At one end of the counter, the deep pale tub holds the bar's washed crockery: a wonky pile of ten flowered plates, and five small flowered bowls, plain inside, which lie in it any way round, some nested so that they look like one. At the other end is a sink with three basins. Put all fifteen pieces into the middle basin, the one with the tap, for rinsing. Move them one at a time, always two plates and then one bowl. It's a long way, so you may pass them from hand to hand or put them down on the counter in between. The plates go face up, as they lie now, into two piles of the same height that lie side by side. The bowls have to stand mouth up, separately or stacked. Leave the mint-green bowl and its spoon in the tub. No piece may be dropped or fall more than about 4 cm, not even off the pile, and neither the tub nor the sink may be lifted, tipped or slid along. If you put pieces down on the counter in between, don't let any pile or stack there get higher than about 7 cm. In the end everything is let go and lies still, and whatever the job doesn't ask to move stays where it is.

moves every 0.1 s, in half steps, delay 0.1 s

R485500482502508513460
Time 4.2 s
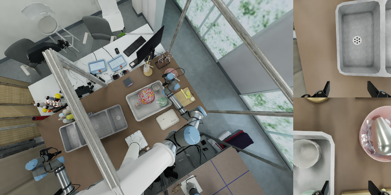C583 R570839336510599496589493544088 L221816121486599491593516532088

R470502463504516525460
R441502426507532550460
R418502397509544567490
R398502374509550578460
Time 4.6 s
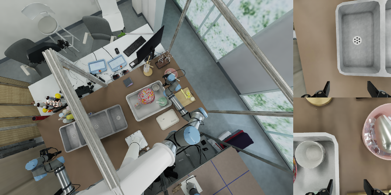C583 R566839331496600498593504536056 L221816121486599491593516532088

R413500385507542566463
R410498378506540567472
R428496395504532555472
R419498386505536560486
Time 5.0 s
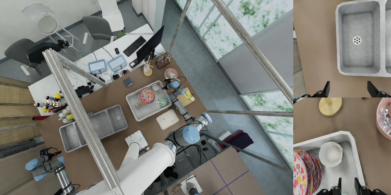C583 R554840318469595506593530520020 L221816121486599491593516532088

R436498405503530548500
R419498386505538560500
R409498376507544570500
R396496362509552583500
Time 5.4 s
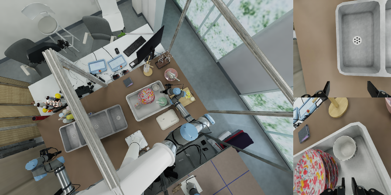C583 R545840306450585515587549508019 L221816121486599491593516532088

R403492370507550582500
R414486383506546579500
R439482416501532560500
R464482445500522541500
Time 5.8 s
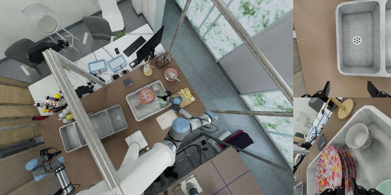C583 R533841291430565530567574496019 L221816121486599491593516532088

R483486470499512522500
R493492484499506511500
R497496494
R499498497
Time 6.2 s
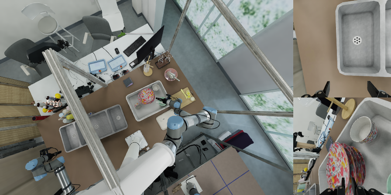C583 R531840287426558533560580492019 L221816121486599491593516532088

hold
hold
hold
hold
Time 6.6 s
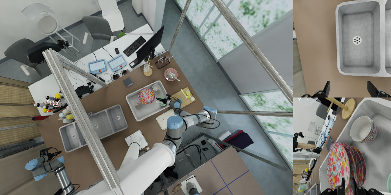C583 R531839287426558533559580492019 L221816121486599491593516532088

R485520510
R470538520
R452554528
R436564533
R436560533
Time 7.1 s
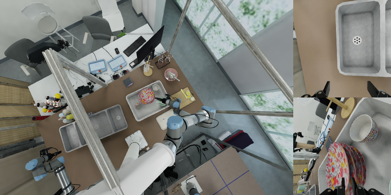C583 R528844289426558533559580492019 L221816121486599491593516532088

R437554531
R453538522
R466526515
R479514509502500501480
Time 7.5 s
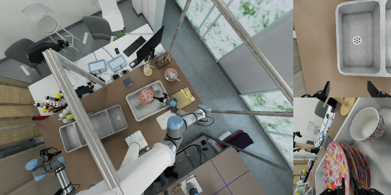C583 R521850293426558533559580492019 L221816121486599491593516532088

R488508505502500501480
R494504503502500501480
R496502500
R497500501500500500495
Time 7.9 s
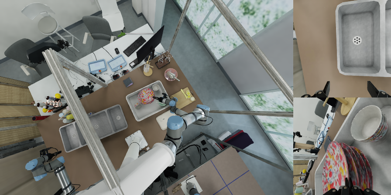C583 R520850293426558534559580492004 L221816121486599491593516532088

hold
hold
hold
hold
R500476500501500503496 L522502514505496496460
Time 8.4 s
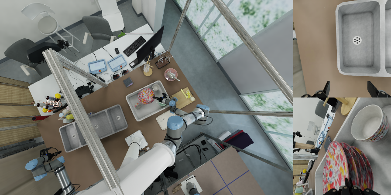C583 R520851293426558534559580492004 L221816121486599491593516532088

R500452500503500506496 L544504527509492491460
R467438486503500511496 L590508557520484481460
R436430471502500513496 L630510580528478474490
R388442451501500514497 L662512600534472468460
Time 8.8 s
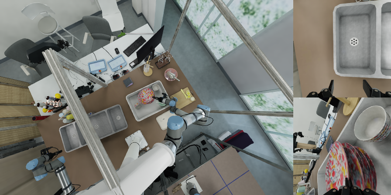C583 R518845293424556534557582493003 L228817126491600496593510537057

R349456434499502513497 L683514612537470466471
R323468424498502512497 L695514618538468464480
R304474416497502514497 L700514621538468464480
R297478412496502511497 L705514622538468464495
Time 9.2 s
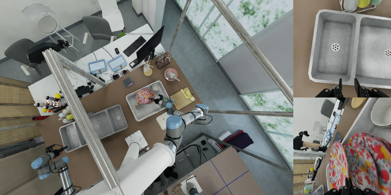C583 R499841285422552534553585492003 L249819140504599512587491548029

R296480411496502511497 L706512623538470464500
R294480410496502511497 L707512621536472465500
R294482410496502511497 L707512621535472467500
R292482409496500511497 L706514620532474467500
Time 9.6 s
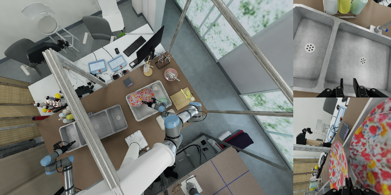C583 R475839274420549534549587490003 L273820155515595528578471556028

R292482409496500511497 L705514622532474467500
R292480409496500511497 L705514624532474467500
R292480409496502511497 L705512624534474468500
R291480410496502511497 L705512624534474468500
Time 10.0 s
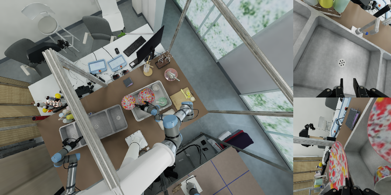C583 R449837264417546533545589489003 L298823170523588542567454559028

R293482411496502511497 L705510624534474468500
R295484412496502511497 L705510624535472467500
R299484413496502511497 L705510624535472467500
R326486426496502511497 L705508624536470465500
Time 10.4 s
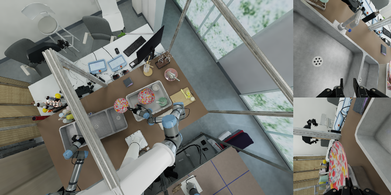C583 R424835253416542533541591487003 L322824185527577557554438558028

R353488436497502510497 L705508624538470464500
R399490455498502508497 L704510623538468464500
R438494472 L702510622539468462500
R467496486 L698510620540466461500
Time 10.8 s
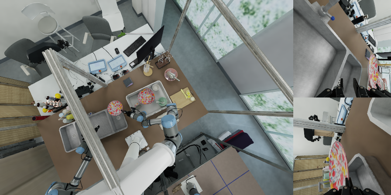C583 R408834246414540533537592486003 L346826200529563572537423552028

R483498493 L697510619542466462500
R493500496 L670508602537470466500
L646508587533474470500
L600504558521482479500
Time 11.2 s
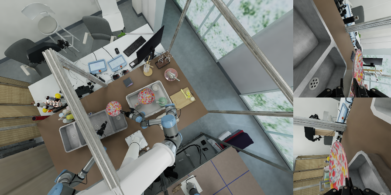C583 R406834245414539533536592486003 L368827214527546585518411542028

L563504535512488486500
L535502520507494492500
L517500510
L509500505
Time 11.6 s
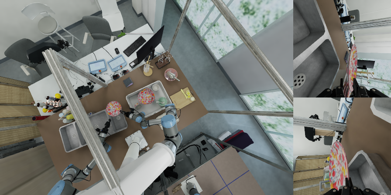C583 R406834245414539533536592486003 L376827219525540588511408538028

L503500502
hold
hold
hold
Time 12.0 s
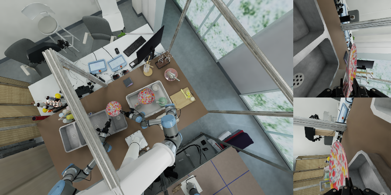C583 R406834245414539533536592486003 L376827219526539588511408538028

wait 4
L504504518496500503500
L508510539494500503500
L513516558493500505500
L515522571493500505500
L517526572495500504500
L515526571
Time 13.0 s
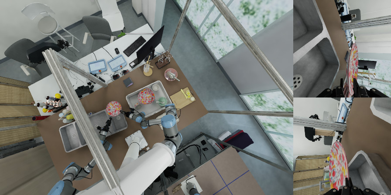C583 R406834245414539533536592486003 L378830225525542587512409540028

R499498502 L512520552497500501472
L507512536500500500472
L504506521500500500472
R500498500 L502502513
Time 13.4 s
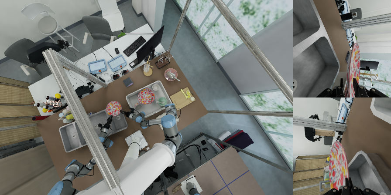C583 R406834245414539533536592486003 L379832231525543587513410541012

R500496500 L501498507500500500488
R501496498 L500498504
R499496497 L501496503
R499496497
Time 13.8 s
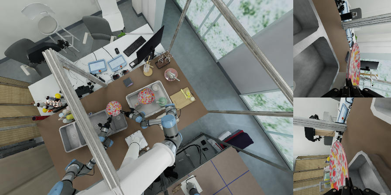C583 R406833245414539533536592486003 L379832232525543587513410541003

R499496497500498500519
R499496497500498500519
R524488490501498498519 L480498487
R546478482501498498519 L460498473
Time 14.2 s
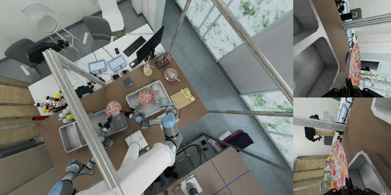C583 R406832245414539533536592486016 L379832232525543587513410541003

R576484483512492479506 L425502442497498501497
R597492486521486459500 L398506416496496500498
R604506494533478436500 L380514382490494501498
R605520504542472421500 L369522358486492501498
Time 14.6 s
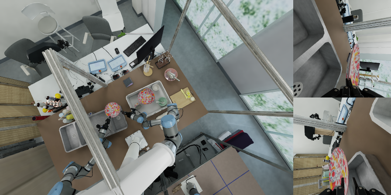C583 R415830243417546532546589492022 L370833225524545586513411543003

R607528514548468410500 L359528343483492502498
R608534519549464404500 L353530337482490504498
R613538524551464400500 L344534341482490504498
R616540526552462399500 L336536346480490503498
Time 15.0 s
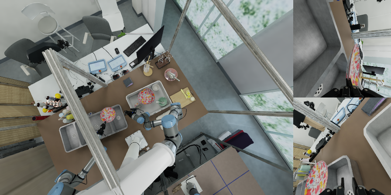C583 R427834244434567534574565517022 L353837206520551584512414550002

R621540529552462399500 L326536357480492503498
R626540529553462397500 L317536365483492502498
R628540530553462397500 L311536376483492502498
R628540528553462397500 L305538382483490502498
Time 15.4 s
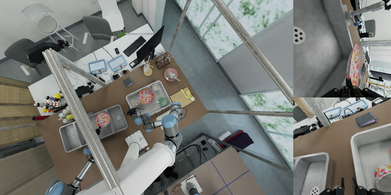C583 R441839248460581542589523539022 L332842189517558580511418557002

R628538530553462397500 L300540390482490504498
R626538529552462399500 L296538397482490504498
R621534529552462399500 L300538411482490504498
R618532527552462399500 L301536421482490504498
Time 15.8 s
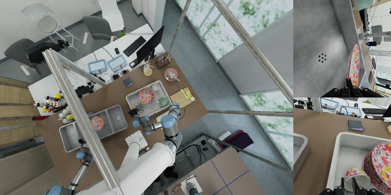C583 R456843252488581557581475553022 L308847177513564576510423563002

R613530527553462397500 L305534434480490503498
R609530527553462397500 L308534443480490503498
R603528525553462397500 L330528455483492502498
R599526523553462397500 L352524465486494501498
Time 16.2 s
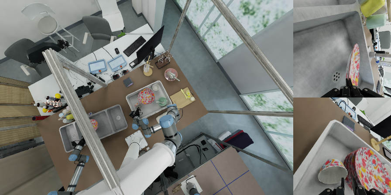C583 R470847255510567574553434553022 L284851169509570571508429570002

R585522520548466410500 L397516479490496501498
R572520515542470421500 L434508486495498502498
R549514511530478443500 L464504494
R531510506518486464500 L483500497
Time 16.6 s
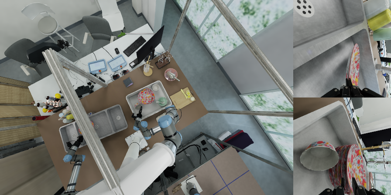C583 R480850258520545587518411542022 L272853166507573568508432573002

R517506503509492480500 L493500501
R509504500506496490500
R503502499503498495500
hold
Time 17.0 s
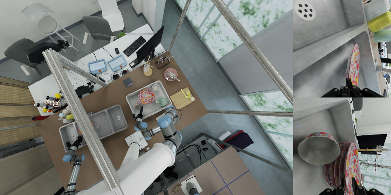C583 R482850258521540589509408539022 L271853166507573568508432573002

hold
hold
hold
hold
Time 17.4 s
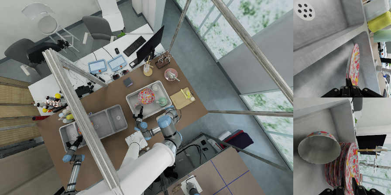C583 R482850258521539589508408539022 L271853166507573568508432573002

hold
L502522501501498498498
L503546504502494497498
L503572504501494494498
L502588501501494494498
R506508522 L501596498500496496514
R510518544499500502500 L499600493502496497510
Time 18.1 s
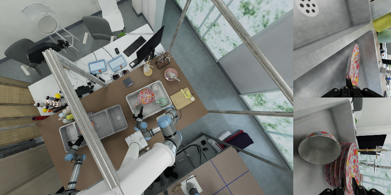C583 R482850258521540589509408539022 L272862167507572569505431572003

R515526563 L499598490501498498510
R521534578 L499594490500498500509
R520532575 L499570493
R518530570 L498548495
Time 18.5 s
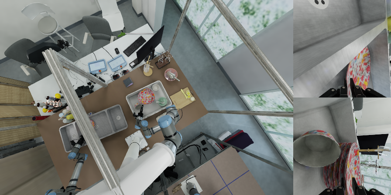C583 R483854265520541589509409539022 L272873166507572569504431572012

R515522552 L500528496
R510514535 L499516497
R506508522500500500478 L499508497496500500505
R505504512500500500478 L499504497493500501505
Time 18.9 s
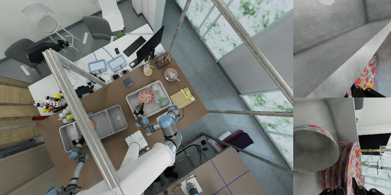C583 R485856271520541589510409539022 L271876166507572569504431572012

R505502507500500500478 L499500490488500500508
R504500505 L499494486488500500508
R503500504501500498493 L496482475488500500505
L494472465490500501505
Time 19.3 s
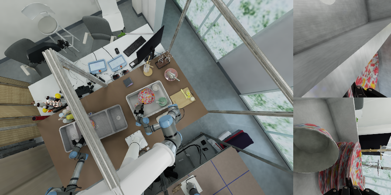C583 R485856272520541589510409540003 L272876165507575566504434575020

L493474471493500501500
L494480478
L496488486
L498492492
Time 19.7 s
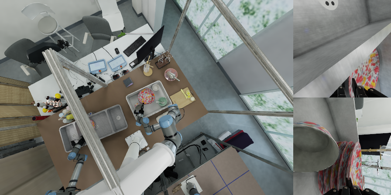C583 R485856272521540589509408539003 L271874161507577564504436577022

L497496496
L497496496
L497498498
hold
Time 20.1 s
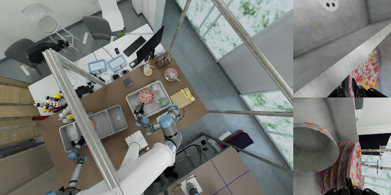C583 R485856272521540589509408539003 L271873161507577564504436577022

hold
hold
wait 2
R498478499502498501497 L521484512503502499506
R497456498 L540468522507502499506
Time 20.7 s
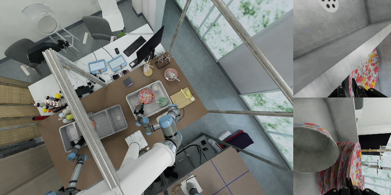C583 R485856272520540589509408539003 L271873161507577564504436577022

R456444484503474499497 L580438545512504500506
R418440475503450499497 L616414563517506498506
R372444458503426499497 L646400579520508497500
R337448448503410499497 L668392589523510497500
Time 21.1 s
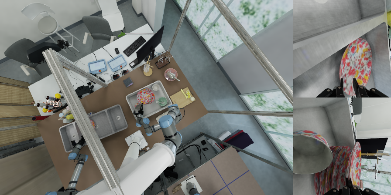C583 R478850270509540591504408540003 L281865167508573567505432573028

R315448438503402499497 L682394597523510497500
R303448433503400499497 L690400602524510498500
R300446431504402500497 L698410604524510498500
R296446430504402500497 L704418610525510496500
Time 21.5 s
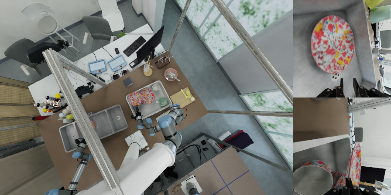C583 R456845263473540587489409539003 L302853179512566574507425566028

R289446427504396500497 L708426612524510495500
R277442423503390502497 L710434613524510495500
R272440420503384502497 L711436611523510497500
R270438419505378503497 L712436612524510498500
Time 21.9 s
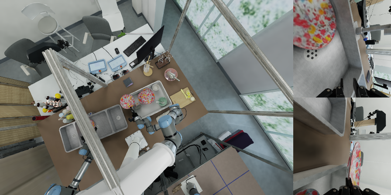C583 R434841255445542572475409534003 L327845192516559580509419558028

R297442425506388506497 L711434611525510496500
R329446436506402506497 L711430611525512496500
R387460455506432506497 L707428609527512497500
R431472473505458503497 L704424607527512497500
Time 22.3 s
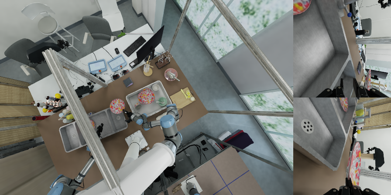C583 R411835247418540541464409519003 L352837206520550584510413549028

R464484487503476502497 L677430593524510498500
R482492495502488501497 L650440580520508497500
R492496498 L605458554513506498500
R496498500 L567474533508504498500
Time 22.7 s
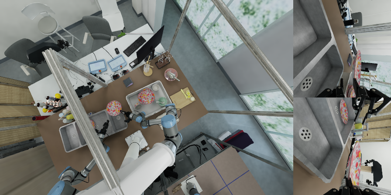C583 R406833245414539533463408514003 L372829217524541588511409540028

L538486519
L518494508
L510498503
L506500501
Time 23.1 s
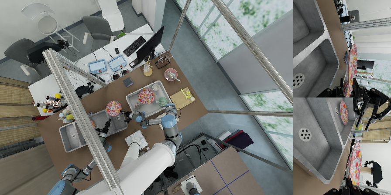C583 R406833245414539532463408514003 L376827219525539588511408538028

L504500500
hold
hold
hold
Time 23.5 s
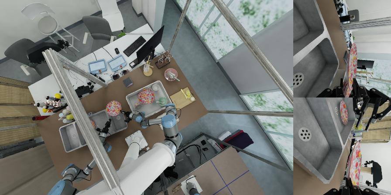C583 R406833245414539533463408514003 L377827219525539588511408538028

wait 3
L502506522499500502500
L506510542496500503500
L510516563495500504500
L512520578495500504500
L513524579
L515526575
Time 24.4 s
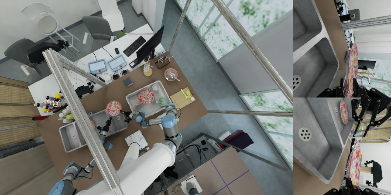C583 R406833245414539533463408514003 L378829226525541588512409539028

L512520557497500501472
R500498500 L508512539497500501472
L503506523500500500472
L500500512
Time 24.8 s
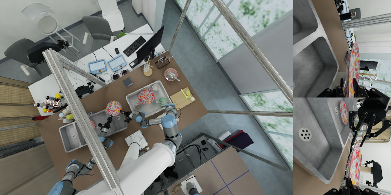C583 R406833245414539533463408514003 L380832233525542587513409540012

R500496500 L499498506500498500488
L498496503
L498496503
R499496502 L499496502
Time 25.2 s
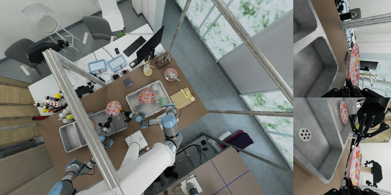C583 R406833245414539533463408514003 L380832233525542587512409540003

R499496502500500500519 L500496500
R499498502500500500519
R523488492500502500519 L479498488
R546480484500502500519 L461498476
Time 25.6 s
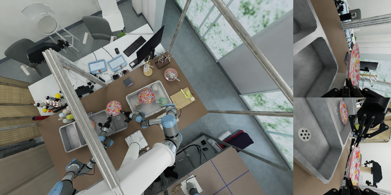C583 R406832245414539533464408514016 L379831233524542587512409540003

R593492493491516495506 L432476457497500501498
R634504502483530490500 L412450444495498502498
R670530524472544484500 L389442420487494502498
R691550543466556479500 L371442398480490503498
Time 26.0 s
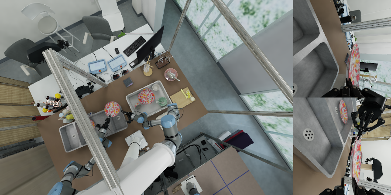C583 R418831244418543537463410521022 L371828228523543587512410542003

R704564557463562477500 L356454376475488504498
R712572564461564476500 L347468364472486505498
R714576567459568475500 L342488356470484504498
R714576567459570475500 L339502353470484504498
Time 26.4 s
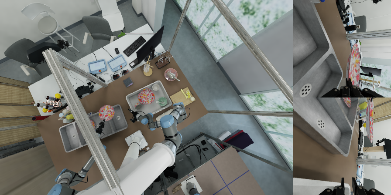C583 R442839251433557548463419545022 L354823214518553583512415551003

R689568560463564477500 L349528360470484504498
R661558551467556481500 L357550367472486505498
R612540538477540487500 L376584385475488504498
R571526524484526491500 L392612398477488503498
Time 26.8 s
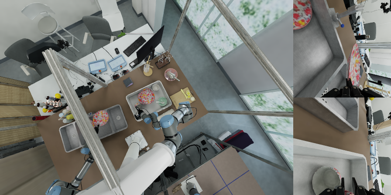C583 R463847258452570553470430565022 L336827198512563577509422562003

R541514514491514495500 L416636421483492502498
R521508507497508498500 L432658437486492501498
R511504504 L455650454490494501498
R506504501 L467636468493496501498
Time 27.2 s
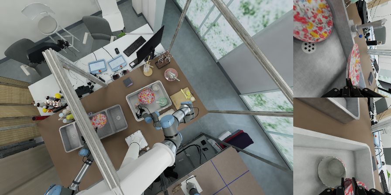C583 R468848260457573553473433569022 L326843189508568573507427568003

R503502502 L482598479
L491564488
L497536494
L498520495
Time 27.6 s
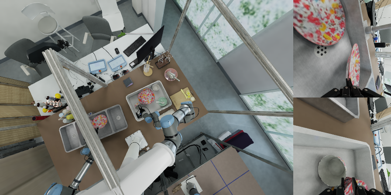C583 R468849260457573554473433569022 L323854186507569572507428569003

L499510497
L501506498
L501504498
hold
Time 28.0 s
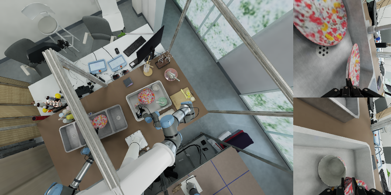C583 R468849260457573554473433569022 L323855186507569572507428569003

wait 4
L499518502
L500538504501498503498
L500564504
L501582503
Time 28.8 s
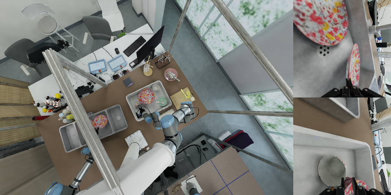C583 R468849260457573553473433569022 L323858186507569572507428569003

R489516508 L500590500499498502514
R479534518 L499592497499498502509
R471548527 L498588495500498500509
R466556536 L498584492500500500508
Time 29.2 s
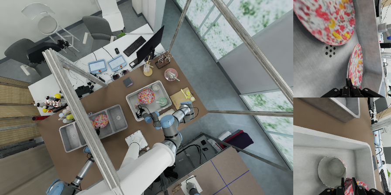C583 R467851261457573553473433569022 L323868186506569572507428569015

R468556537 L498562495
R471552536 L500542496
R478538527 L499526497
R485524519 L501514498
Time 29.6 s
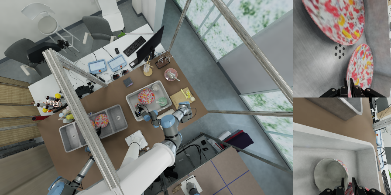C583 R463858265457573553473433569022 L323875186506569572507428569011

R491512511501500498478 L501506498495500502506
R496506507501500498478 L501502498487500502506
R498502503501500498478 L499500493483500502509
L498494487480498503509
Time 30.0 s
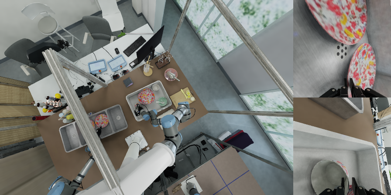C583 R462859266457573554473433569006 L324876186506571570508430571016

R502500501500500500493 L493484475480498503506
L493474468483498502505
L493476471487500502500
L494480478493500501500
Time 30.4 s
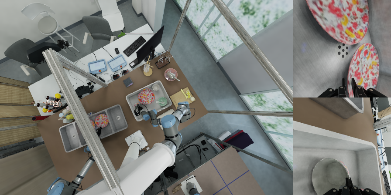C583 R462859266457573554473433569003 L323874183505577564508436576022

L495488488
L497494494
L497496498
L497498498
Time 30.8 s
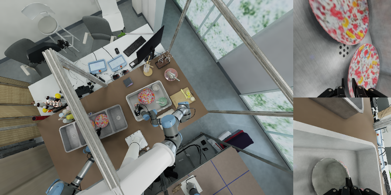C583 R462859267457573554473433569003 L323873181505578563508437577022

hold
hold
hold
hold
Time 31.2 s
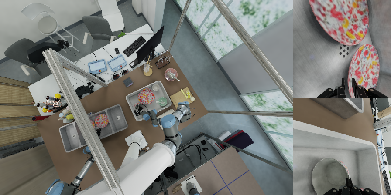C583 R462859267457573554473433569003 L323873181505578563508437577022

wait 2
R498476499 L519486511497508501500
R498450499 L537470521495516504500
R491408492492508502496 L574442539489532508500
R484370491486518504496 L604416556485546510500
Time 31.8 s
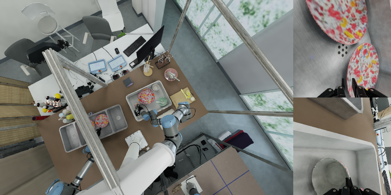C583 R462856266457573553473433570003 L325871182507579561512438578022

R465354476471536507496 L631394569480556512500
R450346463460552510496 L648380576480562512500
R428374444447568514496 L656372581479562513500
R413402431441578515496 L661366581480562512500
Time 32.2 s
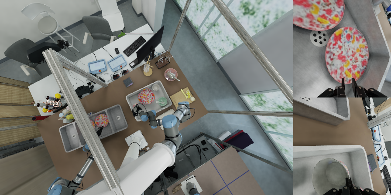C583 R457839263464579550487442581003 L341859191516584552533446577022

R403438420436586517496 L661364581480562512500
R394464415433588517496 L663362582480560512500
R390480411431590516496 L663362582480562512500
R387492411431590516496 L663362582477562512500
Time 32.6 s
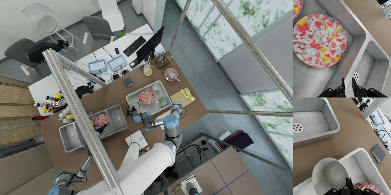C583 R446832253474589538521467592003 L360843201523589540555454570022

R385496410431592516496 L661364581477564512500
R383498409431592516496 L657364579477566512500
R382500408429592515496 L638380568480560512500
R382500408429590515496 L616398558482552511500
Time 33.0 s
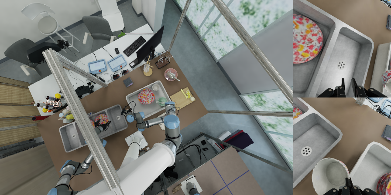C583 R432833242478596520556496582003 L379827211527593524574464557022

R384498412429590515496 L579430540487536507500
R387494416431590516496 L551456524491522504500
R406490431439580514496 L527476513495512502500
R423486445447570514496 L513488505
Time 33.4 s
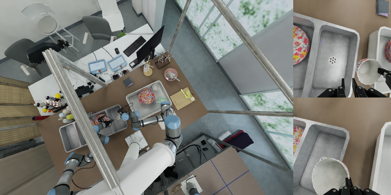C583 R419833232476597500582520553003 L389819216527595516583469547022

R447488463463548509496 L505494503
R466490479475530507496 L503498502
R481492489486516504496
R489494496494508503496
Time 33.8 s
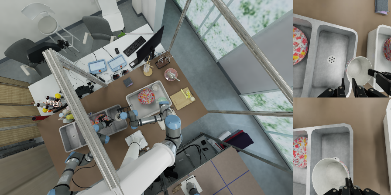C583 R413832227472595491590530533003 L389818216527595515583469546022

R494496499
R495496502
R496496503
hold
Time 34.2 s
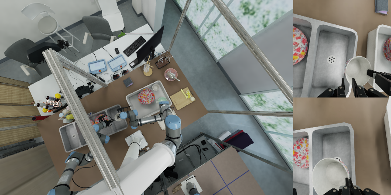C583 R413832227471595490590531531003 L389818216527595514583469546022

hold
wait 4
L501516507494500499500
L503532515489500496500
L505550519487500495500
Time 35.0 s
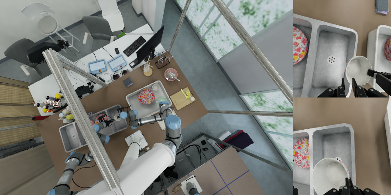C583 R412831227470595490590531531003 L389820216527595513583470547022

L511558522487500495500
L513562518489500496500
L516562516492500498500
L516548509497500498478
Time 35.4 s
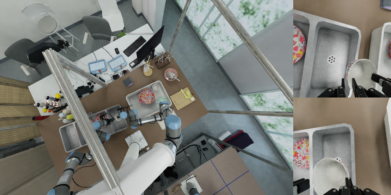C583 R412831227471595490590531531003 L390827219529595509582471548022

L513532505498500499478
R499500497 L508516502500500500478
R499498497 L506506501
L502502501500500500493
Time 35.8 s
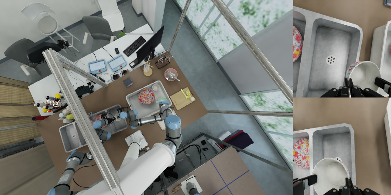C583 R412831227470595490590531531003 L392830219529595508582470548003

hold
R500498500 L499500502
R500496500
R500496500500500500519
R500496500500500500519
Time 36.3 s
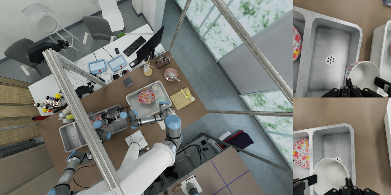C583 R412831227471595490590531531003 L392830219530595508582470548003

R508472502500500500519
R518448505500500500519
R561448523504514509505 L476498486
R600454538509526517500 L451498473
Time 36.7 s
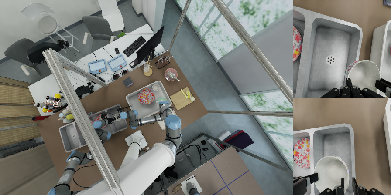C583 R414827227470595490590531531022 L392830219529595508582471548002

R646486554513542526500 L416504441
R678510567517552535500 L389510412502500501498
R699530570520558539500 L368512380506502501498
R711540574519560540500 L354512356508502502498
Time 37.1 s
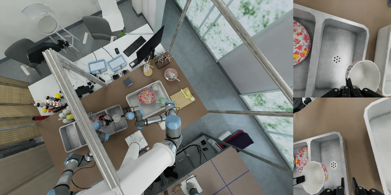C583 R431827234459591502590540517022 L381832212529595508582471549002

R717544576519558540500 L346510338508502502498
R720544578519558540500 L342508327508500502498
R722546578518556538500 L348526330508500502498
R725546578518554538500 L353544333508500502498
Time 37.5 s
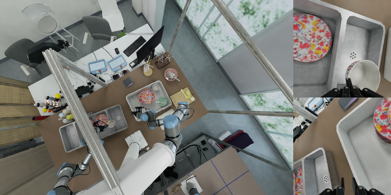C583 R457833243447582521584554499022 L362834192528595511583470548002

R725546578518554538500 L374580356508500502498
R726548579518556538500 L393610376508500502498
R727550581520558539500 L423618409
R729550582520558541500 L446622433
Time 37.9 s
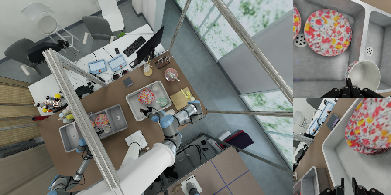C583 R483839252442571540573567485022 L347844176527595514583469547002

R727548581520560541500 L468590459
R725546580521560544500 L483560477
R696538571520554539500 L492534486
R665530561517546535500 L497518494
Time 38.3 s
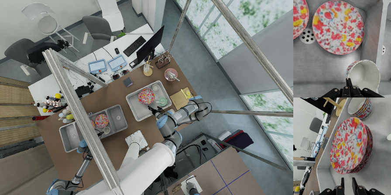C583 R510846261445558560555579474022 L343854171527595515583469546002

R613518543514530524500 L500508496
R569510527509518517500 L501504498
R538504514507508508500
R520502509503504504500
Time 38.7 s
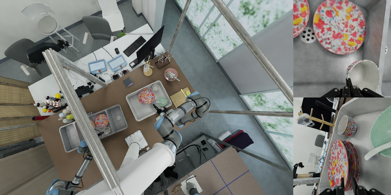C583 R523849266448549570543586472022 L343855170527595515583469546002

R510500506
R507500504
R505500503
hold
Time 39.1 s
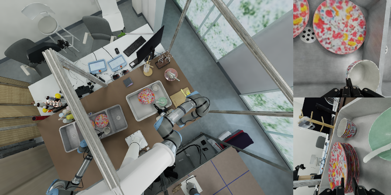C583 R524849266448548570542586472022 L343855170527595515583469546002

hold
hold
hold
hold
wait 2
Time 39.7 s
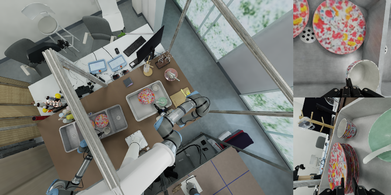C583 R525849266448549570543586472022 L343855171527595515583469546002

hold
R506498515497486498500 L498520499502506501498
R512496527491474495500 L498542499502512501498
R526496556484454491500 L498558499502514501498
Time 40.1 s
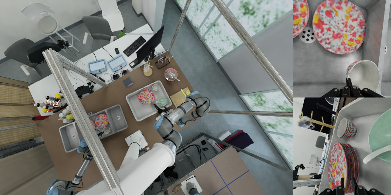C583 R525849267447550569544585472022 L343856171527595515584469545002

R524492552486454492500 L501552498502512501498
R531490568483442490500 L501556498502510501498
R524484555487448495500 L501542498502508501498
R508498555489452496500 L501544498
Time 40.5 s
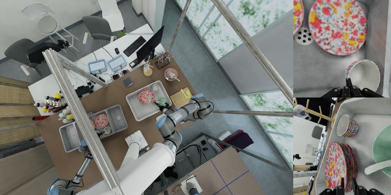C583 R529849275438557554553581475022 L343862171527595515586469541002

R490510554490458497500 L501546498
R474522547493470496500 L501536498
R463530541497480498500 L501528498
R460532535498488499500 L501518498500502500518
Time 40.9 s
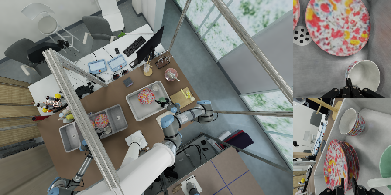C583 R528850281431560541558579481022 L343866171527595515587469539002

R458534529 L501512498500500500518
R468528521 L496490495500500500518
R478520515 L491468492500500500518
R488514509500500500478 L484448488
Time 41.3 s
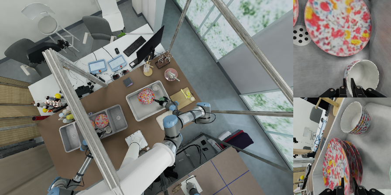C583 R523853284430560539558579482022 L343867171527595515587469539020

R493508505500500500478 L479434488
R496504503500500500478 L481446489
L486462492
R499502502500500500494 L491478495
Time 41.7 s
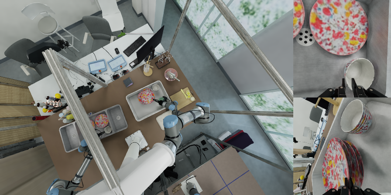C583 R522854285430560539558579482004 L341860170527595515587469539020

L495488497
L497494496
L499498497
L499500497
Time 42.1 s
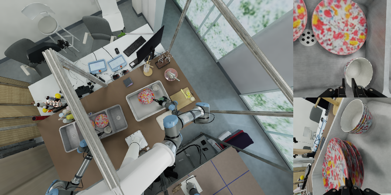C583 R522854285430560539558579482004 L340858169527595515587469539020

hold
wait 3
R501476498501500503496 L514490519507490492508
R500452500502500505496 L529478539515480485508
R467436489504500509496 L557454578529462473508
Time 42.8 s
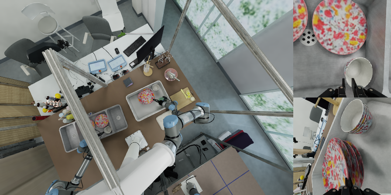C583 R522853285430560539558580483004 L341858170528594517585467540020

R433426476504500514496 L583434610542448462508
R385436461504498514496 L602416637551438453500
R347448446501498514497 L615402654556432449500
R318460437499496513497 L624394663558430445500
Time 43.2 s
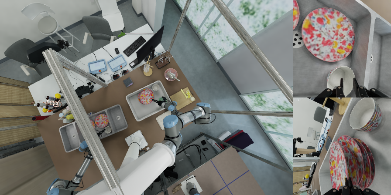C583 R513846282427556539554582484003 L351850184535585540569448550028

R298468431499496513497 L625390669561428445500
R291470427499496513497 L625388666562428443500
R288472425499496513497 L621390664562426443500
R286472424499496513497 L604404641554434448500
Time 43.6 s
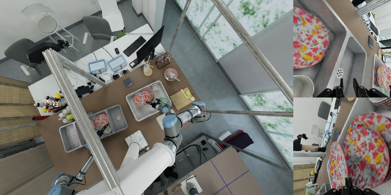C583 R489842274423552538550585485003 L366837204535562570539422549028

R286472424500496512497 L589418619549442454500
R286472424499496511497 L561442580535458467500
R286472424499496511497 L539464549522474478500
R286472424499496511497 L522480526511486488500
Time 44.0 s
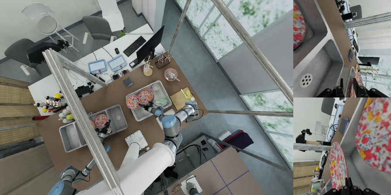C583 R464840265421549537547587485003 L375828218527542587514409539028

R286472424499496513497 L512490511506494494500
R286472424499496513497 L506496506
R287474426499496513497 L503498502
R289474426499496513497
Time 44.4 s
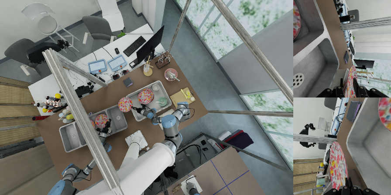C583 R438837256418545535542589486003 L377827219525539588511408537028

R293474428499496513497
R320478436499496511497
R348480447500498509497
R395486462499498506497
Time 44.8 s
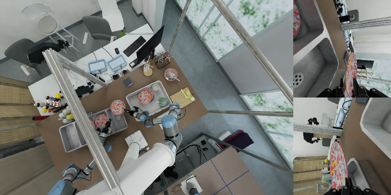C583 R415834248415541533538591486003 L377827219525539589511408537028

R435490477
R464494487
R482496492
R491498495
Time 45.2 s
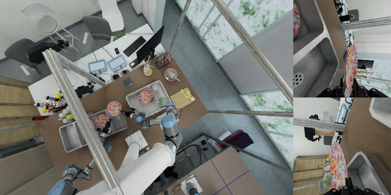C583 R407833245414539533537592486003 L377827219526539588511408537028

R495498497
hold
hold
hold
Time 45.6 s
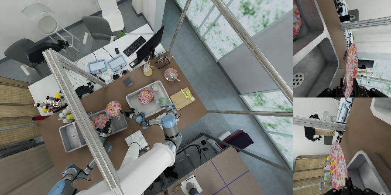C583 R407833245414539533537592486003 L377827219526539588511408538028

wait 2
L504508518501500498500
L506518535504500497500
L510528552
L515534563
L516532566
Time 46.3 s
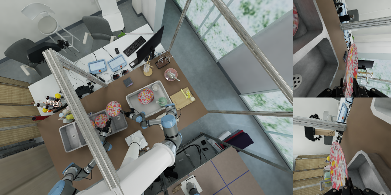C583 R406833245414539533537592486003 L377829223526538589511407536028

L518530565
L514522549501500498472
R500498500 L511514534501500498472
L505508519501500498472
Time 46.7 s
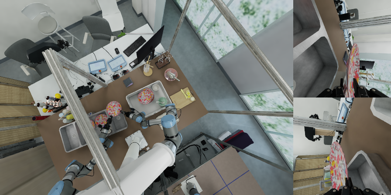C583 R407833245414539533537592486003 L379833230526537589510407536028

L504502509
R500498500 L502500505500500500488
R500498500
hold
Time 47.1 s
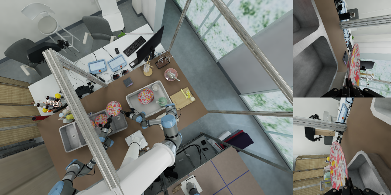C583 R407833245414539533537592486003 L379833232526537589510407536003

R498496499 L503498499
R499496497500500500519
R499496497500500500519
R522486489500500500519 L481498485
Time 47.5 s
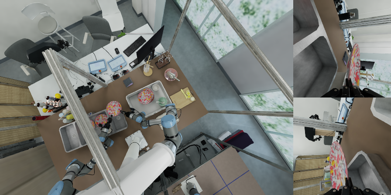C583 R407833245414539533537592486003 L379833232526537589510407536003

R545476482501500498519 L460500473
R574484482512492479505 L428502441497498501497
R596492485524484461500 L398506416
R604508494537476438500 L380514382492494502497
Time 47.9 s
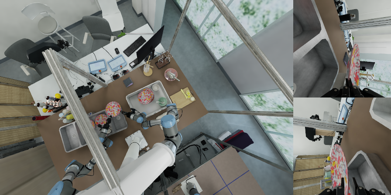C583 R413830243415542533540591489022 L374833228525538589510407536003

R608522503546468422500 L370522356487494502497
R610532513552464412500 L359528343485492503497
R610538520555462407500 L353532337483492502497
R615542523556462403500 L345534340482490504497
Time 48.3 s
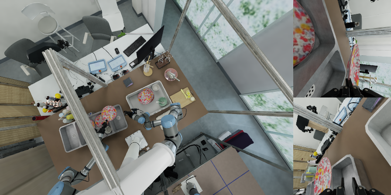C583 R425833243428561533567573512022 L357837211522543588510409541003

R619544525559462402500 L338534347482490504497
R622546527559460402500 L329536356482492504497
R626548529557460402500 L321534365485492503497
R628548528557460402500 L312534377485492503497
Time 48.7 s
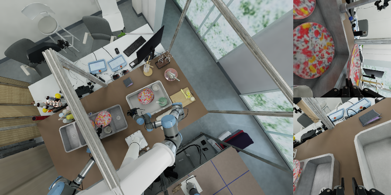C583 R439838246451577540586535538022 L337841193518549585510413548003

R632548530557460402500 L307536383485492503497
R633548529558460400500 L301538393482490504497
R630546529558460400500 L297538400482490504497
R627542527558460400500 L299536413482490504497
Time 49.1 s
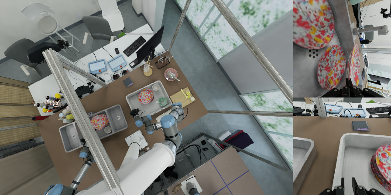C583 R455845250476581554583488555022 L314846180515555582509417554003

R621540526557460402500 L303536422482492504497
R616536526559460402500 L308534434482492504497
R610536525559460402500 L310532442482492504497
R605534525560460401500 L333528455485492503497
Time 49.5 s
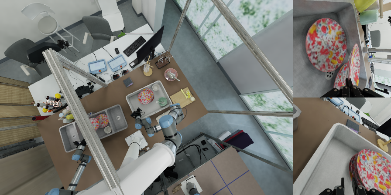C583 R470850254498571571559444558022 L290850172511561578508421561003

R600532522558460400500 L355524465487492502497
R586528518552464412500 L400514478493494501497
R574524516546468422500 L437508485
R549516511533478445500 L465504492
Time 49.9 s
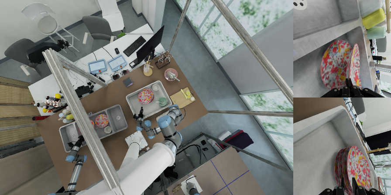C583 R482853256510550586522415548022 L274853168508565575507424565003

R531510506520486465500 L484502496
R517506503511492481500 L493500496
R506504501505496491500
hold
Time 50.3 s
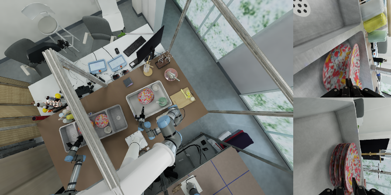C583 R485854257511542590507409541022 L272854168508565575507424565003

hold
hold
hold
hold
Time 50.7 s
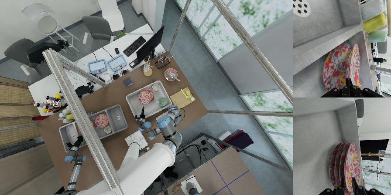C583 R485855257511541591506409541022 L272853167508565575507424565003

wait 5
L501526503
L501552503500496500497
R505510524499500497500 L499578502
R510520544 L499594502503496499497
R513530567 L500598500503496499514
R517536580 L501596498503498499507
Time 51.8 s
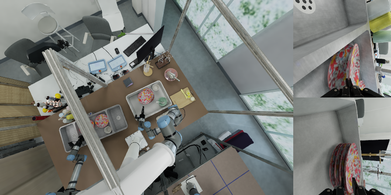C583 R485856260511542590505409541022 L272863167507565576505424565003

R515536580 L499574497500498500508
R514534574 L499550497500500500507
R511524554 L500528500
R509516537 L500514500
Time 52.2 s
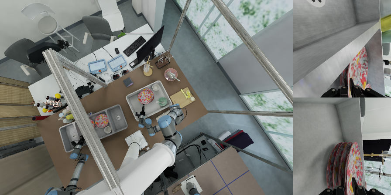C583 R487860269511542590505409541022 L272871167506565576505424565011

R506510522501500498478 L502508501486500501506
R505504512501500498478 L502504501471500502506
R503502506501500498478 L500500496459500504509
R504502505 L497496489449500506509
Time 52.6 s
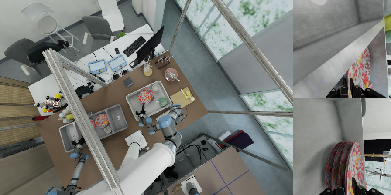C583 R487861271511541590505409541006 L272872167506570571506428570017

R503500504500500500494 L495484476451500505506
L495474468456500505505
L495476472470500504500
L497480477480498503500
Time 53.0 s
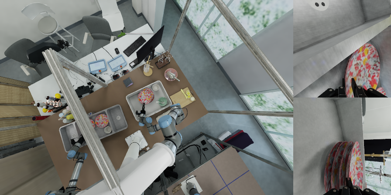C583 R488861272511541590505409541003 L272871165504583556507444582022

L496486486490498501500
L498492492
L497494496
L497496498
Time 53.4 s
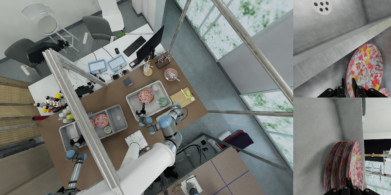C583 R488861272511541590505409541003 L272870163503585553507447585022

hold
hold
hold
hold
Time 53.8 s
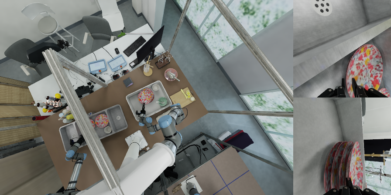C583 R488861272511541590505409541003 L271869163503585553507447585022

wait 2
R497478498501498498497 L524492511504502497506
R495456497 L546484524508504498506
R449442485503474499497 L590466548516506495506
R405434472503450499497 L629450568524508495506
R360434459503428499497 L659438584528510495500
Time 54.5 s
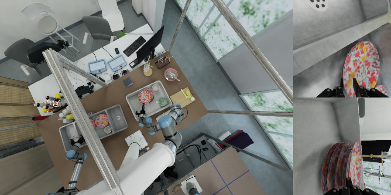C583 R484856271506541591502409541003 L278867167505583556508444582028

R326436446503414502497 L679430593531510494500
R308436438503408502497 L691424600531510494500
R298434435503408502497 L697422603532510493500
R296436434503410502497 L700420605532510493500
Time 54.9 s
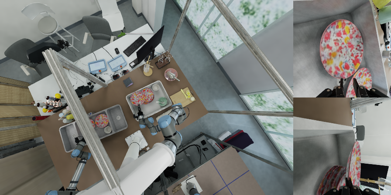C583 R463850264474541587488409540003 L299858178509575566510434574028

R293434432503410502497 L701420603529510493500
R284432432505408503497 L703420604529510493500
R279432429505404503497 L703420604529510493500
R281432428505400503497 L703420604529510493500
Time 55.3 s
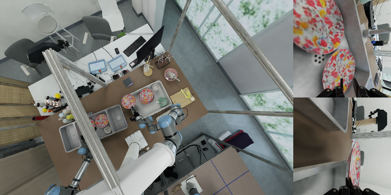C583 R438843256445542572475409534003 L323849191514566574511425565028

R286432428504398505497 L701418603531510494500
R318440437504408505497 L701418603531510494500
R347448446504420505497 L701418603532510493500
R395462462504444505497 L699420603532510493500
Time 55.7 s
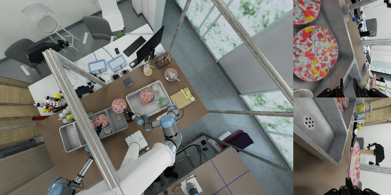C583 R414837248421541545465409521003 L347839204519555581512417554028

R435474477503464502497 L698420602533510494500
R465486489503480502497 L671430587529508493500
R482492495502490501497 L645442572525508496500
R491496500 L601460550518506496500
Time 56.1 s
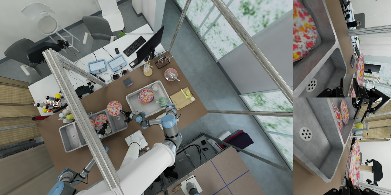C583 R406834245414539533463408514003 L369830215523544587511410542028

R497498501 L566474530511504497500
L537488516505502498500
L518494508
L510498503
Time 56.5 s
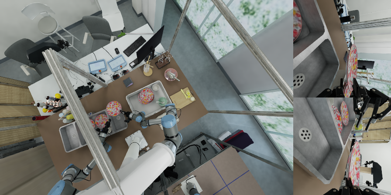C583 R406833245414539532463408514003 L376827219525539588511408538028

L506500501
L504500500
hold
hold
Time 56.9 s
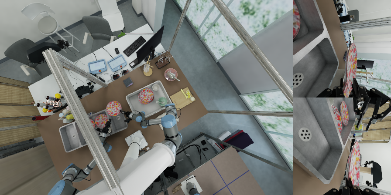C583 R406833245414539533463408514003 L377827219525539588511408538028

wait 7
L501508519
L505514540
L508522559
L512528573499500502500
L514528574
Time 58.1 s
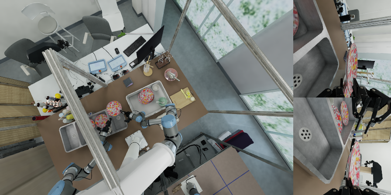C583 R406833245414539533463408514003 L378829224525539588511408538028

L515530572
R497498501 L513522555500500500472
L509514537500500500472
L503506523500500500472
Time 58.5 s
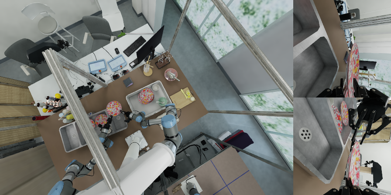C583 R406834245414539533463408514003 L379832231525540588512408538028

R499496502 L502502513
L501498507500500500488
L500498504
R500496500
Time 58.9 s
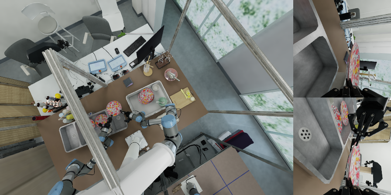C583 R406833245414539533463408514003 L380832233525540588512408538003

hold
R501498498500500500519
R501498498500500500519
R522488489500500500519 L477500487
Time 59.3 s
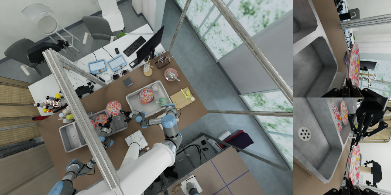C583 R406833245414539533463408514003 L379832233525540588511408538003

R544480483500500500519 L453500474
R588484499497504494506 L414500445495496502498
R625488515493506487500 L383498418490492501498
R656500549488508480500 L357484390485490503498
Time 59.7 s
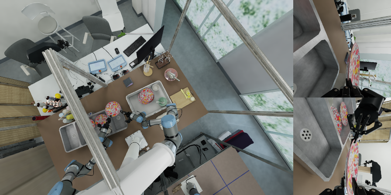C583 R412830244415540533463408514022 L373832229524541588512409539002

R677510574483510472500 L340472372482486504498
R689520597483512470500 L330460357479484504498
R695524609482512467500 L326454348477482503498
R699528616482512467500 L332470351477482503498
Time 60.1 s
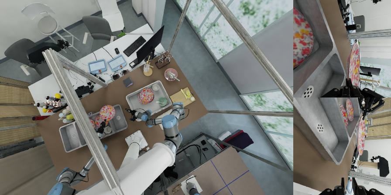C583 R433831253421551533453414522022 L354830213519548585510412547002

R700528617482512467500 L339488355477484503498
R702530618481512469500 L355528370479486504498
R702530618481512469500 L372562385480486503498
R702530618482512471500 L399604407485488503498
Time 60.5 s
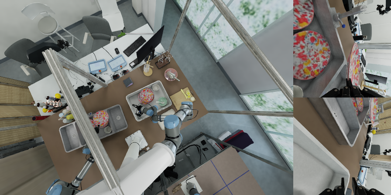C583 R456835268430564532444423530022 L335830197512557582508418556002

R702530618482512471500 L418638425487490502498
R702528618483512472500 L441646446490494501498
R704530619483512472500 L461642462493496501498
R704530619483512472500 L476604477
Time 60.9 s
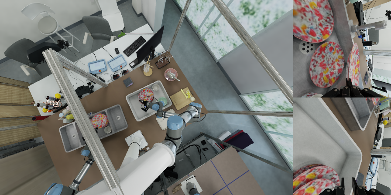C583 R480838282440574530437433538022 L325846188509561579507421560002

R704530619483512472500 L489566487
R704530619483512470500 L495536493
R702530618483512470500 L497518496
R705530617481512469500 L501508498
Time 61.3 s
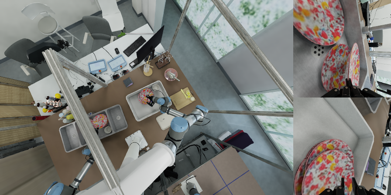C583 R503841297450582528431443545022 L324854187508562578506421561002

R703530616480514466500
R701530615480514466500
R700530614480514466500
R670524598482512471500
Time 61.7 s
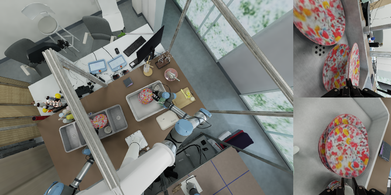C583 R528845311464590523427457553022 L324854187508562578506421561002

R647520582484510475500
R602514555488508484500
R564510533492504489500
R536506518494502494500
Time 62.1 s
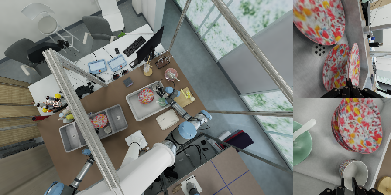C583 R543847320474595519425468558022 L324854187508562578506421561002

R518506508
R510504506
R507504504
R503502502
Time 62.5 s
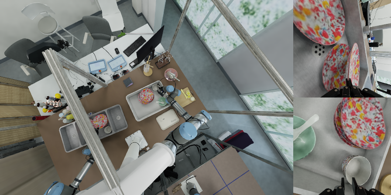C583 R545847321475595518425469559022 L324854187509561578506421561002

R502502501
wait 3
L497524501
L497550501502502501498
R493520501503500499500 L498574499
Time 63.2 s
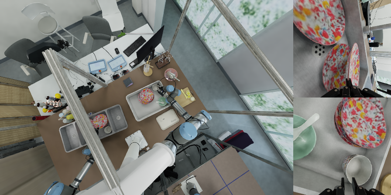C583 R546847321475595517425470559022 L324855187508562578506421561002

R486542504 L503592499
R483562506 L504596497502502501514
R480574512 L505596496502502501507
R480574512 L504572497500500500509
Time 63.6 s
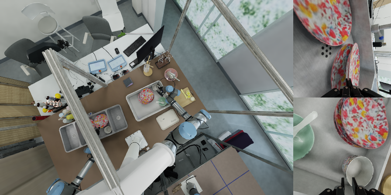C583 R544852322475595518425469558022 L323866187509561579507421561003

R482568513 L504550497500500500509
R488550509 L503530499
R492534507 L503516499
R495518504500500500478 L503510499484500500506
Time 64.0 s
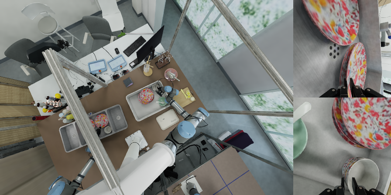C583 R542860323475595519425469558022 L323872186509561579507421561011

R499508502500500500478 L503506499467500502506
R500504500500500500478 L503502495451500505509
L500498488440500505509
R500500500500500500493 L496486475444500505505
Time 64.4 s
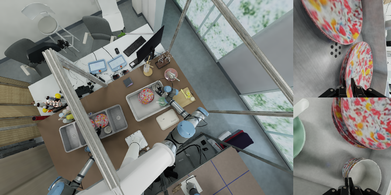C583 R542861323475595519425469558002 L324872187508571569509430571017

L494476467449500506505
L494478469464500503500
L497480477476500502500
L498488487487500502500
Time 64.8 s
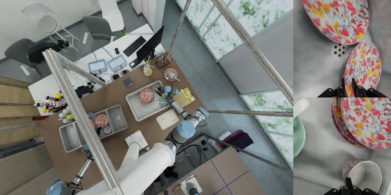C583 R542861323475595519425469558002 L324870183507584554510445583022

L499492493493500501500
L497496496
hold
hold
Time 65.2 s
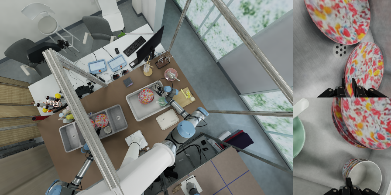C583 R542861323475595519425469558002 L324870182506585552510448585022

hold
hold
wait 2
R500474500 L519486511499508502500
R500448500 L536474518499516502500
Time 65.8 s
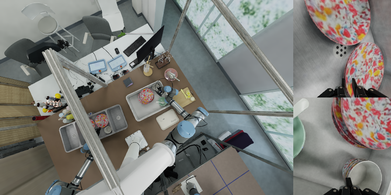C583 R542861323475595518425469559002 L323869182506586551510448585022

R497414498 L573446537495532504500
R494390494 L603422553492544507500
R456388464500494500498 L630402566489554508500
R418392433500486500498 L646388575488560509500
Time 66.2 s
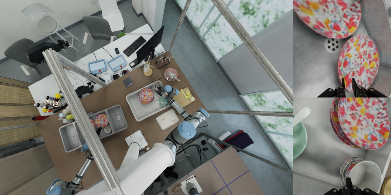C583 R541851323475595518425469558002 L332863187511587548523451584022

R378404402500480500498 L656378578486562508500
R352416380500476500498 L659374580486562508500
R334428366500472500498 L661372581486560508500
R326438361502472501498 L661370581488560509500
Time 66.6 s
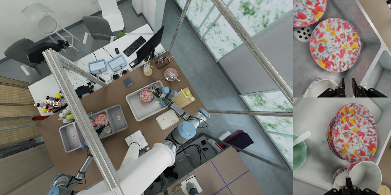C583 R526839311474595516420469552002 L351849197519590539546457578022

R320450355502472501498 L663370582488562509500
R313458354502472501498 L663370582488562509500
R313470352500474500498 L660372578486564508500
R313478352500474500498 L658374577486566508500
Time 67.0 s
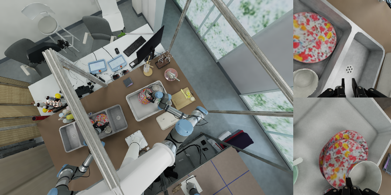C583 R504834294472595514415469542002 L370834207524593528566463566022

R314488350500476500498 L637390567487558507500
R314494350500476500498 L615408557490550506500
R312498349500476500498 L579436540493534505500
R312500349502476501498 L549458523496522503500
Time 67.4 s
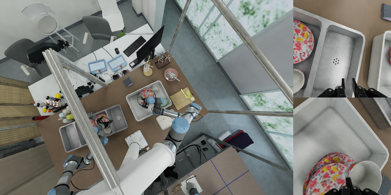C583 R482833277472595511411470533002 L386821214527595518581468550022

R312500349502476501498 L527478513497512501500
R312498349501476503498 L513488505
R312496349499476502498 L507494504
R310492348499474502498 L503498502
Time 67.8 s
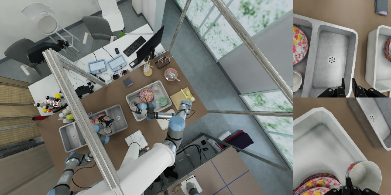C583 R459833259470595508408469524002 L389819216527595515583469546022

R311490351500474500498
R311488351500472500498
R313484352500472500498
R316482353500470500498
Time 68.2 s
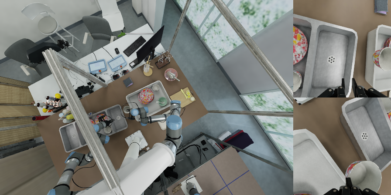C583 R436832241470595504406469514002 L389818216527595515583469546022

R340482372500474500498
R365482390500478500498
R405486424500484500498
R441490451500490500498
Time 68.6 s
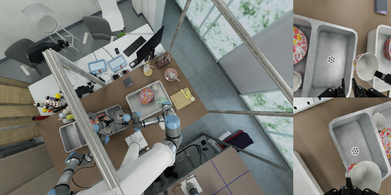C583 R418830226470595501405469504002 L389818216527595515583469546022

R466494474
R483498486
R492498493
R495500497
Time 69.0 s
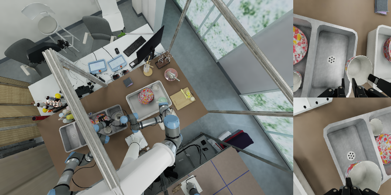C583 R414830223470595500405470502002 L389819216527595515583469546022

hold
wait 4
L502516508499500502500
L505534516
L509552521498500503500
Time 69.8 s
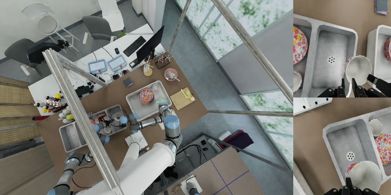C583 R413830223469595500405469501002 L389819216527595515583469546022

L512564523
L514566519
L516566516
R502498501 L514550512497500501478
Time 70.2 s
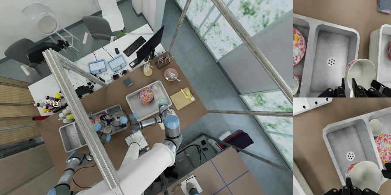C583 R413830223469595500405469501002 L390827219526596514584470546022

L509534508497500501478
L507518504497500501478
L505508503
R500498500 L503504502500500500493
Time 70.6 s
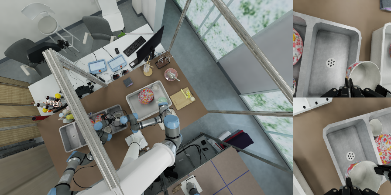C583 R413829223469595500405469502002 L392830220526596514584471546004

R500498500 L500502500
R500496500
hold
R499496502502500501520
R499496502502500501520
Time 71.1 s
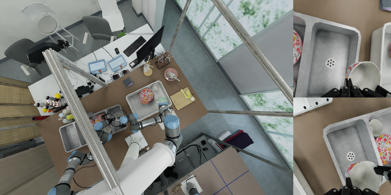C583 R414829223470595500405470502002 L392830220526596514584471546004

R508472502502500501520
R517450503502500501520
R557450521503502506506 L480500487
R594456541506506510500 L459500475
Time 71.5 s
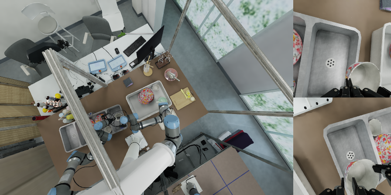C583 R415825224469595501405469502022 L391831220526596514584471546003

R636484569510510515500 L427506450
R663510589514512519500 L399510430
R680530603518514521500 L378518399
R693542610518514521500 L366526375
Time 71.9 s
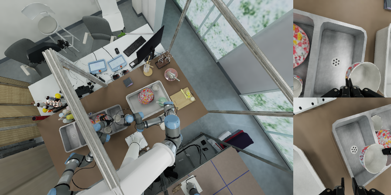C583 R432825232463593507407463504022 L382832213525596513584471547003

R697546615518514521500 L360522357
R700548617518514521500 L357516346504500497497
R701548615516514520500 L358522345
R703550616516512520500 L360530346
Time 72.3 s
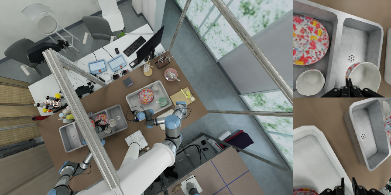C583 R455831246456588516411455506022 L365836196526596514584471546003

R703550616516512520500 L370548356
R707554618516512520500 L378562365
R707554618516514520500 L400568389
R707554618516514520500 L418566408
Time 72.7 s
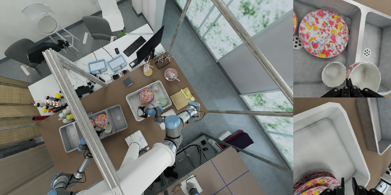C583 R479837261450583524416447507022 L350842179526595514583470546003

R708554619516514520500 L446550437
R708554619518514521500 L467534461
R707554618518514521500 L482518479
R706552615520514522500 L491510491
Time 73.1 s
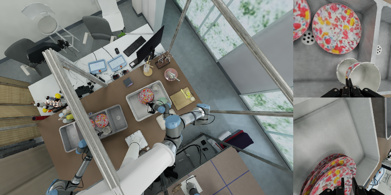C583 R503844275444576533421439508022 L343848171526595515583470546003

R680544601517514519500 L497504498
R654538586515512518500
R607526558509508512500 L503496504
R569516536505506507500 L504496505
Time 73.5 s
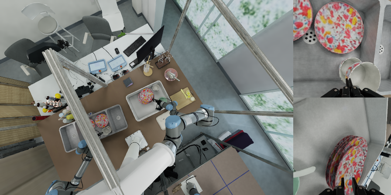C583 R524849287441569542427432508022 L342849171527595515583470546003

R539510520 L504496505
R520506509 L504496505
R511502504 L503496504
R506502501 L502496501
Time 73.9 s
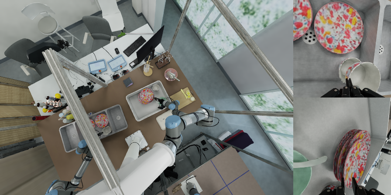C583 R528850289440567543428431508022 L343849171526595515583470546003

hold
hold
hold
hold
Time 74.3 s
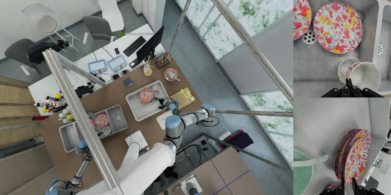C583 R529850289440567543428431508022 L343848171527595515583470546003

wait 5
L500528500498496499497
L502556501497492498497
R485518510 L502580501496490500497
R472536521 L503594502496488500497
R457552531499498502500 L503592502496492500497
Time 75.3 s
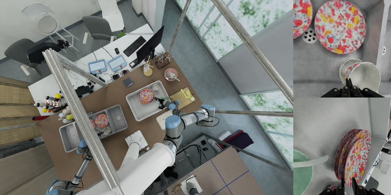C583 R528851290440568543428431508022 L343855171526595515582470549003

R448562540 L503584502498494499497
R446560539 L502562501
R450554536 L503542499
R462540527 L503524499500498500517
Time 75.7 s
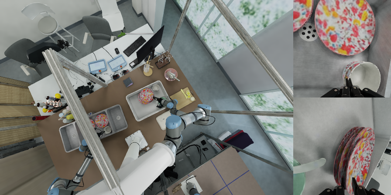C583 R522858294440567542428431508022 L343864171526595514581470551003

R474526518 L503514499500498500517
R485514510502500501478 L497488498500500500517
R493506505502500501478 L491466495500500500517
R496502503502500501478 L486446492
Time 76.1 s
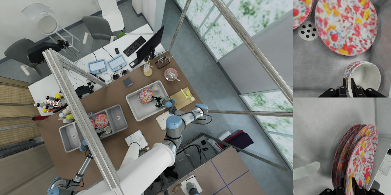C583 R520861296439567542429431508021 L343865171526595515580470551020

L483432490
R498500499500500500493 L484444491
R500500500500500500493 L490460494
R501500498500500500493 L493476496
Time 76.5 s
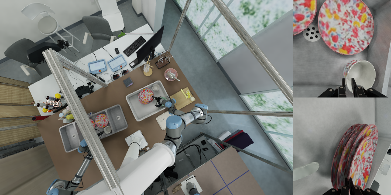C583 R519861296439567543429430508007 L341858170526595515580470551020

L497488498
L498494499
hold
hold
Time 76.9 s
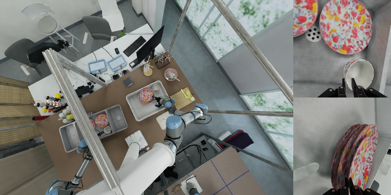C583 R519861296439567543429430507007 L340856170526595515580470551020

hold
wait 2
R499474502500500504493 L514490519508492493508
R499448502503500511493 L529480539517482486508
R488418500504500518493 L556458575534468476508
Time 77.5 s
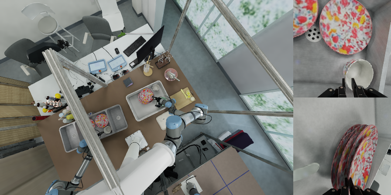C583 R519860296438566543429430507006 L341855171527595517579468552020

R479394497504500525494 L582440608546454466508
R427404475503500527495 L603422636555446460500
R380420453501500526500 L616410652562442455500
R336440433501500523500 L623404661563440453500
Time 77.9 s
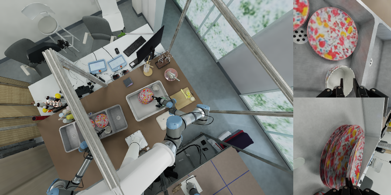C583 R515849295432559544436423506003 L351848184533585540563448557028

R307456419500498521500 L626400664564438451500
R291462410498498520497 L624398663567436450500
R284466407497498517497 L622398662568436449500
R282468406497498517497 L605412639560442454500
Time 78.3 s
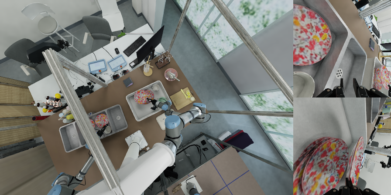C583 R492844285428554543443418506003 L365837205534563570536423552028

R281468405497498517497 L590424617553450459500
R281468405498498515497 L562448578537464470500
R281468405498498515497 L540468548524478481500
R281468405498498515497 L521482523513488489500
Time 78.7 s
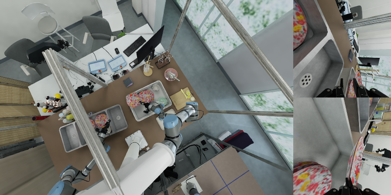C583 R466841274424550542448415507003 L375828218526542587514409540028

R280468406497498517497 L512492511506494494500
R278468405497498517497 L507496504
R280470406497498517497 L503498502
R282470406497498517497 L503500499
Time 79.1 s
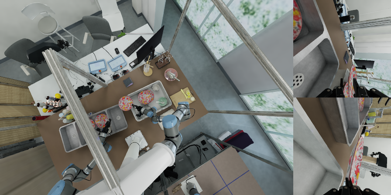C583 R440838263420545540454412507003 L376827219525539588511408538028

R284470407497496517497
R312472418497498514497
R339476431498498512497
R389482452500498509497
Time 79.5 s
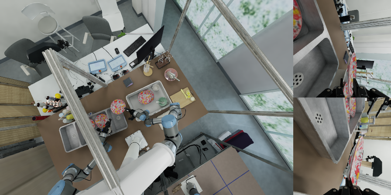C583 R416835252417540539459409508003 L377827219525539589511408538028

R430488470499500506497
R460492485
R479494493
R489496496
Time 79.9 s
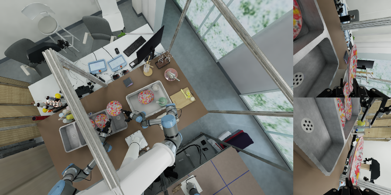C583 R408834249416539539461408508003 L377827219525539588511408538028

R492496498
R494498499
hold
hold
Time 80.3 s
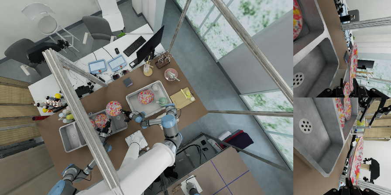C583 R407833248416538539462408508003 L377827219525539588511408538028

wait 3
L502500522498500503500
L504502541495500509500
L509508558492500509500
L512516569492500509500
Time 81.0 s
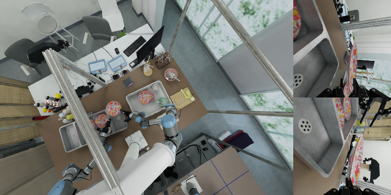C583 R407833248416538539462408508003 L377827222524541588513409539028

L514522570494500506500
L515526568
L511520550498500503472
R500498500 L509514533499500502472
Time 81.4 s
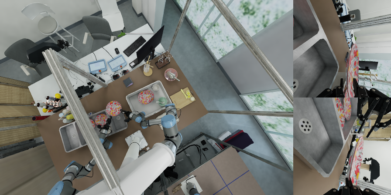C583 R407834248416539539461408508003 L378829230523543587515410541028

L505508519499500502472
R500496500 L502504508
R500496500 L503502504500500500488
hold
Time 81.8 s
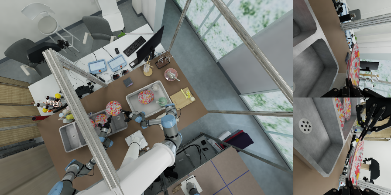C583 R407833248416538539462408508003 L379830232523543587515410541003

R500496500 L502500501
R498496499
R498496499500498500519
R498496499500498500519
R519488490500500500519 L480500487
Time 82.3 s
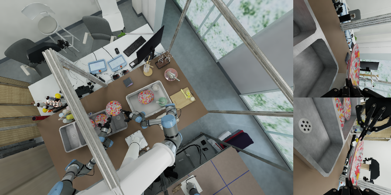C583 R407833249416539539461408508003 L379830232523543587515410541003

R538480482500500500519 L459502475
R580490483498516499506 L427506443498500499497
R617500483496532500500 L400508417496498500497
R652524498493554501500 L382518383494496499497
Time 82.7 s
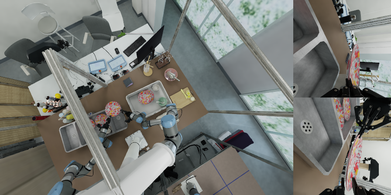C583 R413831247417539541462408510022 L373831228523544587515410541003

R677546512491574500500 L371526359491494500497
R690562524491582500500 L362532345491492500497
R699570529491586500500 L356536339489490499497
R704574532493586501500 L348540342489490499497
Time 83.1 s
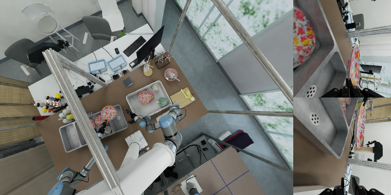C583 R434837249434542562466409525022 L357834212520547586514412545003

R706574533493584501500 L340540348489490499497
R706576533495584502500 L329542359489492499497
R708576534493586501500 L323542366488492500497
R707576536493590501500 L312544377488492500497
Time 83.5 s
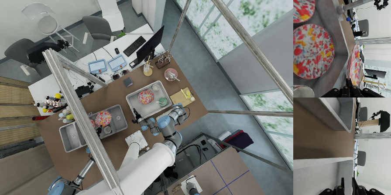C583 R457847252459545579477411539022 L337839194517551584512414549003

R711576536493594501500 L307546383488492500497
R690568533493586501500 L301546393488490500497
R665556528495578502500 L299544401489490499497
R616534519497554501500 L303544415489490499497
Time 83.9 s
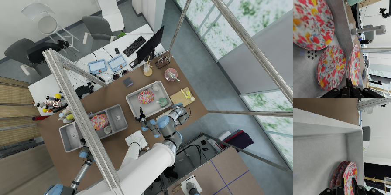C583 R480856256489549587493413548022 L314845181514555582511416554003

R572520511499534502500 L307542424489490499497
R538508505500520500500 L310540435489490499497
R517504503500510500500 L311538445488490500497
R506502501 L333534455491492500497
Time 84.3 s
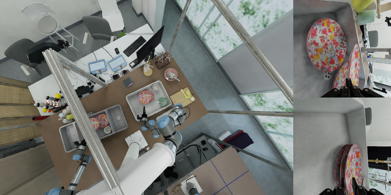C583 R489859257501549587500413549022 L291850172511559580508419558003

R502500501 L354528466491494500497
L400518478494496499497
L436512487
L465506492
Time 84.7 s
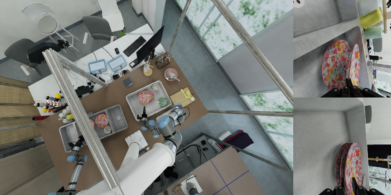C583 R489859258502549587501413549022 L274853169508561578507421561003

L484502496
L494500499
hold
hold
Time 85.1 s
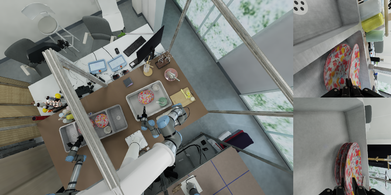C583 R489859258502549587501413549022 L272854168508562578507421561003

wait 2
L501520498502498501497
L501540498
R504514521 L501566498503496499497
R503526543 L501584498
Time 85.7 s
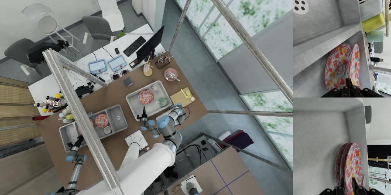C583 R489859258502549587500413549022 L272856168508561579506421561003

R506536563 L501588498501496498514
R505542576 L502586497501496498506
R505542574 L502564497500498500508
R505538569 L502546497500498500508
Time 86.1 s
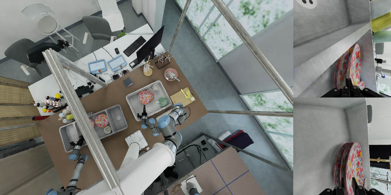C583 R489863265502549587500413549022 L272866168507561579504421561015

R503528552 L503526499
R501518535 L503516499
R503510520500500500478 L502508501483500502506
R501504510500500500478 L502506501466500504506
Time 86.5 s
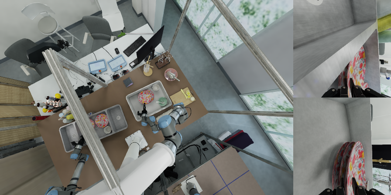C583 R489866271502549587500413549022 L272870168507561579504421561011

R502502505500500500478 L500502496450500507509
L496498486441500508509
R502500501500500500493 L496486475443500507506
L494476465449500506505
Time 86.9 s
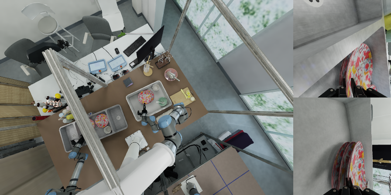C583 R489866271502549587500413549003 L272870168505576565507435576020

L497478469464500503500
L498482476477500501500
L499490486487500499500
L498494492493500501500
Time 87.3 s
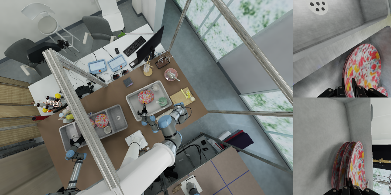C583 R490866272502549587500413549003 L272867165504584553507446584022

L498498495
L497500496
hold
hold
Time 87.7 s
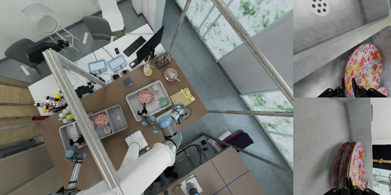C583 R490866272502549587500413549003 L272867164504585552507448585022

hold
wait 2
R498474499503500499497 L523492513505502498506
R498446499507500499497 L545484523510502499506
R466414490509484500497 L591466546518506496506
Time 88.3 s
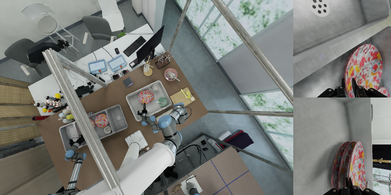C583 R490865271502549587500413549003 L273867165504585553508447585022

R432388482511468501497 L628452567524508495506
R383380467510448503497 L660440583529508493500
R345378454509430505497 L679432593532510493500
R312392443507420504497 L691428600532510493500
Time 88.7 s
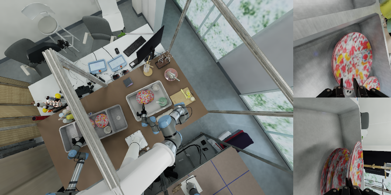C583 R480853269489546588494411545003 L288861173507579561509439579028

R293404437506414506497 L697424603532510493500
R279424431507414504497 L699424603531510494500
R273440430508414507497 L701424603529510493500
R269450430508412507497 L701424603529510493500
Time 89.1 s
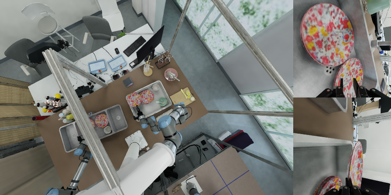C583 R455843261458545579479410540003 L311852185512570570511429569028

R265456428508410507497 L701424603529510493500
R266454426508406507497 L702422602529510493500
R269450426508402507497 L702422602531510494500
R298448435508412507497 L702422602532510493500
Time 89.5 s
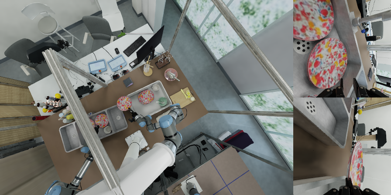C583 R427840252431543558468410529003 L335843198516561578511421560028

R327450444508422507497 L702422602532510493500
R382460461506446506497 L699424600533510494500
R426472477504466505497 L696424601533510494500
R458482488503482502497 L670434586529508493500
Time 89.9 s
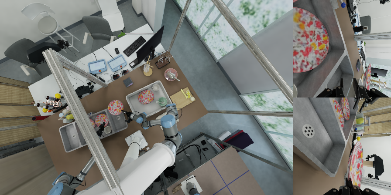C583 R408835245416540536463408516003 L359834210521549584512413548028

R480488495503492502497 L644446574525508496500
R488492500 L601462550518506496500
R493494501 L565476532511504497500
R495494502 L537488516505502498500
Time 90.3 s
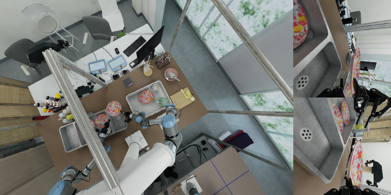C583 R406834245414539533463408514003 L374828218525540588511409539028

R497496501 L518494508
L510498503
L506500501
L504500500
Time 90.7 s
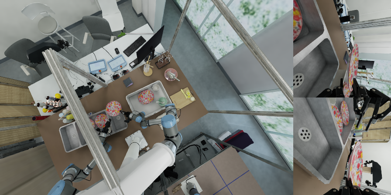C583 R406833245414539533463408513003 L376827219525539588511408538028

hold
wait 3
L503502520503500504500
L505506540502500508500
L508512559503500511500
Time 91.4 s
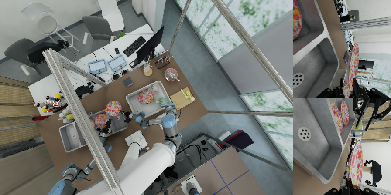C583 R406833245414539534464408514003 L377827220525539588512408538028

L510516572502500513500
L512520573501500510500
L513522571502500505500
L509516553501500503472
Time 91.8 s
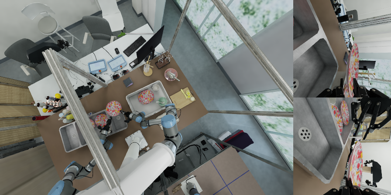C583 R406833245414539534463408514003 L379830228523540589516408537028

R499498502 L505510537501500503472
L502504522500500500472
L500500512
R499496502 L499498506500500500488
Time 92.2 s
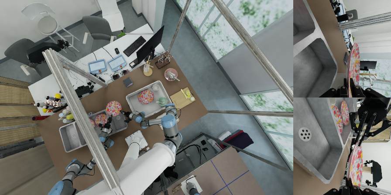C583 R406833245414539533463408514003 L380831232523540589517409537003

R499496502 L498496503
R500496500 L499496502
R500496500
R501496498500498500519
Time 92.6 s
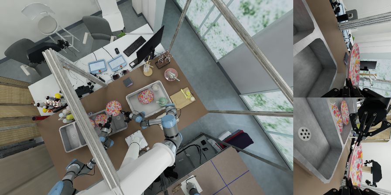C583 R406833245414539534463408514003 L380831233523540589517409537003

R500496500498498499519
R523490492498500499519 L481496489
R543482485498500499519 L460494478
R587484501497504494506 L427478454498498499498
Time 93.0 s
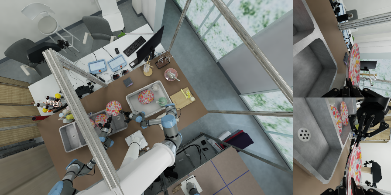C583 R407831244414539533463408514022 L379831232523540589517409537003

R623488514492506489500 L401462435496496500498
R654500548487510482500 L382434416489492499498
R675512573482514474500 L372412401485488498498
R687522596480516470500 L360414385480486498498
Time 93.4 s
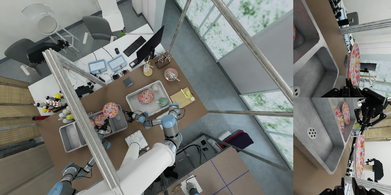C583 R422830247417545534459410518022 L367825224521542588516410540003

R694526609479516468500 L351424373478484499498
R695530614479516468500 L346460366478484499498
R698532618479516468500 L344494362478484499498
R698532618479516468500 L355538370479486500498
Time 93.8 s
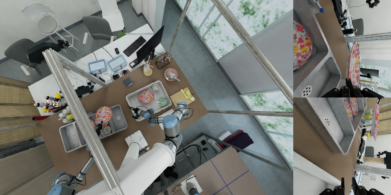C583 R444833260426558534449418528022 L349818209516550585512413549003

R699532619480516470500 L367574382479486500498
R700532617480516470500 L390608402484488500498
R700532617482516471500 L408634419485490498498
R700532617482516471500 L424656432487492499498
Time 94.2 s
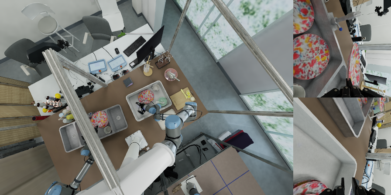C583 R468837274436569533442428538022 L334827196511557582509418556003

R700532617483516472500 L433666440488492500498
R702534618482516471500 L446652449491494500498
R702534618481516473500 L455634457491494500498
R702534618482516471500 L469596469496496500498
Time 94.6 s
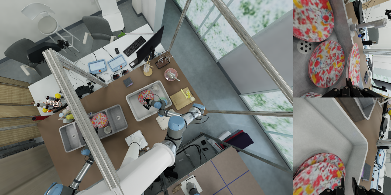C583 R491840288447579531437438546022 L326846190509560579507420560003

R702534618480516470500 L481560480
R702534618478516469500 L490534490
R703532616479516468500 L496518495
R700532614477516467500 L499508497
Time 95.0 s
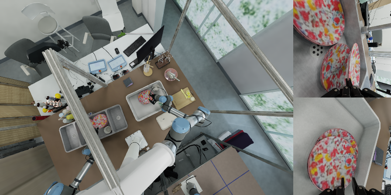C583 R515844303459587528433451555022 L324853187508561579507421561003

R696530612477518467500 L501504498
R668526597479516472500
R644522583481514476500
R599516556488510484500
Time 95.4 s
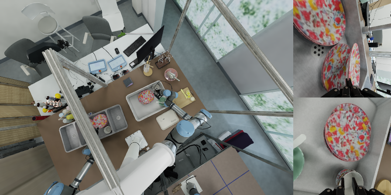C583 R537847316472594522431465563022 L324853187508561579507421561003

R563510535492506489500
R535508520497504494500
R519504511
R510504506
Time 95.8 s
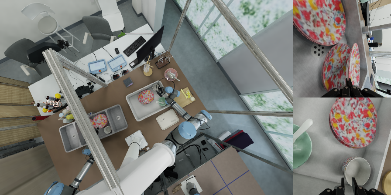C583 R544848320477595520431470566022 L324853187508561579507421561003

R507504504
R503504502
hold
hold
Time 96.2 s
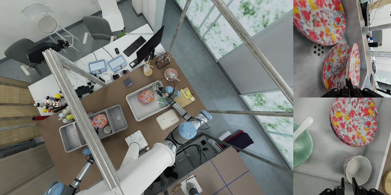C583 R545849320477595520431470566022 L324853187508561579507421561003

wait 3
L497524501
L497548501499500502498
R494520503 L497574501
R489544508503500499500 L502590501501502503498
R486564513 L503594499501502503514
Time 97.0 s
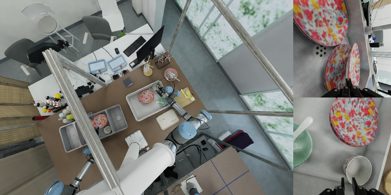C583 R544850320477595520431470566022 L323859187508562578507421561003

R482576515 L504592497501502503507
R484576516 L504570497499502502509
R485570515 L504550497499500502509
R489552512 L504530497
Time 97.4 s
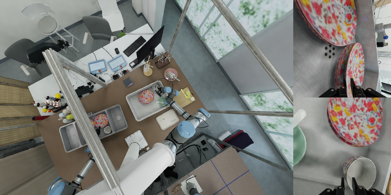C583 R542859322478595521431470566022 L323869187508562578508421561010

R493534508 L503516499
R497520505500500500478 L503510499484500500506
R499508502500500500478 L503506499467500502506
R499504502500500500478 L502502497451500505509
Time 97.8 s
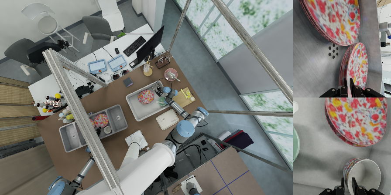C583 R541863323478595521431470566022 L324871187507564576509423564011

L499496490442500506509
R500500500500500500493 L495488476444500505505
L494478467449500506505
L494478469464500503500
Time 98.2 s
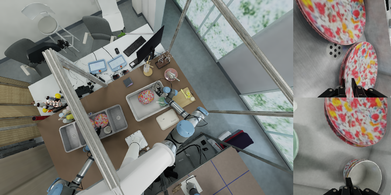C583 R541863323478595521431469566003 L324871186506580560510440579020

L497480477476500502500
L499488486487500502500
L499492493493500501500
L498496495
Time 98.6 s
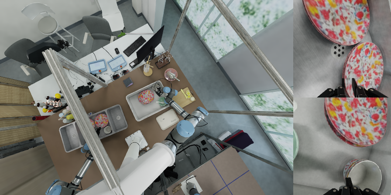C583 R541863323478595521431469566003 L324869183505585552511448585022

hold
hold
hold
hold
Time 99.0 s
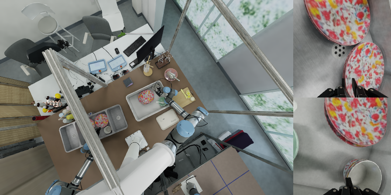C583 R541863323478595521431469566003 L323868183505586551511449585022

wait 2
R503474499 L519488511499508502500
R503448499 L535474520497516501500
R499412497 L573448538494532503500
R496386495 L603424553491544504500
R456384464500490500497 L629404565489554508500
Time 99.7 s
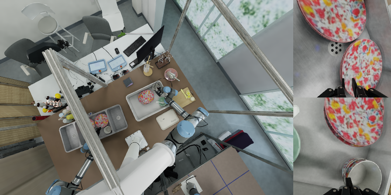C583 R541857323478595521431470566003 L329865185508587549519451585022

R418388433500484500497 L645390572489560508500
R380402403500476500497 L656382578489562508500
R353412381500472500497 L659378580487562507500
R336424367500468500497 L661376581487560507500
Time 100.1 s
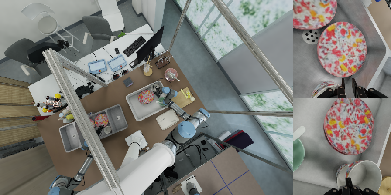C583 R530844315476595519427470561003 L346852194517590541541456580022

R328434360500468500497 L664374580487560507500
R322444355502468501497 L664372580487560507500
R317452352502468501497 L664372580486562508500
R315464351502470501497 L660374578486564508500
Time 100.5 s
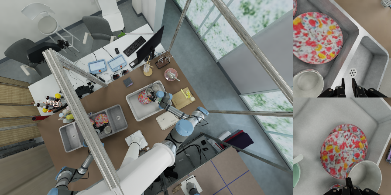C583 R509837299474595516419469551003 L365837204523592531561462569022

R315472351500472500497 L658376577486566508500
R314482350500472500497 L637392566487558507500
R314488350500472500497 L614410555490550506500
R315492348500472500497 L580438538494534503500
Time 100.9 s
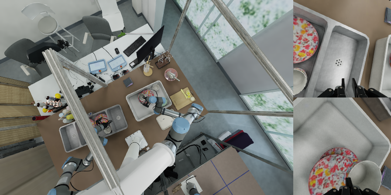C583 R487834281472595513414469540003 L383823213526595519578467553022

R315496348500472500497 L549460523496522503500
R315494348500472500497 L527478513497512501500
R314494350500472500497 L514490508
R314490350500472500497 L507496504
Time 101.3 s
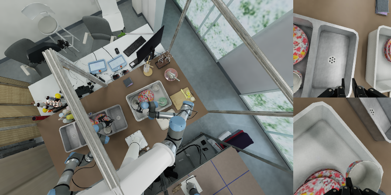C583 R464834263471595510410470530003 L389819216527595515583469546022

R314488350499470502497 L503498502
R315486351500470500497
R315484351500468500497
R317480352500468500497
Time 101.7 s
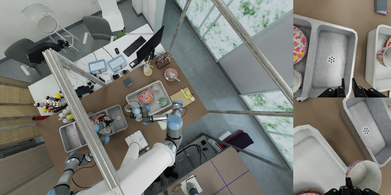C583 R441833245470595506407469519003 L390818216527595515583469546022

R319476353500466500497
R344476374500470500497
R368478392500474500497
R409484426500482500497
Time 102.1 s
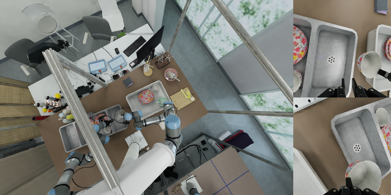C583 R421831229469595502405469507003 L390818216527595515583469546022

R444488453500488500497
R471492474500494500497
R486496488
R496496495
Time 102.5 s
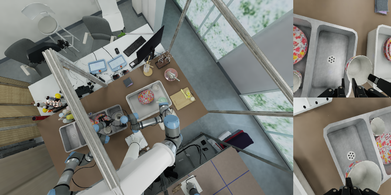C583 R414830223469595500405469502003 L389819216527595515583469546022

hold
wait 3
L502516508499500502500
L505534516
L509552521496500503500
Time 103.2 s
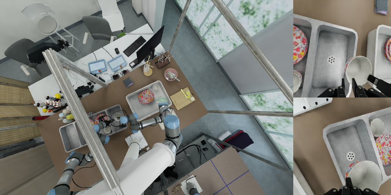C583 R414829223469595500405469502003 L389819216527595515583469546022

L513564521
L517566519
L517566514
L515550511499500502478
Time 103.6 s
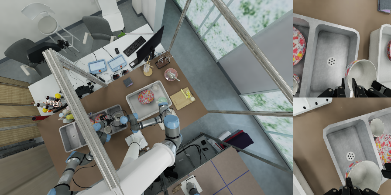C583 R414829223469595500405469502003 L390827219526596514584471546022

L510534506499500502478
L508518502499500502478
R498500499 L506508501
R500500500 L504504500500500500493
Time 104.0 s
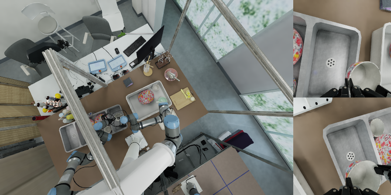C583 R414829223469595500405469502003 L392830220526596514584471546004

R499498502
L501502498
hold
R497496501500500500519
R497496501500500500519
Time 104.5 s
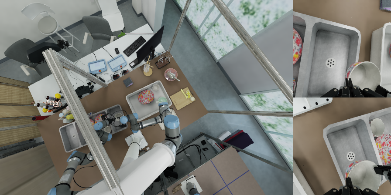C583 R414829223469595500405469502003 L392830220525596514584471546004

R507472499502500501519
R518446501502500501519
R557450516503508506506 L476500486
R596460533507518513500 L450500470
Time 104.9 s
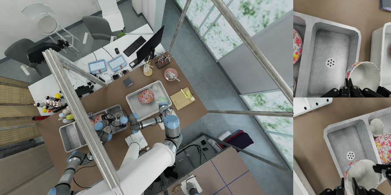C583 R415826223469595501405469502022 L392831219525596514584471546004

R641494556508528518500 L415508439
R670524572510538524500 L384514412
R690546579510540526500 L363528380
R700558585512542527500 L349538356
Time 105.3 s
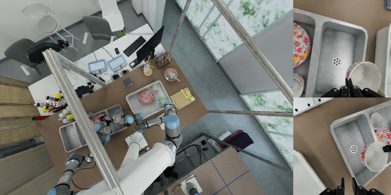C583 R432826231463592509408462512022 L381832211525596513584471546004

R705564588512542527500 L344546341503500499496
R709566590512542527500 L341550330
R710566592511540525500 L343552330
R711566593511538525500 L347550332504500497496
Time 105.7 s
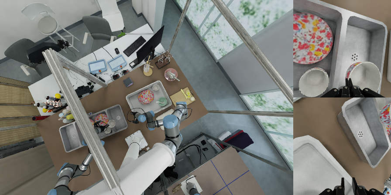C583 R457835242455587521417451526022 L362839192526596514584471546004

R711568593511538525500 L367544352
R713570594511540525500 L387536375
R713572594510540526500 L423524413
R716570593512542527500 L451512445
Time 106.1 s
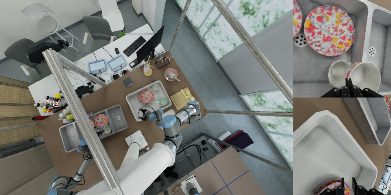C583 R482843253451581533428441536022 L347845175526595515583470546004

R713570594512544527500 L473504471
R711570593514544528500 L486500488
R686560581511540525500 L494498494
R660550571511534522500 L498496499
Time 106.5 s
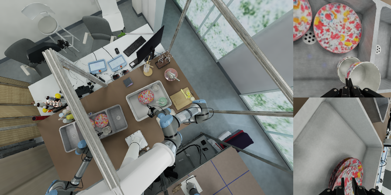C583 R507852264449573546442431545022 L343846171526595515583470546004

R611532548507524516500
R570520530504514509500
R539510517502508505500
R518506508
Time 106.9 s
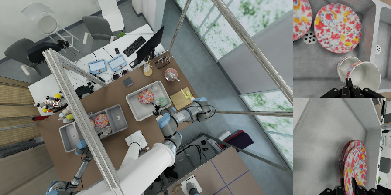C583 R520856270450568553451427548022 L343845171527595515583469546004

R510504503
R504502500
hold
hold
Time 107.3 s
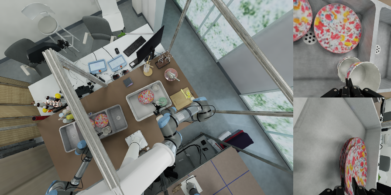C583 R521857270450568554452427548022 L343845171527595515583469546004

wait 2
L498530499498498499496
L498556499498496499496
R486516513 L498582499
R474534527 L498596499497494501496
R462548539 L500594500
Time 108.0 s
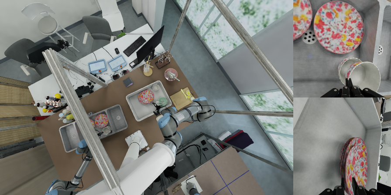C583 R520857271450568553452427548022 L343852171527595515583469547004

R454558545 L501586498
R455556544 L501562498
R456552542 L501542498
R467538530 L501526498500498500516
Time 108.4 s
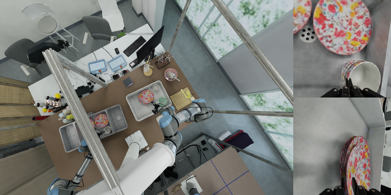C583 R516864276450568553452427548022 L343861171526595515582470549004

R477524521 L500514500500500500516
R486514513499500502478 L495490497500500500516
R492506507499500502478 L490466494500500500516
R494502503499500502478 L485448489
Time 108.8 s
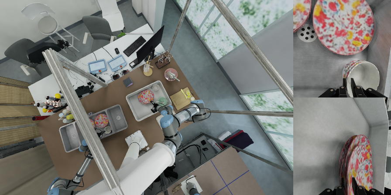C583 R513867279450568553452427548021 L343862171526595515582470549020

R496500500 L479432488
R496500500500500500493 L484444488
R498500499500500500494 L486460492
R500500500500500500495 L491476495
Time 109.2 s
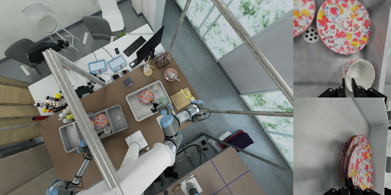C583 R513867279449568553452427548006 L341855170526595515582470549020

L495488497
L497494498
L497496498
hold
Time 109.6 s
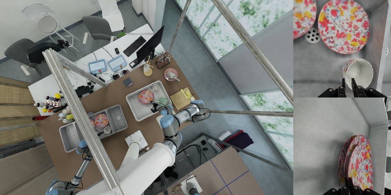C583 R513867279449568553452427548006 L341853170526595515582470549020

hold
hold
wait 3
R500476500505500503495 L515492518508492493508
R499452502509500505495 L530482537517482486508
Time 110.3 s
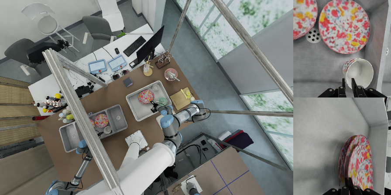C583 R513867279449568553452427548006 L340853170526595515582470549020

R493420501515500511495 L558462576534466476508
R488394500520498513495 L582448608547454465508
R446386486516490516496 L603432636556444458500
R407384473514484517500 L616420652561440452500
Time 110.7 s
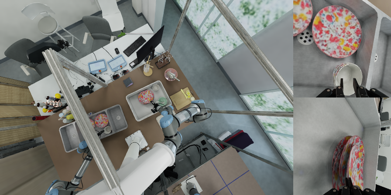C583 R512858279447562557455422543003 L347848180532589533571455554028

R363394458508476518500 L625414662562438450500
R332402447505472516500 L627408665563436448500
R309416439502468517497 L626408664564436447500
R296426434502466517497 L622408662566434448500
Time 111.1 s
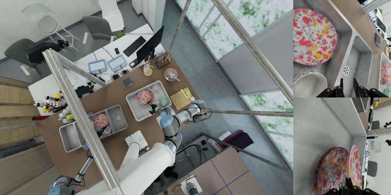C583 R496846274437557553456418536003 L362838199535569563545428554028

R290442433502466517497 L605420639559442453500
R285452430502468517497 L590432617551448458500
R283466429500468516497 L562454578535464469500
R283478429501470514497 L540472548522476480500
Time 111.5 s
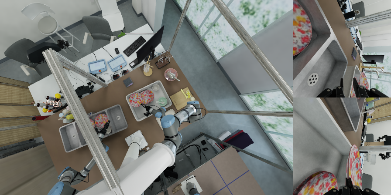C583 R471839265427552544457415530003 L374829216528545585518411542028

R281482428501468514497 L523486524513488489500
R281484428501468514497 L512494511506494494500
R281480428503468515497 L507498504
R281478428502466517497 L505500503
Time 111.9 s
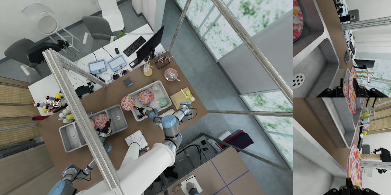C583 R445838257419548534459412524003 L376827219525540588512408538028

R285472430502466517497
R287468431502464517497
R316468440501468514497
R345470450502472513497
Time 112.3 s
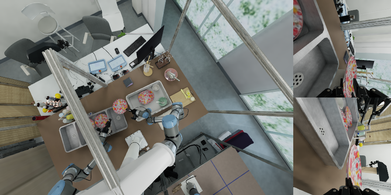C583 R420836248412542522461410518003 L377827219525539588511408538028

R393476465501482510497
R432482478501488507497
R460488489500494504497
R480492495
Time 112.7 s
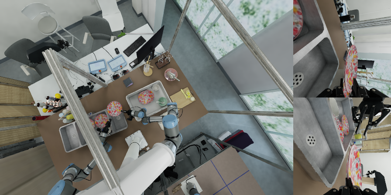C583 R408834244409539515463408515003 L377827219525539588511408538028

R488492498
R493494501
R496494500
R497496501
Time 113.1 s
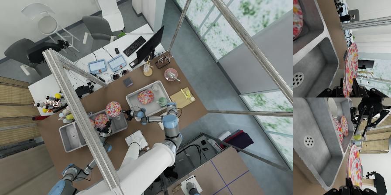C583 R407833244409538515464408515003 L377827219525539588511408538028

hold
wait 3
L500508516504500500500
L502518533508500502500
L505526549508500502500
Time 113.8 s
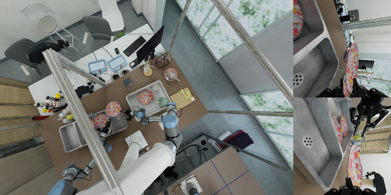C583 R406833244409538515464408515003 L377828220525539589511408537028

L510530560508500502500
L513530562
L515528563
L512520548502500501472
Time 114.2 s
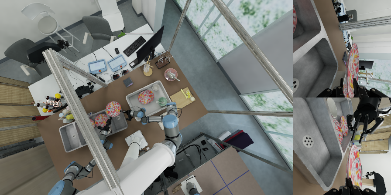C583 R407833244409538515464408515003 L378831227525536590512407534028

L509512533500500500472
R500498500 L506506517500500500472
L504502509
R500498500 L503500504500500500488
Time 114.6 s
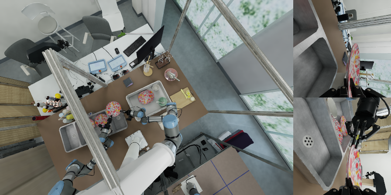C583 R407833244409538515464408515003 L379833231525536590512407534003

R501498498
R499496497
R499496497 L502498501
R499496497500500500519
R498496499500500500519
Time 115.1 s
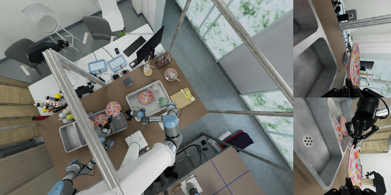C583 R407832244409538515464408515003 L379833231525536590512407534003

R521488496500500500519 L481498489
R543480492500500500519 L461498476
R586492498497518496506 L427502446498500499497
R622502504497536494500 L402506417496498500497
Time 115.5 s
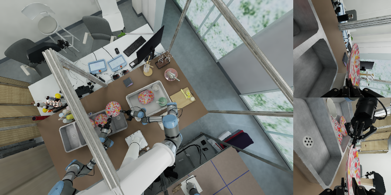C583 R410831244409538515464408515022 L376833229524536590512407534003

R651528516492562489500 L383514386493496501497
R671550530492582486500 L372522360488494500497
R687568538491592483500 L363528348486492501497
R699578542492598482500 L355532341486490501497
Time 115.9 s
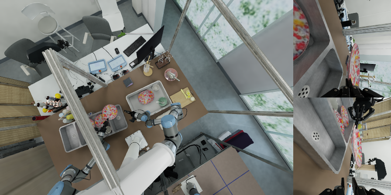C583 R428835246418544537465411528022 L361835216523540589512408538003

R705582544494598483500 L346534345484490500497
R708584546494598483500 L339536350486490501497
R709584544494598483500 L330536361486492501497
R709586544494600483500 L321536370486492501497
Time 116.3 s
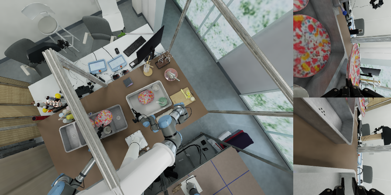C583 R452846251444552564473415545022 L343839197519545587511411544003

R707584545494602483500 L315536380486492501497
R705582544494604483500 L308538385486490501497
R680570539495596484500 L303538397484490500497
R656558532496586486500 L299538404484490500497
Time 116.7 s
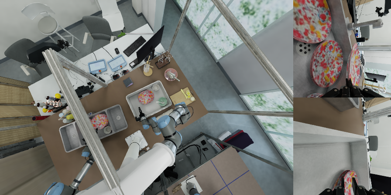C583 R476857256479558578488419557022 L320844184515551585510414550003

R609536522499560490500 L302536416483490502497
R567520515501538494500 L306536425485492503497
R536510509499522497500 L310534437485492503497
R516504504501510498500 L313534446486492501497
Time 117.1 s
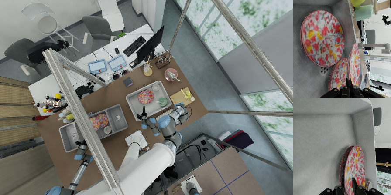C583 R489862259500559581498419559022 L297848174512556582509417556003

R508502502 L334528457486492501497
L356524467488492500497
L401516481491494500497
L438510488
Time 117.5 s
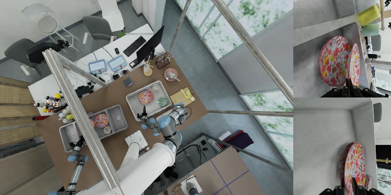C583 R490862259502559581499419559022 L277852169509561579507421560003

L467506493
L484502496
L494500499
hold
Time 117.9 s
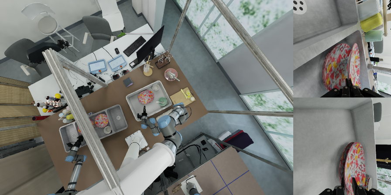C583 R490862259503559581499419559022 L273852169508562578506422562003

hold
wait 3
L502522501502502501497
L502544501503502504497
R502516517501500503500 L502568501
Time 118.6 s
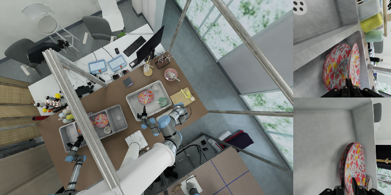C583 R489862259502559581499419559022 L273853169508562578506421561003

R503532536 L501586498
R504546555503500504500 L499590497503500504514
R504552566 L500588496501500503506
R504550566 L500566496501500503508
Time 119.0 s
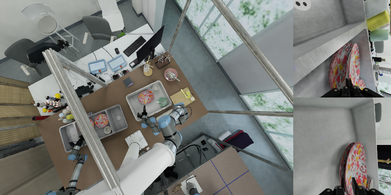C583 R489866263501559581500419559022 L273863169507561579508421560003

R503546564 L500548496499500502508
R503534548 L499528497
R500522532 L499516497
R499512518500502500478 L498510499483500502506
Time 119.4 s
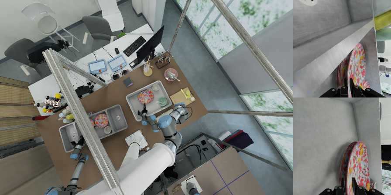C583 R490871270501558581500419558022 L273868168507561579508421560011

R498504508500502500478 L500506500466500504506
R498502503500502500478 L498502495451500505509
L496496486442500506509
R499500502500500500493 L494486474444500505506
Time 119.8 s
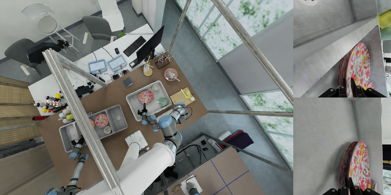C583 R490871271502558581501419558006 L273869169506572570510430571017

R500500500500500500494 L494476465449500506505
R500500500500500500494 L494476469464498503500
L495480476476498502500
L497488485487498502500
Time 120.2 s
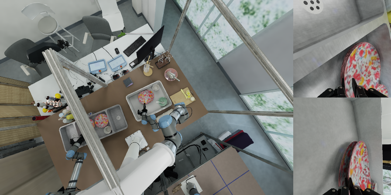C583 R490871271502558581501419558006 L273867166505584554511445583022

L496494491493500501500
L497496494
L497498496
L497498496
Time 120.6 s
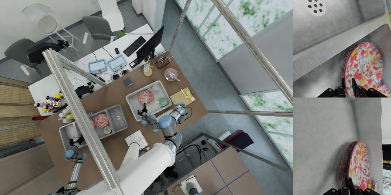C583 R490871271502558581501419558006 L273866165504585552511448585022

hold
hold
hold
hold
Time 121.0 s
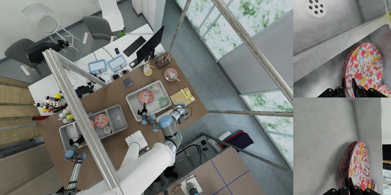C583 R490871271502558581501419558006 L272866164504586552511448585022

hold
R500476500504500500494 L523492513505500498506
R502450501510500499494 L544484524510502499506
R489418499515494502494 L588468547516504495506
R479396497518488501495 L626454566524506495506
R434382483517468503496 L658444582527508492500
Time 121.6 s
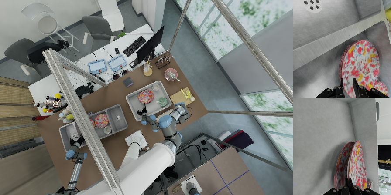C583 R489865271501555584500416555003 L279864168506583556511444582028

R393376470516450504496 L677436593532508493500
R354382457513434505496 L691430598532508493500
R327390449510424506497 L698426602532508493500
R310408442510420506497 L699426603530508492500
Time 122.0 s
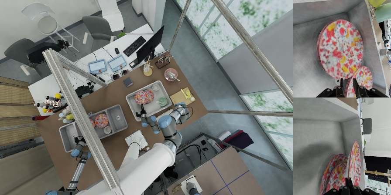C583 R475851267481550585490413549003 L300856179510575566513434574028

R299422438510420506497 L701426603530508492500
R292440434510420506497 L701426603530508492500
R286450435511420509497 L701426603529508493500
R285456434511418509497 L702426602529508493500
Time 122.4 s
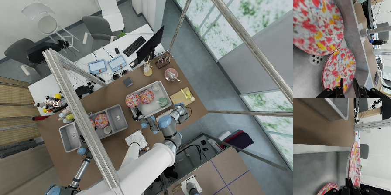C583 R451843259453547575477412541003 L323847192514566574513425564028

R285458434511416509497 L700426601529508493500
R287454434511414509497 L700424601530510492500
R292450434511412509497 L700424601532510493500
R319450442509420508497 L699424600533510491500
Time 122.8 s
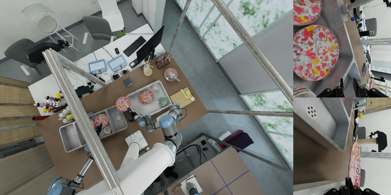C583 R425839251429543555467410528003 L347839204519555581512417554028

R349452450509430508497 L697426599533510491500
R395464466509452505497 L670438586529508493500
R436476480505470503497 L645446572526506494500
R465486489503484502497 L601464550518504496500
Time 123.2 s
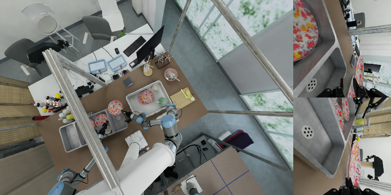C583 R408834245415540536463408516003 L369830215524544587512410542028

R483492497502492501497 L563478531511502497500
R493494501 L535488515505502498500
R496496503 L518494508
R498498503 L510498503
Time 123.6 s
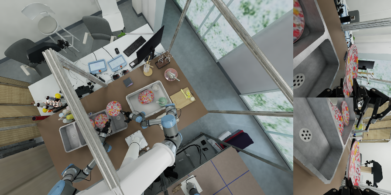C583 R406833244414539533463408514003 L376827219525539588511408538028

R499498502 L506500501
L504502500
hold
hold
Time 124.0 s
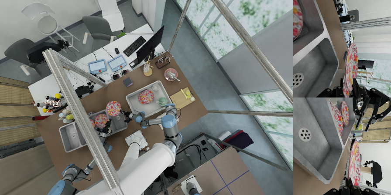C583 R406833245414539533463408514003 L377827219525539588511408538028

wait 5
L501508519503500499500
L502518538505500498500
L507526557506500497500
L508530571506500497500
L512530573
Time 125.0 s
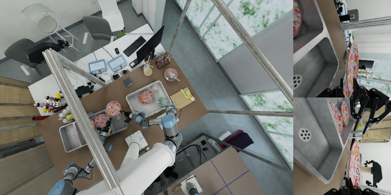C583 R406833245414539533463408514003 L378830223526537589510407536028

L515528572
L511520554503500499472
L506510538500498500472
R500498500 L503504523500498500472
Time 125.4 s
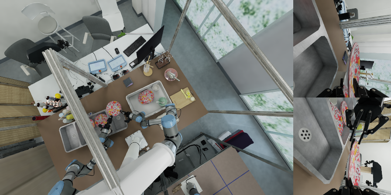C583 R406833245414539533463408514003 L379833231526536589510407535028

L500498512
L499498506500500500488
R500496500 L500498504
R500496500 L498496503
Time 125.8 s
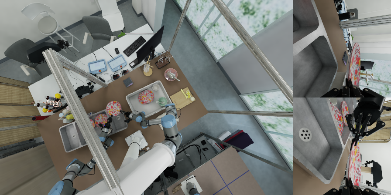C583 R406833245414539533463408514003 L380833232526536589510407535003

R499496502 L498496503
R499496502500500500519 L498496503
R499496502500500500519 L499498502
R520488493500500500519 L475498488
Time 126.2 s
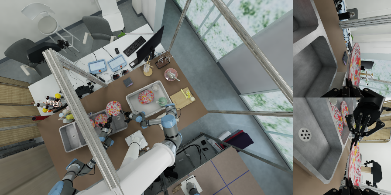C583 R406833245414539533463408514003 L379833232526536589510407535003

R543480485500500500519 L450500474
R590484500497502494506 L410502443495496502497
R626488516493504487500 L379504416489492503497
R656502549488508480500 L351500385482488504497
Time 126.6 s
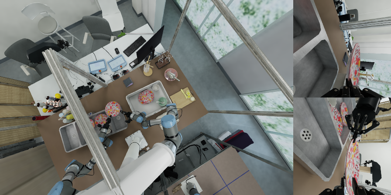C583 R412830244415540533463408515022 L372833228525537589510407536003

R676516575483510472500 L334496363476484505497
R688524598483512470500 L324490348472482505497
R695532609482512467500 L319486341472482505497
R699534616482512467500 L322502343469482506497
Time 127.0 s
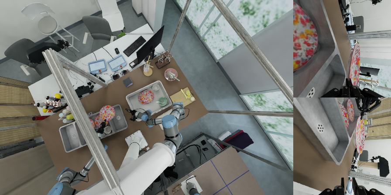C583 R433832253421551533454414522022 L352833212519547586509412546003

R700536617482512467500 L327518346471482507497
R699536619481512469500 L349560365474484506497
R699536619481512469500 L370594384476486505497
R701536620483512470500 L404610414482488504497
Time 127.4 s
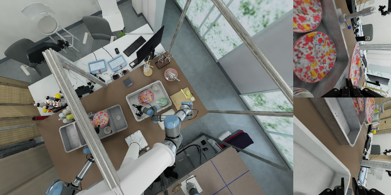C583 R457836268430564532444423530022 L332837195512557581508418556003

R701534620483510470500 L431616439487492502497
R702534618483510472500 L458590460491494500497
R704536619483510472500 L477560476
R704536619483510472500 L487534486
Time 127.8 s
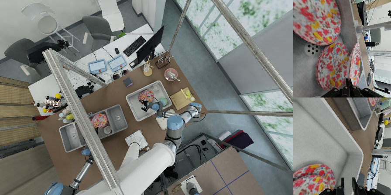C583 R480840282440574530436433538022 L324850188508561579507421561003

R704536619483510472500 L495516493
R704536619483512470500 L500508496
R704536619483512470500 L501504498
R704538619482512467500
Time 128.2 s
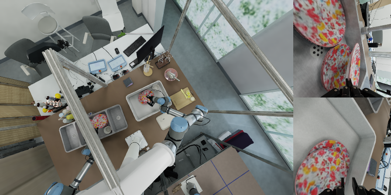C583 R504844297450582527431443545022 L324852187508562578506421561003

R704538619480512466500
R701536615480512466500
R700534614480512466500
R670528598482512471500
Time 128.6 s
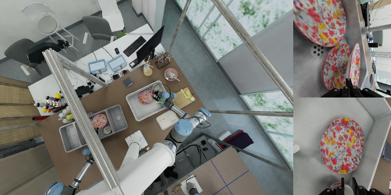C583 R528848311464591523426458552022 L324852187508562578506421562003

R646524584484510475500
R600518558488508484500
R565512536492504489500
R535508520494502494500
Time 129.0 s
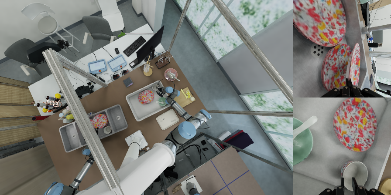C583 R544850320473595518424468557022 L324852187508562578506421561003

R517506510
R509504505
R505504503
R503504502
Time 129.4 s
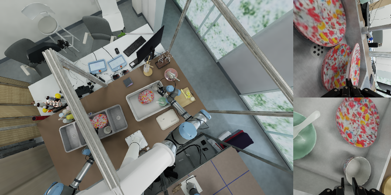C583 R546851321475595517424470558022 L324852187508562578506421561003

hold
hold
hold
hold
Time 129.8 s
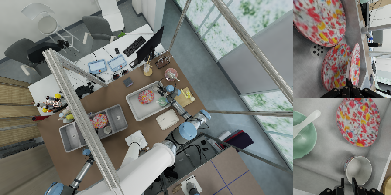C583 R546851322475595517424470558022 L324852187508562578506421561003

hold
L500524500
L500548500500500496497
R494522503503500499500 L501574498501500494497
R489544508505500498500 L502592497499498493497
R485564510 L502596497499498493514
R481576514 L501596494500498496507
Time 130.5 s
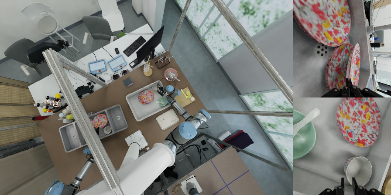C583 R546854322475595518424469557022 L324861187509561578504421561003

R481576514 L500572496499500497508
R483570514 L500552496498500499508
R488552509 L502530497
R492534507 L501518498
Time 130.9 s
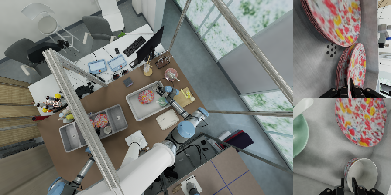C583 R543863324475595519424469557022 L324869187510562578503421562010

R495520504500500500478 L501510498484500500506
R499510502500500500478 L501506498467500502506
R499504502500500500478 L499502493451500505510
L498496487442500506510
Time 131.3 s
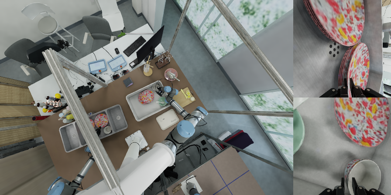C583 R543865324475595519424469557007 L324870187510568573504426568016

R502500501500500500493 L496488475443500507506
L494478467449498506505
L494478469463498505500
L495482476477498501500
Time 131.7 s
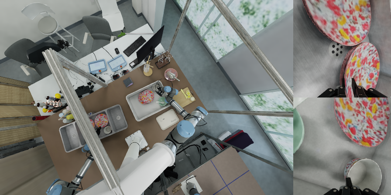C583 R543865324475595519424469557002 L324869185508583556506444583022

L495488484488500500500
L496494491493500501500
L497496494
L497498496
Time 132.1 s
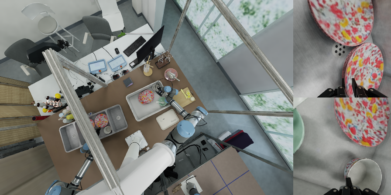C583 R543865324475595519424469557002 L324867183507586551505448585022

hold
hold
hold
hold
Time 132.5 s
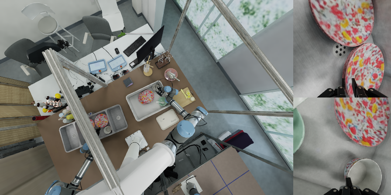C583 R543865324475595519424469557002 L323867183507586551506449586022

hold
R498474499 L517488510500508500500
R498448499 L535474520499516502500
R495414497 L573448538495534504500
R491390495 L603426553492546507500
R452386464500494500498 L630406566491556509500
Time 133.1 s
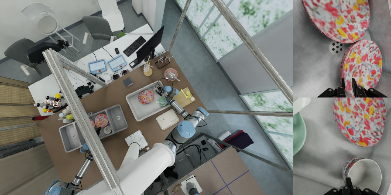C583 R543858324475595519424469557002 L328864185510587549514450586022

R414390433500486500498 L647392573490562510500
R377402401500480500498 L656384578490564510500
R350412379500476500498 L661380581490564510500
R333424365500474500498 L663378582488564509500
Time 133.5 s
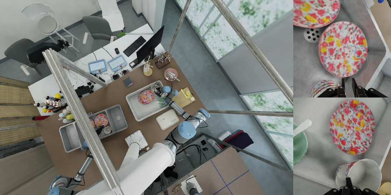C583 R532845316474595518421469553002 L346851194518589541537455581022

R324434360500474500498 L663378582488562509500
R320446355500474500498 L664376580488564509500
R314454352500474500498 L664376580488566509500
R311464351500474500498 L662378579488566509500
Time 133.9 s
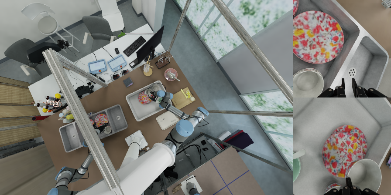C583 R511838299473595515415469544002 L365837204524592531560461570022

R309472350500476500498 L658378577488568509500
R310482348500476500498 L637394567491560509500
R310488348500476500498 L616412556491552509500
R310492348499476502498 L580438538493536505500
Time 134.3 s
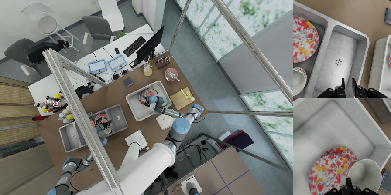C583 R488835282472595512411469535002 L383823213527594520578467553022

R308496347499478502498 L551462524495522504500
R308494347499478502498 L527478513497512501500
R308494347500476500498 L514490508499506502500
R308490347500476500498 L507496504
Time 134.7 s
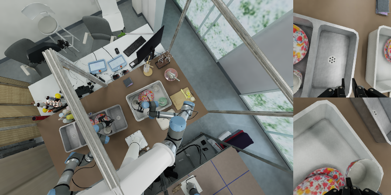C583 R465835264470595509409469526002 L389819216527595515583469547022

R308488347500474500498 L503498504
R309484345500474500498
R310482348500472500498
R312478349500472500498
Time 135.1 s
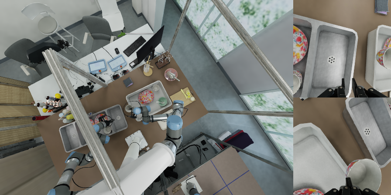C583 R442833246470595506406469516002 L390819216526595515583470546022

R314476350500472500498
R338476368500474500498
R361478388500478500498
R404484421500484500498
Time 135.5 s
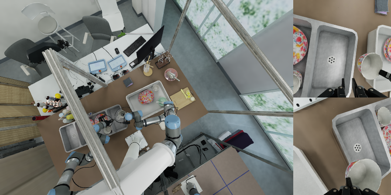C583 R421831229469595502405469505002 L390819216526595515583470546022

R439490450500490500498
R466494472
R483498486
R491500492
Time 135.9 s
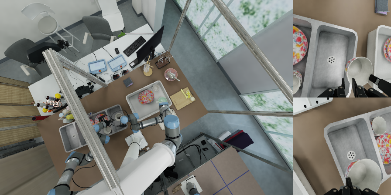C583 R414829223469595501405469502002 L390819216526595515583470546022

R496500495
hold
hold
hold
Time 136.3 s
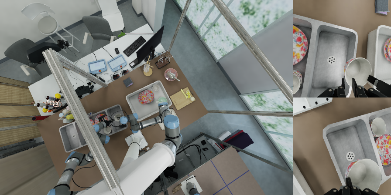C583 R413829223469595501405469501002 L389819216526595515583470546022

hold
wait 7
L503516504
L505534507503500504500
L509550509
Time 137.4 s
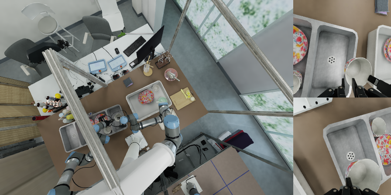C583 R414829223469595501405469501002 L390819216526595515583470546022

L512564511
L513568510
L513566510
L509550508501500503478
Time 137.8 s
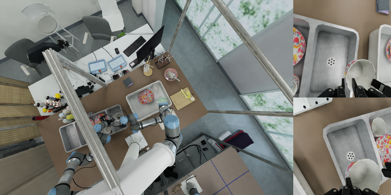C583 R414829223469595501405469501002 L391826218525595516584470546022

L507534504501500503478
R500498500 L503520502501500503478
L502512501
R500498500 L502506501500500500493
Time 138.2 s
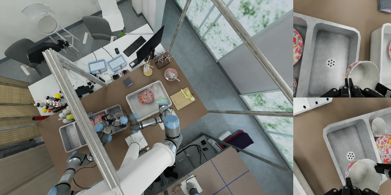C583 R414829223469595501405469501002 L392830218524596517584471545003

R500496500 L501504498
R497496501
R497494501 L501500498
R497494501499500502521
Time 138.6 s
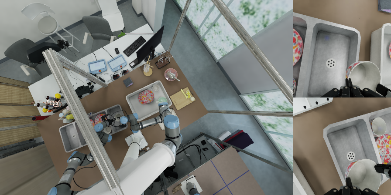C583 R414829223470595501405470501002 L392830219524596517584471545003

R498494499499500502521
R507472499499500502521
R516448500499502502520
R559456517503512504506 L476500486
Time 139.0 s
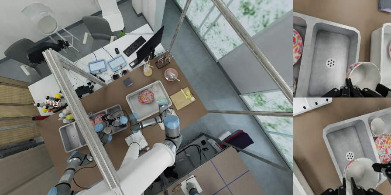C583 R414827223469595501405469501022 L392830218524596517584471545002

R598468534505522507500 L451500473
R640506558508534514500 L413506442
R671536575511544518500 L384510417
R688560582512548520500 L363522384499500497498
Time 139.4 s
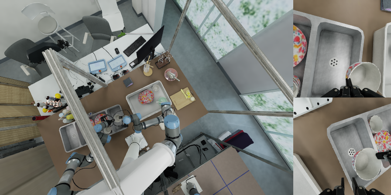C583 R426824228465594506407465510022 L385831214524596516584471546002

R698574588512550520500 L349532360
R703580591512550520500 L344538344
R707582593512548520500 L341542333
R710582592512546520500 L344542332499500497498
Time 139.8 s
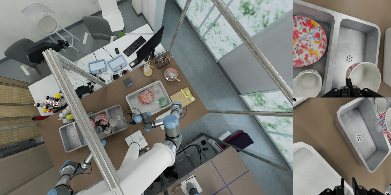C583 R449833238460590519414456527022 L367836197525596515584471546002

R711584593510546519500 L347542336
R711584593510546519500 L367536357
R713586594510546519500 L388530377499500497498
R712586596512548520500 L422520415
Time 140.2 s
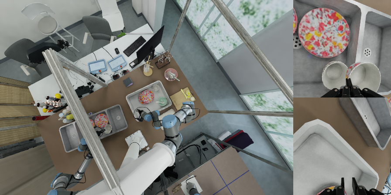C583 R473843250457585531425447540022 L350842178526595515584470546002

R714586597512550520500 L451510448
R712584596512550523500 L474504472
R710584595512552523500 L486498488
R685572583512546520500 L493496496
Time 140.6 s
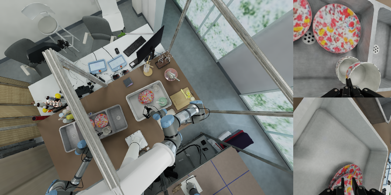C583 R498854261457579544440439551022 L344843171527595514583470546002

R660560571511540518500 L496496500
R612542549508528511500 L499496502
R574526532505518507500
R543514517503510504500
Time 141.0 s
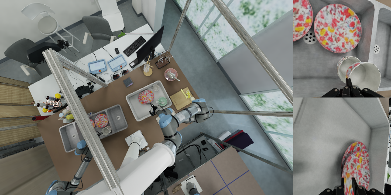C583 R515860269459574553453433557022 L343843171527595515583470546002

R525508509
R516504504
R511504504
R508502502
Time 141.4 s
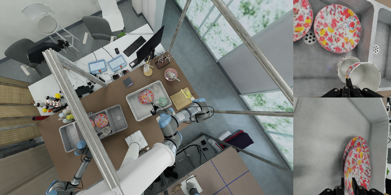C583 R517861270460574554455432558022 L343843171527595515583469546002

R506502501
hold
hold
hold
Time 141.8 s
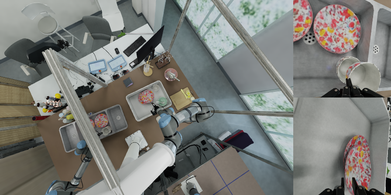C583 R518861270460574555454432558022 L344843171527595515583469546002

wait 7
L500528500498496499498
L500554500497494498498
R489518512 L502578501494492499498
R479538525 L503592502494492499498
R472556537501500503500 L503590502496494500498
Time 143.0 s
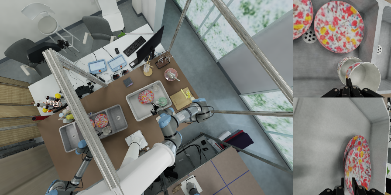C583 R517862270460574554454433558022 L344850171527595514582470549002

R466566545 L503582502
R467564546 L502560501
R469558542 L502540501
R478542531 L502522501500498500518
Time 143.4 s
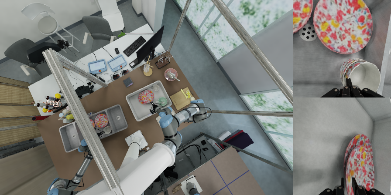C583 R513870276459573555455432558022 L344859171526596513581471550002

R486528522 L502512501500498500518
R493516512500500500478 L496486500500500500518
R497508505500500500478 L490464497501500498518
R501504503500500500478 L485444494
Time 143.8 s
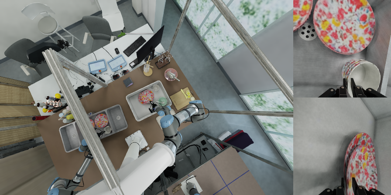C583 R511873278459573555455432558022 L344859171527596513581471551020

L479430493
R502500501500500500493 L483442493
R502500501500500500493 L487458495
R502500501500500500493 L492474498
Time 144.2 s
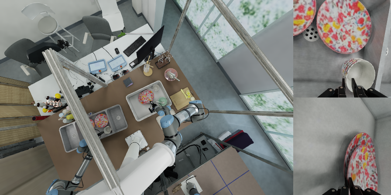C583 R511873278459573555455432558007 L342852170527595513581470551020

L494486499
L496492500
L498496499
hold
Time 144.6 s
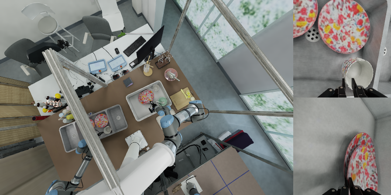C583 R511873278459573555455432558007 L341851170527595513581470551020

hold
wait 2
R499476502505500503493 L514494519507492495508
R499450502510500506493 L527484538516482488508
R497416505517500510493 L555468574533468477508
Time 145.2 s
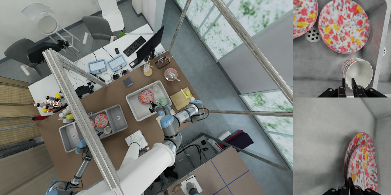C583 R512872278459572555456431557007 L342850171528595515580468552020

R495390504524500514493 L578454606546454466508
R460380494523492515494 L599438634557444459500
R428376481521484516500 L615428651562440455500
R381384463515476518500 L622420662566436452500
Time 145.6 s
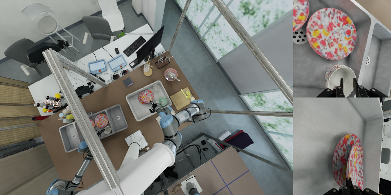C583 R509859278454565561459424550003 L351845184534585539564448557028

R347390451510468519500 L626416667567436450500
R317404441505464519500 L625416666568436449500
R298414435503460520497 L622416662568434449500
R287428431504460518497 L605428637560442454500
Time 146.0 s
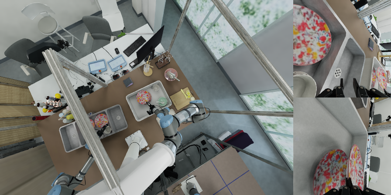C583 R491847273442559556458419541003 L366835205534563570536423552028

R281440428504460518497 L588438613553448459500
R278454426504460518497 L561458575537464470500
R278466426504462518497 L538474547522478480500
R276472425504462518497 L521486523513488489500
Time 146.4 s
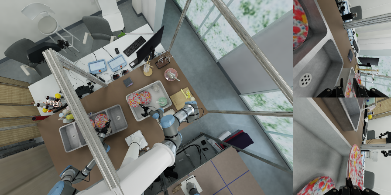C583 R465841264429554546458416533003 L375828218526542587514409539028

R275476427504462518497 L512494511506494494500
R276474425504460518497 L506498506
R276472425503458520497 L505500503
R278466426503458520497
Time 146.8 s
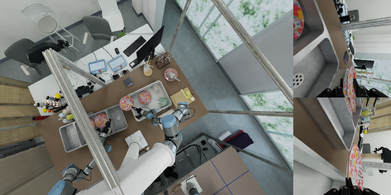C583 R439839255419548535459412526003 L377827219525539589511408537028

R282462426503456520497
R310462437504462518497
R340464447503466515497
R390472463503476511497
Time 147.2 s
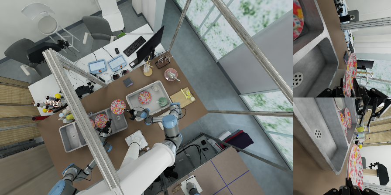C583 R414836247411541520462409518003 L377827219525539589510408537028

R430480477502486508497
R461488487502492505497
R479492493
R489494496
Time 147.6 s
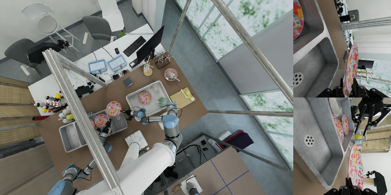C583 R407834244409539515463408515003 L377827219525539589510408538028

R492494498
R496496500
R498496499
hold
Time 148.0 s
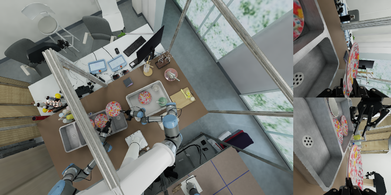C583 R406833244409538515464408515003 L377827219525539588511408538028

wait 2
L500506516504500505500
L500514532507500508500
L502520549509500509500
L506526558509500509500
L510526563506500506500
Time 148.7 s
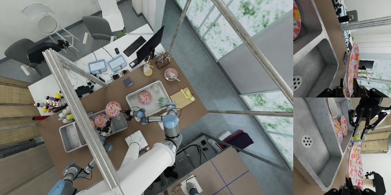C583 R406833244409538515464408514003 L377829223524537590514407535028

L513526562
L510518547503500502472
L507512532502500501472
R500498500 L506506517502500501472
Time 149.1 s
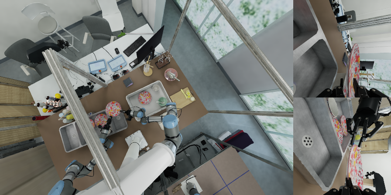C583 R406833244409538515464408515003 L378832230523536590515407533028

L504502509
L503500504500500500488
hold
R498496499 L502496501
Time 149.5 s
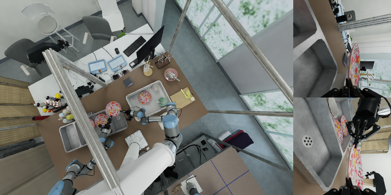C583 R406833244409538515464408515003 L378832231523536590515407533003

R498496499 L502496501
R498496499500500500519 L502496501
R498496499500500500519 L502496501
R523488497500500500519 L482498488
R545480493500500500519 L461498476
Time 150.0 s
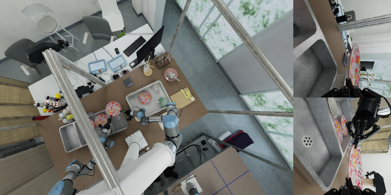C583 R406832244409538515464408515016 L378832231523536590515407533003

R590492500496520495506 L427504446498500499497
R625506506493538492500 L402508417496498500497
R657534519489564487500 L384518384491496500497
R678558531486582483500 L372524360488494500497
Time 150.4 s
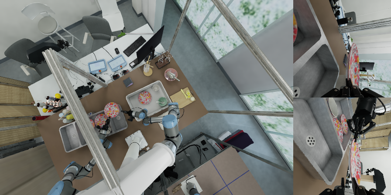C583 R417832244411540523464409520022 L369832224523537590515407534003

R693578540486592481500 L363530348487492499497
R702588544486596481500 L358534340485490498497
R707594547487596482500 L349536344485490498497
R710594547487596482500 L340538348484490500497
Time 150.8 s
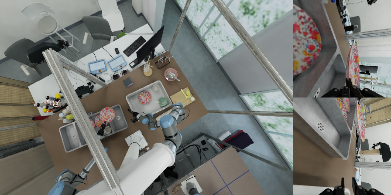C583 R440842249430550551468414541022 L352836206519542589514409540003

R710596547487596482500 L329540359484492500497
R710596547488598480500 L322540368484492500497
R708594546488600480500 L313540379484492500497
R707592545487604479500 L308542385484490500497
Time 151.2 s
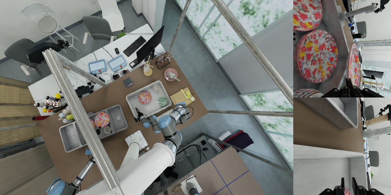C583 R464855254460559570480420557022 L332841190516548586512412547003

R683580538489594482500 L303542394484490500497
R658566533491582483500 L300542402484490500497
R609542522494558490500 L303540415485490498497
R569524516497538494500 L306538425485490498497
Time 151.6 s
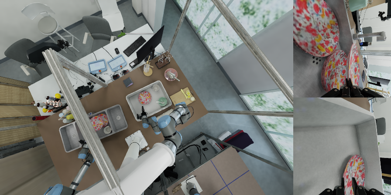C583 R486865258493565576497424565022 L308846178513554583510416553003

R536512509499520497500 L309536436485490498497
R518506505499510497500 L311536445484490500497
R508502502 L334530457487492499497
L356526467488494500497
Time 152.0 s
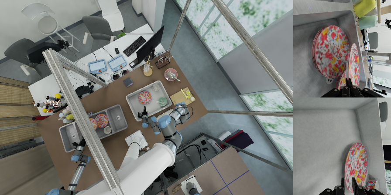C583 R490866259500566576502424566022 L285851171510559580508419558003

L400518478491496500497
L436512487
L465506492
L484504496
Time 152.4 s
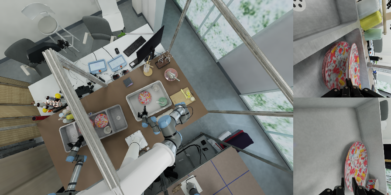C583 R491866260501566575502425566022 L274853168508562578507421561003

L492502498
hold
hold
hold
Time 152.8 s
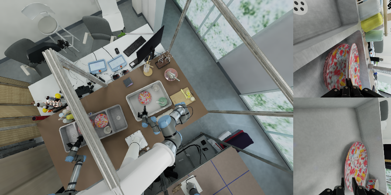C583 R490866260501566575502425566022 L273853168508562578507422562003

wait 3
L502518501503500504497
L502536501503502506497
R500520516503500499500 L503562499504504509497
R501538535504500497500 L501578498506504510497
R500554553 L501584498504504509514
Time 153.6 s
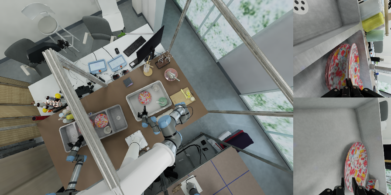C583 R490867260501565576502424565022 L273858168507561579509421560003

R500562566 L502582497503502506507
R500558566 L502562497503502504508
R500554562 L501542498501502503508
R500538546 L501524498
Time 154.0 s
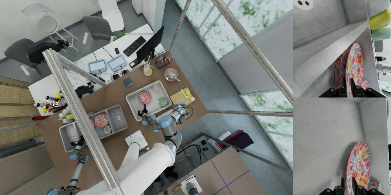C583 R490874268501564577501423564022 L273866168507560580512420559010

R501526531 L500514500
R499514518501500498478 L500508500483500502506
R500506509500500500478 L502506501466500504506
R500502504500500500478 L500502496450500504510
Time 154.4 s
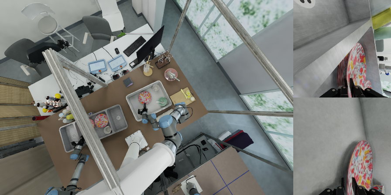C583 R491877271501564577501423564022 L273868168507562578512422561011

L498496487440500505510
R499500502500502500493 L496486475442498504506
R500500500500502500494 L494476465449498506505
R500500500500502500494 L495476468464498503500
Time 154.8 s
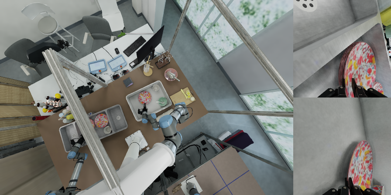C583 R490877271501564577501423564006 L273868167505579561514439578020

L498480476477500503500
L498486483487500502500
L499492490493500501500
L498496495
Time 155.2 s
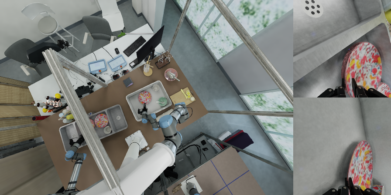C583 R490877272502564577501423564006 L273866164504584554515446583022

L497498496
hold
hold
hold
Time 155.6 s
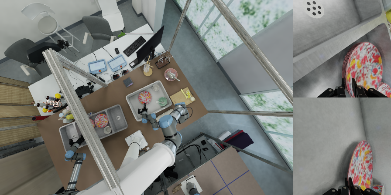C583 R490877272502564577501423564006 L273865164504585553515447584022

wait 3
R500472500507498499494 L523492513505500498506
R501446503513498501494 L544484524508502498506
R495410497521496500494 L588468547516504495506
R491384495525492500495 L626456566522506494506
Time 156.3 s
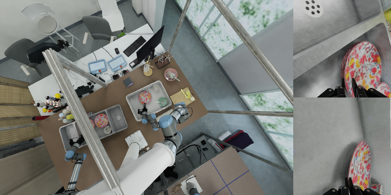C583 R490873272501562579501421562005 L275864165504584554514446583027

R458370460524472502495 L658444582527508492500
R426362427520454505500 L679436593530508492500
R387366400517434507500 L691430600531508490500
R357374383514422508500 L698428604531508490500
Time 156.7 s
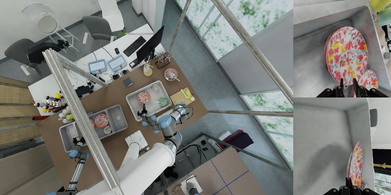C583 R484858266490554583495416554003 L294857175509577563515436575028

R327392383514416508497 L699428603531506490500
R308408388514414508497 L701428603530506492500
R291426403514414508497 L701428603528506491500
R279440415513416510497 L701428603528508491500
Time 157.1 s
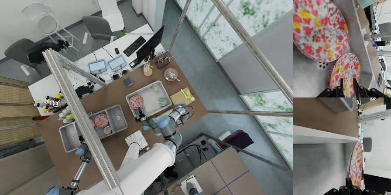C583 R463846252460550577479414546003 L317849188513568572515426566028

R270446435515414511497 L701426603528508491500
R264448450515414511497 L701426603528508491500
R263444473515414511497 L701426603530508492500
R263440489515412511497 L699426603531508490500
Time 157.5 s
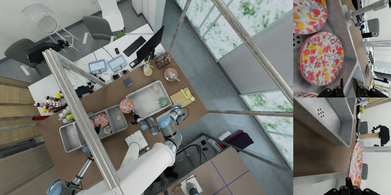C583 R435841244434546560468411533003 L341840201518558579514419556028

R293442501513424510497 L698426602533508491500
R323446509511434509497 L697428599533508491500
R379458508509454508497 L670440586528506491500
R424472508507470504497 L645448572525506493500
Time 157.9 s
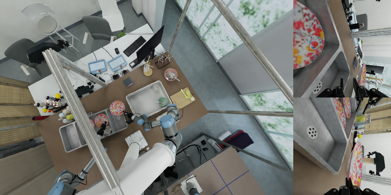C583 R411835244417541538464409518003 L364832213523546586512411544028

R460482505505484503497 L601464550517504494500
R481490505503492502497 L563478531511502497500
R491494504 L537488516505502498500
R496496503 L518494508
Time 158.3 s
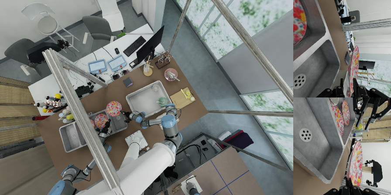C583 R406833244414539533463408514003 L376827219525540588511408538028

L510498503
L506500501
L504500500
hold
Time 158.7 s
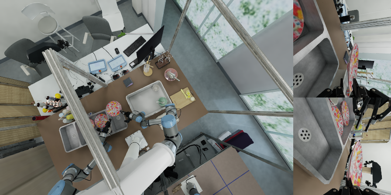C583 R406833244414539533464408513003 L377827219525539589511408538028

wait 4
L503504520500500504500
L505506540501500510500
L509510558501500510500
L511514570503500511500
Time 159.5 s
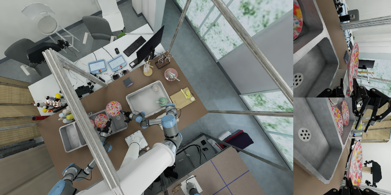C583 R406833245414539533464408514003 L378828222525540588513408538028

L512518573502500508500
L513522571
L509516553501498503472
L506510535501498503472
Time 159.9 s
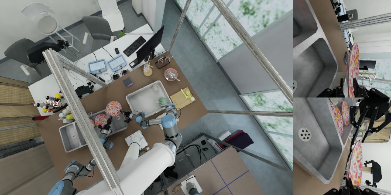C583 R406833244414539533464408514003 L380830230523540589516409537028

R500498500 L503502520500500500472
L499500511
L496498507500500500488
R499496502 L497496505
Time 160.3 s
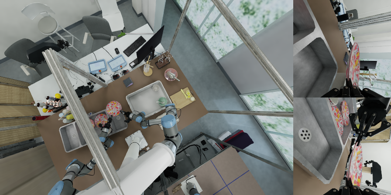C583 R406833244414539533464408514003 L380831232523540589516409537003

R499496502 L498496503
L498496503
R500498500500500500519 L499496502
R500498500500500500519
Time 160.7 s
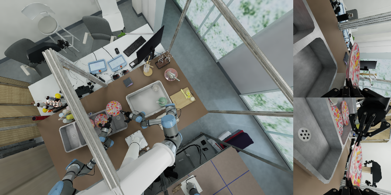C583 R406833245414539533464408514003 L380830232523540589516409537003

R521490491498500499519 L479498488
R543480485498500499519 L458498477
R588484499495502493506 L426492452497498501498
R624488517493506487500 L398486432496498500498
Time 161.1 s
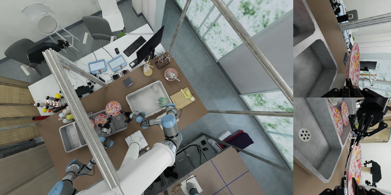C583 R409831244414539533463408514022 L377830231523540589516409537003

R656504549488508480500 L374476406488496500498
R676518575485512473500 L357468388482494499498
R686528597483512470500 L347474373479492500498
R693534610481514469500 L340484364477492501498
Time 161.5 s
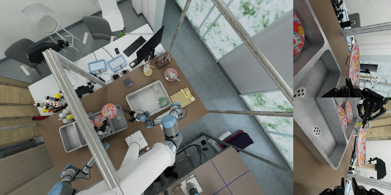C583 R427832250419548533456412520022 L361828220521545587515411542003

R697538615479514468500 L341510363477492501498
R698540618479514468500 L341532363477492501498
R699540619481514469500 L352560371479492500498
R699540619481514469500 L365580381480494498498
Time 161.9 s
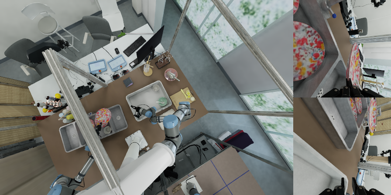C583 R451836264428561533446421529022 L342829204518553583514415551003

R699540619482514471500 L381604394482494499498
R699540619483512472500 L393622405482494499498
R699540619483512472500 L414618424486496501498
R701542620483512472500 L431610439488496500498
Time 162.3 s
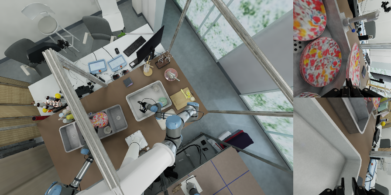C583 R474841278438572532439430538022 L327842192516559579512419558003

R701542620483512472500 L455580457491498500498
R701542620483512472500 L473554471
R701542620482512471500 L486530481
R702542618480514470500 L495518488
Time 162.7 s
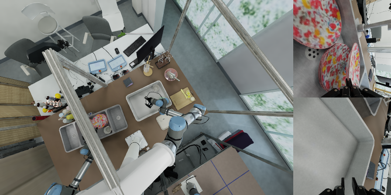C583 R498846293448580529433441545022 L322850188515561578512421560003

R702542618481514469500 L498510492
R702542618479514468500 L501506494
R700540617479514468500 L500504496
R697540615479514468500 L502502497
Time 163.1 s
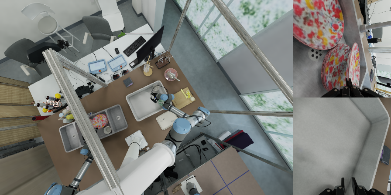C583 R522851307461589525429454553022 L322852187515562577512421561003

R669532599482512471500
R644528583484512475500
R598520557489508482500
R563512535492506489500
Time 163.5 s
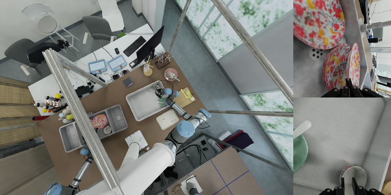C583 R541854318473594520427467560022 L322852186515562577512422561003

R535508520497504494500
R517504510
R509504505
R504502505
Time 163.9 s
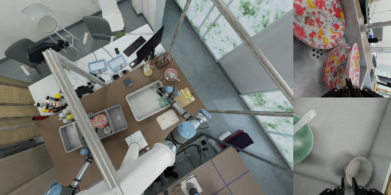C583 R545855321475595518427469561022 L322852187515562577512421561003

R503502504
hold
hold
hold
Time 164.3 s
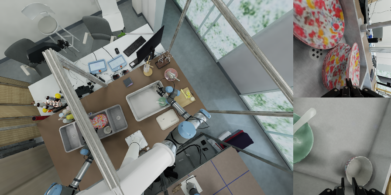C583 R546855321476595519427470561022 L322852187515562577512421561003

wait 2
L500522500502502501498
L500542500
R494522503 L500568500502504501498
R489544508503500499500 L501586498
R484566512 L502590497502504501514
R481580514 L500590496502502501507
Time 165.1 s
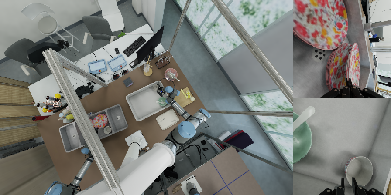C583 R545858322476595519427469561022 L322860187516561577513421560003

R481578514 L500568496500502500509
R482574513 L500548496500502500508
R488554509 L502528497
R492536507 L502516497
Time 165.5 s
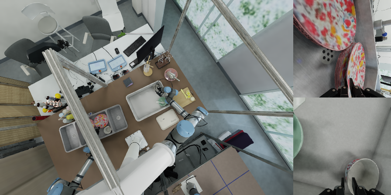C583 R542867323476595520427469561022 L322867187516561578514421560011

R495520504500500500478 L504510497482500504506
R497510501500500500478 L503506499467500506506
R500504500500500500478 L501502494451500509509
L495498488440500512509
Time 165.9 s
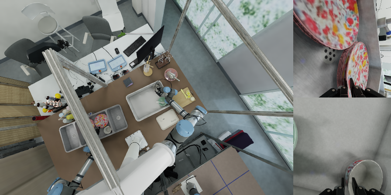C583 R542870324476595520427469561006 L322868187515567572515426566017

R500500500500500500493 L493488475443500512505
L490478465448500510505
L492478470464498507500
L493482475477498503500
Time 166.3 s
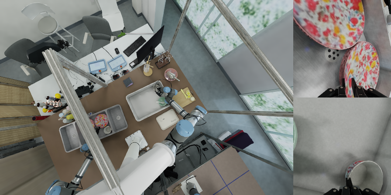C583 R542870324476595520427469561002 L322867184512583555519444581022

L495488484487498502500
L496494491495500502500
L498496495
L497498496
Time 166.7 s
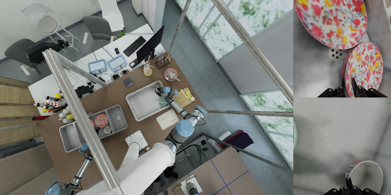C583 R542870324476595520427469561002 L321866183511585551519448583022

hold
hold
hold
hold
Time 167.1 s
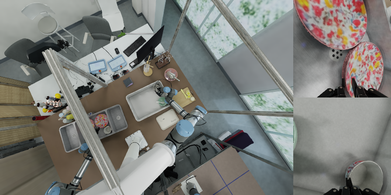C583 R542870324476595520427469561002 L321866182511586551519448583022

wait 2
R498474499 L519488511497508501500
R497448496 L537476521496516503500
R460424469500492500498 L573450541494534503500
R426408440500486500498 L606428557492548507500
R386404409500478500498 L632408572491558509500
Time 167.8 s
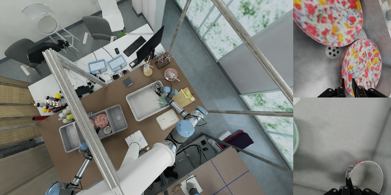C583 R539864322476595520426469560002 L326862185514587548527450582022

R358402386500474500498 L649396579490564510500
R337410370500472500498 L659388584488566509500
R328416360500472500498 L662382586488566509500
R322426355500472500498 L664380587488566509500
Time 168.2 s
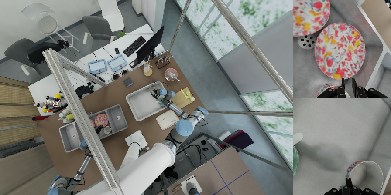C583 R522853309474595517420469552002 L344850195522589539550456574022

R317434352500472500498 L666380588488566509500
R313444352502472501498 L666378588488566509500
R312452349502472501498 L667378587488568509500
R310462348502474501498 L663380585488568509500
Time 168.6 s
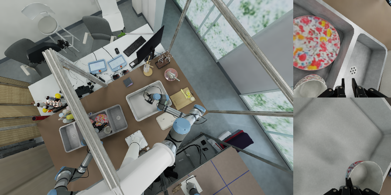C583 R499845291473595514415469542002 L364836206527592527570462560022

R308470347500474500498 L662382584488570509500
R308474347500474500498 L638398573490562510500
R308478347500476500498 L617414561491554509500
R308476347500474500498 L580440540494538506500
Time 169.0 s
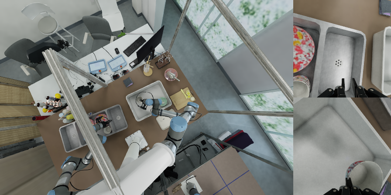C583 R476842273471595511411469533002 L382823215529594515586467539022

R308476347500474500498 L550462526495524504500
R308472347499474502498 L527478513497512501500
R309470345499472502498 L512490507497506501500
R309466345499472502498 L505494503
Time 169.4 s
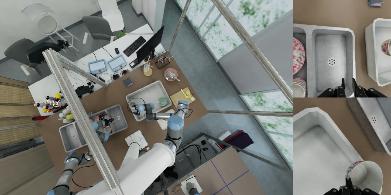C583 R453840255470595508408469523002 L388819218529595510590469531022

R308464347500470500498 L503498502
R312462349500470500498
R313458352500468500498
R337462370500472500498
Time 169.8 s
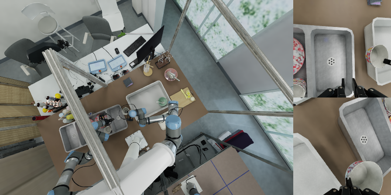C583 R430836237470595504406469512002 L389819219529595510590469531022

R361466388500476500498
R403474423500484500498
R441484451500490500498
R469490473
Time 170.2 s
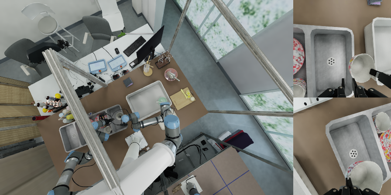C583 R415832224469595501405469503002 L389819219529595510590469531022

R485494487
R492496493
R497498498
hold
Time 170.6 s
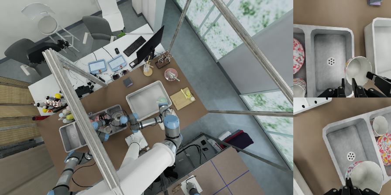C583 R413831223469595500405469502002 L388819219529595510590469531022

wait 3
L503516506
L506534510
L510550515497500501500
L515564515
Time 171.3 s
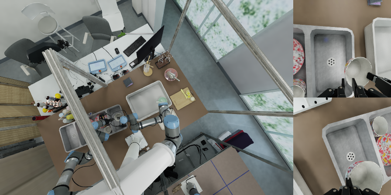C583 R413831223469595500405469502002 L389821219529595510590469531022

L515566513
L519564511
L516548509500500500478
R500498500 L511532504500500500478
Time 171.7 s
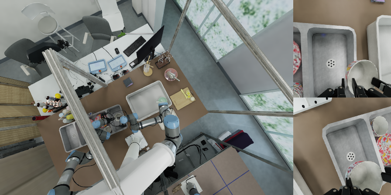C583 R413831223469595500405469502002 L390828221529595509590470531022

L508518502500500500478
L504508500
R500496500 L502504501500500500493
R498496499 L502502501498500499495
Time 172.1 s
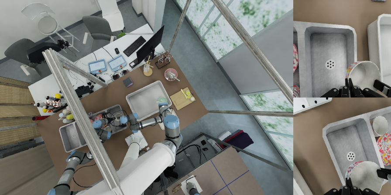C583 R413831223470595500405470502002 L391830221529595509590470531005

R498496499 L502500501498500499495
R498496499 L500500500498500499495
R498494499501500503520
R497494501501500503520
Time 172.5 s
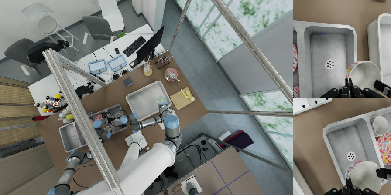C583 R413831223470595500405470502002 L391831221529595509590470531005

R504474500501500503520
R513454501500500500520
R549440516501500498540 L476498486
R581430532501500498540 L451498473
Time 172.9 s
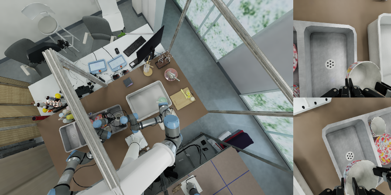C583 R414827223469595501405469502022 L391831221529595508590470531005

R618440552500498500540 L415504439502496501495
R646454570500500500540 L387508411502494501495
R663466582500500500540 L367518377502488501495
R670474589499500497535 L357526351502484501495
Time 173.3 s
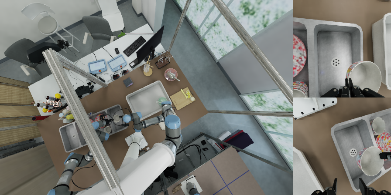C583 R428820230468595501405468502062 L381832213529595509590470533005

R653480579499500497526 L350532334503482499495
R634486568499500497525 L347534323503482499495
R593492547500500500511 L350534322503482499495
R560496529 L354534327503482499495
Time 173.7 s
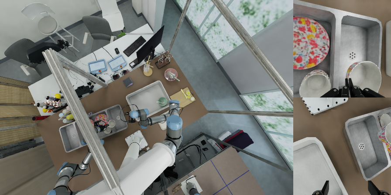C583 R445817239469595501405469502088 L363836193528595512587470539005

R532500516 L374528349503484499495
R518502508 L391524370503484499495
R510502503 L425514410502490501495
R506504501 L453508441502492501495
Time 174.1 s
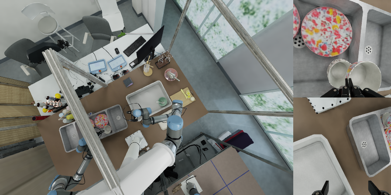C583 R449816241468595501405468502088 L348840175527595514584469545005

R504504500 L474502469
L487500486
L495498493
hold
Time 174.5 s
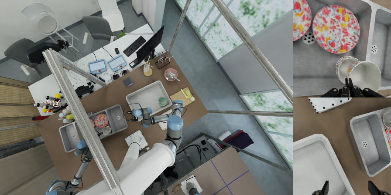C583 R450817241468595501405468502088 L344841172527595515583469546005

hold
hold
hold
hold
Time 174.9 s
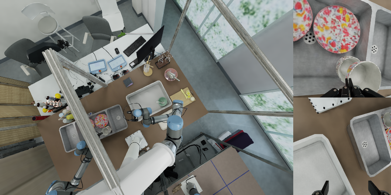C583 R450817241469595501405469502088 L345841171527595515583469546005

hold
L501528503
L501556503498502503495
L499580502
L497596501499502506495
L498594499
L498586499
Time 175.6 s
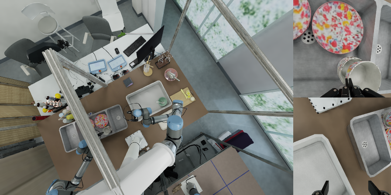C583 R450817241469595501405469502088 L345850171525596515584471546005

L500564500
L500542500
L499526502500500500515
L499514502500500500515
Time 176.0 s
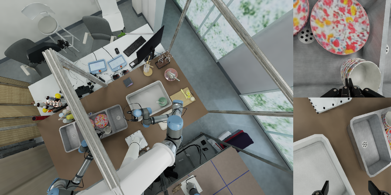C583 R450817241469595501405469502088 L345857171524596515584472545005

L494484499500500500515
L488456493500500500515
L484410491500500500540
L481372489499500502540
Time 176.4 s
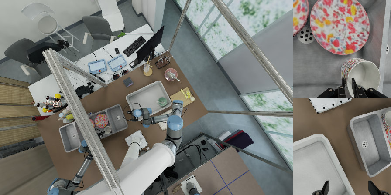C583 R450817241469595501405469502088 L344854171525596515584471545020

L484338491499500502540
L488314493499500502540
L491324495500500500540
L493342496500500500537
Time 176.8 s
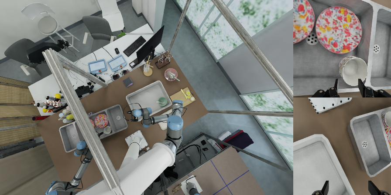C583 R450817241469595501405469502088 L342835170524596514585472545061

L497388498500500500528
L498428499500500500527
L498462499500500500513
L498482499
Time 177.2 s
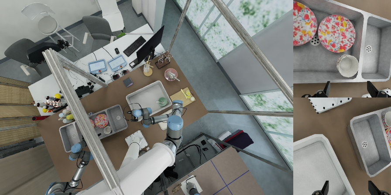C583 R450817241469595501405469502088 L342822170524596514585472545088

L497492501
L497496501
hold
hold
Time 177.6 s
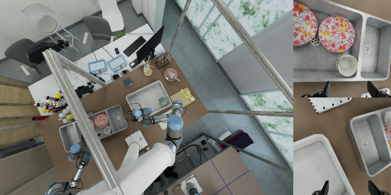C583 R450817241469595501405469502088 L342821170524596514585472545088

hold
hold
hold
hold
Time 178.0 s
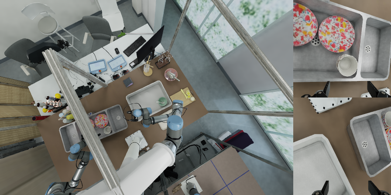C583 R450817241469595501405469502088 L342821170524596514585472545088

hold
hold
hold
hold
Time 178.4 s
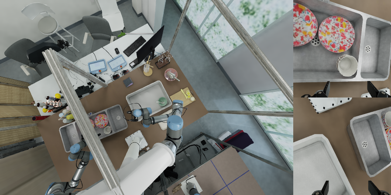C583 R450817241469595501405469502088 L342821170524596515585472545088

hold
hold
hold
hold
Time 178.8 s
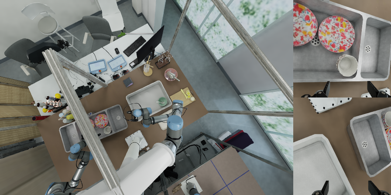C583 R450817241469595501405469502088 L342821170524596514585472545088

done
